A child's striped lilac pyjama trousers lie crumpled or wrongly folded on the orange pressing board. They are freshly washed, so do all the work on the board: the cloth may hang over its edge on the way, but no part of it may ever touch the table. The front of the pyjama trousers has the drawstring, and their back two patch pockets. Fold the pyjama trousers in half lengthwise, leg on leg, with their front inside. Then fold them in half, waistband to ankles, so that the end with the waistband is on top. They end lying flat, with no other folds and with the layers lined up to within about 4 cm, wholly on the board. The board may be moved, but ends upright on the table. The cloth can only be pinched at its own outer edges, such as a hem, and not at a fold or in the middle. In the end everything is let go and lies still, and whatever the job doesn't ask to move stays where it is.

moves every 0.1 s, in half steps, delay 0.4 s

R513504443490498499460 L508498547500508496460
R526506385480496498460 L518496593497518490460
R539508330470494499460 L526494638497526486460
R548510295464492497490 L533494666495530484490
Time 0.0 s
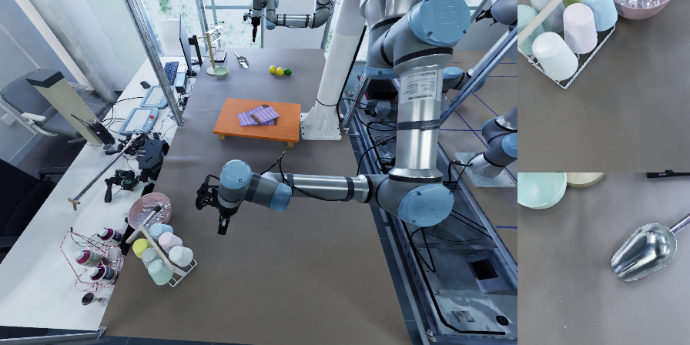C554 R486695732488599497508504600088 L463684330475597501510502599088

R552510276462490497461 L536492679494532482460
R556510268459490496477 L539492687494534482474
R557510264457490496492 L537490691494536482489
R559508264457490496492 L537490693494536482492
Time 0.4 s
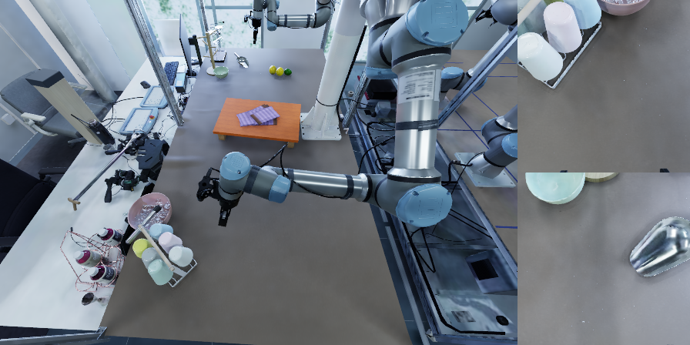C554 R489696718488599488507513599063 L465684341479598502517502598066

R559510262457490496500 L537490693494536480495
R561510262457490496500 L539490693494536480500
R561512264457490496500 L539490693496536480500
R561516264457490496500 L539490693496536480500
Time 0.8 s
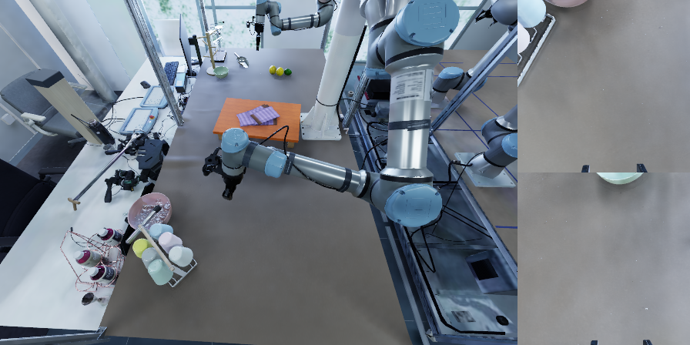C554 R494697694490596474504527596041 L469683360486599502529502596043

R561522266458490498500 L539490693497536484500
R559528266458492500500 L539490693497536488500
R560536268458494502500 L537490693497536494500
R558540268458494504500 L537490693498536496500
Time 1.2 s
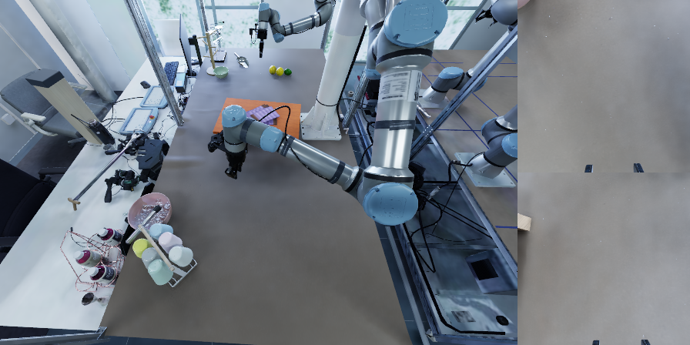C554 R502699662493589455500545589040 L474682387495600501545501589040

R558546268458496504500 L537490693500538498500
R558550268458496506500 L537490693500538500500
R558552268458496506500 L537490693500538500500
R558554268458496506500 L537490693500538500500
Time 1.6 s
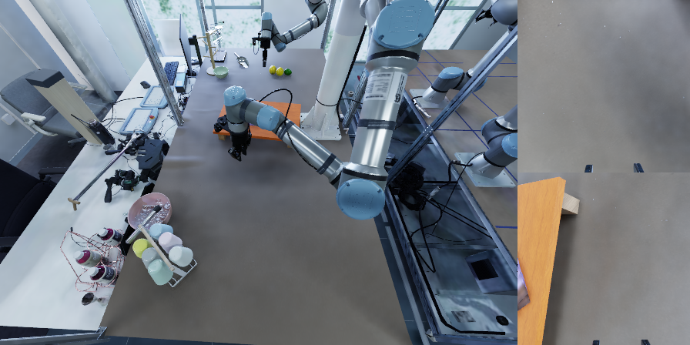C554 R508703634494580440497559580040 L478681410500600500558500581040

R556556270458496506500 L537490693500536500500
R556556270458496506500 L537490693500536500500
R545542325468498505500 L529492648500528500500
R532528381478498502500 L521494603500520500500
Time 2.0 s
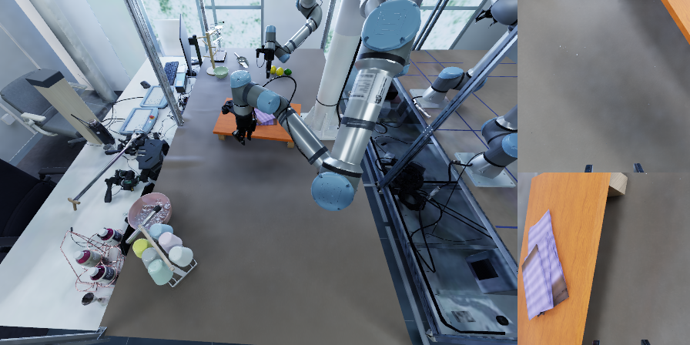C554 R515709607493569428494572569040 L482680433500600500570500571040

R520514430488500501500 L513496559500512500500
R511506465494500501500 L507498530500506500500
R505502484 L503498514
R503502492 L503500506
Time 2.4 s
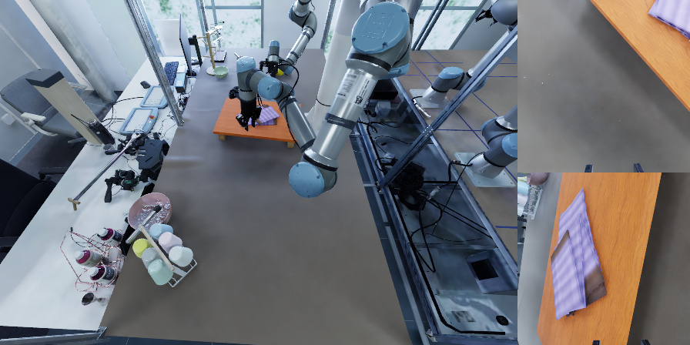C554 R521715582493557418491582557040 L486679453500600500579500561040

R502500496 L500500504
hold
hold
hold
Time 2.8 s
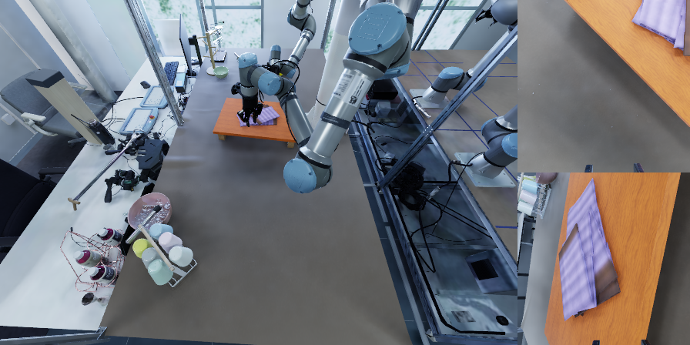C554 R522716578493555417491583555040 L487679457500600500581500559040

hold
hold
R493494495509472513500
R487490485519444528500
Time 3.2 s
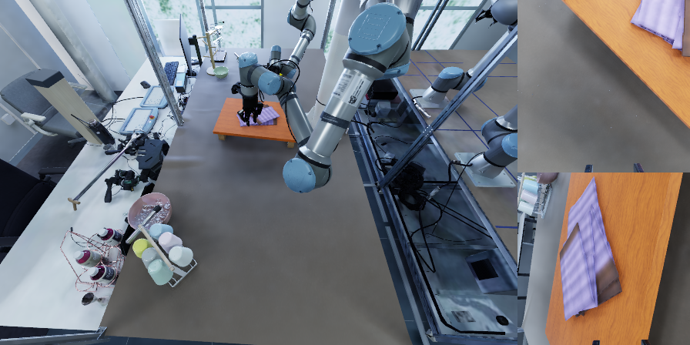C554 R522716577493554416491583555040 L487679457500600500581500559040

R480486478528420542500
R475484472533402551500
R473480470537394555500
R473478470537388557500
R473478470537386557500
R473480470537386555500
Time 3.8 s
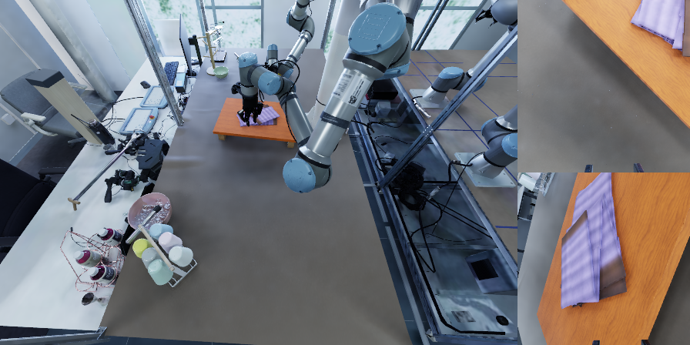C554 R521716576505562422467575557040 L487679457500600500581500559040

R471482470539384557500
R471486470539380559500
R469490471542376561500
R469492471544372562500
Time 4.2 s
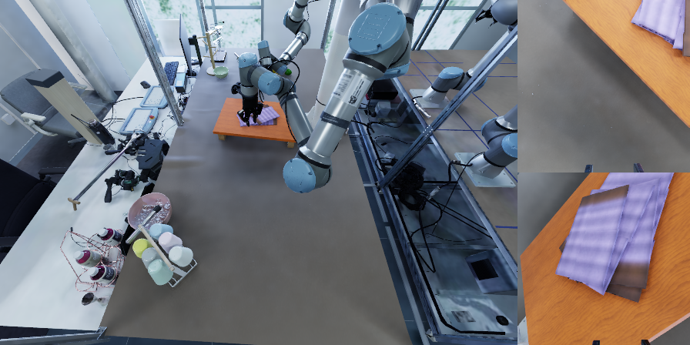C554 R517714572520576439429555544040 L487679457500600500581500559040

R471496470546368564500
R471496470548366564500
R471498470548368564500
R469498473548370562500
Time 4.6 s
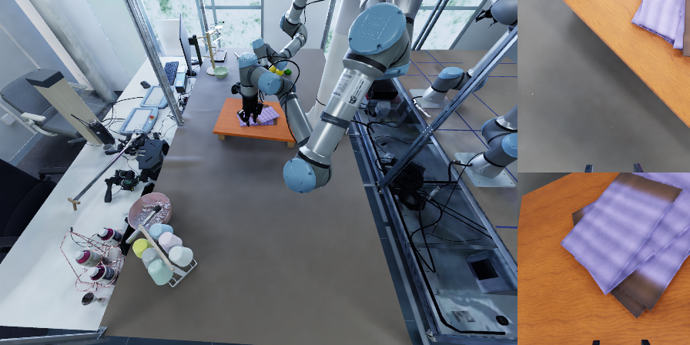C554 R513713568523589460406531515040 L487679457500600500581500559040

R478496478536404545500
R485496485525436530500
R491496491514464517500
R497498494507482507500
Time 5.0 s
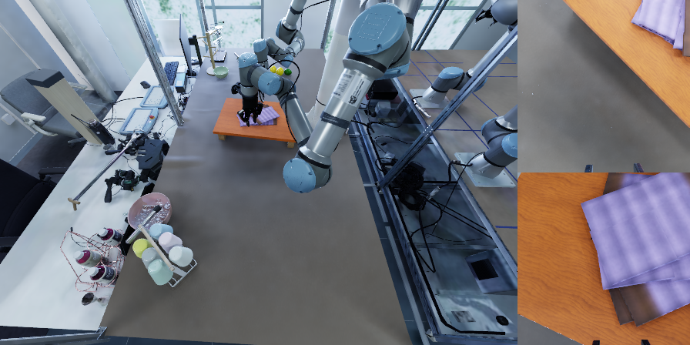C554 R510713564511599488406507467040 L487679457500600500581500559040

R500498496502490504500
hold
hold
hold
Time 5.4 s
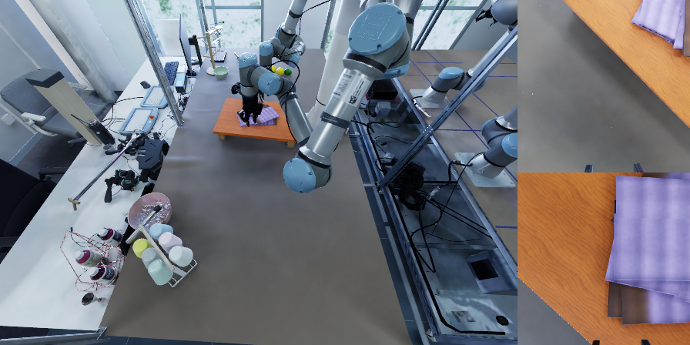C554 R508713563500600500417500444040 L487679457500600500581500559040

hold
hold
hold
R504520478
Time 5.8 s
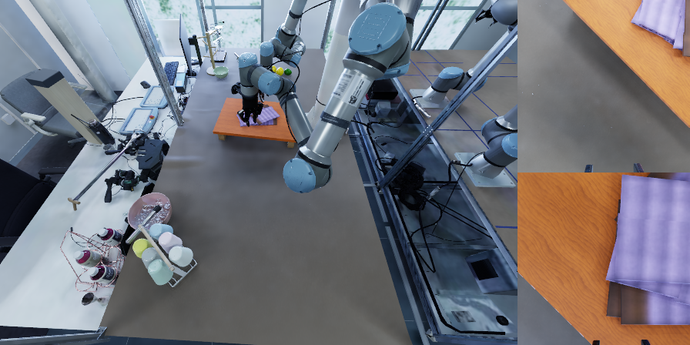C554 R508713562499600500419500442040 L487679457500600500581500559040

R510538455500498500500
R510550455
R509556461
R504544476
R503532486
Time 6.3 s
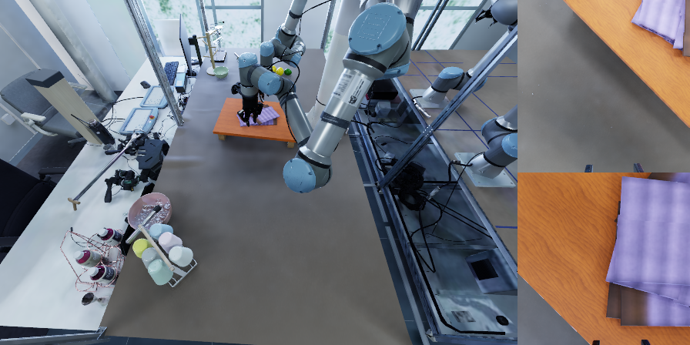C554 R508714561500600500419500442040 L487679457500600500581500559040

R499518494
R500510498
R500506500
hold
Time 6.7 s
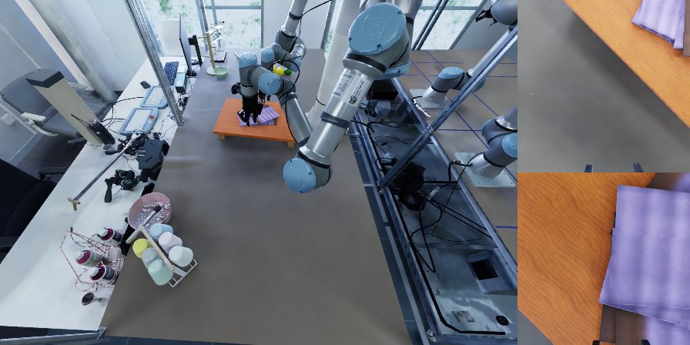C554 R509720557500600500419500441040 L487679457500600500581500559040

hold
R500504500
R500504500
R500506500
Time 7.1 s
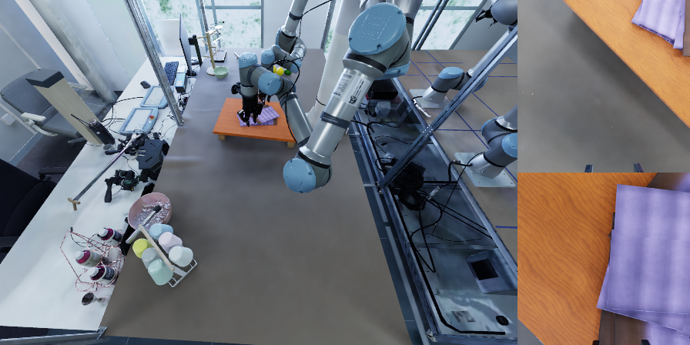C554 R509721556499600500419500441040 L487679457500600500581500559040

R500506500
R500508502
R500508502
R500508502
R500506502
R500506502
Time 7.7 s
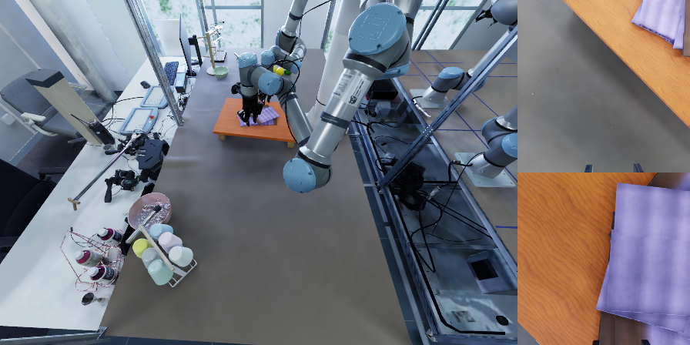C554 R509722556499600500419500441040 L487679457500600500581500559040

R500506502
R498508502
R498508502
R500508502
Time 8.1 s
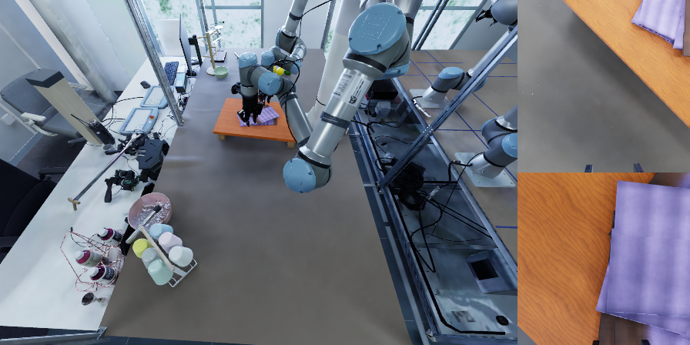C554 R509723556499600500419500441040 L487679457500600500581500559040

R500508502
R500508502
R500506502
R500506502
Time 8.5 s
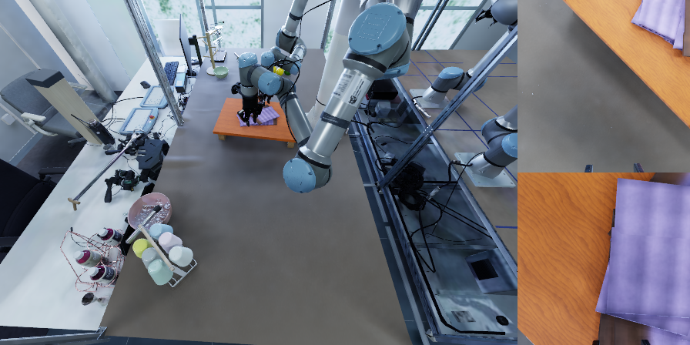C554 R509724556499600500419500441040 L487679457500600500581500559040

R500506502
R500506502
R500508500
R500508500
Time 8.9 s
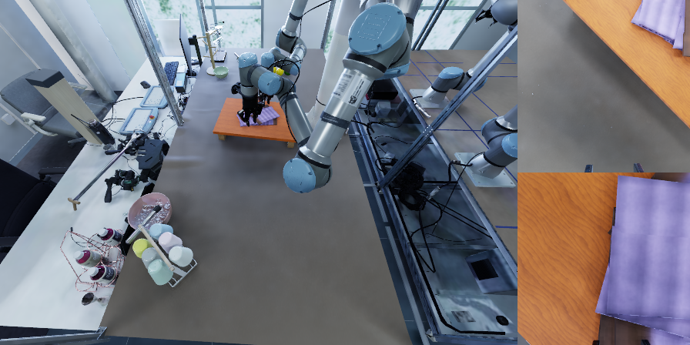C554 R509725556499600500419500441040 L487679457500600500581500559040

R500508500
R500508502
R500506502
R500506502
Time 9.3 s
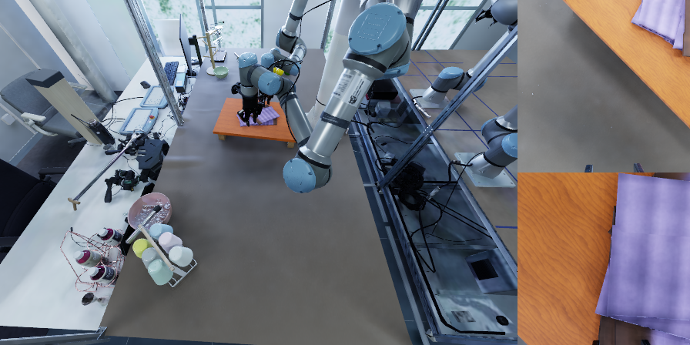C554 R509726556499600500419500441040 L487679457500600500581500559040

R500508502
R500500500
hold
R500498500
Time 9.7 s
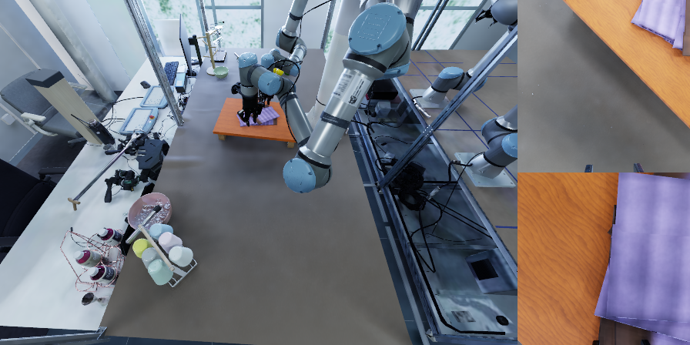C554 R509726556499600500419499441040 L487679457500600500581500559040

R500496500
R500494500
R500492502
R500490502
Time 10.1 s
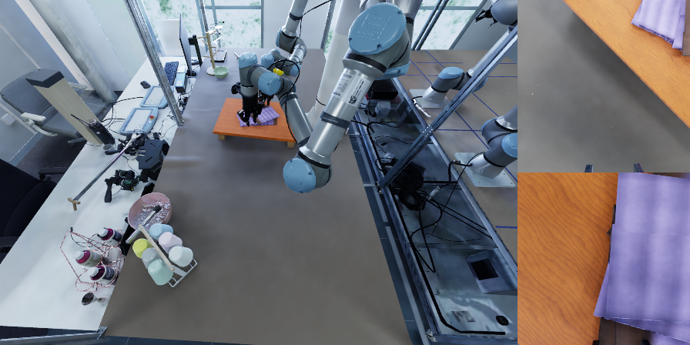C554 R509727556499600500419499441040 L487679457500600500581500559040

R500488502
R500490500
R498490500
R498488500
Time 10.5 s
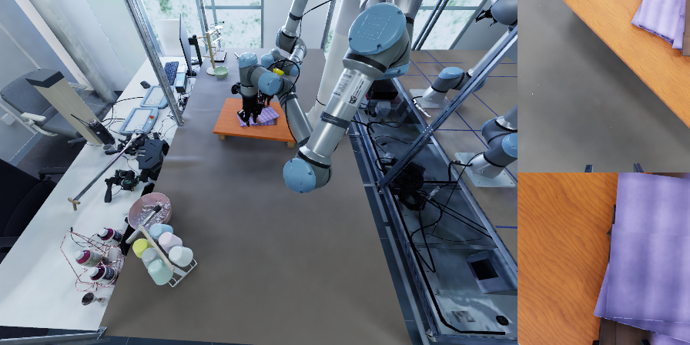C554 R509726556499600500419500441040 L487679457500600500581500559040

R498486500
R498486500
R498488500
R498490500
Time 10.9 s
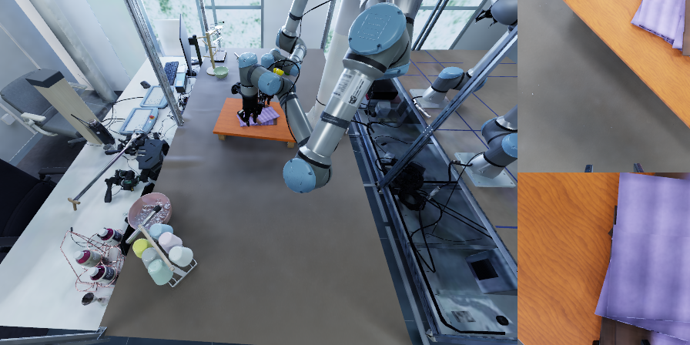C554 R509726556500600500419500441040 L487679457500600500581500559040

R498492500
R496494500
R498494500
R498496500
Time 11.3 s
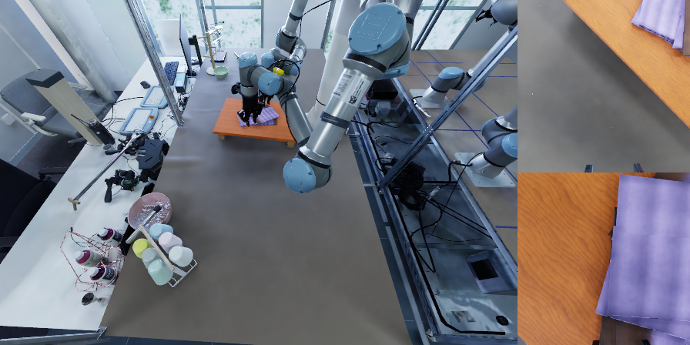C554 R509725556500600500419500441040 L487679457500600500581500559040

hold
hold
hold
R500502500500500500461
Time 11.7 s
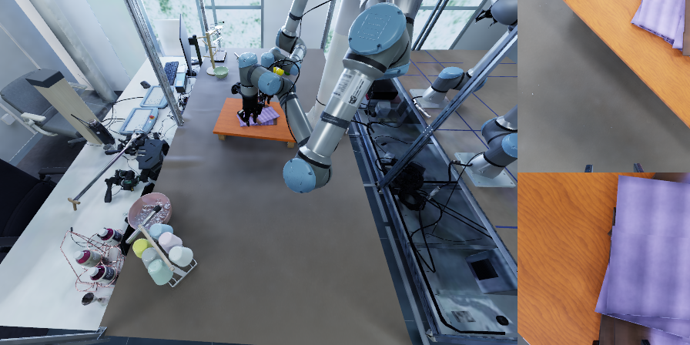C554 R509724556499600500419500441040 L487679457500600500581500559040

R500504500500500500461
R500504500500500500461
hold
R500504500500500500471
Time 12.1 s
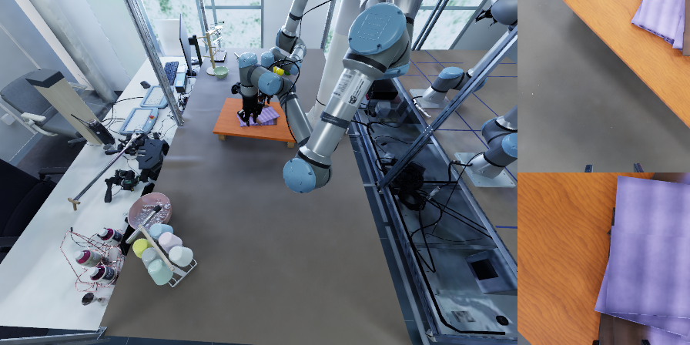C554 R509724556499600500419500441040 L487679457500600500581500559040

R500502500500500500486
R500502500500500500489
R502500502500500500489
R502500502500500500489
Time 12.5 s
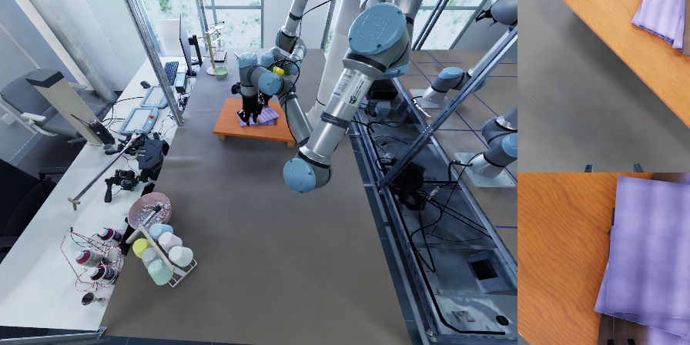C554 R509724556499600500419500441011 L487679457500600500581500559040

hold
hold
hold
hold
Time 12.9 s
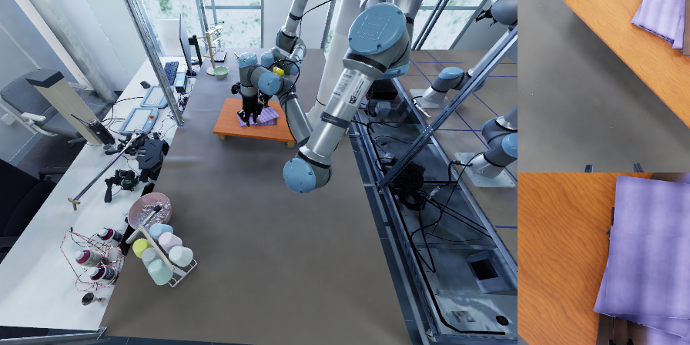C554 R509724556499600500419500441011 L487679457500600500581500559040

hold
hold
hold
hold
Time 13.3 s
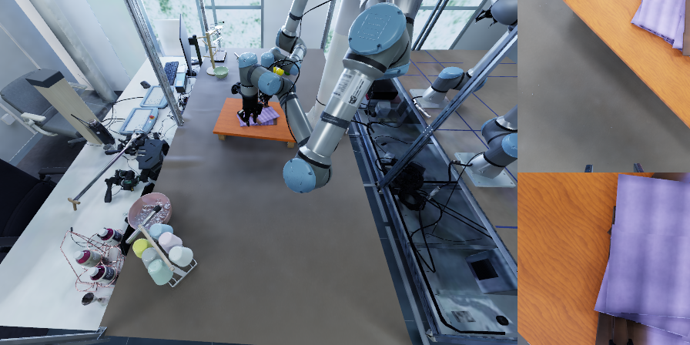C554 R509724556499600500419500441011 L487679457500600500581500559040

hold
hold
hold
hold
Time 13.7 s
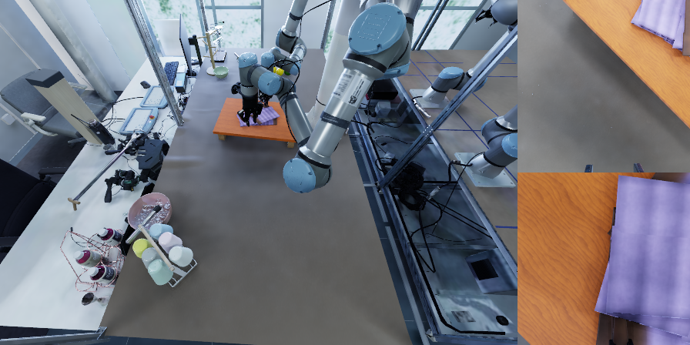C554 R509724556499600500419500441011 L487679457500600500581500559040

hold
R492462501 L496486496506504501522
R486422501 L490472495512510503522
R476374498 L483456493519514506522
R468340497 L479446490521518506522
R459312492 L477438488525520508515
R455294486 L475434488527522508500
R450280482 L473430488527524510500
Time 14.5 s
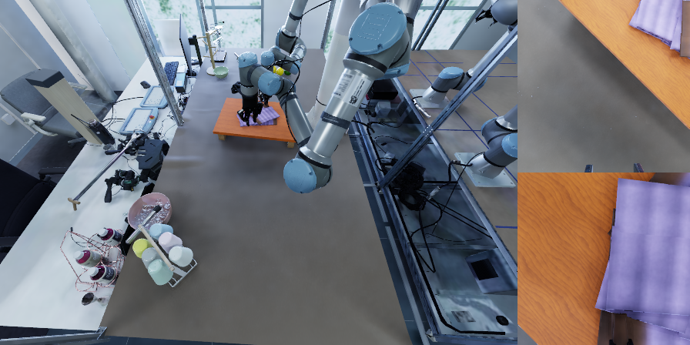C554 R508719556500600500419500441011 L486677457500600503582499557047

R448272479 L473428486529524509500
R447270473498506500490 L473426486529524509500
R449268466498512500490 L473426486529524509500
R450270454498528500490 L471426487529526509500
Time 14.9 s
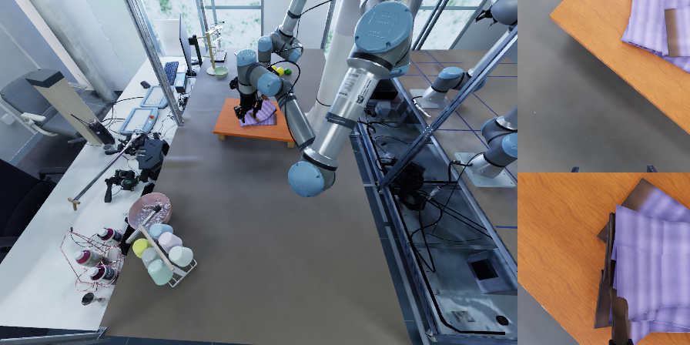C554 R503697555500600500419500441011 L483670456497599513587496550062

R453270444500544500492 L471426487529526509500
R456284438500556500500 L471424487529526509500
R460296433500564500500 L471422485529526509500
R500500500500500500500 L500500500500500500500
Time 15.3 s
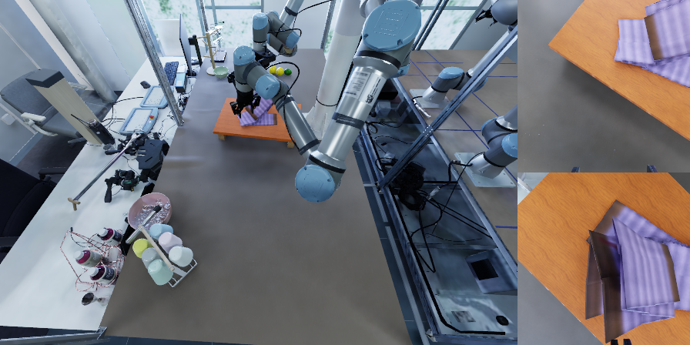C554 R497669551500600500418500443003 L480661455495597526592494540062

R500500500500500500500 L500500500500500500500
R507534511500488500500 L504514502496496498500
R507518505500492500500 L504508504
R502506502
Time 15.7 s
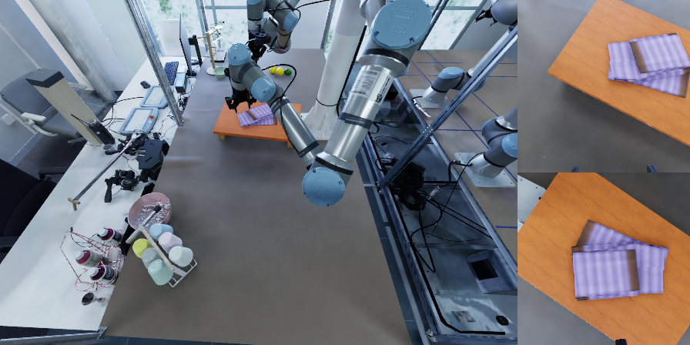C554 R492645544500600500407500462000 L477652454495593537595493529062

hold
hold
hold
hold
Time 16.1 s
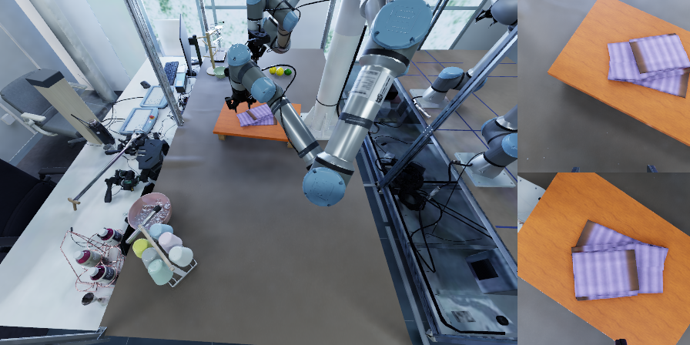C554 R493649545500600500409500458000 L477654454495593535595493531062

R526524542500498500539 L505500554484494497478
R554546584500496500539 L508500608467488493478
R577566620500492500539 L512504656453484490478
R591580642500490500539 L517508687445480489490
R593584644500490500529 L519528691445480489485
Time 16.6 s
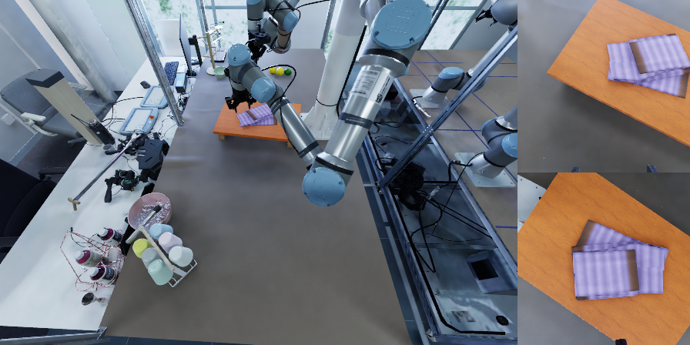C554 R493650546500600500410500457000 L477654455495594535595493531062

R589586639500490500514 L521546689449480491500
R579586623500492500500 L519582673461482493500
R570586608500494500500 L518610659475484494500
R558584591 L515644643486486497500
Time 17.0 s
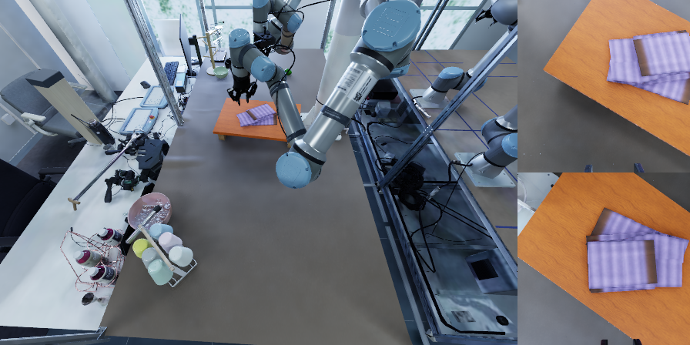C554 R502658560500600500411500454040 L478656474497599516592496539040

R551584580500496500500 L514668631494486499500
R546584570 L511684624496486500500
R542584567 L511692620498488500500
R540582561500496500500 L510686618500488500500
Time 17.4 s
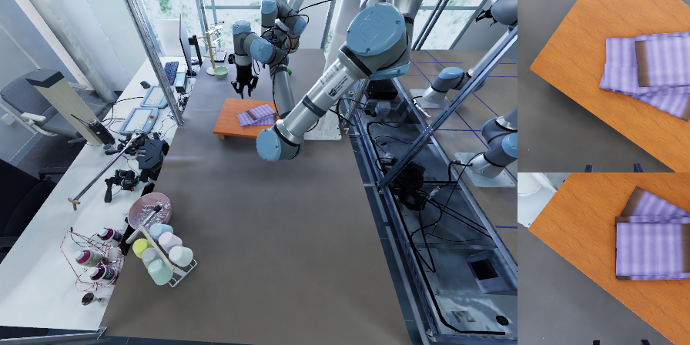C554 R511669575500600500413500451039 L480666494500600501589500546040

R537582557 L510678616500490500500
R535578553 L510660614500494500500
R531576549 L510644614
R523556536 L508604586
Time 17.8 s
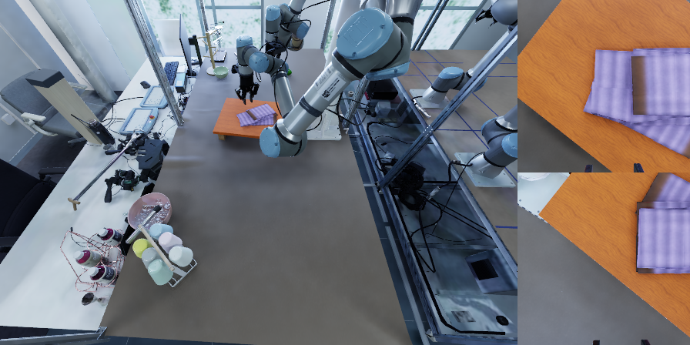C554 R517679583500600500413500450039 L481688509500600499586500551040

R514538523 L507568560
R509520513 L505538534
R505510506 L501518516
R502504502 L501508508
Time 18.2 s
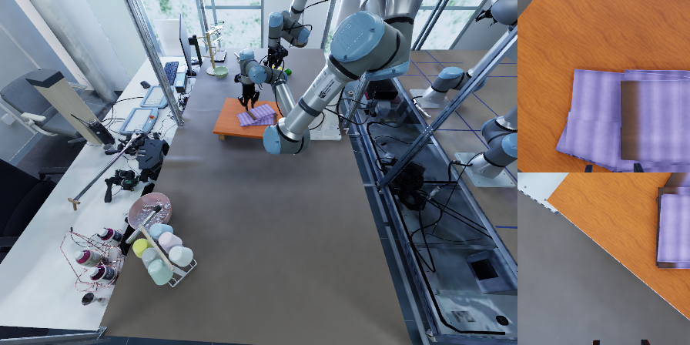C554 R520687589500600500414500449039 L482705521500600499585500553040

L500504504
hold
hold
hold
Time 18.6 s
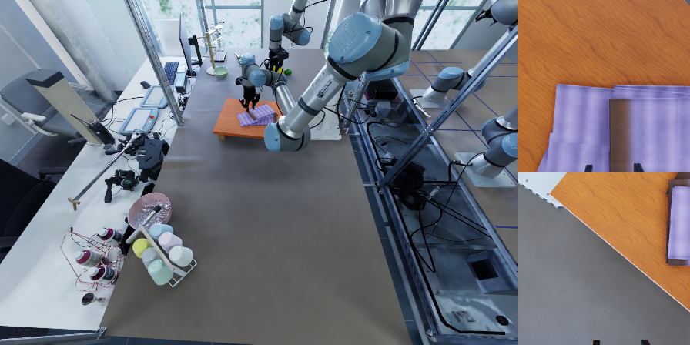C554 R522691591500600500414500449039 L483711527500600499585500553040

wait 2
L489518511
L480536524
L480546524
L484552520
L489540513
L495528507
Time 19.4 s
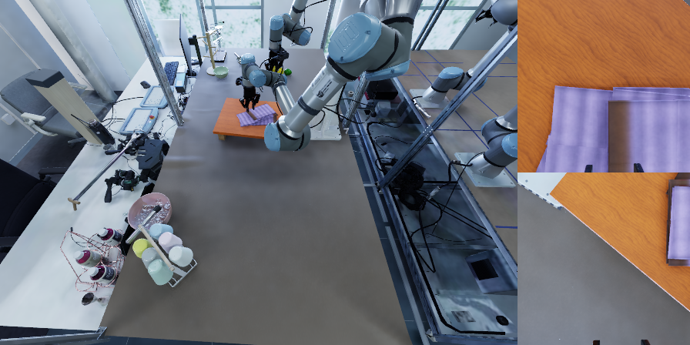C554 R522691591500600500414500449039 L482712528500600499585500553040

L498516502
L500508502
hold
hold
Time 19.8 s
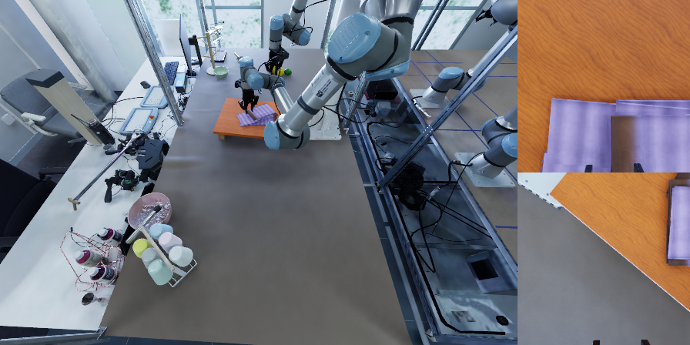C554 R522691591500600500414500449039 L480718530500600499585500553040

hold
L500502500502500498500
L500504500
L500506500
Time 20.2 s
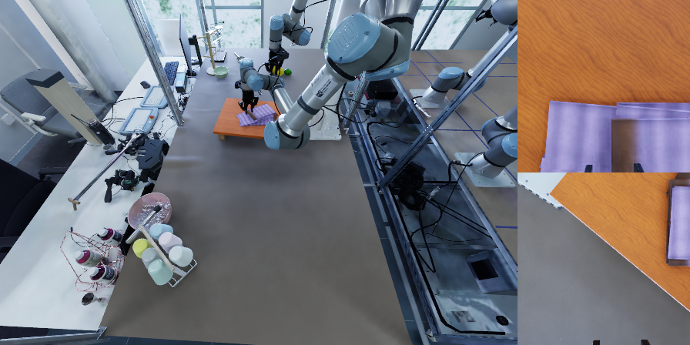C554 R522691591500600500414500449039 L480719530500600499585500553040

L498506498
L498508496
L497508494
L497508494
L497508494
L497510494
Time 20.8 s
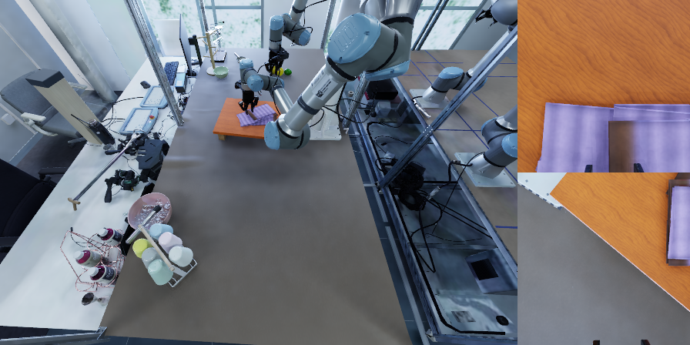C554 R522691591500600500414500449039 L481720531501600500585499553040

L498510496
L498510496
L500510496
L500510496
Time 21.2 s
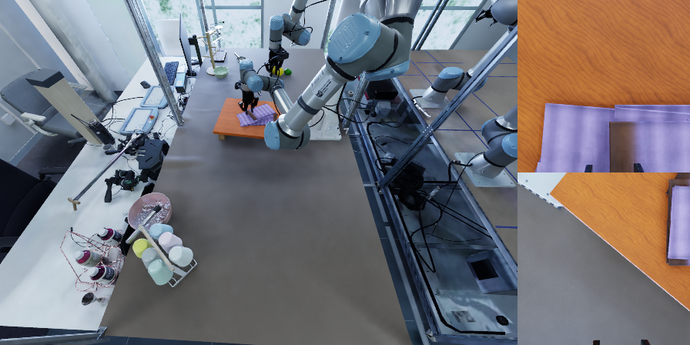C554 R522691591500600500414500449039 L481720531501600500585499553040

L502510496
L500510496
L500510496
L500510496
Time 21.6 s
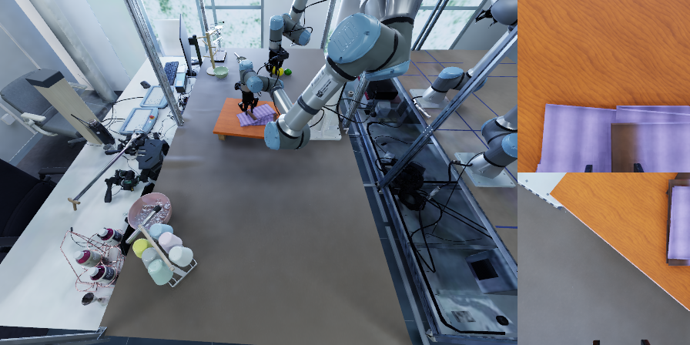C554 R522691591500600500414500449039 L480721531501600500585499553040

L500512496
L500512496
L500512496
L500510496
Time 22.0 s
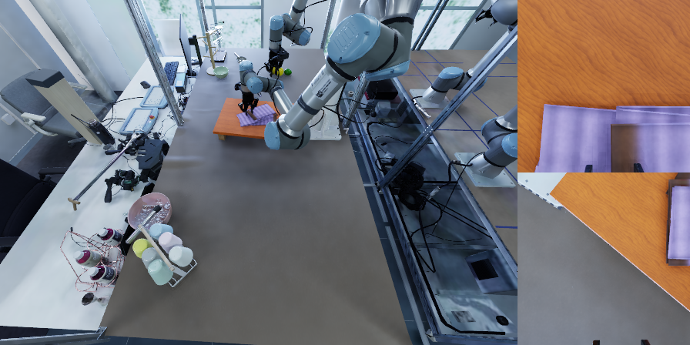C554 R522691591500600500414500449039 L480722531501600500585499553040

L500510496
L500500500
hold
hold
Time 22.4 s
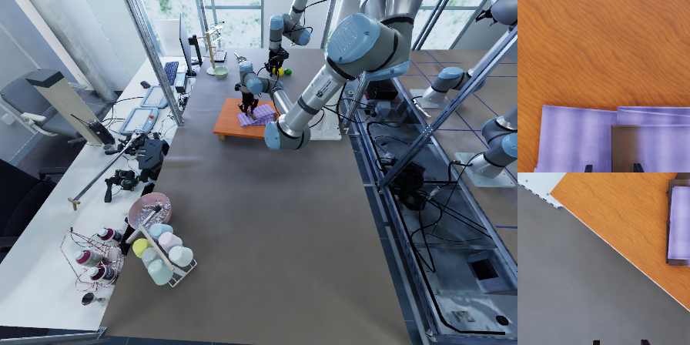C554 R522691591500600500414500449039 L480723531501600501585499553040

L500496500
L500494500
L500494500
L500494500
L500496500502500500460
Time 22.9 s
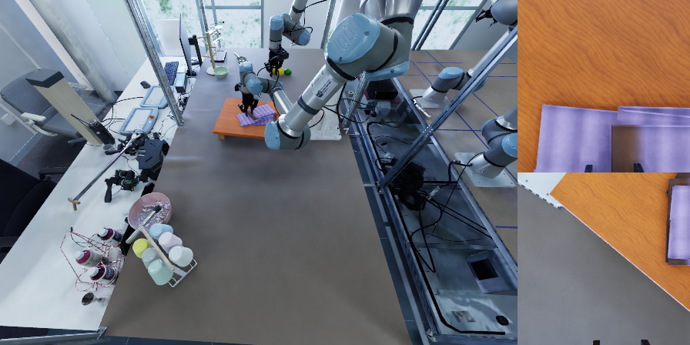C554 R522691591500600500414500449039 L480723531501600500585499553040

L500496500502500500460
L498496500502500500460
hold
L498500496500500500468
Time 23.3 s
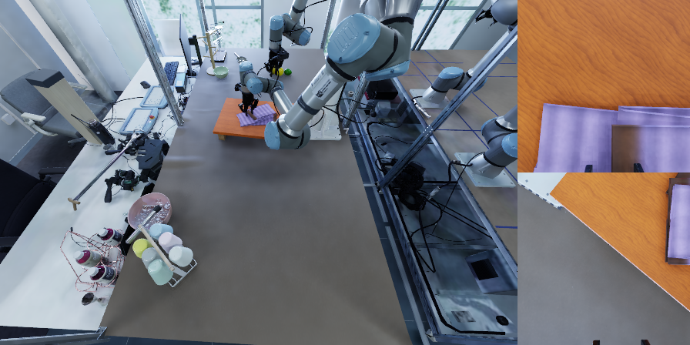C554 R522691591500600500414500449039 L480723531501600500585499553040

L498502496500500500483
L498502496500500500488
L500502498500500500488
L500502500500500500488
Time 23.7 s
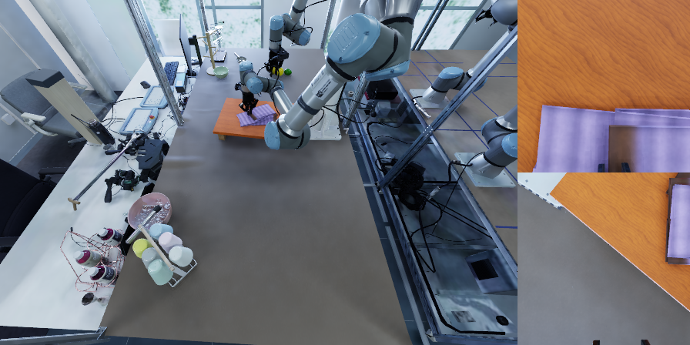C554 R522691591500600500414500449039 L480722531501600501585499553012

hold
hold
hold
hold
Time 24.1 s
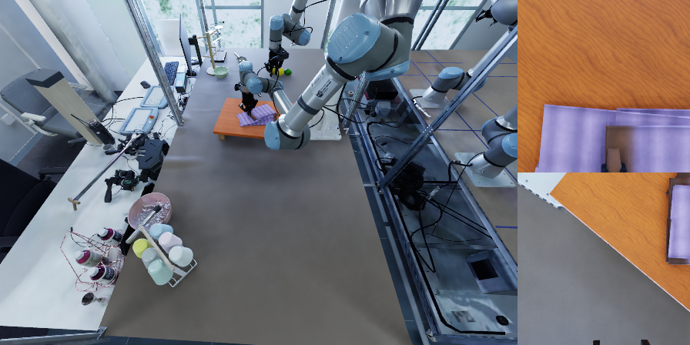C554 R522691591500600500414500449039 L480723531501600501585499553012

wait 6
L504468504
L509436505498500502490
L509404505
L507382505
R498502498 L496368498
R498504496 L487360491
R495508490 L470360481
R495512484 L453364472
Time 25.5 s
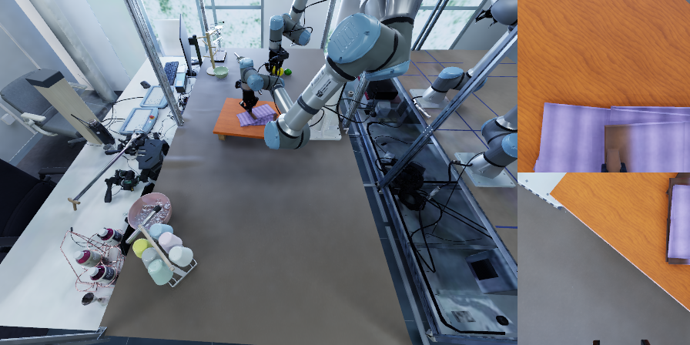C554 R522691591500600500414500449039 L482715531501600500585499553012

R489520471 L428388460500502500490
R486530461 L409414450500504500490
R481538449 L393452443500506500490
R477546440 L380486438500508500490
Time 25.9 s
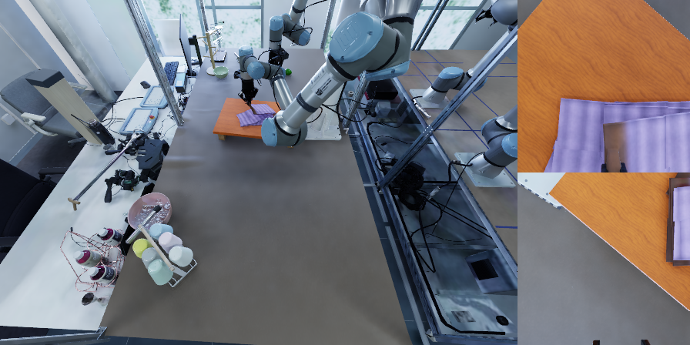C554 R521692591500600500414500449039 L480699530500600500585500553012

R474552432 L378526441500508500490
R471558426 L379556445500508502490
R471560424 L387582450500508502490
R471560424 L393600451500506500490
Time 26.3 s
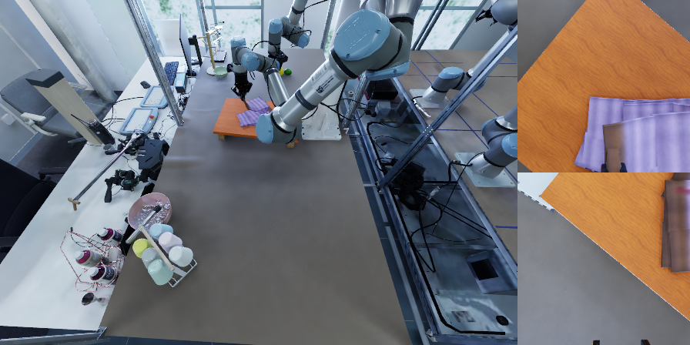C554 R520695586500600500414500449039 L469690525500600500586500551012

R471558426 L408610456
R473556428 L418614461500504500490
R474552432 L433616468
R476550436 L443614473500504500490
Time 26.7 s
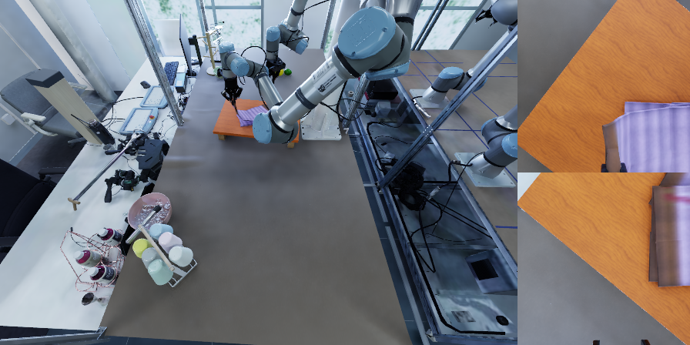C554 R516702577500600500414500449039 L455697519500600500588500548012

R479546440 L452614476
R479544442 L460614479
R484534457 L473586486
R489522471 L483556493
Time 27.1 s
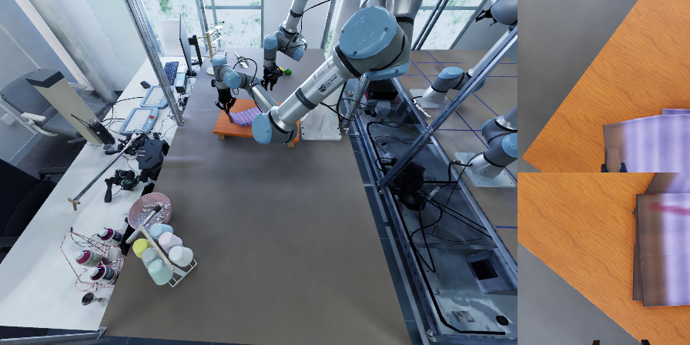C554 R513709569500600500414500449039 L446711515500600500588500547012

R494514482 L490530497
R499506490 L496514498
R499504494 L498506500
R502502496
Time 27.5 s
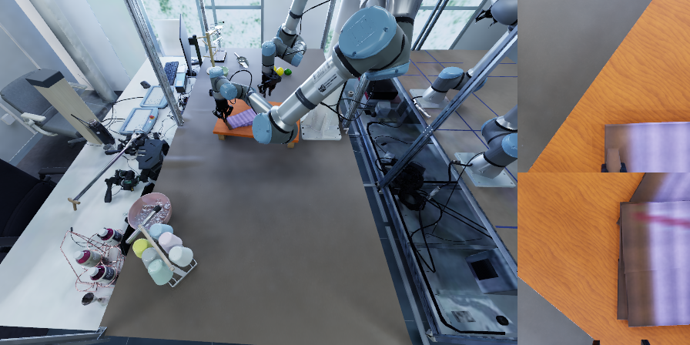C554 R510714563500600500414500449039 L441723513500600500589500546012

hold
hold
hold
hold
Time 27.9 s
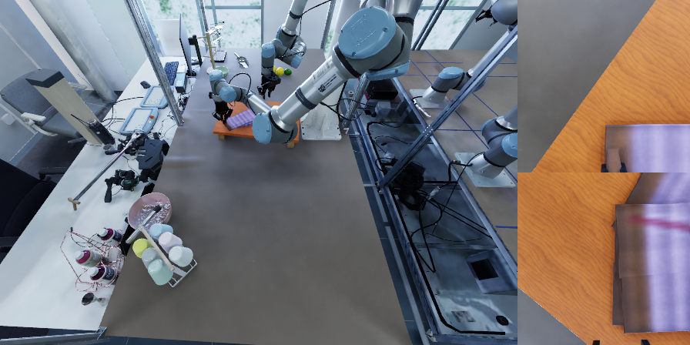C554 R510715562500600500414500449039 L441725513500600500589500546012

hold
R501518484500492498500
R501536466500486498500
R502548460500484498500
R502554460500486498500
R501550470500490500500
R500544482500494500500
R499532490
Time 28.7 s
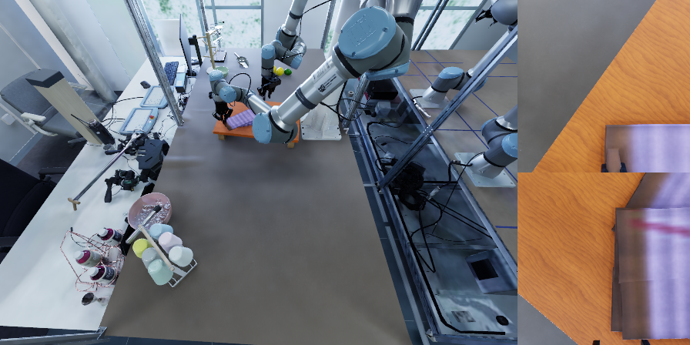C554 R510716560500600500415500447039 L441725513500600500589500546012

R500520496
R500512498
R500506500
hold
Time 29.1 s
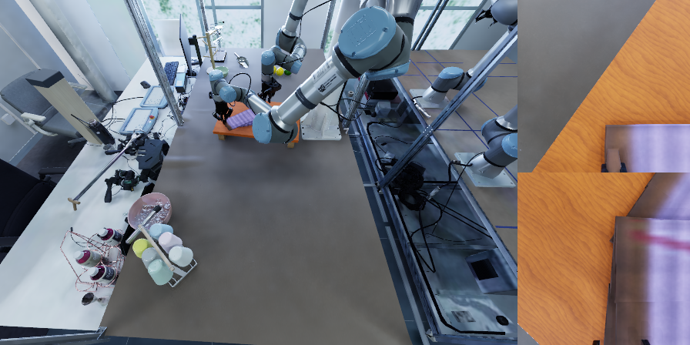C554 R510723556501600500418500443039 L441725513500600500589500546012

hold
hold
R500502500500500500461
R500502500500500500461
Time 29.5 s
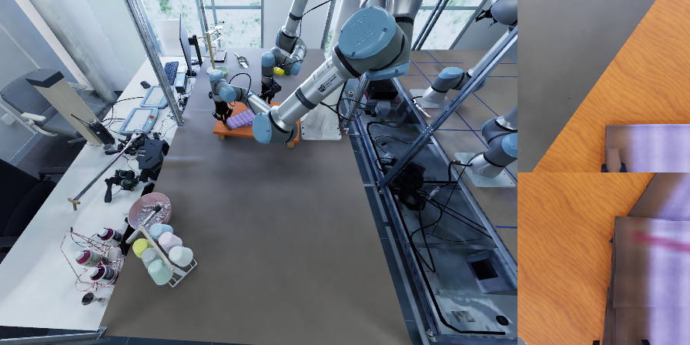C554 R510724556500600500418500443039 L441725513500600500589500546012

R500502500500500500461
hold
R500500500500500500471
R500500500500500500486
R500500500500500500489
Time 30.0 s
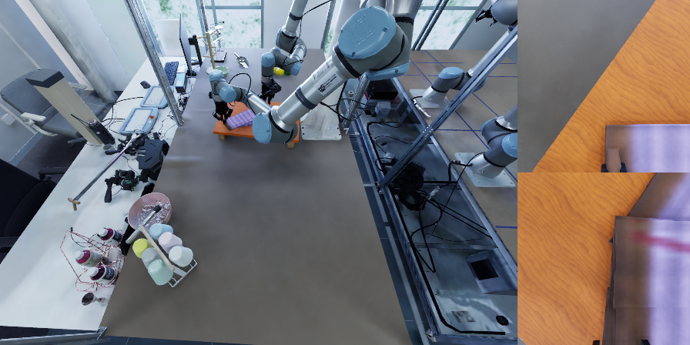C554 R510725556500600500418500443030 L441725513500600500589500546012

R500500500500500500489
R500498500500500500489 L500500498500502500540
R500496500 L500500498500502500540
R500494500 L500500498500502500540
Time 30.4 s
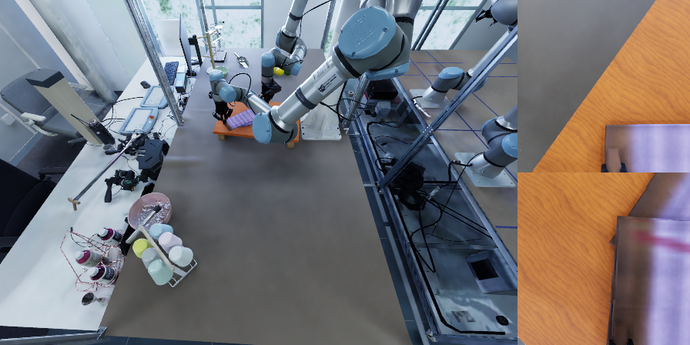C554 R510725556500600500418500443012 L441725513500600500589500546012

R500492500 L500500500500500500540
R500490500 L500500500500500500540
R498490498 L500500500500500500530
R498490498 L500498500500500500515
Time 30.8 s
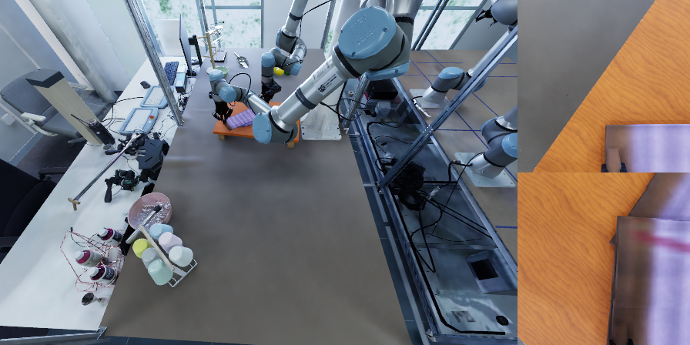C554 R510725556500600500418500443012 L441725513500600500589500545013

R496488498 L500498500500500500510
R496488498 L500498500500500500508
R496488498
R496488498
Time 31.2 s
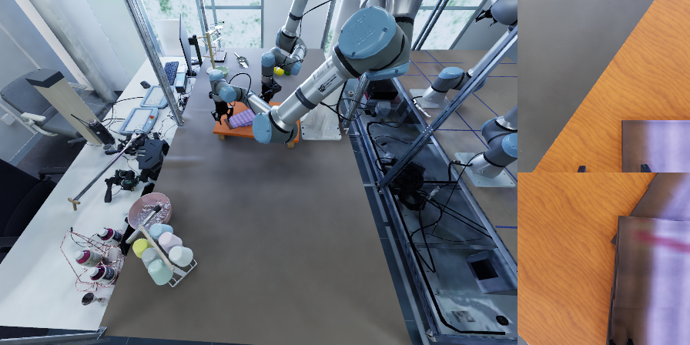C554 R511724556501600500418501443012 L441725513500600500589500545053

R496488498
R496488498
R496488498 L498498498
R496482496 L498486498
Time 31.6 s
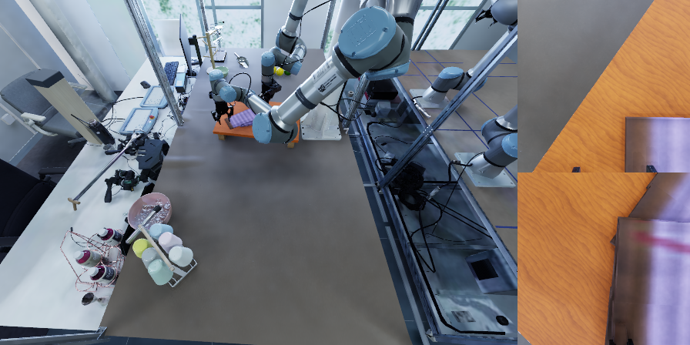C554 R510723556501600500418501443012 L441725513500600500589500545062

R494476497 L498472498
R489466493 L506436481504504502500
R483456489 L513406465510508503500
R479448486 L525374438520514504500
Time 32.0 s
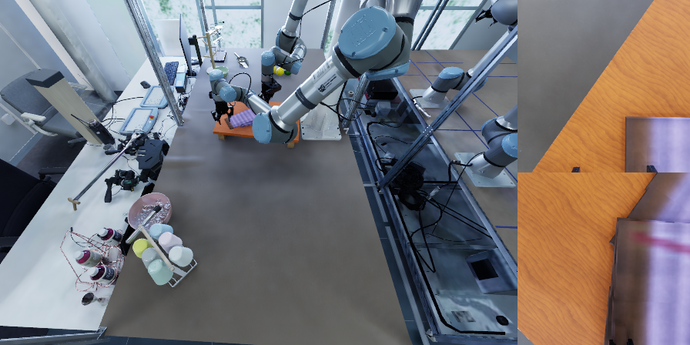C554 R510722556501600500418501443012 L441725513500600500589500545062

R474442484 L534350413529518505500
R474440482 L543336396535522507500
R472438482 L548326385539524509500
R479452486 L540366410531520507500
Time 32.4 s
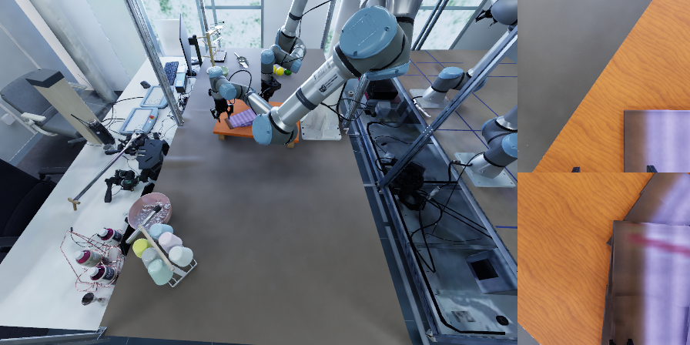C554 R509719555501600500418501443012 L441716510499600503590500543062

R485466489 L529406437521514506500
R489478493 L519446464512508503500
R494486497 L509474483506504501500
R496492498 L505488491
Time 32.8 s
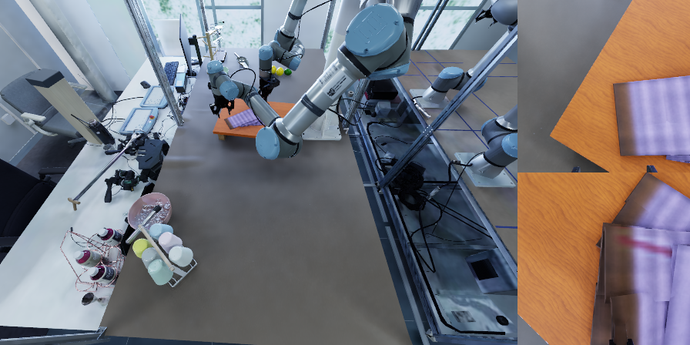C554 R506712553501600500418501443012 L446697498497598517594496535062

R498496500 L502496498
hold
hold
hold
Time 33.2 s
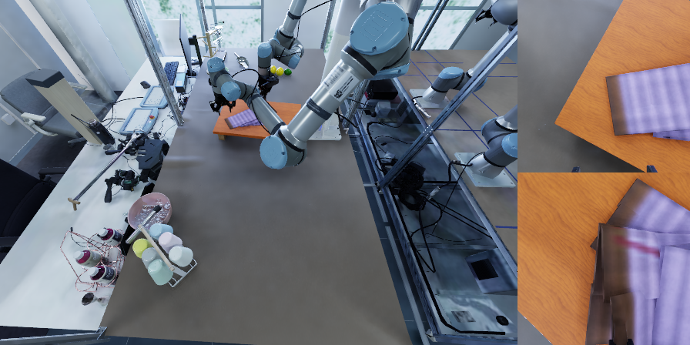C554 R505709552501600500418500443012 L448690494497597522595496531062

R502504502
R502504502
R502504502
hold
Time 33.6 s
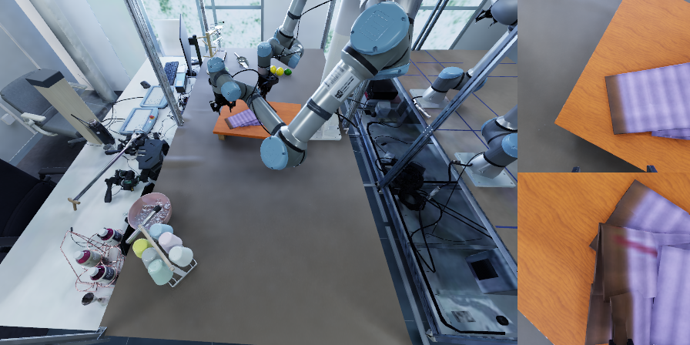C554 R505709552500600500418500443012 L448690494497597523595496531062

hold
hold
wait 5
R490468495 L506474481506504501500
R479436492 L515448465512508503500
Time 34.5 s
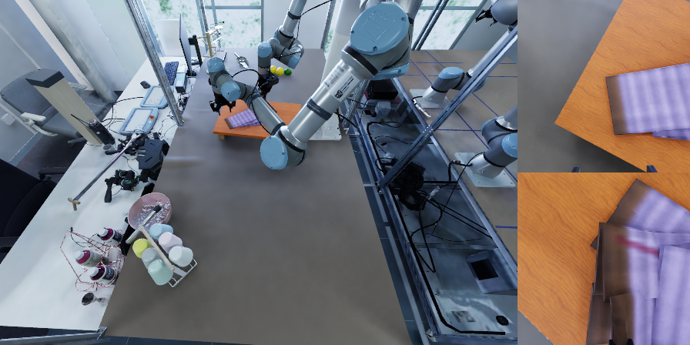C554 R505709552500600500418500443012 L448690494497597522595496531062

R469404489 L521424446518512504500
R461384487 L522408432520514504500
R461372485 L526400427523514506500
R461366485 L527394425525516506500
R460362483500502500490 L529392423525516506500
R462360481500506500490 L529390421525516506500
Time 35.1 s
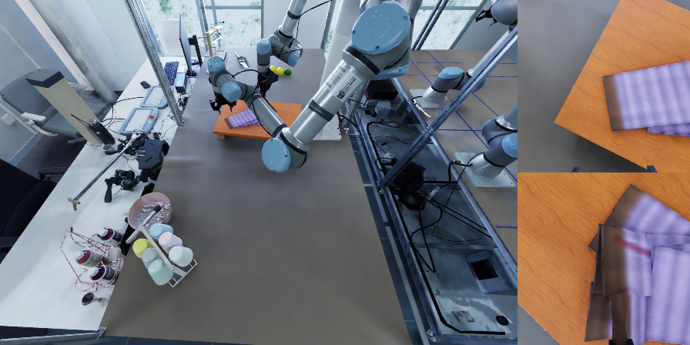C554 R503702551501600500418501443012 L450684490497596528596495527062

R464356479500512500490 L531388421527516506500
R466352477500518500490 L531386419527516506500
R468348475500524500490 L531386419527516506500
R467346473500526500490 L533384419527518506500
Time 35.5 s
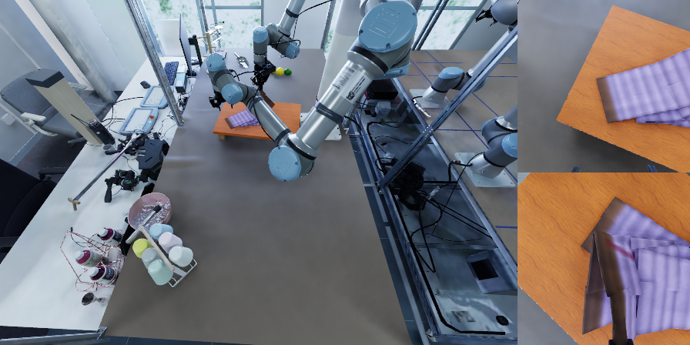C554 R498686549501600500418501443012 L453672482497593537598495521062

R469348471500528500490 L533384419527518506500
R471350470500528502490 L533386419527518506500
R473354470500544502490 L533386419527516506500
R475358470500560502490 L531388419527516506500
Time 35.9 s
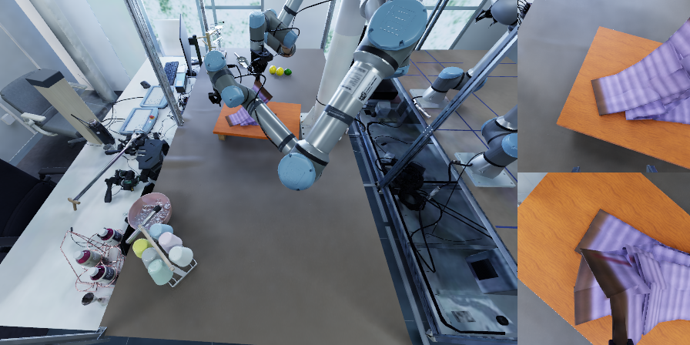C554 R495668546501600500414501449012 L457658472498588548599495513062

R479364470500574500490 L531390421525516506500
R481368470500584500490 L531394423525516506500
R483372467500588500490 L529396423523516506500
R483376467500590500490 L529398423523516506500
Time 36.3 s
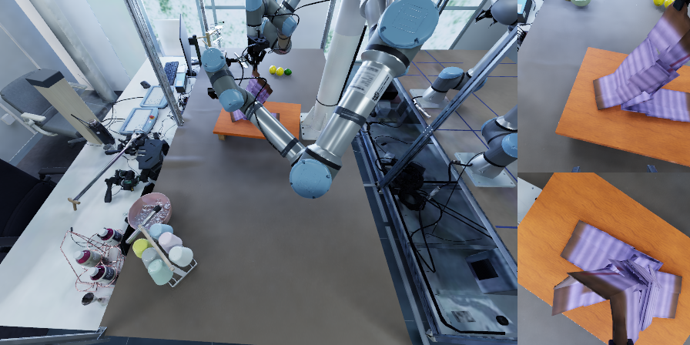C554 R491650542500600500407500462012 L461644463500582557600497505062

R488406475500570500490 L523424440516512505500
R491436485500548500490 L516448456512508503500
R493462493500528500490 L512470473506504501500
R496480496500514500490 L507486483
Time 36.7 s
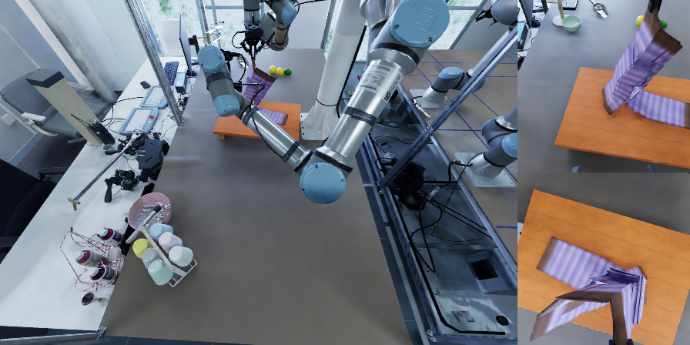C554 R489635538500600500400500496012 L464631455502575566600499498062

R496490500500506500490 L503492490
R498494500 L499496494
L500498496
hold
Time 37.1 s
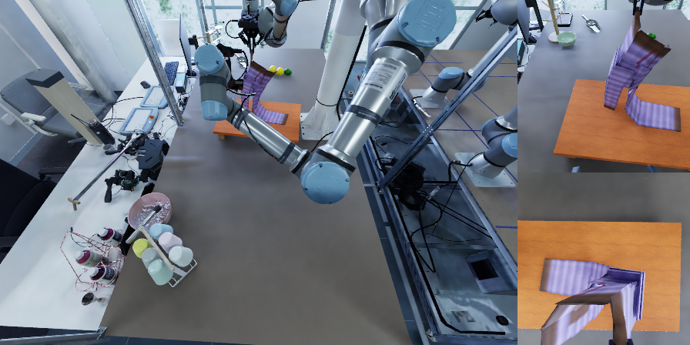C554 R488628536500600500401500516012 L466625450503572569600500495062

hold
hold
hold
hold
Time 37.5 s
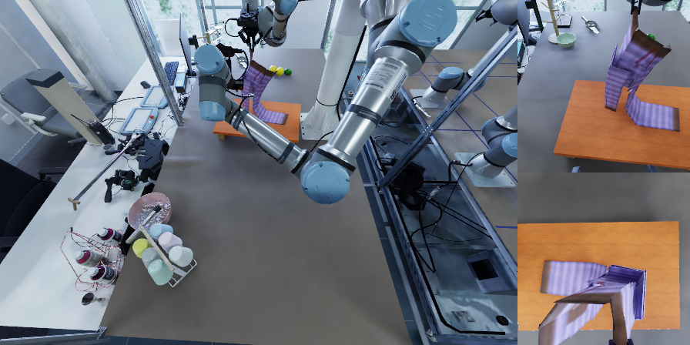C554 R488627536500600500402500517012 L466625449503572569600500495062

hold
hold
hold
hold
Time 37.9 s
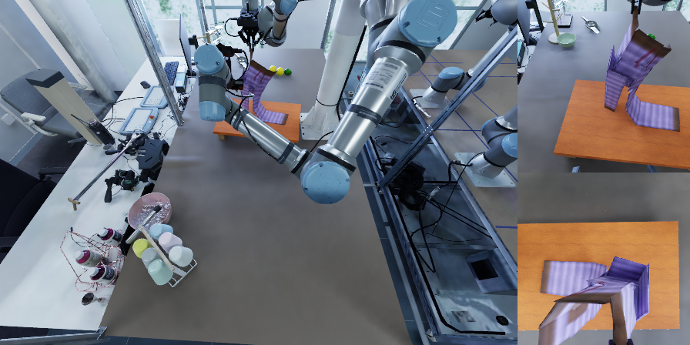C554 R488627536500600500401500517012 L466625449503572569600500495062

hold
hold
hold
hold
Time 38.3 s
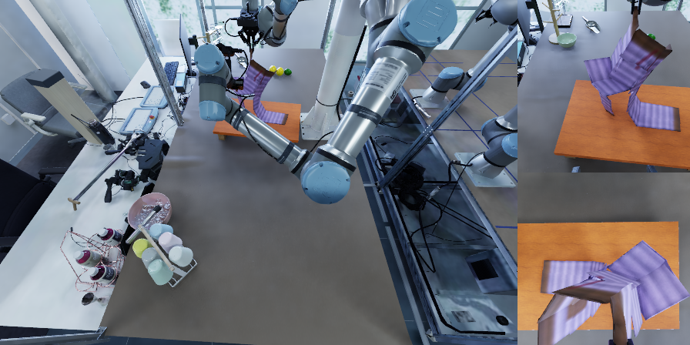C554 R488627536500600500401500517012 L466625449503572569600500495062

hold
hold
hold
hold
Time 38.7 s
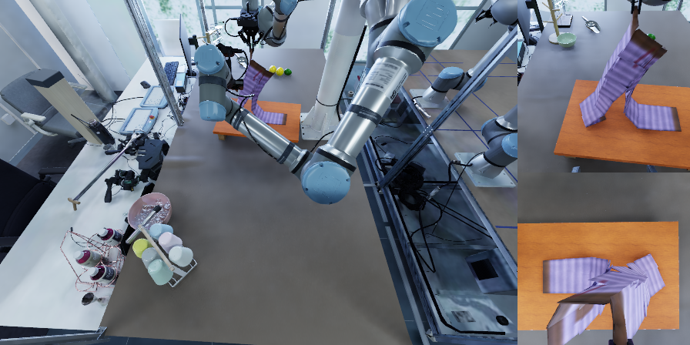C554 R488627536500600500401500517012 L466625449503572569600500495062

hold
hold
hold
hold
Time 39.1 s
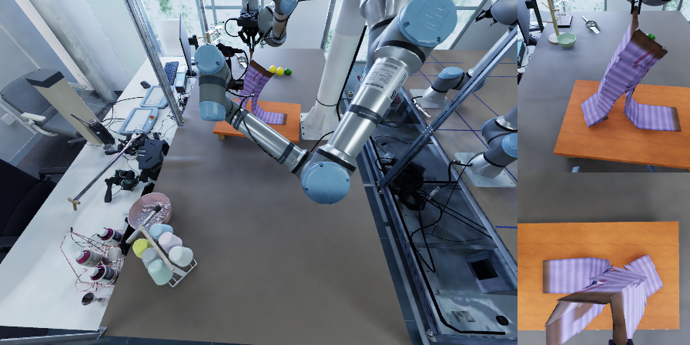C554 R488627536500600500401500517012 L466625449503572569600500495062

hold
R498500500500526500490
R498498500500550500490
R496498502500574500490
R494496503500588500490
R494496503500596500490
R492494503500600500490
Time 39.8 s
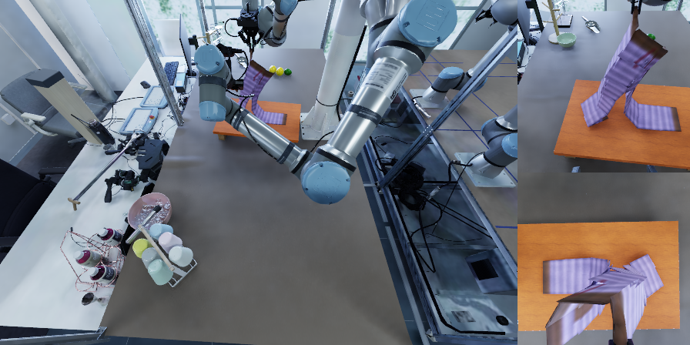C554 R488627536500600500402500522012 L466625449503572569600500495062

R492494503500602500490
R492494503502604500490
R492494503500604500490
R494492503500604500490
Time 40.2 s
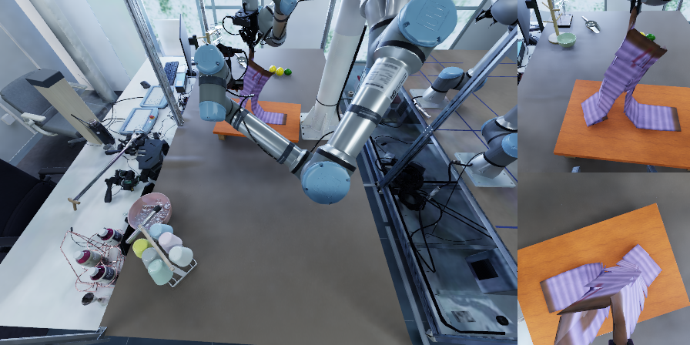C554 R488627536500600500414500551012 L466625449503572569600500495062

R494492503500604500490
R494492503500604500490
R494492503500604500490
R492492503500604500490
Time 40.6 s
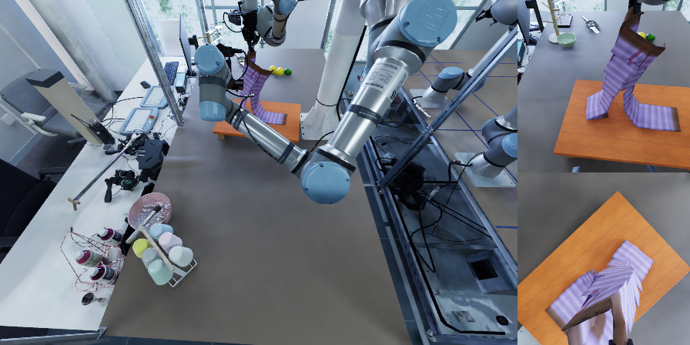C554 R487627537500600500448500585012 L466625449503572569600500495062

R492492503500604502490
R492492503500604502490
R494492503500602502490
R492492503500602500490
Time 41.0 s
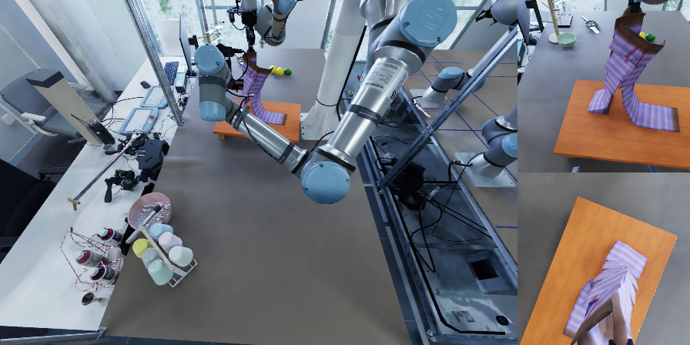C554 R487626537501600500484500599012 L466625449503572569600500495062

R494494501500578500490
R496494500500554500490
R496496500500530500490
R498496500500516500490
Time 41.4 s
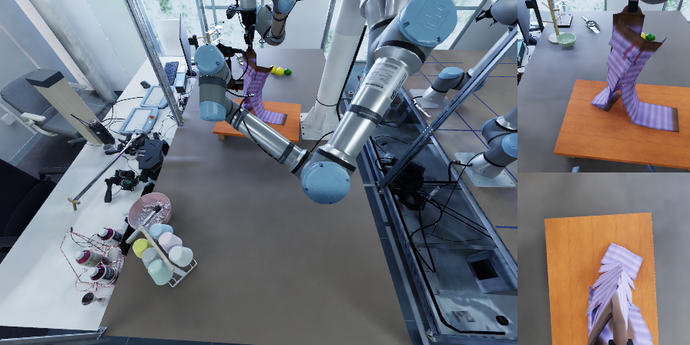C554 R486626537500600500532500595012 L466625449503572569600500495062

R498496500500508500490
R498496500
R498496500
hold
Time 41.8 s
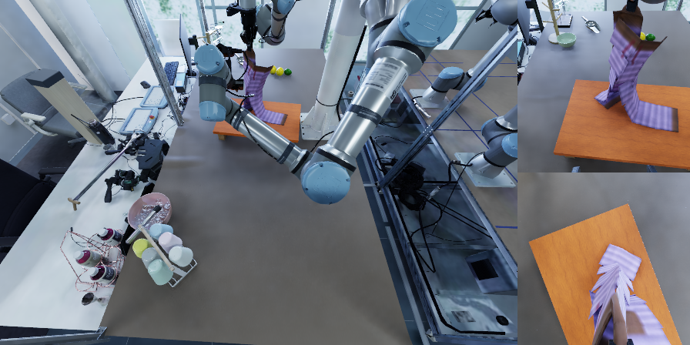C554 R486626537501600500552499586012 L466625449503572569600500495062

hold
hold
hold
hold
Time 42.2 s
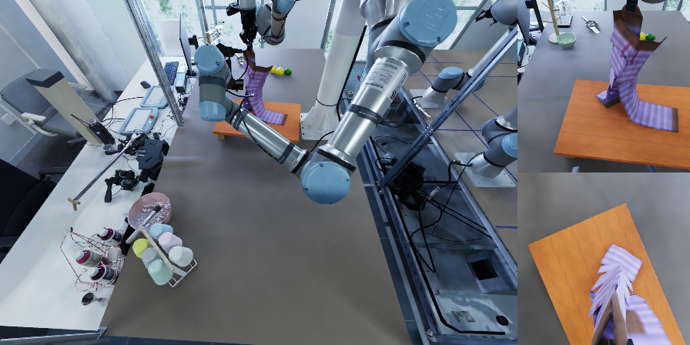C554 R486625537501600500554499584012 L466625449503572569600500495062

hold
hold
hold
hold
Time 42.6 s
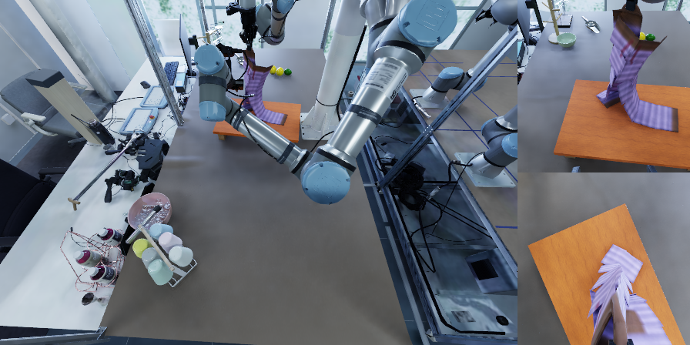C554 R485625537501600500553499585012 L466625449503572569600500495062

R501494506487500509490
R499486512473500516490
R500470518462500525490
R498458524456500530490
R498432526455500530490
R499412528453500530490
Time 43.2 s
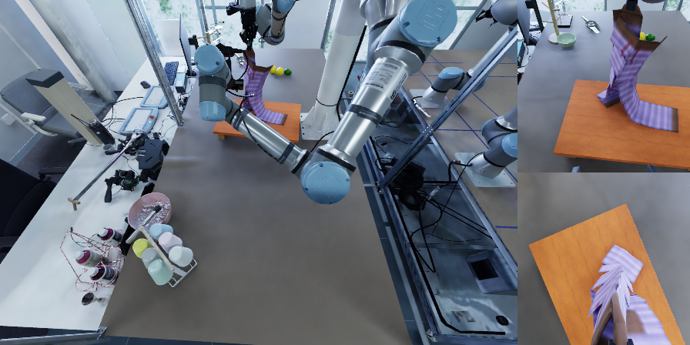C554 R486625537499600498553502585012 L466625449503572569600500495062

R492394525462500523490
R488384521471500517490
R479380514481500512490
R471378511489500507490
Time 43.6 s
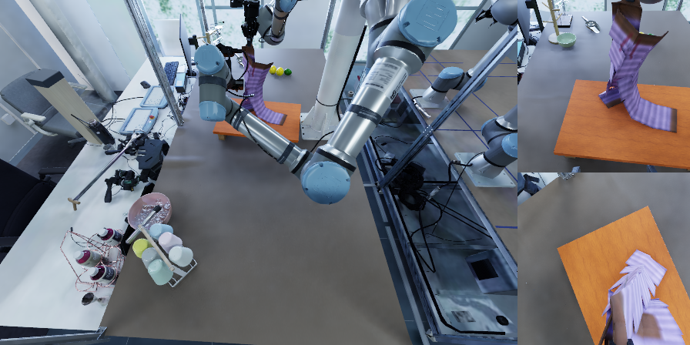C554 R485619540487597480551524582012 L466625449503572569600500495062

R462378505492500505490
R452380504
R442384503
R436386504
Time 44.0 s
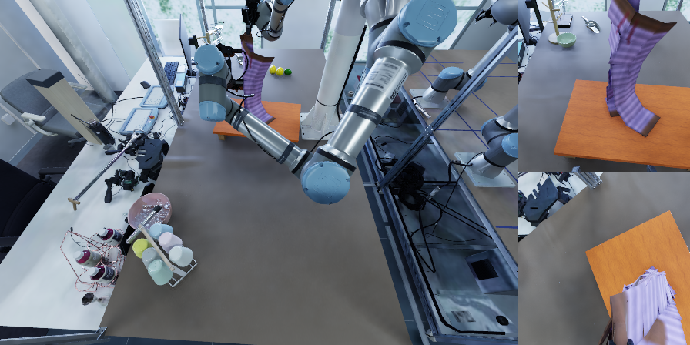C554 R483605542480593469549537579012 L466625449503572569600500495062

R448414503
R464442501
R480466502
R490484501
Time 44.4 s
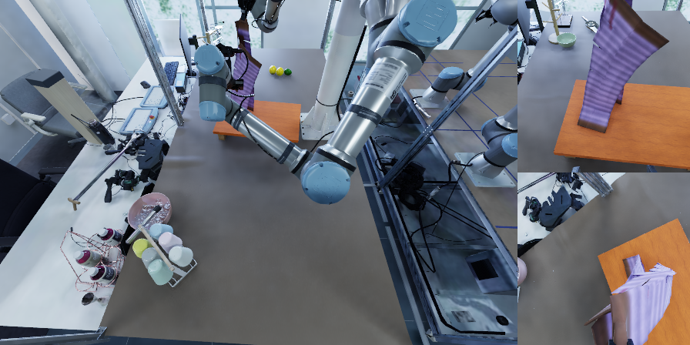C554 R477591543479592467549539578012 L466625449503572569600500495062

R496492500
R498496500
hold
hold
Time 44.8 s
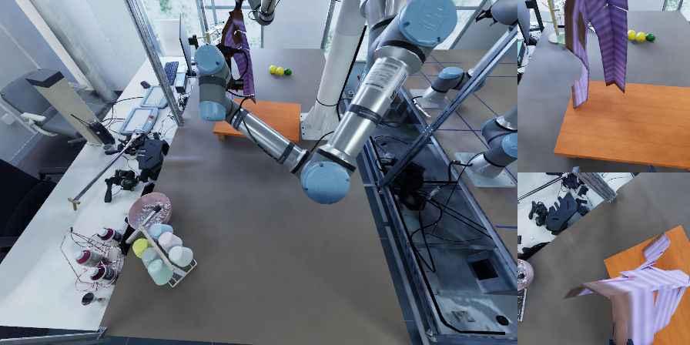C554 R473584543479592467549539578012 L466625449503572569600500495062

hold
hold
hold
hold
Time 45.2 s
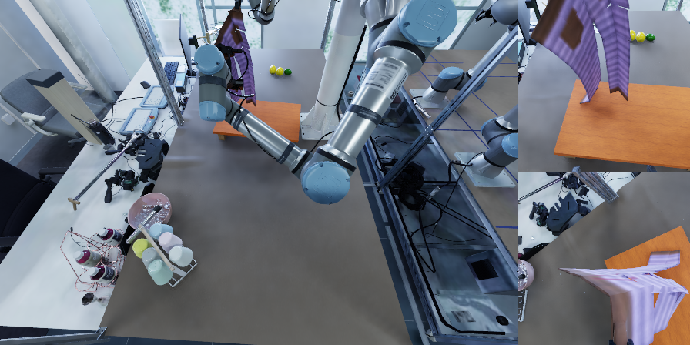C554 R473583543479592467549539578012 L466625449503572569600500495062

hold
hold
hold
hold
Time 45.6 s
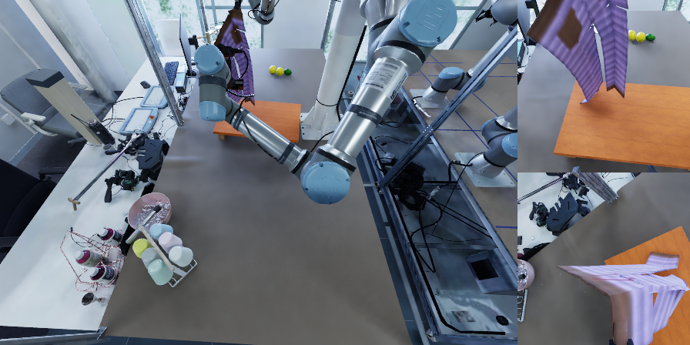C554 R473583543479592467549539578012 L466625449503572569600500495062

hold
hold
hold
hold
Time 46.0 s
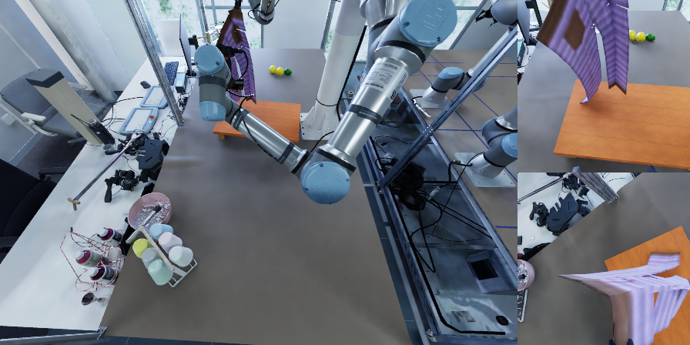C554 R473583543479592467549539578012 L466625449503572569600500495062

hold
hold
hold
hold
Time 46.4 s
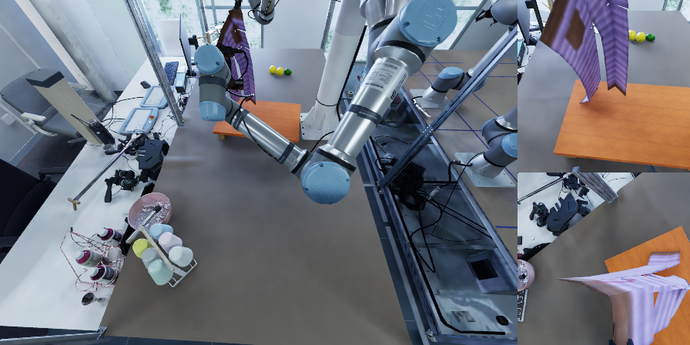C554 R473583543479592467549539578012 L466625449503572569600500495062

hold
hold
hold
hold
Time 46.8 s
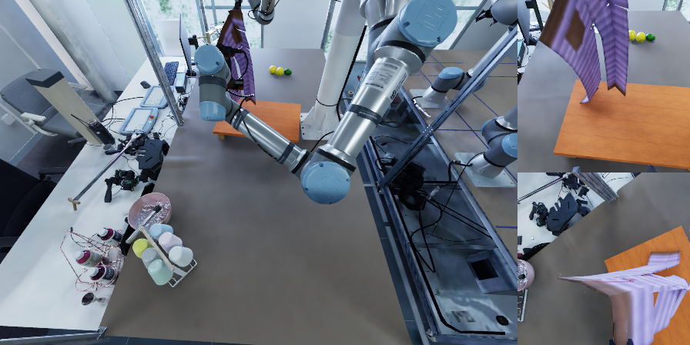C554 R473584543479592467549539578012 L466625449503572569600500495062

hold
hold
hold
hold
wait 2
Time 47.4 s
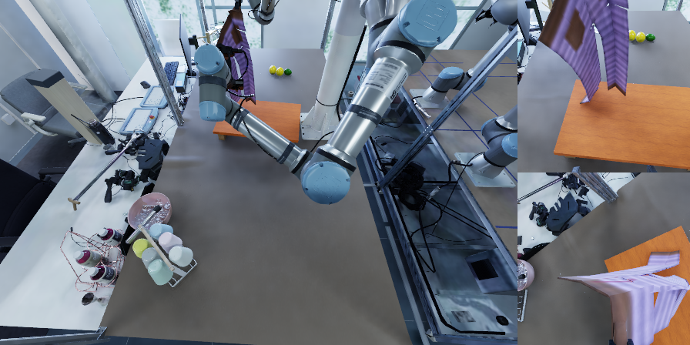C554 R473584543479592467549539578012 L466625449503572569600500495062

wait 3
R501500506502494500490 L501494510498498500500
R501500512504488500490 L504490520498496500500
R500502520504484498490 L505484532496492498500
R500502526506482497490 L508484539496492498500
R499502532508474497490 L511480551494488499500
R497504538510468495490 L511476559492486499500
R496504545510460495490 L514470569490482499500
R494504551512454495490 L515464579488480497500
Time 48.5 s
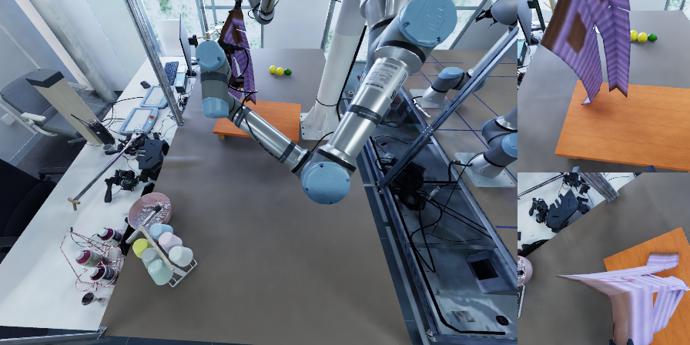C554 R473584544481593467545538581012 L467623452502573569600500497062

R493502553512450497490 L518460587488478497500
R489502555512448497490 L518460589488478497500
R487502553512448497490 L518458591488478497500
R485502554514448499490 L518458593488478499500
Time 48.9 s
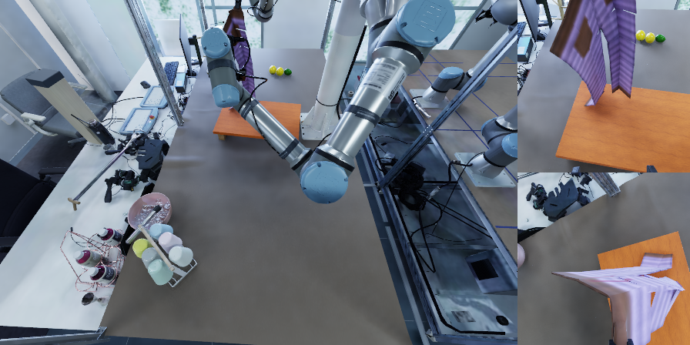C554 R473584549488594469533534588012 L468620459498575566600500504062

R484502550514448499490 L518460589488478499500
R484502548512450499490 L518462585488480499500
R486500541510458499490 L517468575490482499500
R485500535508464499490 L514472565490484499500
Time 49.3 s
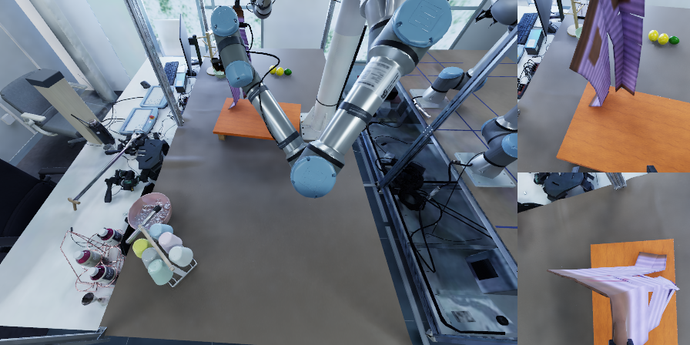C554 R472585554495596471516529594012 L469615469493578562599499512062

R487498531508470501490 L513476557492488499500
R486498527508474501490 L511478551494488499500
R490498521506480501490 L509484537496492498500
R493498513504488500490 L506490524496494498500
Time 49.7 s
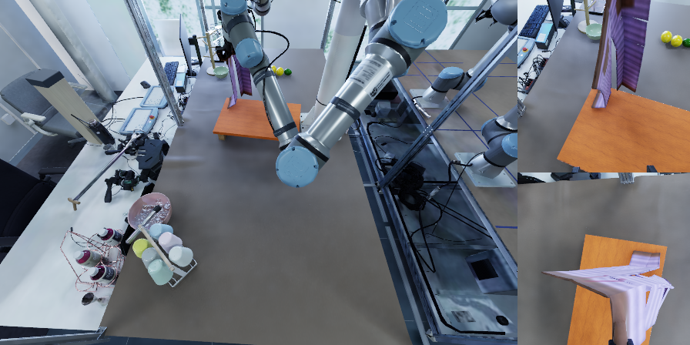C554 R469586561501597476495524597012 L471610480488581557598500522062

R497498508502494500490 L503494514
R498498504 L503498508
R498496502 L502500504
hold
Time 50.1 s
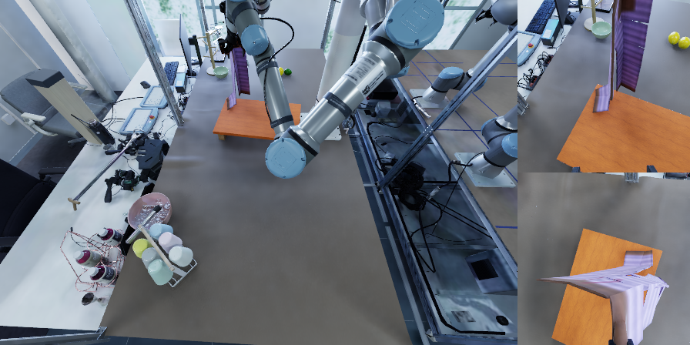C554 R468586563503598479485521597012 L472607485486583555597500526062

hold
hold
hold
hold
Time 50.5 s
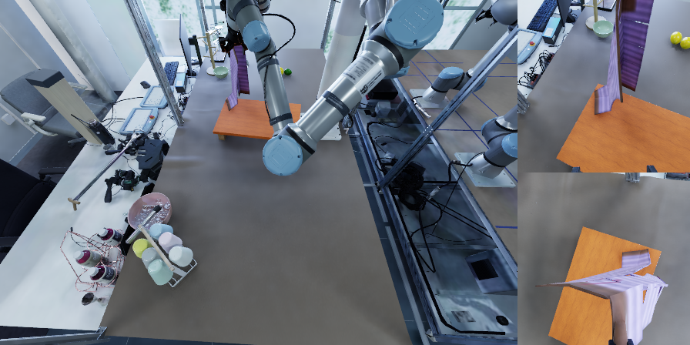C554 R468586564504598480483521596012 L473607486485583554596500527062

hold
hold
hold
hold
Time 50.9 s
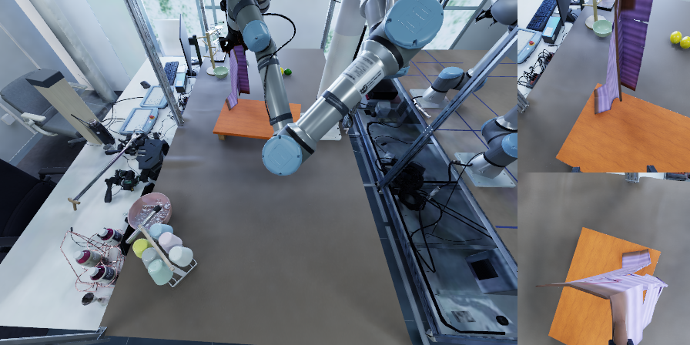C554 R468586564503598480484521596012 L473607486486583553596499527062

hold
hold
hold
hold
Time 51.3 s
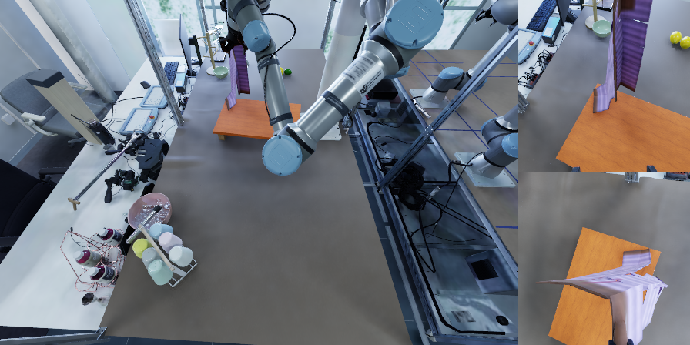C554 R468586564503598480484521596012 L473607486486583554596500527062

hold
hold
hold
hold
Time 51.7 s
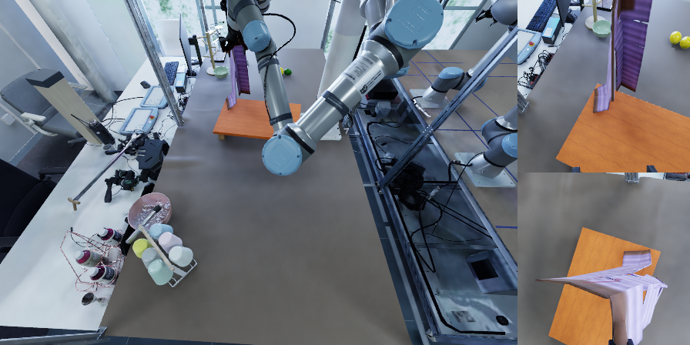C554 R468586564503598480484521597012 L473607486486583554596500527062

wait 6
L491510531505506493500
L481520562509512485500
L472528593512518479500
L470534613514524475500
L469538621516526473500
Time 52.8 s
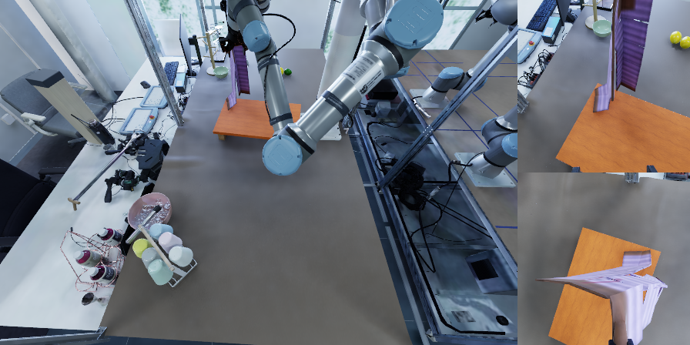C554 R468586564503598480484521596012 L473607486486583554596499527062

L469540625515526471500
L472542619514524473500
L478544610512520475500
L486546596508516481500
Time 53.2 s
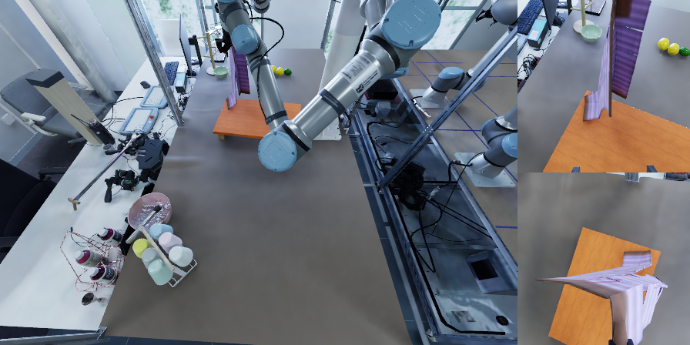C554 R468586564503598480484521596012 L469611497497581558598489519062

L495546583505510488500
L502548572503506494500
L508548564
L508536547
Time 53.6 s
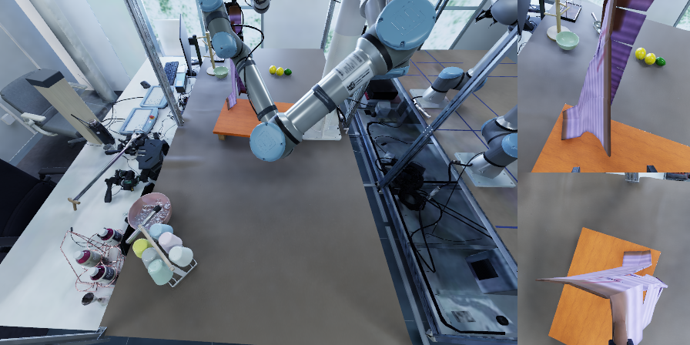C554 R468586564503598480484521596012 L465616510512577562597478510062

L507524532
L506514520
L505506512
L503504508
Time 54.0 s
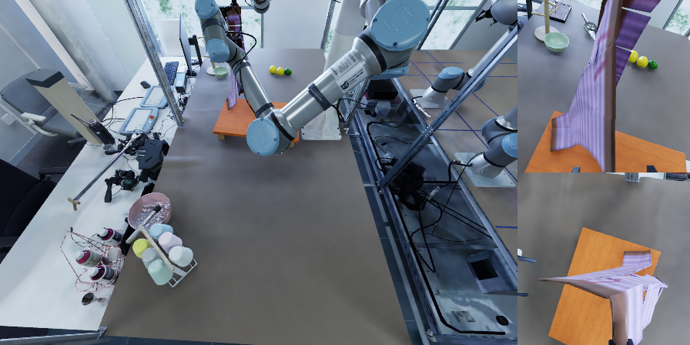C554 R468586564503598480484521596012 L465621517515576563597475507062

L503502506
L502500504
hold
hold
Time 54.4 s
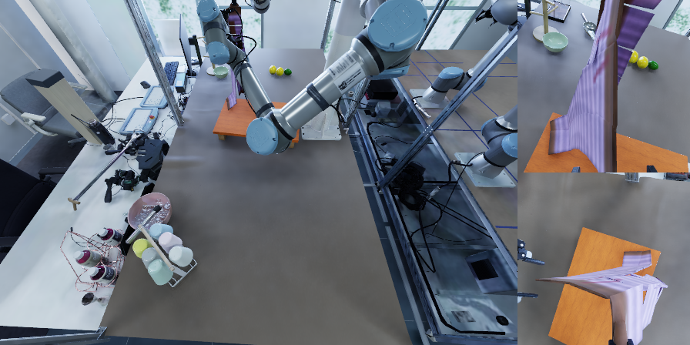C554 R468586564503598480484521596012 L466623520515576563597475507062

hold
hold
L500496496500500500460
L497492494500500500460
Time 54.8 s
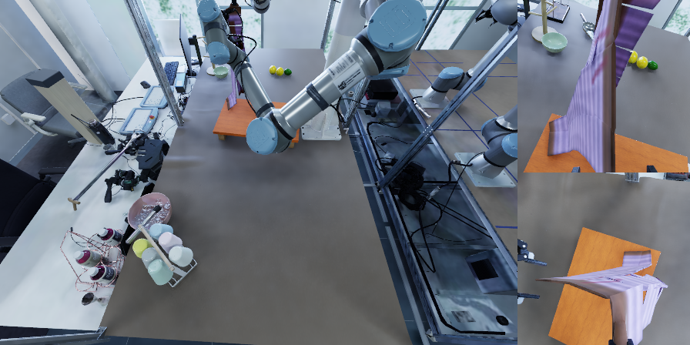C554 R468586564503598480484521596012 L466623521515576563597475507062

L497492494500500500460
L497492494
L497494494500500500460
L498496496500500500461
L500496496500500500476
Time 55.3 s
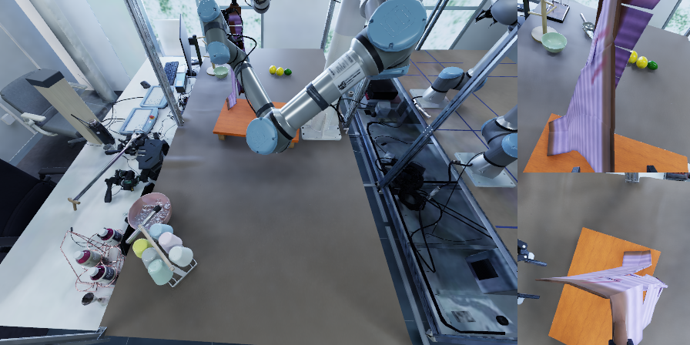C554 R468586564503598480484521596012 L466623521516576563597475507054

L500498498500500500479
L500498498500500500481
L500498498500500500492
hold
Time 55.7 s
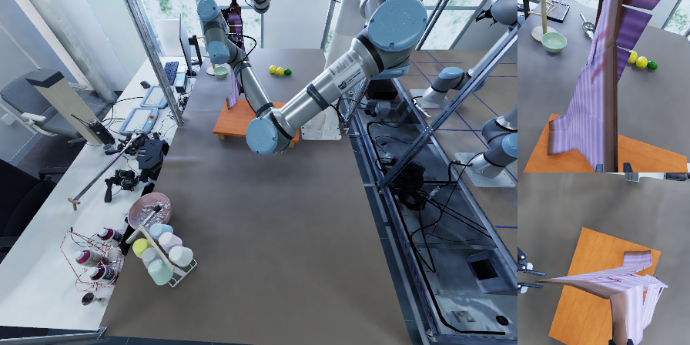C554 R468586564503598480484521596012 L466623520516576563597475507019

hold
hold
hold
hold
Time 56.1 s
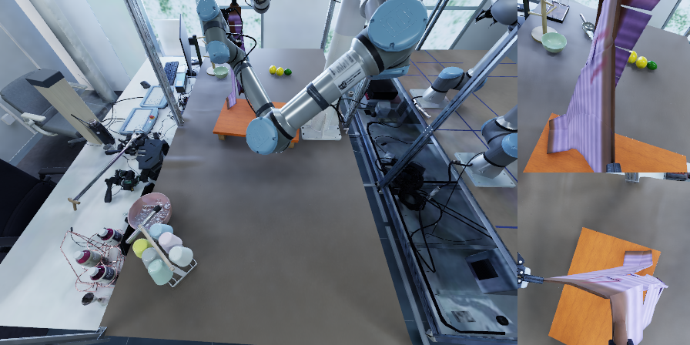C554 R468586564503598480484521596012 L466622520516576563597475507003

hold
hold
hold
hold
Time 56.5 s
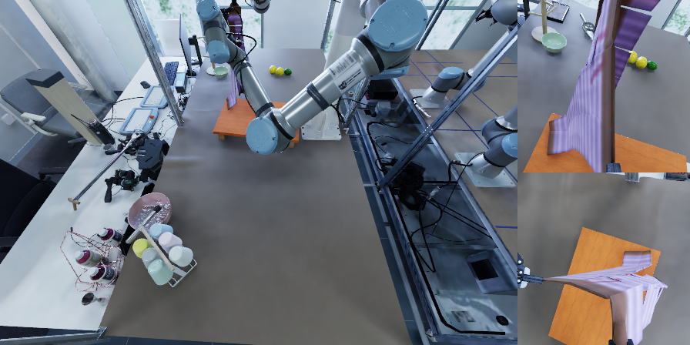C554 R468586564503598480484521596012 L466622520516576563597475507003

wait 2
L500502502502504496540
L500502502501508490540
L498502504503512486540
L499502506504514482540
L497500508504514480539
L495502510506516479524
L497500508505512484509
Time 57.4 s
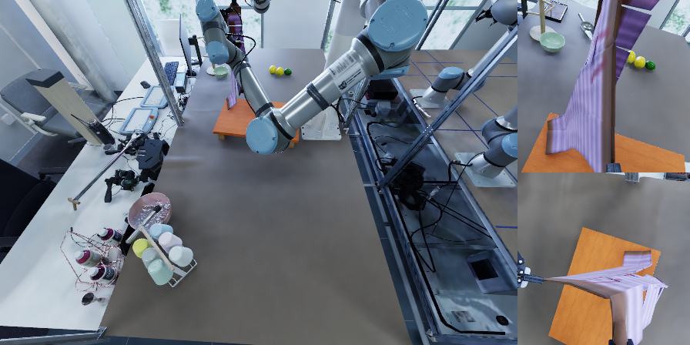C554 R468586564503598480484521596012 L466623520519575563596472505009

L497500506503508490506
L498498502501504494500
hold
hold
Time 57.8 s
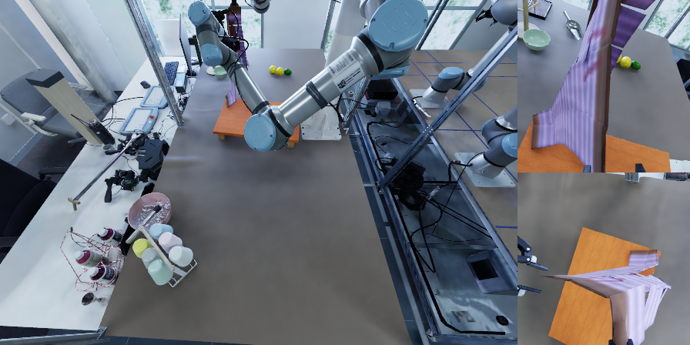C554 R468586564503598480484521596012 L466623521529572563593464498045

hold
L500498502500500500460
L500498502500500500460
L500500500500500500460
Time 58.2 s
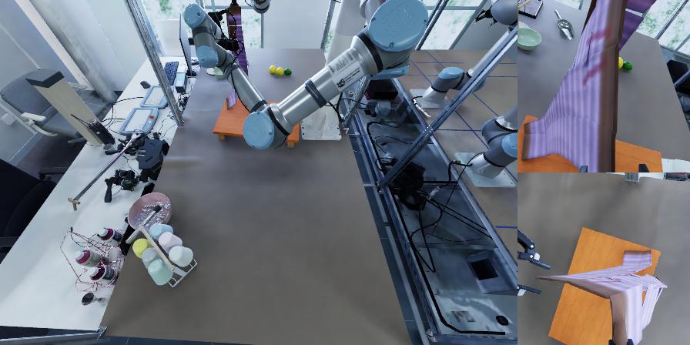C554 R468586564503598480484521596012 L465623521532571563592462496049

hold
L500500500500500500460
L500500500500500500474
L500500500500500500489
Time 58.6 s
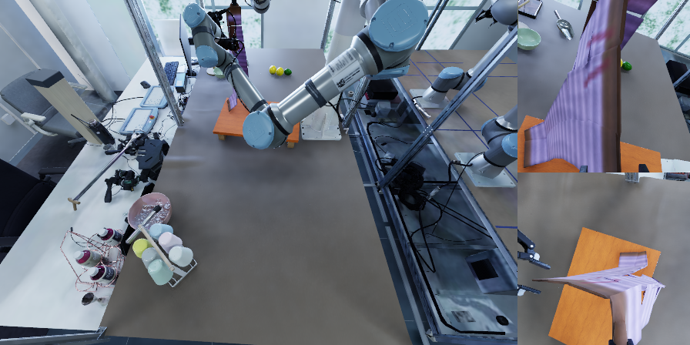C554 R468586564503598480484521596012 L465623521532571563592462496041

L500500500500500500489
L500500500500500500489
hold
hold
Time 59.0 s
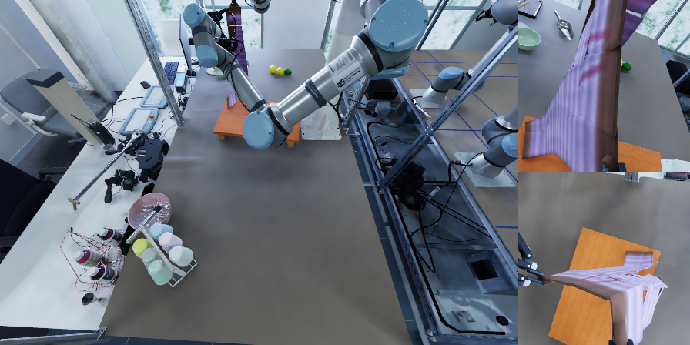C554 R468586564503598480484521596012 L465623521532571563592462496012

hold
hold
hold
hold
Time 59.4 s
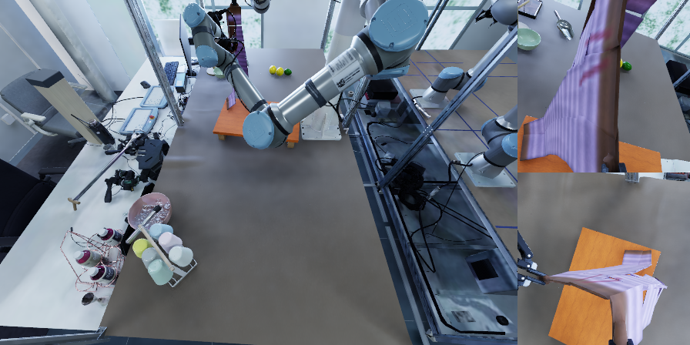C554 R468586564503598480484521596012 L465623521532571563592462496012

hold
hold
hold
hold
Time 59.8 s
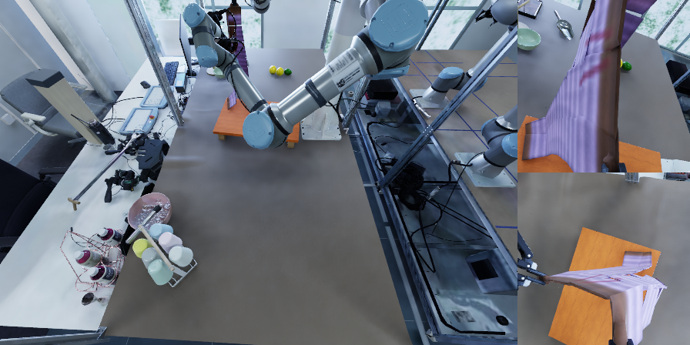C554 R468586564503598480484521596012 L465623521532571563592462496012

hold
hold
hold
hold
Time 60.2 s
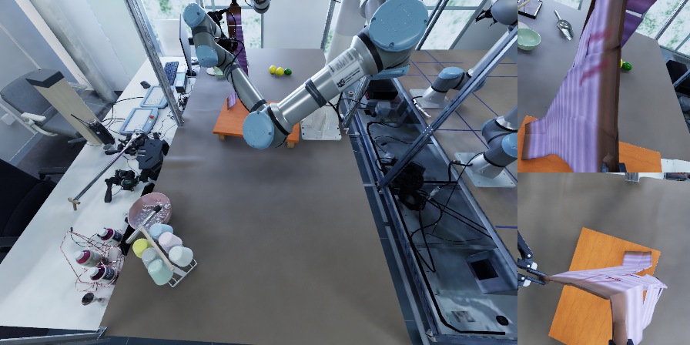C554 R468586564503598480484521596012 L465623521532571563592462496012

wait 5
R490506505502482504490 L488492499494502505490
R490506505502482504490 L483490491491504509490
R483510510507466507490 L471478487483506516490
R485508507507470505490 L474480482483506516490
R479510508509460507490 L466472475478508520490
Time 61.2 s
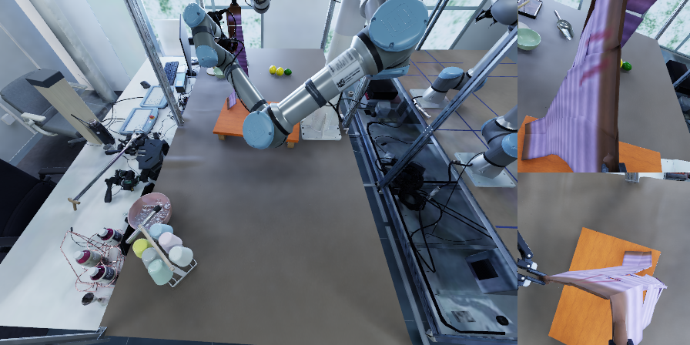C554 R468586564503598480483521596012 L465623521532571563592462496012

R473512508511450509490 L457466470472510523490
R467514511511440513490 L449458466468512527490
R461516512513434513490 L445452465464512529490
R457518512513430515490 L443448465463512531490
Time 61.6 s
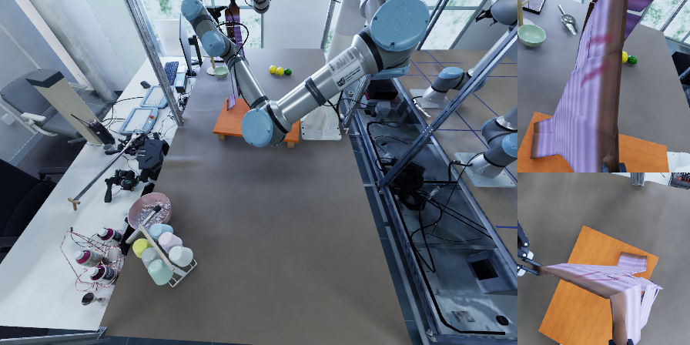C554 R466587565503598483471518594012 L462621520529576558594467497012

R455518510515428515490 L441446465463512531490
R452518506515428515490 L439444467461512532490
R450518504515428515490 L437442469461512532490
R450518502515428515490 L437442473461512532490
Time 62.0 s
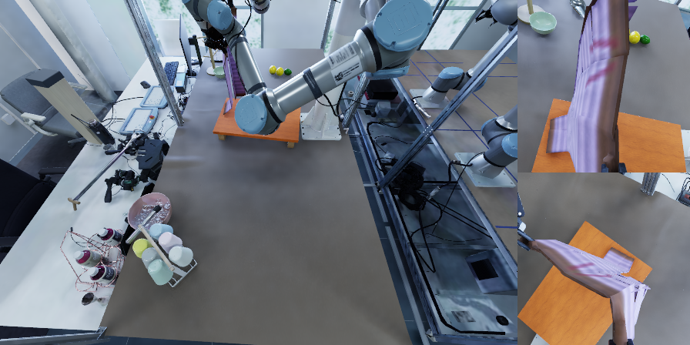C554 R461588567502599488448511585012 L455616517522586546597478496012

R448518501515428515490 L438442475461512534490
R447518497515428515490 L438440477461514534490
R445518495515426515490 L438440479463514533490
R441516491513426513490 L434442480463512533490
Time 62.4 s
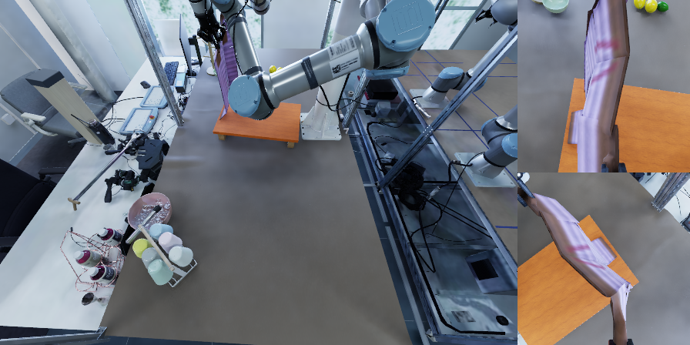C554 R455591568498600494425502566012 L447609513511595531599490494012

R437514490513426513490 L432444482463512533490
R425508493511444515490 L419452487471508531490
R411502496510460517490 L407458490480506528490
R403498499508476517490 L399470497488504523490
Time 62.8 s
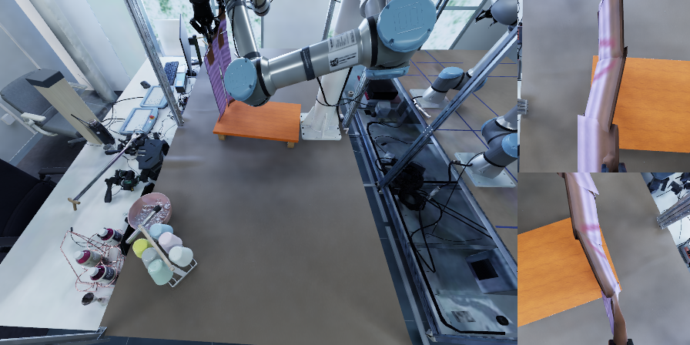C554 R449593568493600499409494540012 L440603511499599515599503489012

R398494501506486518490 L396478499496502520490
R406492502505494516490 L401484499497502516490
R414490506503496512490 L412488500499500512490
R438492504503498508490 L438492500501500508490
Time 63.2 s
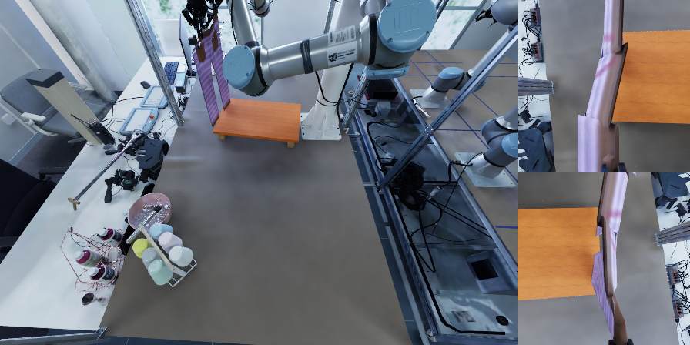C554 R440594567487599502403487518012 L430597509487599504598513485012

R460494504 L460494500
R478496502 L478496500
R488496501 L488498501
R494496501 L494498501
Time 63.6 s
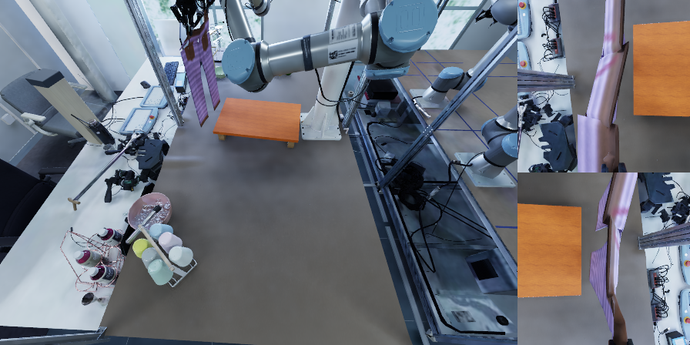C554 R429593567481598503403481515012 L418595509481598503597519484012

R496496500
R498496500
hold
hold
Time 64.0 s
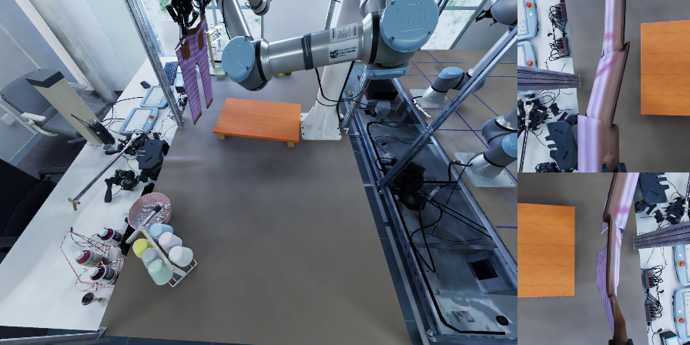C554 R426593568480598503403480515012 L416595509480598503597520485012

hold
hold
hold
hold
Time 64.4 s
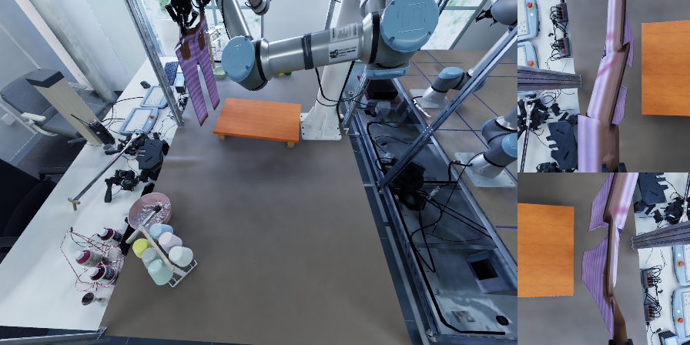C554 R426593568480598503403480515012 L415595509480598503597521485012

hold
hold
hold
hold
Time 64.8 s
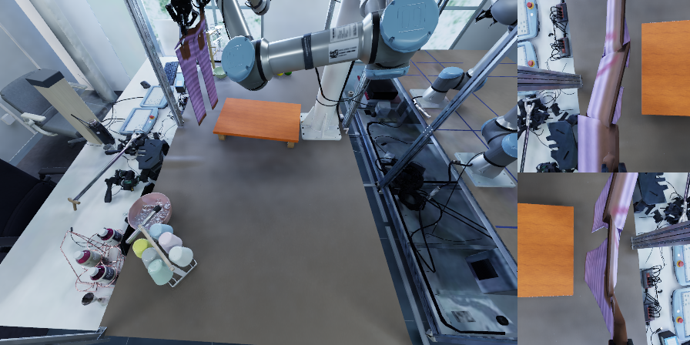C554 R426593568480598503403480515012 L416595509480598503597521485012

hold
hold
hold
hold
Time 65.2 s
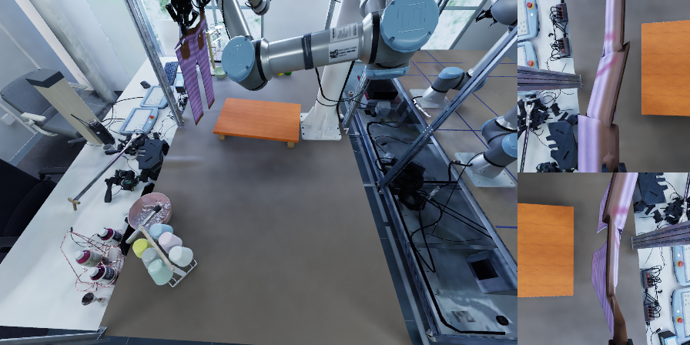C554 R426593568480598503403480515012 L416595509480598503597521485012

hold
hold
hold
hold
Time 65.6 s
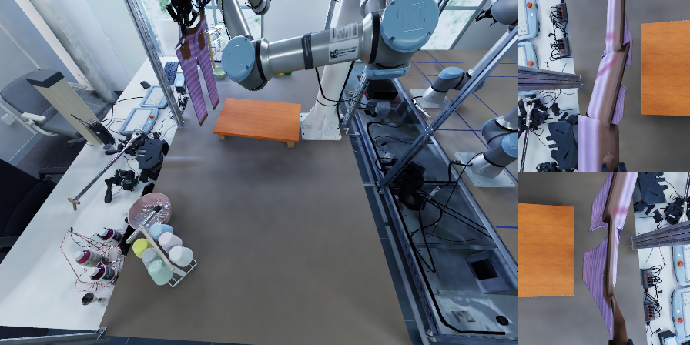C554 R426593568480598503403480515012 L416595509480598503597521485012

hold
hold
hold
hold
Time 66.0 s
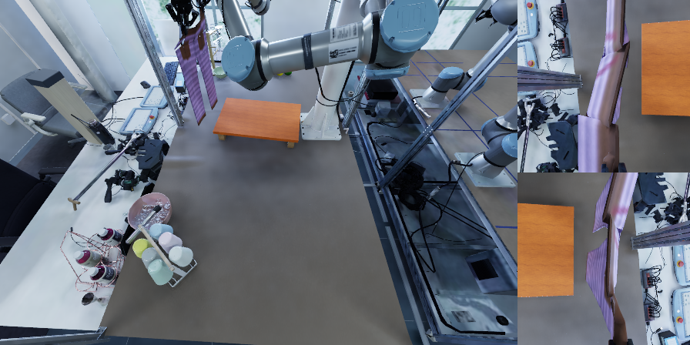C554 R426593568480598503403480515012 L416595509480598503597521485012

hold
hold
hold
hold
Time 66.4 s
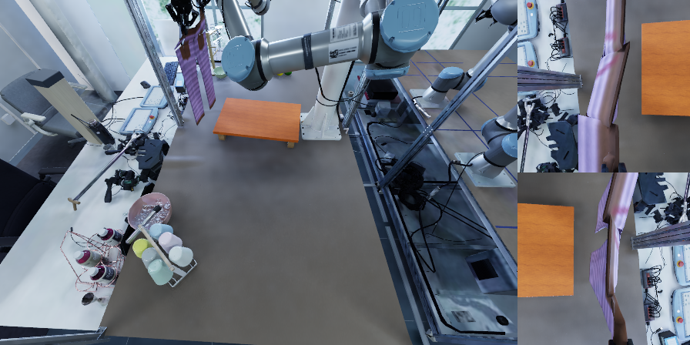C554 R426593568480598503403480515012 L416595509480598503597521485012

hold
hold
hold
hold
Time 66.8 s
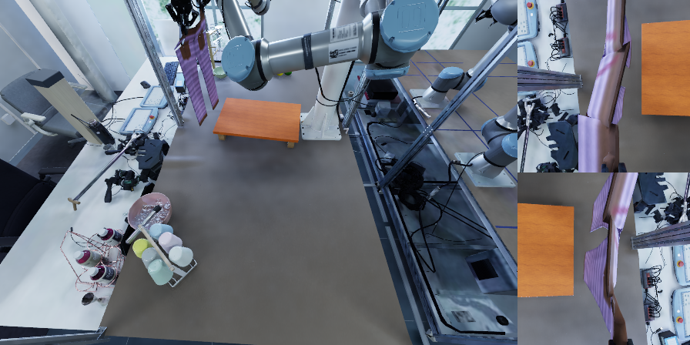C554 R426593568480598503403480515012 L416595509480598503597521485012

hold
hold
hold
hold
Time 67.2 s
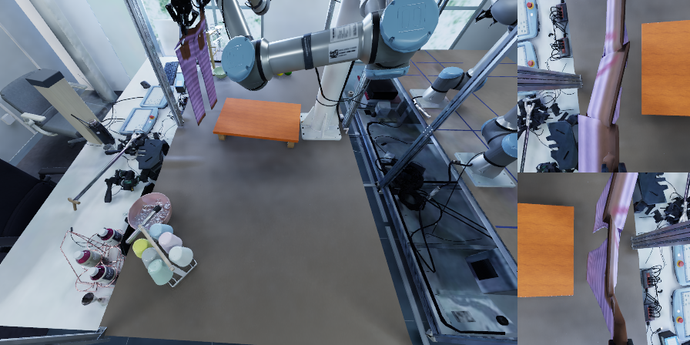C554 R426593568480598503403480515012 L416595509480598503597521485012

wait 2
R490528501500502504490 L492528501500500502490
R480554502501502506490 L484556501501502506490
R498566502501502506490 L502568502
R520570500 L522572500500502504490
R568556498498502500490 L570556498498500498490
R608540496497500494490 L608542496497500492490
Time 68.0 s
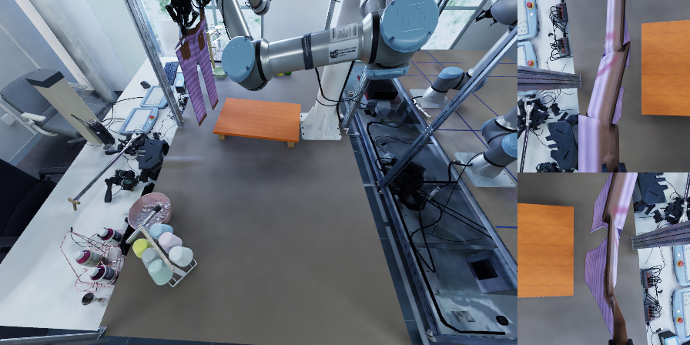C554 R425594568479598504403479515012 L415597509479598503597521485012

R640532496497500490490 L640532496497500488490
R658526496497500486490 L660526494497500486490
R664544495499500488490 L664544493499500488490
R662564496499500488490 L664564491499500490490
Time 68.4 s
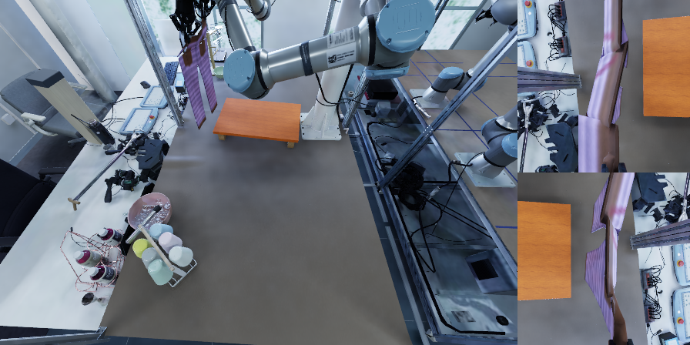C554 R429602567478597503404478516012 L419605509479598503596522484012

R658594492499500490490 L658594490499500492490
R654618492499500492490 L655618486499500492490
R656640488499500492490 L655640482499500492490
R655652484499500494490 L657652480499500492490
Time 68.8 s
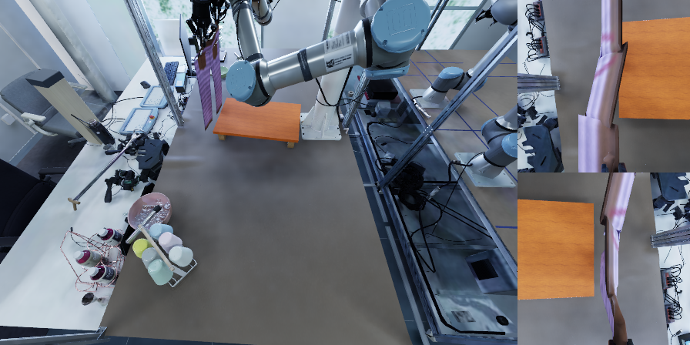C554 R445606567482598502403482516012 L436608508483599502597517484012

R659662482499500494490 L659662478497500494490
R659666480499500494490 L658666476497500494490
R661668480497500492490 L660668476497500494490
R661668478497500492490 L660668476499500494490
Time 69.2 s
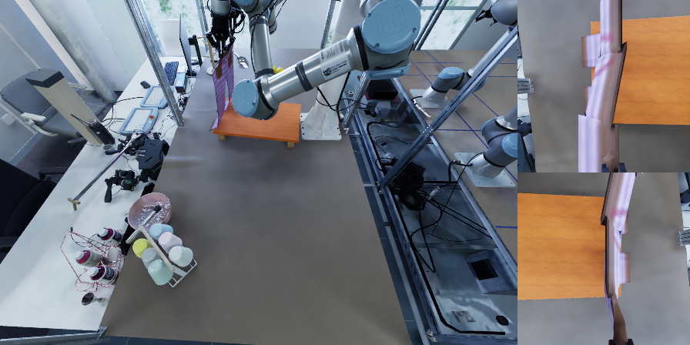C554 R466621565487599502402486516012 L457624507487599502598513484012

R661668478497500492490 L660668476499500492490
R661668478499500492490 L662668473499500492490
R663668477499500492490 L662666473499500492490
R662666475499500492490 L662666473499500492490
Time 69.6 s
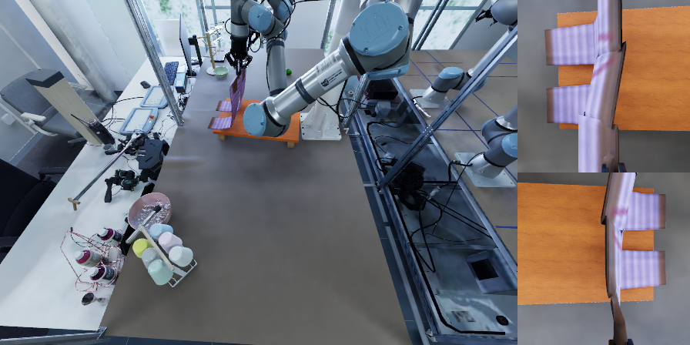C554 R485642562490599502402489516012 L476644504490599501598510484012

R664666475497500494490 L662666473499500492490
R664666473497500494490 L664666473499500494490
R664666473497500494490 L664664473499500494490
R664666473497500492490 L664664471499500494490
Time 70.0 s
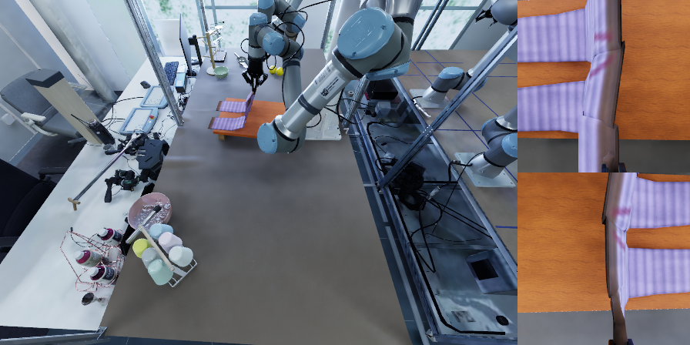C554 R502660560493600501402492516012 L493662501493600500598507484012

R662664473499500492490 L662662471499500492490
R662664473499500492490 L662662471499500492490
R652660476499500494490 L654656474499500494490
R645656477 L647648477
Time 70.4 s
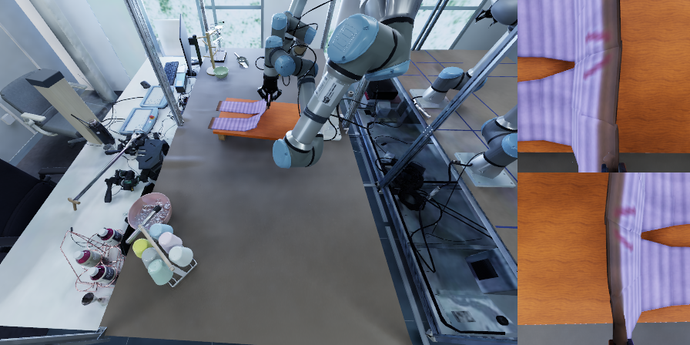C554 R524683556496600501401496516012 L515686498496600500599504484012

R629648480 L629636478
R617640484 L615628482
R593624488 L591612484
R573612489 L573600487
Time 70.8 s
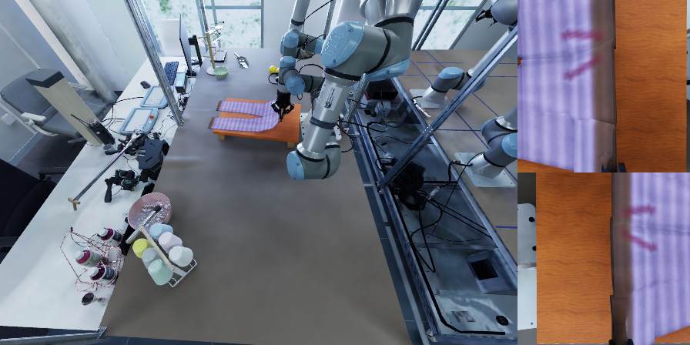C554 R543703553499600500401499516012 L534705494499600499599500484012

R548580494 L547570492
R528552496 L530546495
R514528499 L516526499
R506514499 L506512499
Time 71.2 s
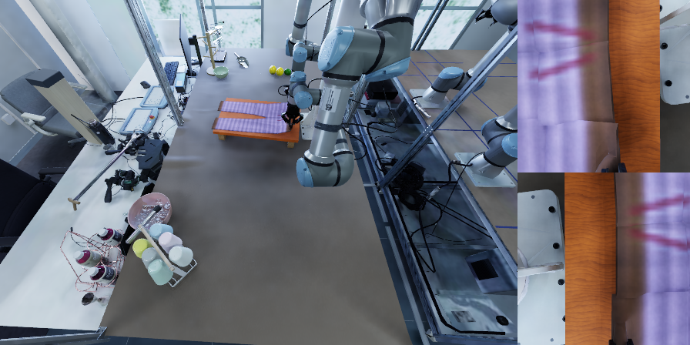C554 R556719551499600500401499516012 L547720492500600499599500484012

R502506500 L502506502
hold
hold
hold
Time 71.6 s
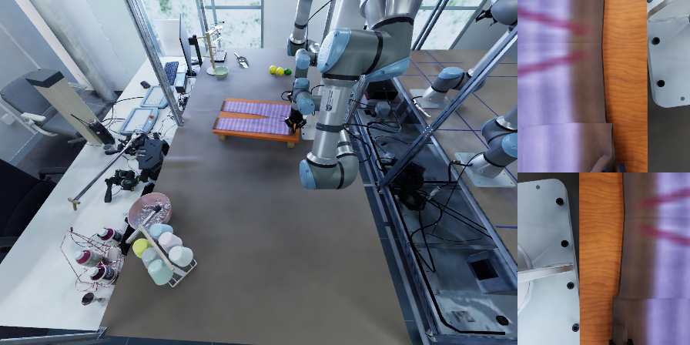C554 R560725551499600500401499516012 L551725491500600499599500484012

hold
hold
hold
R500494500500500500540 L500494500500500500540
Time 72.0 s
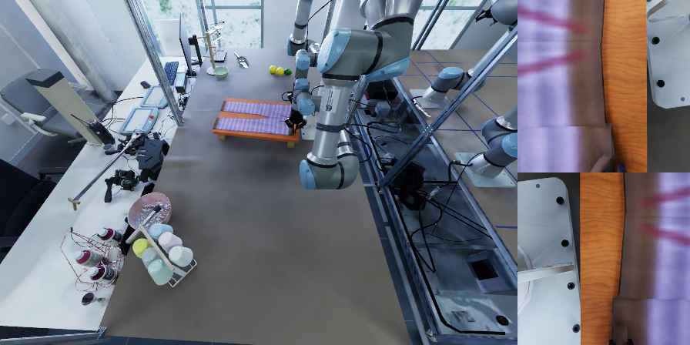C554 R560726551499600500401499516012 L551726491500600499599500484012

R500488500500500500540 L500488500500500500540
R490464499500506500540 L493462493502498498540
R480442496500510500540 L485436485504494498540
R431430488498536500540 L452414452513480491540
R386426480498558500540 L421398421521464486540
R347426474498580500539 L394390391526450482540
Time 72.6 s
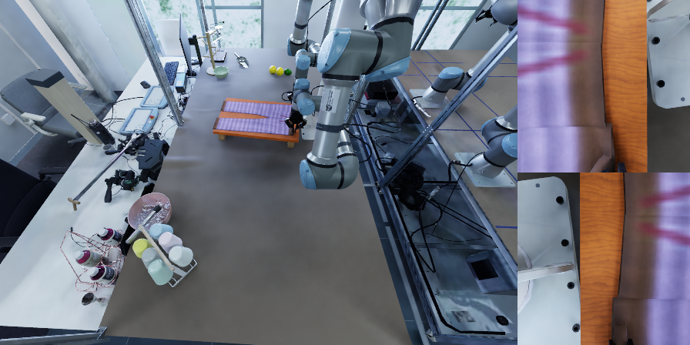C554 R560725551499600500401499516018 L551725491500600499599500484014

R320428468500594500537 L376386375532442477536
R310436459500602498533 L367384365534438475535
R307440449500606498522 L365386361536436475527
R315450430500606500507 L365392361536436475512
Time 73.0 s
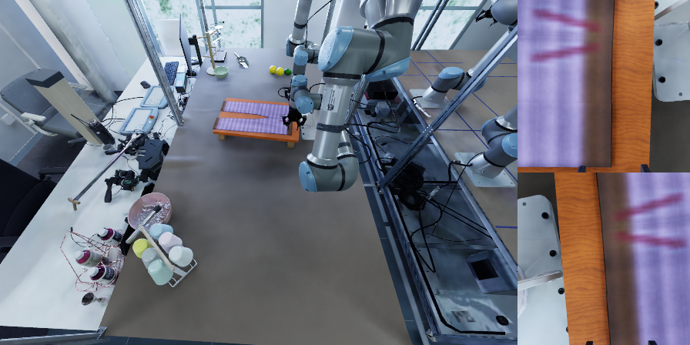C554 R551717549499600500405499532055 L544715486504600505600497493052

R323460411500604500500 L365400361538434475500
R339474386500602500500 L367410363538434475500
R351486363500598500500 L369418365538432475500
R365500337498596500500 L372428367538432473500
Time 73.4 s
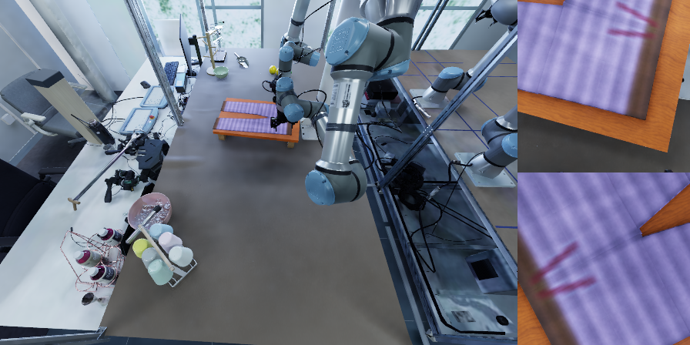C554 R529710544500600500427500568088 L528702470510597521597486518087

R375512316498594500500 L374436369538432473500
R386522305498594500500 L376442373538432473500
R394528299500594500500 L380446374538432473500
R416552323500574500500 L407458398530446477500
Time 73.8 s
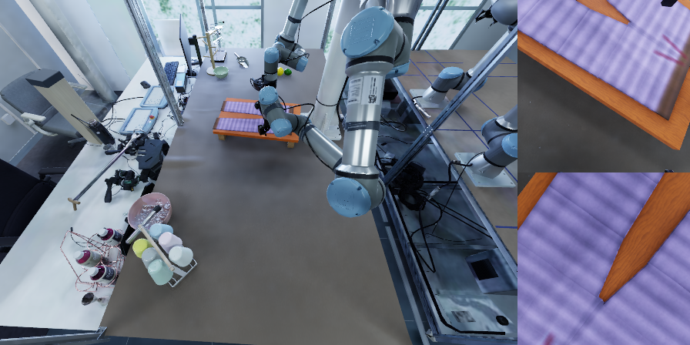C554 R510708529500600501462499592088 L511692454512591540586471541087

R436576349500554500500 L431468424523462484500
R461566395500532500500 L459480449513478491500
R478550434500516500500 L477488472508488495500
R493528463500508500500 L489494485504494498500
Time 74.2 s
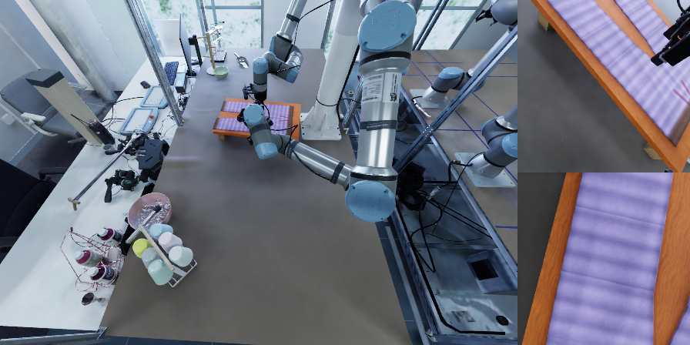C554 R496711506500600500500500600088 L496685440507582556568454558087

R496514480 L493496493
R499504490 L498498496
R501502494
R502500496
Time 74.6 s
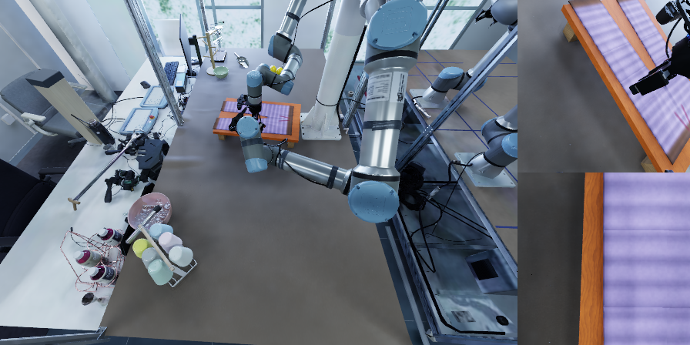C554 R491719494500600501513499599088 L491683434505579561560448561087

hold
hold
hold
hold
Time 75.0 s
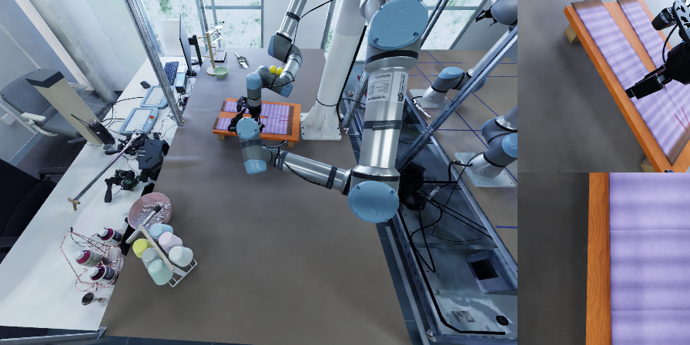C554 R491720493500600501514499599088 L491683434505578562560448561087

hold
R500516498498498500460
R499534494498498500460
R499542494498498500460
R500548498
R500538500500500500460
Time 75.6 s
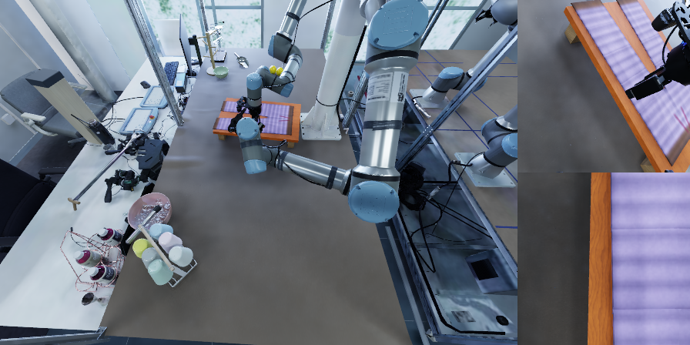C554 R492720493500600500514500599088 L491682434505578562560448561087

R500528502502500500460
R500520502502500500460
R498512502502500500460
R498508502500500500460
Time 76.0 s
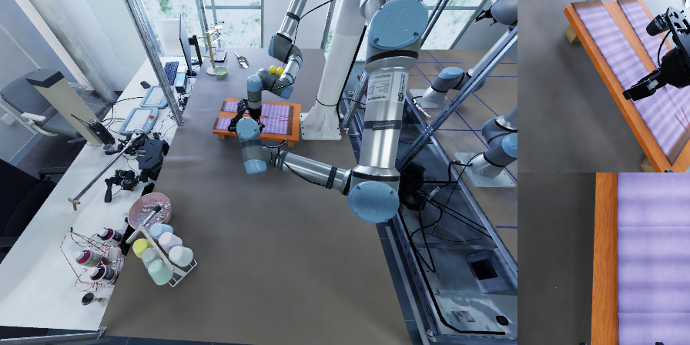C554 R492724492500600499513501599048 L491682434505578562560448561087

R498504500500500500470
R500502500500500500485
R500502500500500500489
R500500500500500500489
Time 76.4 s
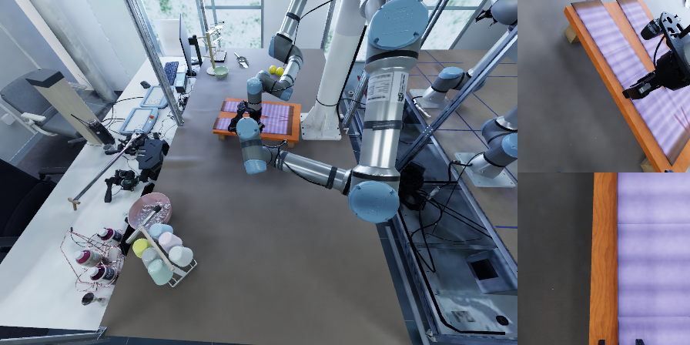C554 R491726492500600500513500599015 L491682434505578562560448561087

R500500500500500500489
hold
R503464516
R505428532
R508398564488502501490
R509382596476502502490
R511384620452502506490
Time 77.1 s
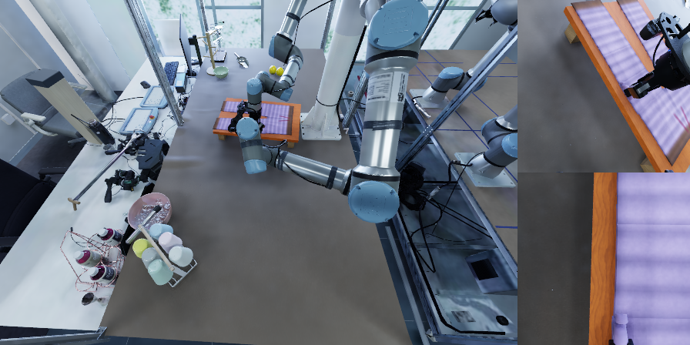C554 R491726492500600500513500599012 L491682434505578562560448561087

R514390635432502508490
R517402649417502511490
R520412659407504514490
R523426671409506514490
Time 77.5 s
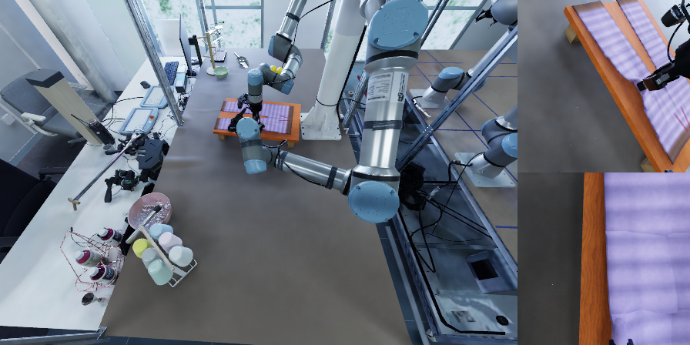C554 R493714499499600493513507599012 L491682434505578562560448561087

R526436680413510514490
R528454684425510513490
R531470686435510510490
R530492678447506509490
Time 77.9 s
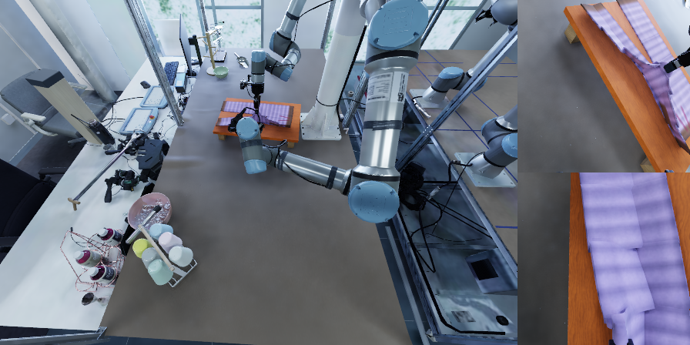C554 R494704516494591459513541590012 L491682434505578562560448561087

R531512668457504508490
R527536650470502505490
R524554634482502504490
R518570611490500501490
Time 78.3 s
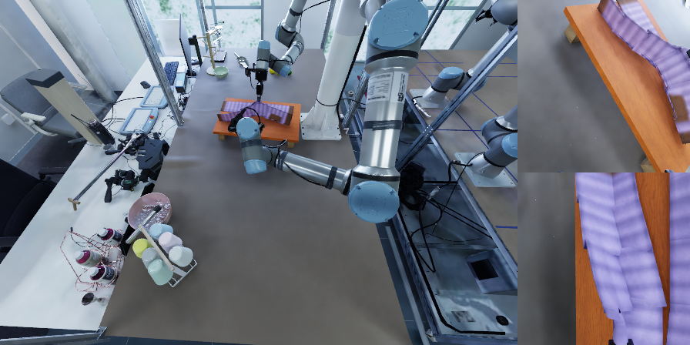C554 R497700537488574434514567573012 L491682434505578562560448561087

R514578591
R510582567
R509584551
R507566534
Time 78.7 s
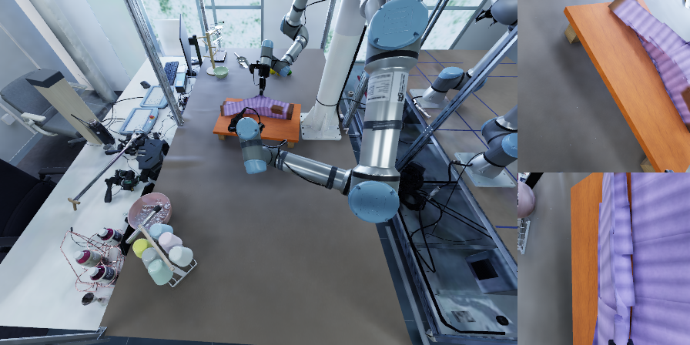C554 R500703553486566426513576564012 L491682434505578562560448561087

R504546522
R503526512
R501514508
R500508504
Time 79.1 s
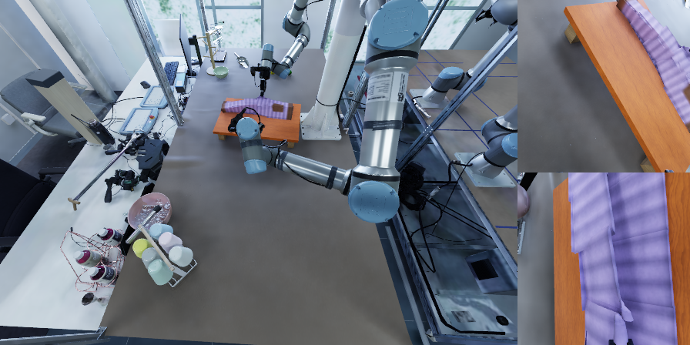C554 R502712562486564425512577563012 L491682434505578562560448561087

R500504504
hold
hold
hold
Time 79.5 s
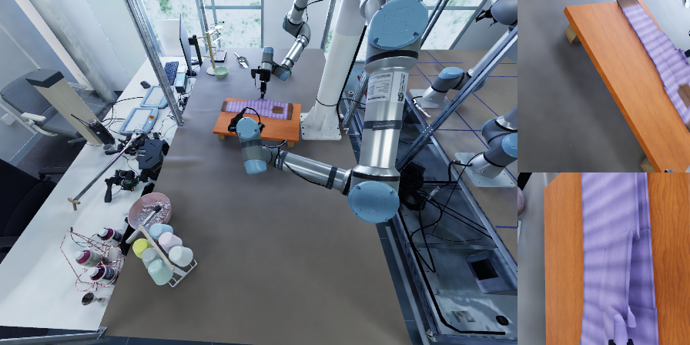C554 R502717563486564425512577563012 L491682434505578562560448561087

hold
hold
hold
hold
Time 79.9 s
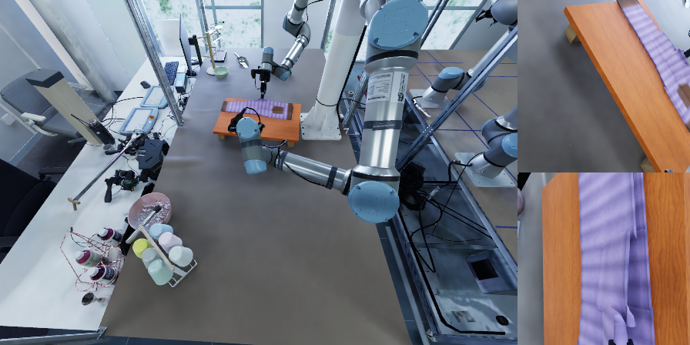C554 R502717564486564425512576563012 L491682434505578562560448561087

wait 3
R500496500500500500540
R500492500500500500540
R502472498500500500540
R504454498500500502540
R527456486513476511540
R550462475524452522540
R571476466535428533539
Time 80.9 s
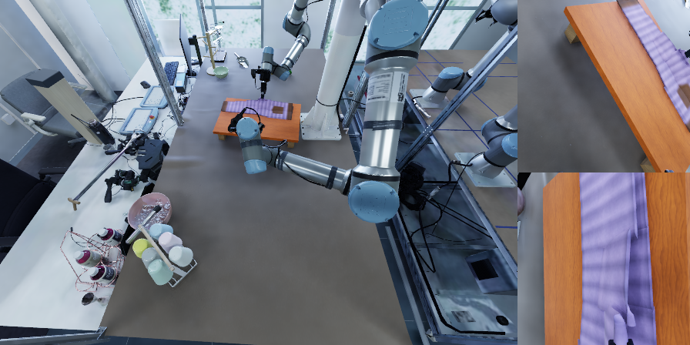C554 R502716564486564425512577563018 L491682434505578562560448561087

R586486456542412538536
R596492451546404542533
R604496449548400542521
R606498448548398542506
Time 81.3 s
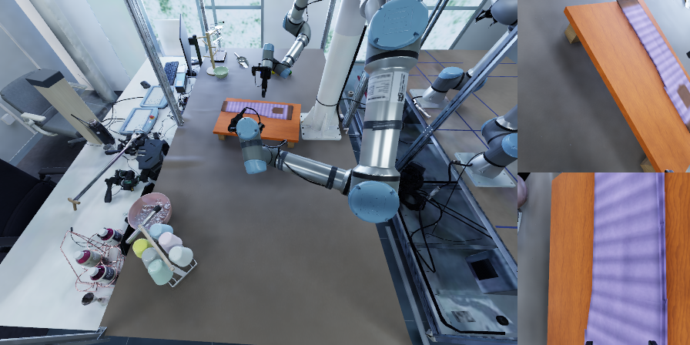C554 R506712562491569428501573569055 L491682434505578562560448561087

R606500450548396542500
R606500450548396542500
R606500452548396544500
R606500452548396544500
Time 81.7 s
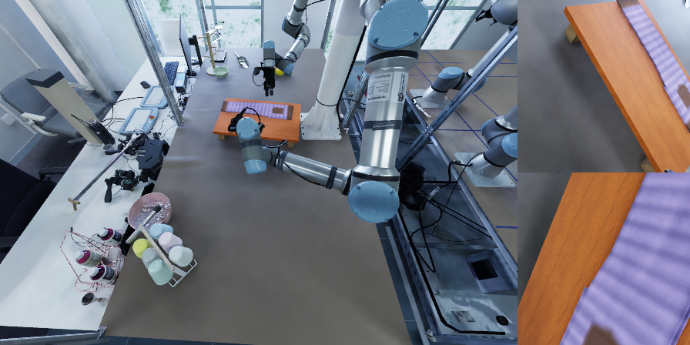C554 R517711556504581442460555574088 L491682434505578562560448561087

R606498452550396544500
R604502455550398542500
R602506455550398542500
R601532463537424531500
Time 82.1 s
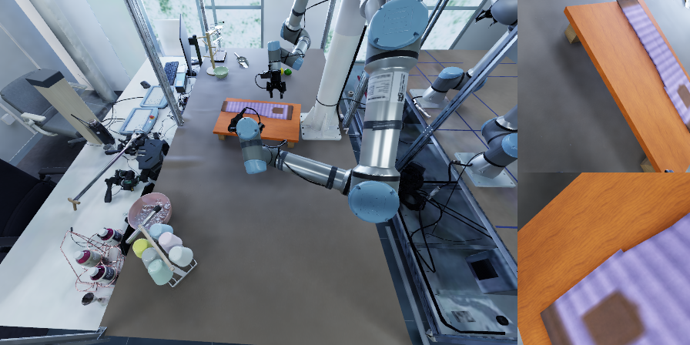C554 R530711549508592463424530557088 L491682434505578562560448561087

R600554471524448522500
R577550481513470513500
R553540487507484505500
R532526493504492502500
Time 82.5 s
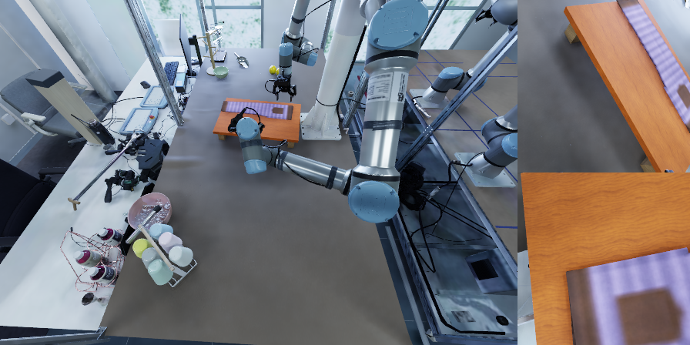C554 R540712544504598482405509528088 L491682434505578562560448561087

R516516497
R508508499
R504506500
hold
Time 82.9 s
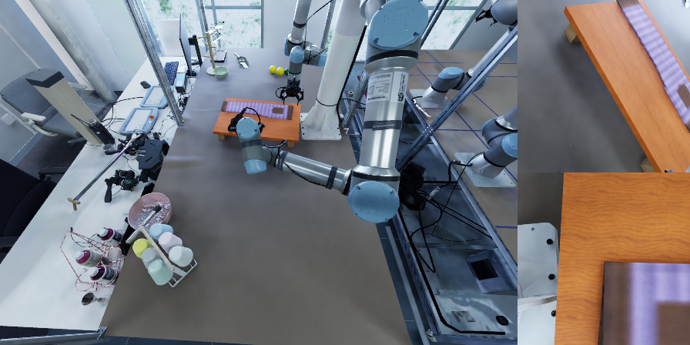C554 R550717541499600490401500512088 L491682434505578562560448561087

hold
hold
hold
hold
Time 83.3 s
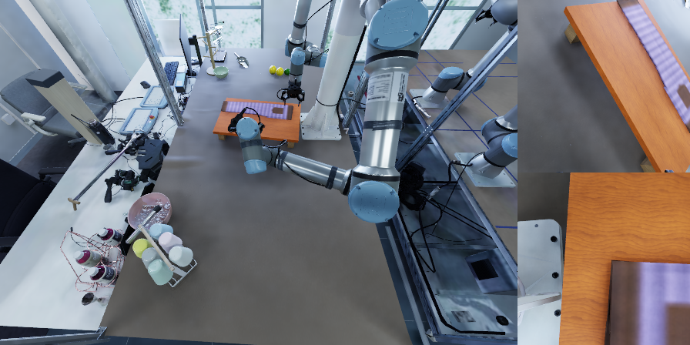C554 R551718541499600491401500511088 L491682434505578562560448561087

hold
R507516489498506502460
R512534481496510502460
R513544483496510502460
R511548487496508500490
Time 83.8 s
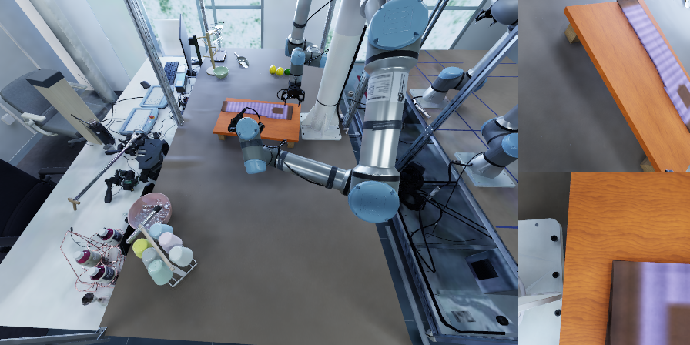C554 R551718541499600491401500511088 L491682434505578562560448561087

R508538495498504500460
R504526500500502500460
R502516502500502500460
R502510502500500500460
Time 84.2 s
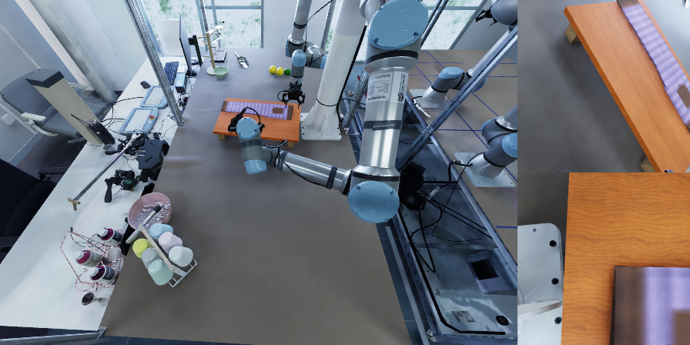C554 R552721539498599490401500514071 L491682434505578562560448561087

R502506502500500500460
R502504502500500500471
R502502502500500500486
R500502502500500500489
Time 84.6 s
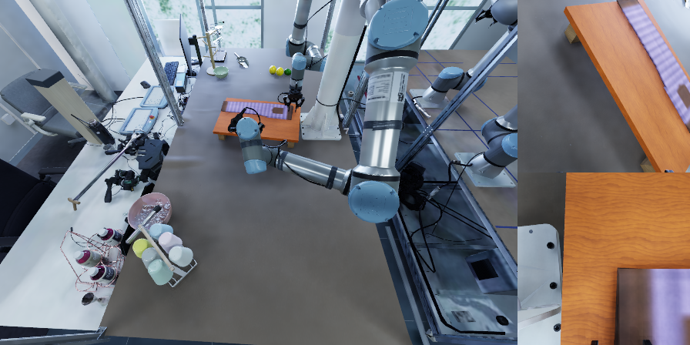C554 R553725539498599489401500515030 L491682434505578562560448561087

R500500500500500500489
R500500500500500500489
hold
R502466500500500496490
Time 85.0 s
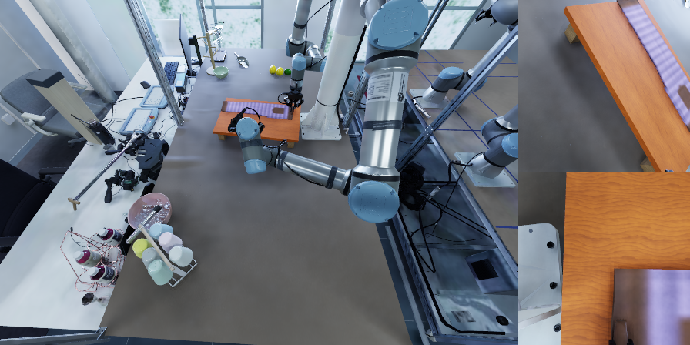C554 R553725539498599489401500515012 L491682434505578562560448561087

R506432499499500492490
R510396499497500490490
R512372497497502488490
R516352497495502486490
R520342496495502486490
R526328498495500486490
R530318497495500486490
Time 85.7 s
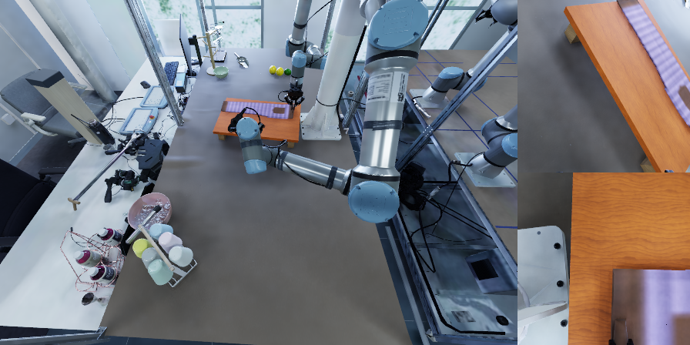C554 R554717539501599489401503515012 L491682434505578562560448561087

R526316498495500486490
R522316498495500486490
R496334502497500486490
R470350507497500488490
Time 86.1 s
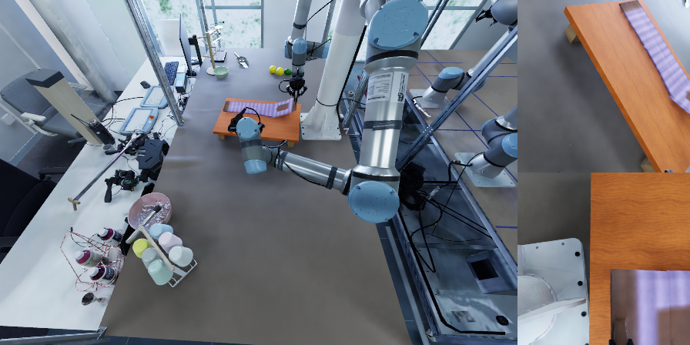C554 R557698538507599487402509515012 L491682434505578562560448561087

R427382513499500492490
R393408516
R353436521502500496490
R325456524
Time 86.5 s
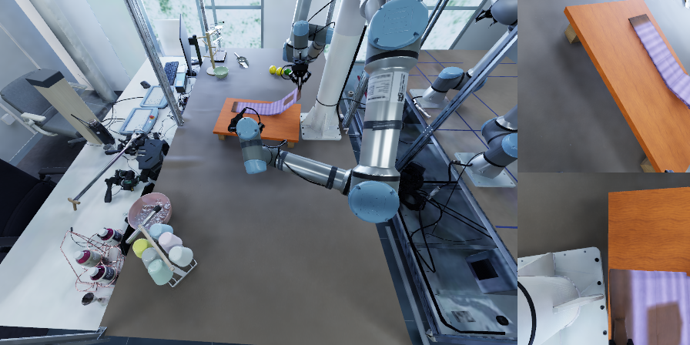C554 R559680538512598485402514515012 L491682434505578562560448561087

R308468527504500498490
R296476528
R341482522
R389486516
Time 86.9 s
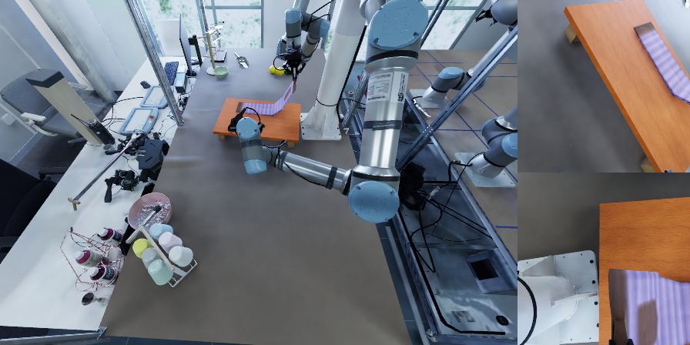C554 R545667540515598486403517515012 L491682434505578562560448561087

R437490510
R466494505
R486496501
hold
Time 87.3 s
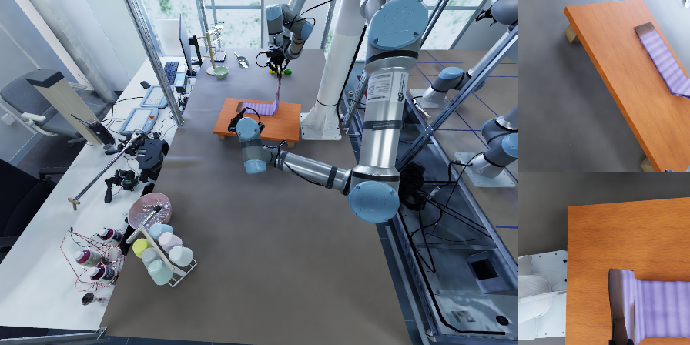C554 R524665543516598487403518516012 L491682434505578562560448561087

R508500497
R512500497
R514502497
R514502497
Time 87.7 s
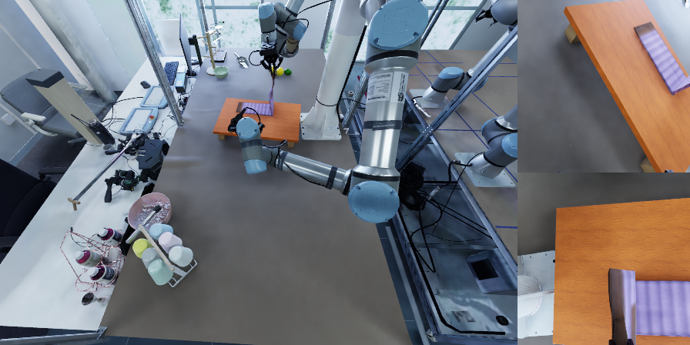C554 R518664544516598487403518516012 L491682434505578562560448561087

R510502499
R506502499
hold
hold
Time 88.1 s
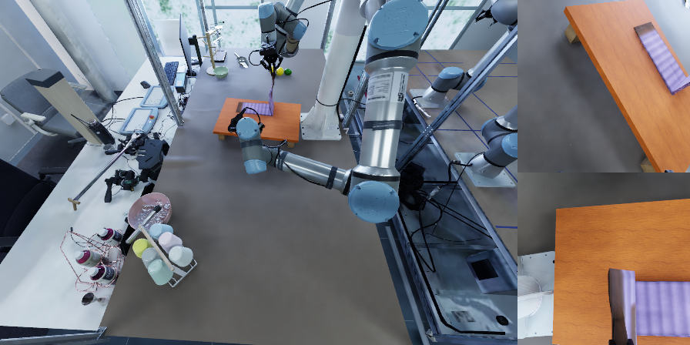C554 R519664543515598487403517516012 L491682434505578562560448561087

R496502502
R496500502
R496500502
R496500502
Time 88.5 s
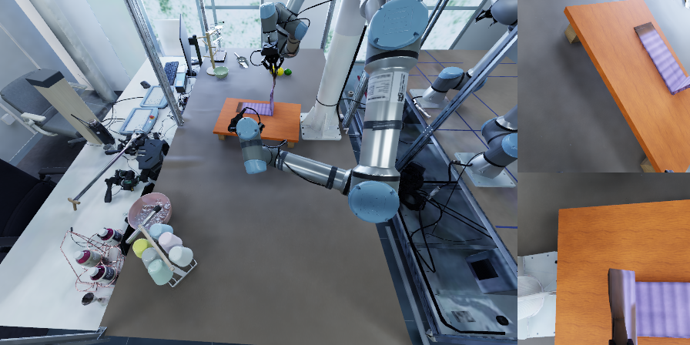C554 R520664543516598487403517515012 L491682434505578562560448561087

R496500502
hold
hold
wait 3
R452530504499498490490
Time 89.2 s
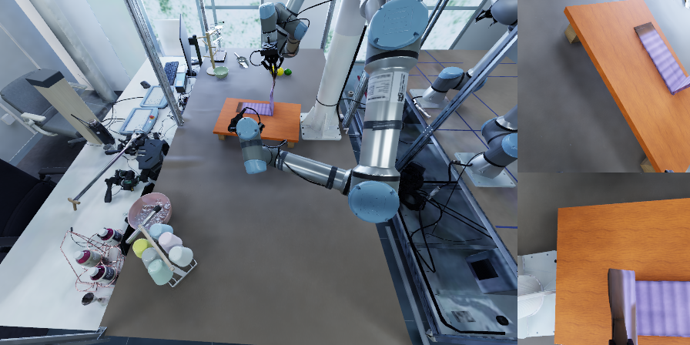C554 R519664544516598487403518516012 L491682434505578562560448561087

R405560513498498478490
R361588520497496468490
R332608525496498460490
R316618528494498456490
R310622531494498456490
R314624529492498453490
R320626526491498449490
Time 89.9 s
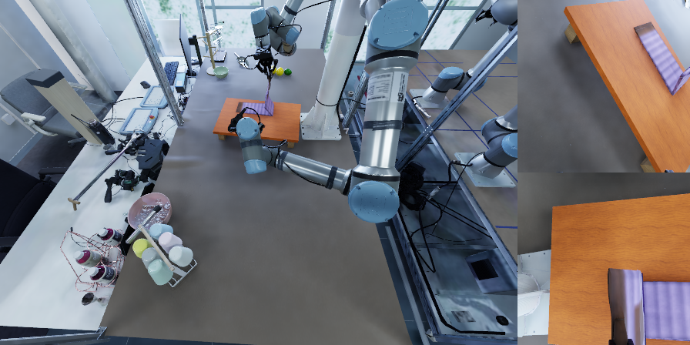C554 R508672545525596487405527514012 L491682434505578562560448561087

R336628525491500443490
R347630522491500439490
R371626518491502447490
R393622514492502455490
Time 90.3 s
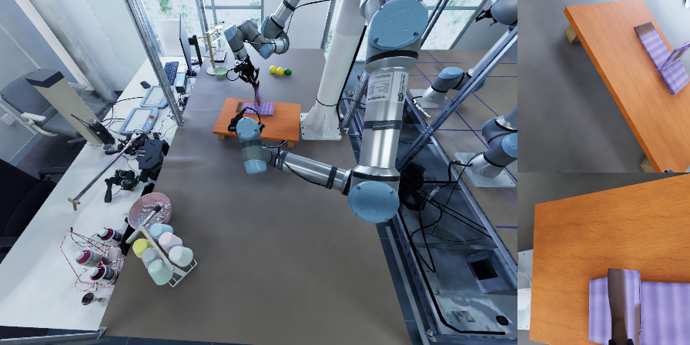C554 R486688548543589486412545512012 L491682434505578562560448561087

R423610511495502468490
R447600509496502480490
R468572505497502488490
R484546503
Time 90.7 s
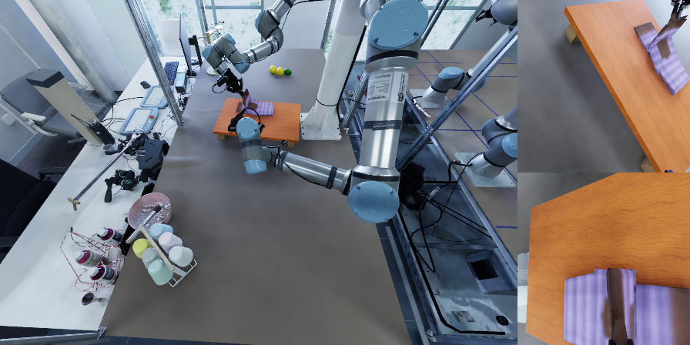C554 R467704551563576483425565510012 L491682434505578562560448561087

R494526499
R500512496
R501506494
R503502494
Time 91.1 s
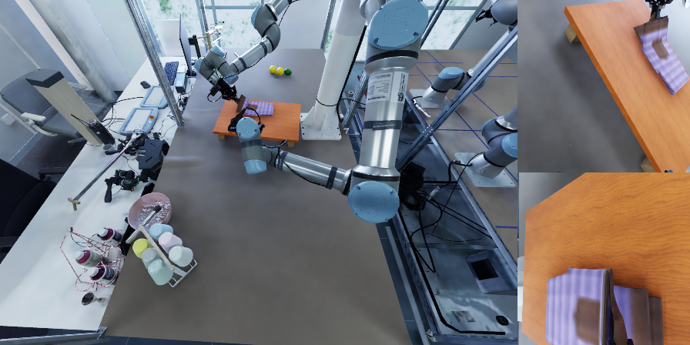C554 R461715552569570481431571510012 L491682434505578562560448561087

R503500494
R504500496
hold
hold
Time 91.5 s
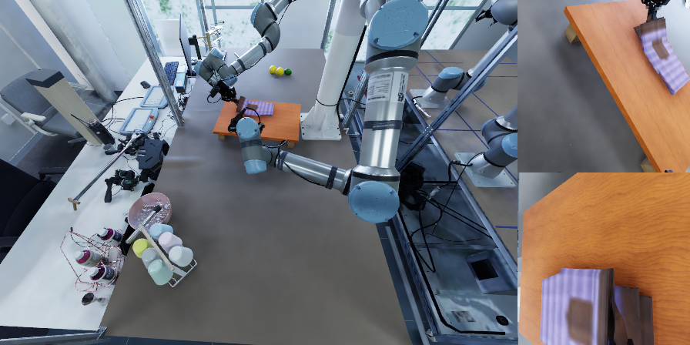C554 R460717552570569481431572510012 L491682434505578562560448561087

hold
hold
hold
hold
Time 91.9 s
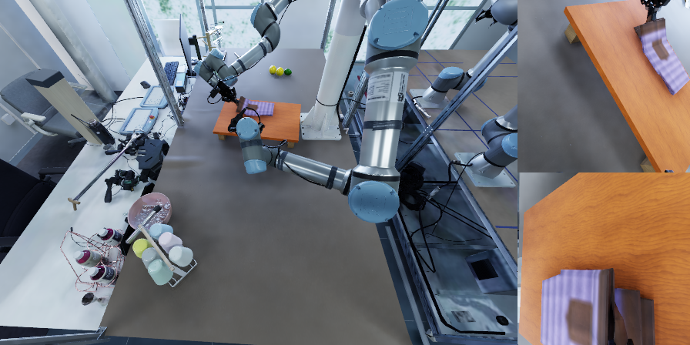C554 R461717552570569481431572510012 L491682434505578562560448561087

R498502504
R498502504
hold
hold
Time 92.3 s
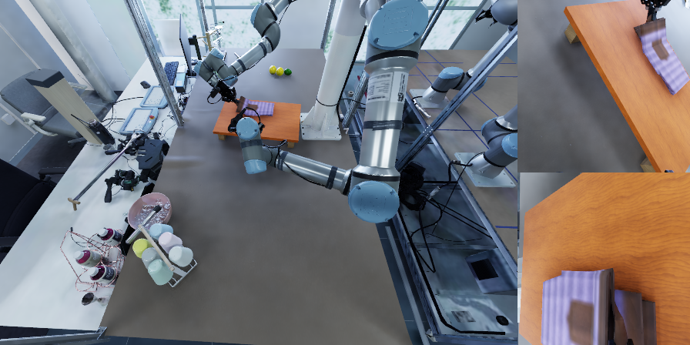C554 R461717552570569481431572510012 L491682434505578562560448561087

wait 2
R498492498500498502540
R498488498500498502540
R501460506500498504540
R503438516501500506540
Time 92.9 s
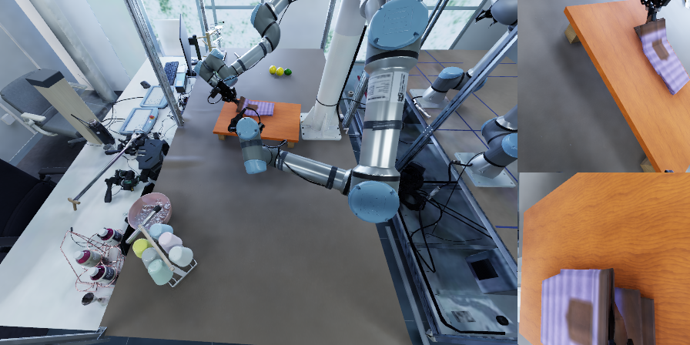C554 R461717552570569481432572510012 L491682434505578562560448561087

R511418557504500520540
R513428559504502520528
R523418596505502536513
R531408628506502548510
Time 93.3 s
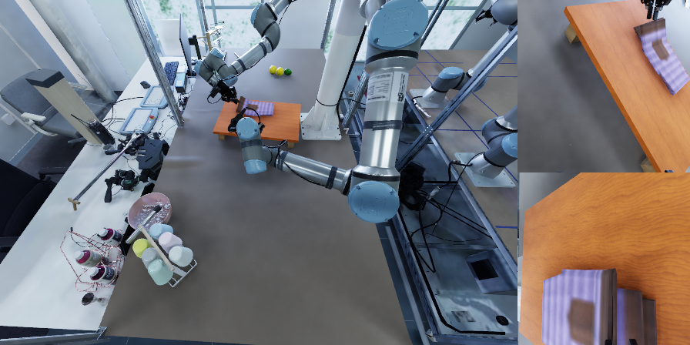C554 R461715552569570482431572510026 L491682434505578562560448561087

R538396657507502558507
R544386677508502566500
R547378687508502570500
R539404645507502554500
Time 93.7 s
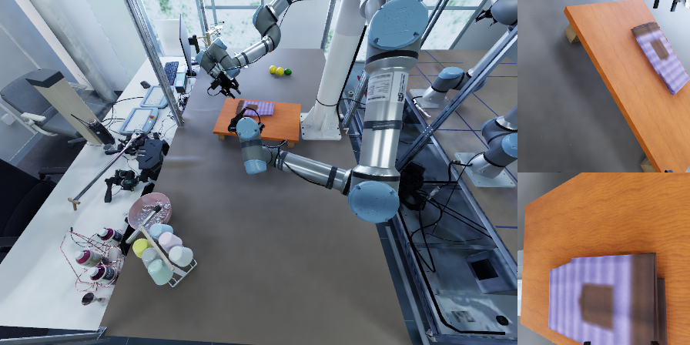C554 R462705560561577483423563511060 L491682434505578562560448561087

R529432600503502538500
R517460557502502522500
R510480527501500512500
R505490514
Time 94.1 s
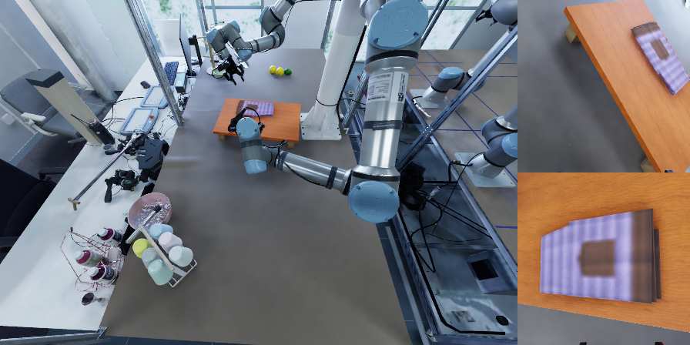C554 R466692581539591486409540513062 L491682434505578562560448561087

R503496506
R502498504
hold
hold
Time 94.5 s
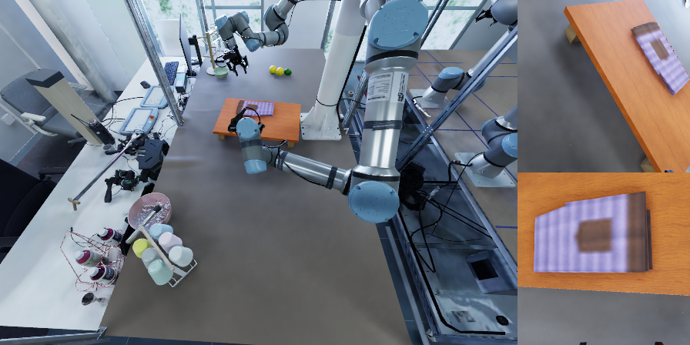C554 R468688588530594486406532514062 L491682434505578562560448561087

hold
hold
hold
hold
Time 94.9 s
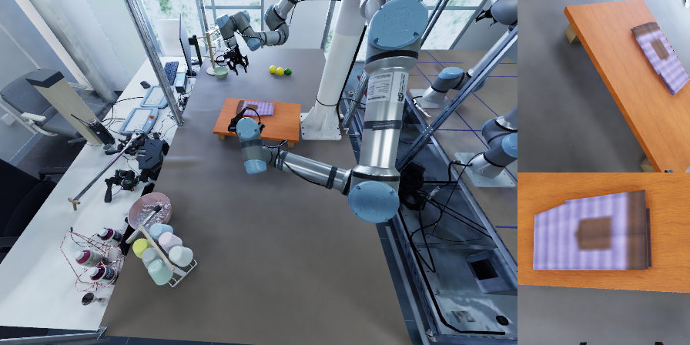C554 R469687589529595487406531514062 L491682434505578562560448561087

hold
hold
hold
hold
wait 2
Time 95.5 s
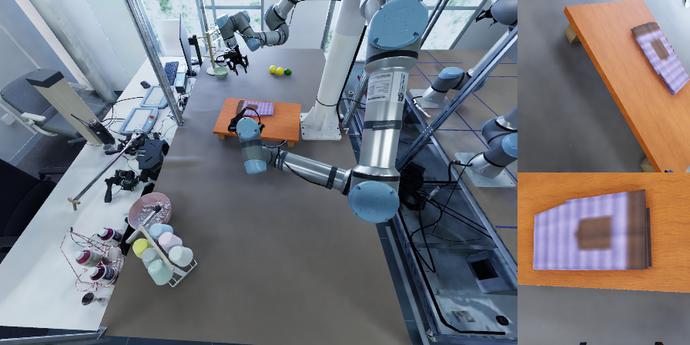C554 R469687589529595487406531514062 L491682434505578562560448561087

hold
hold
hold
hold
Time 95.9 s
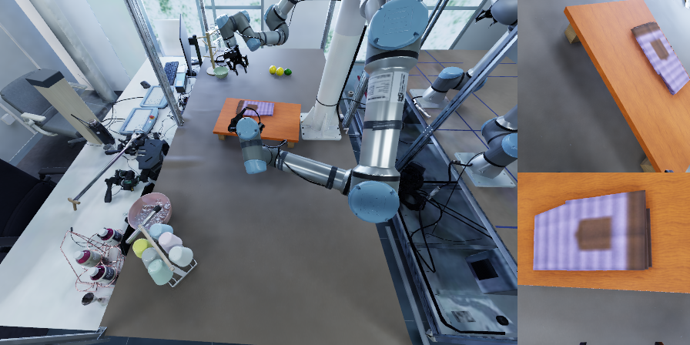C554 R469687589529595487406531514062 L491682434505578562560448561087

done
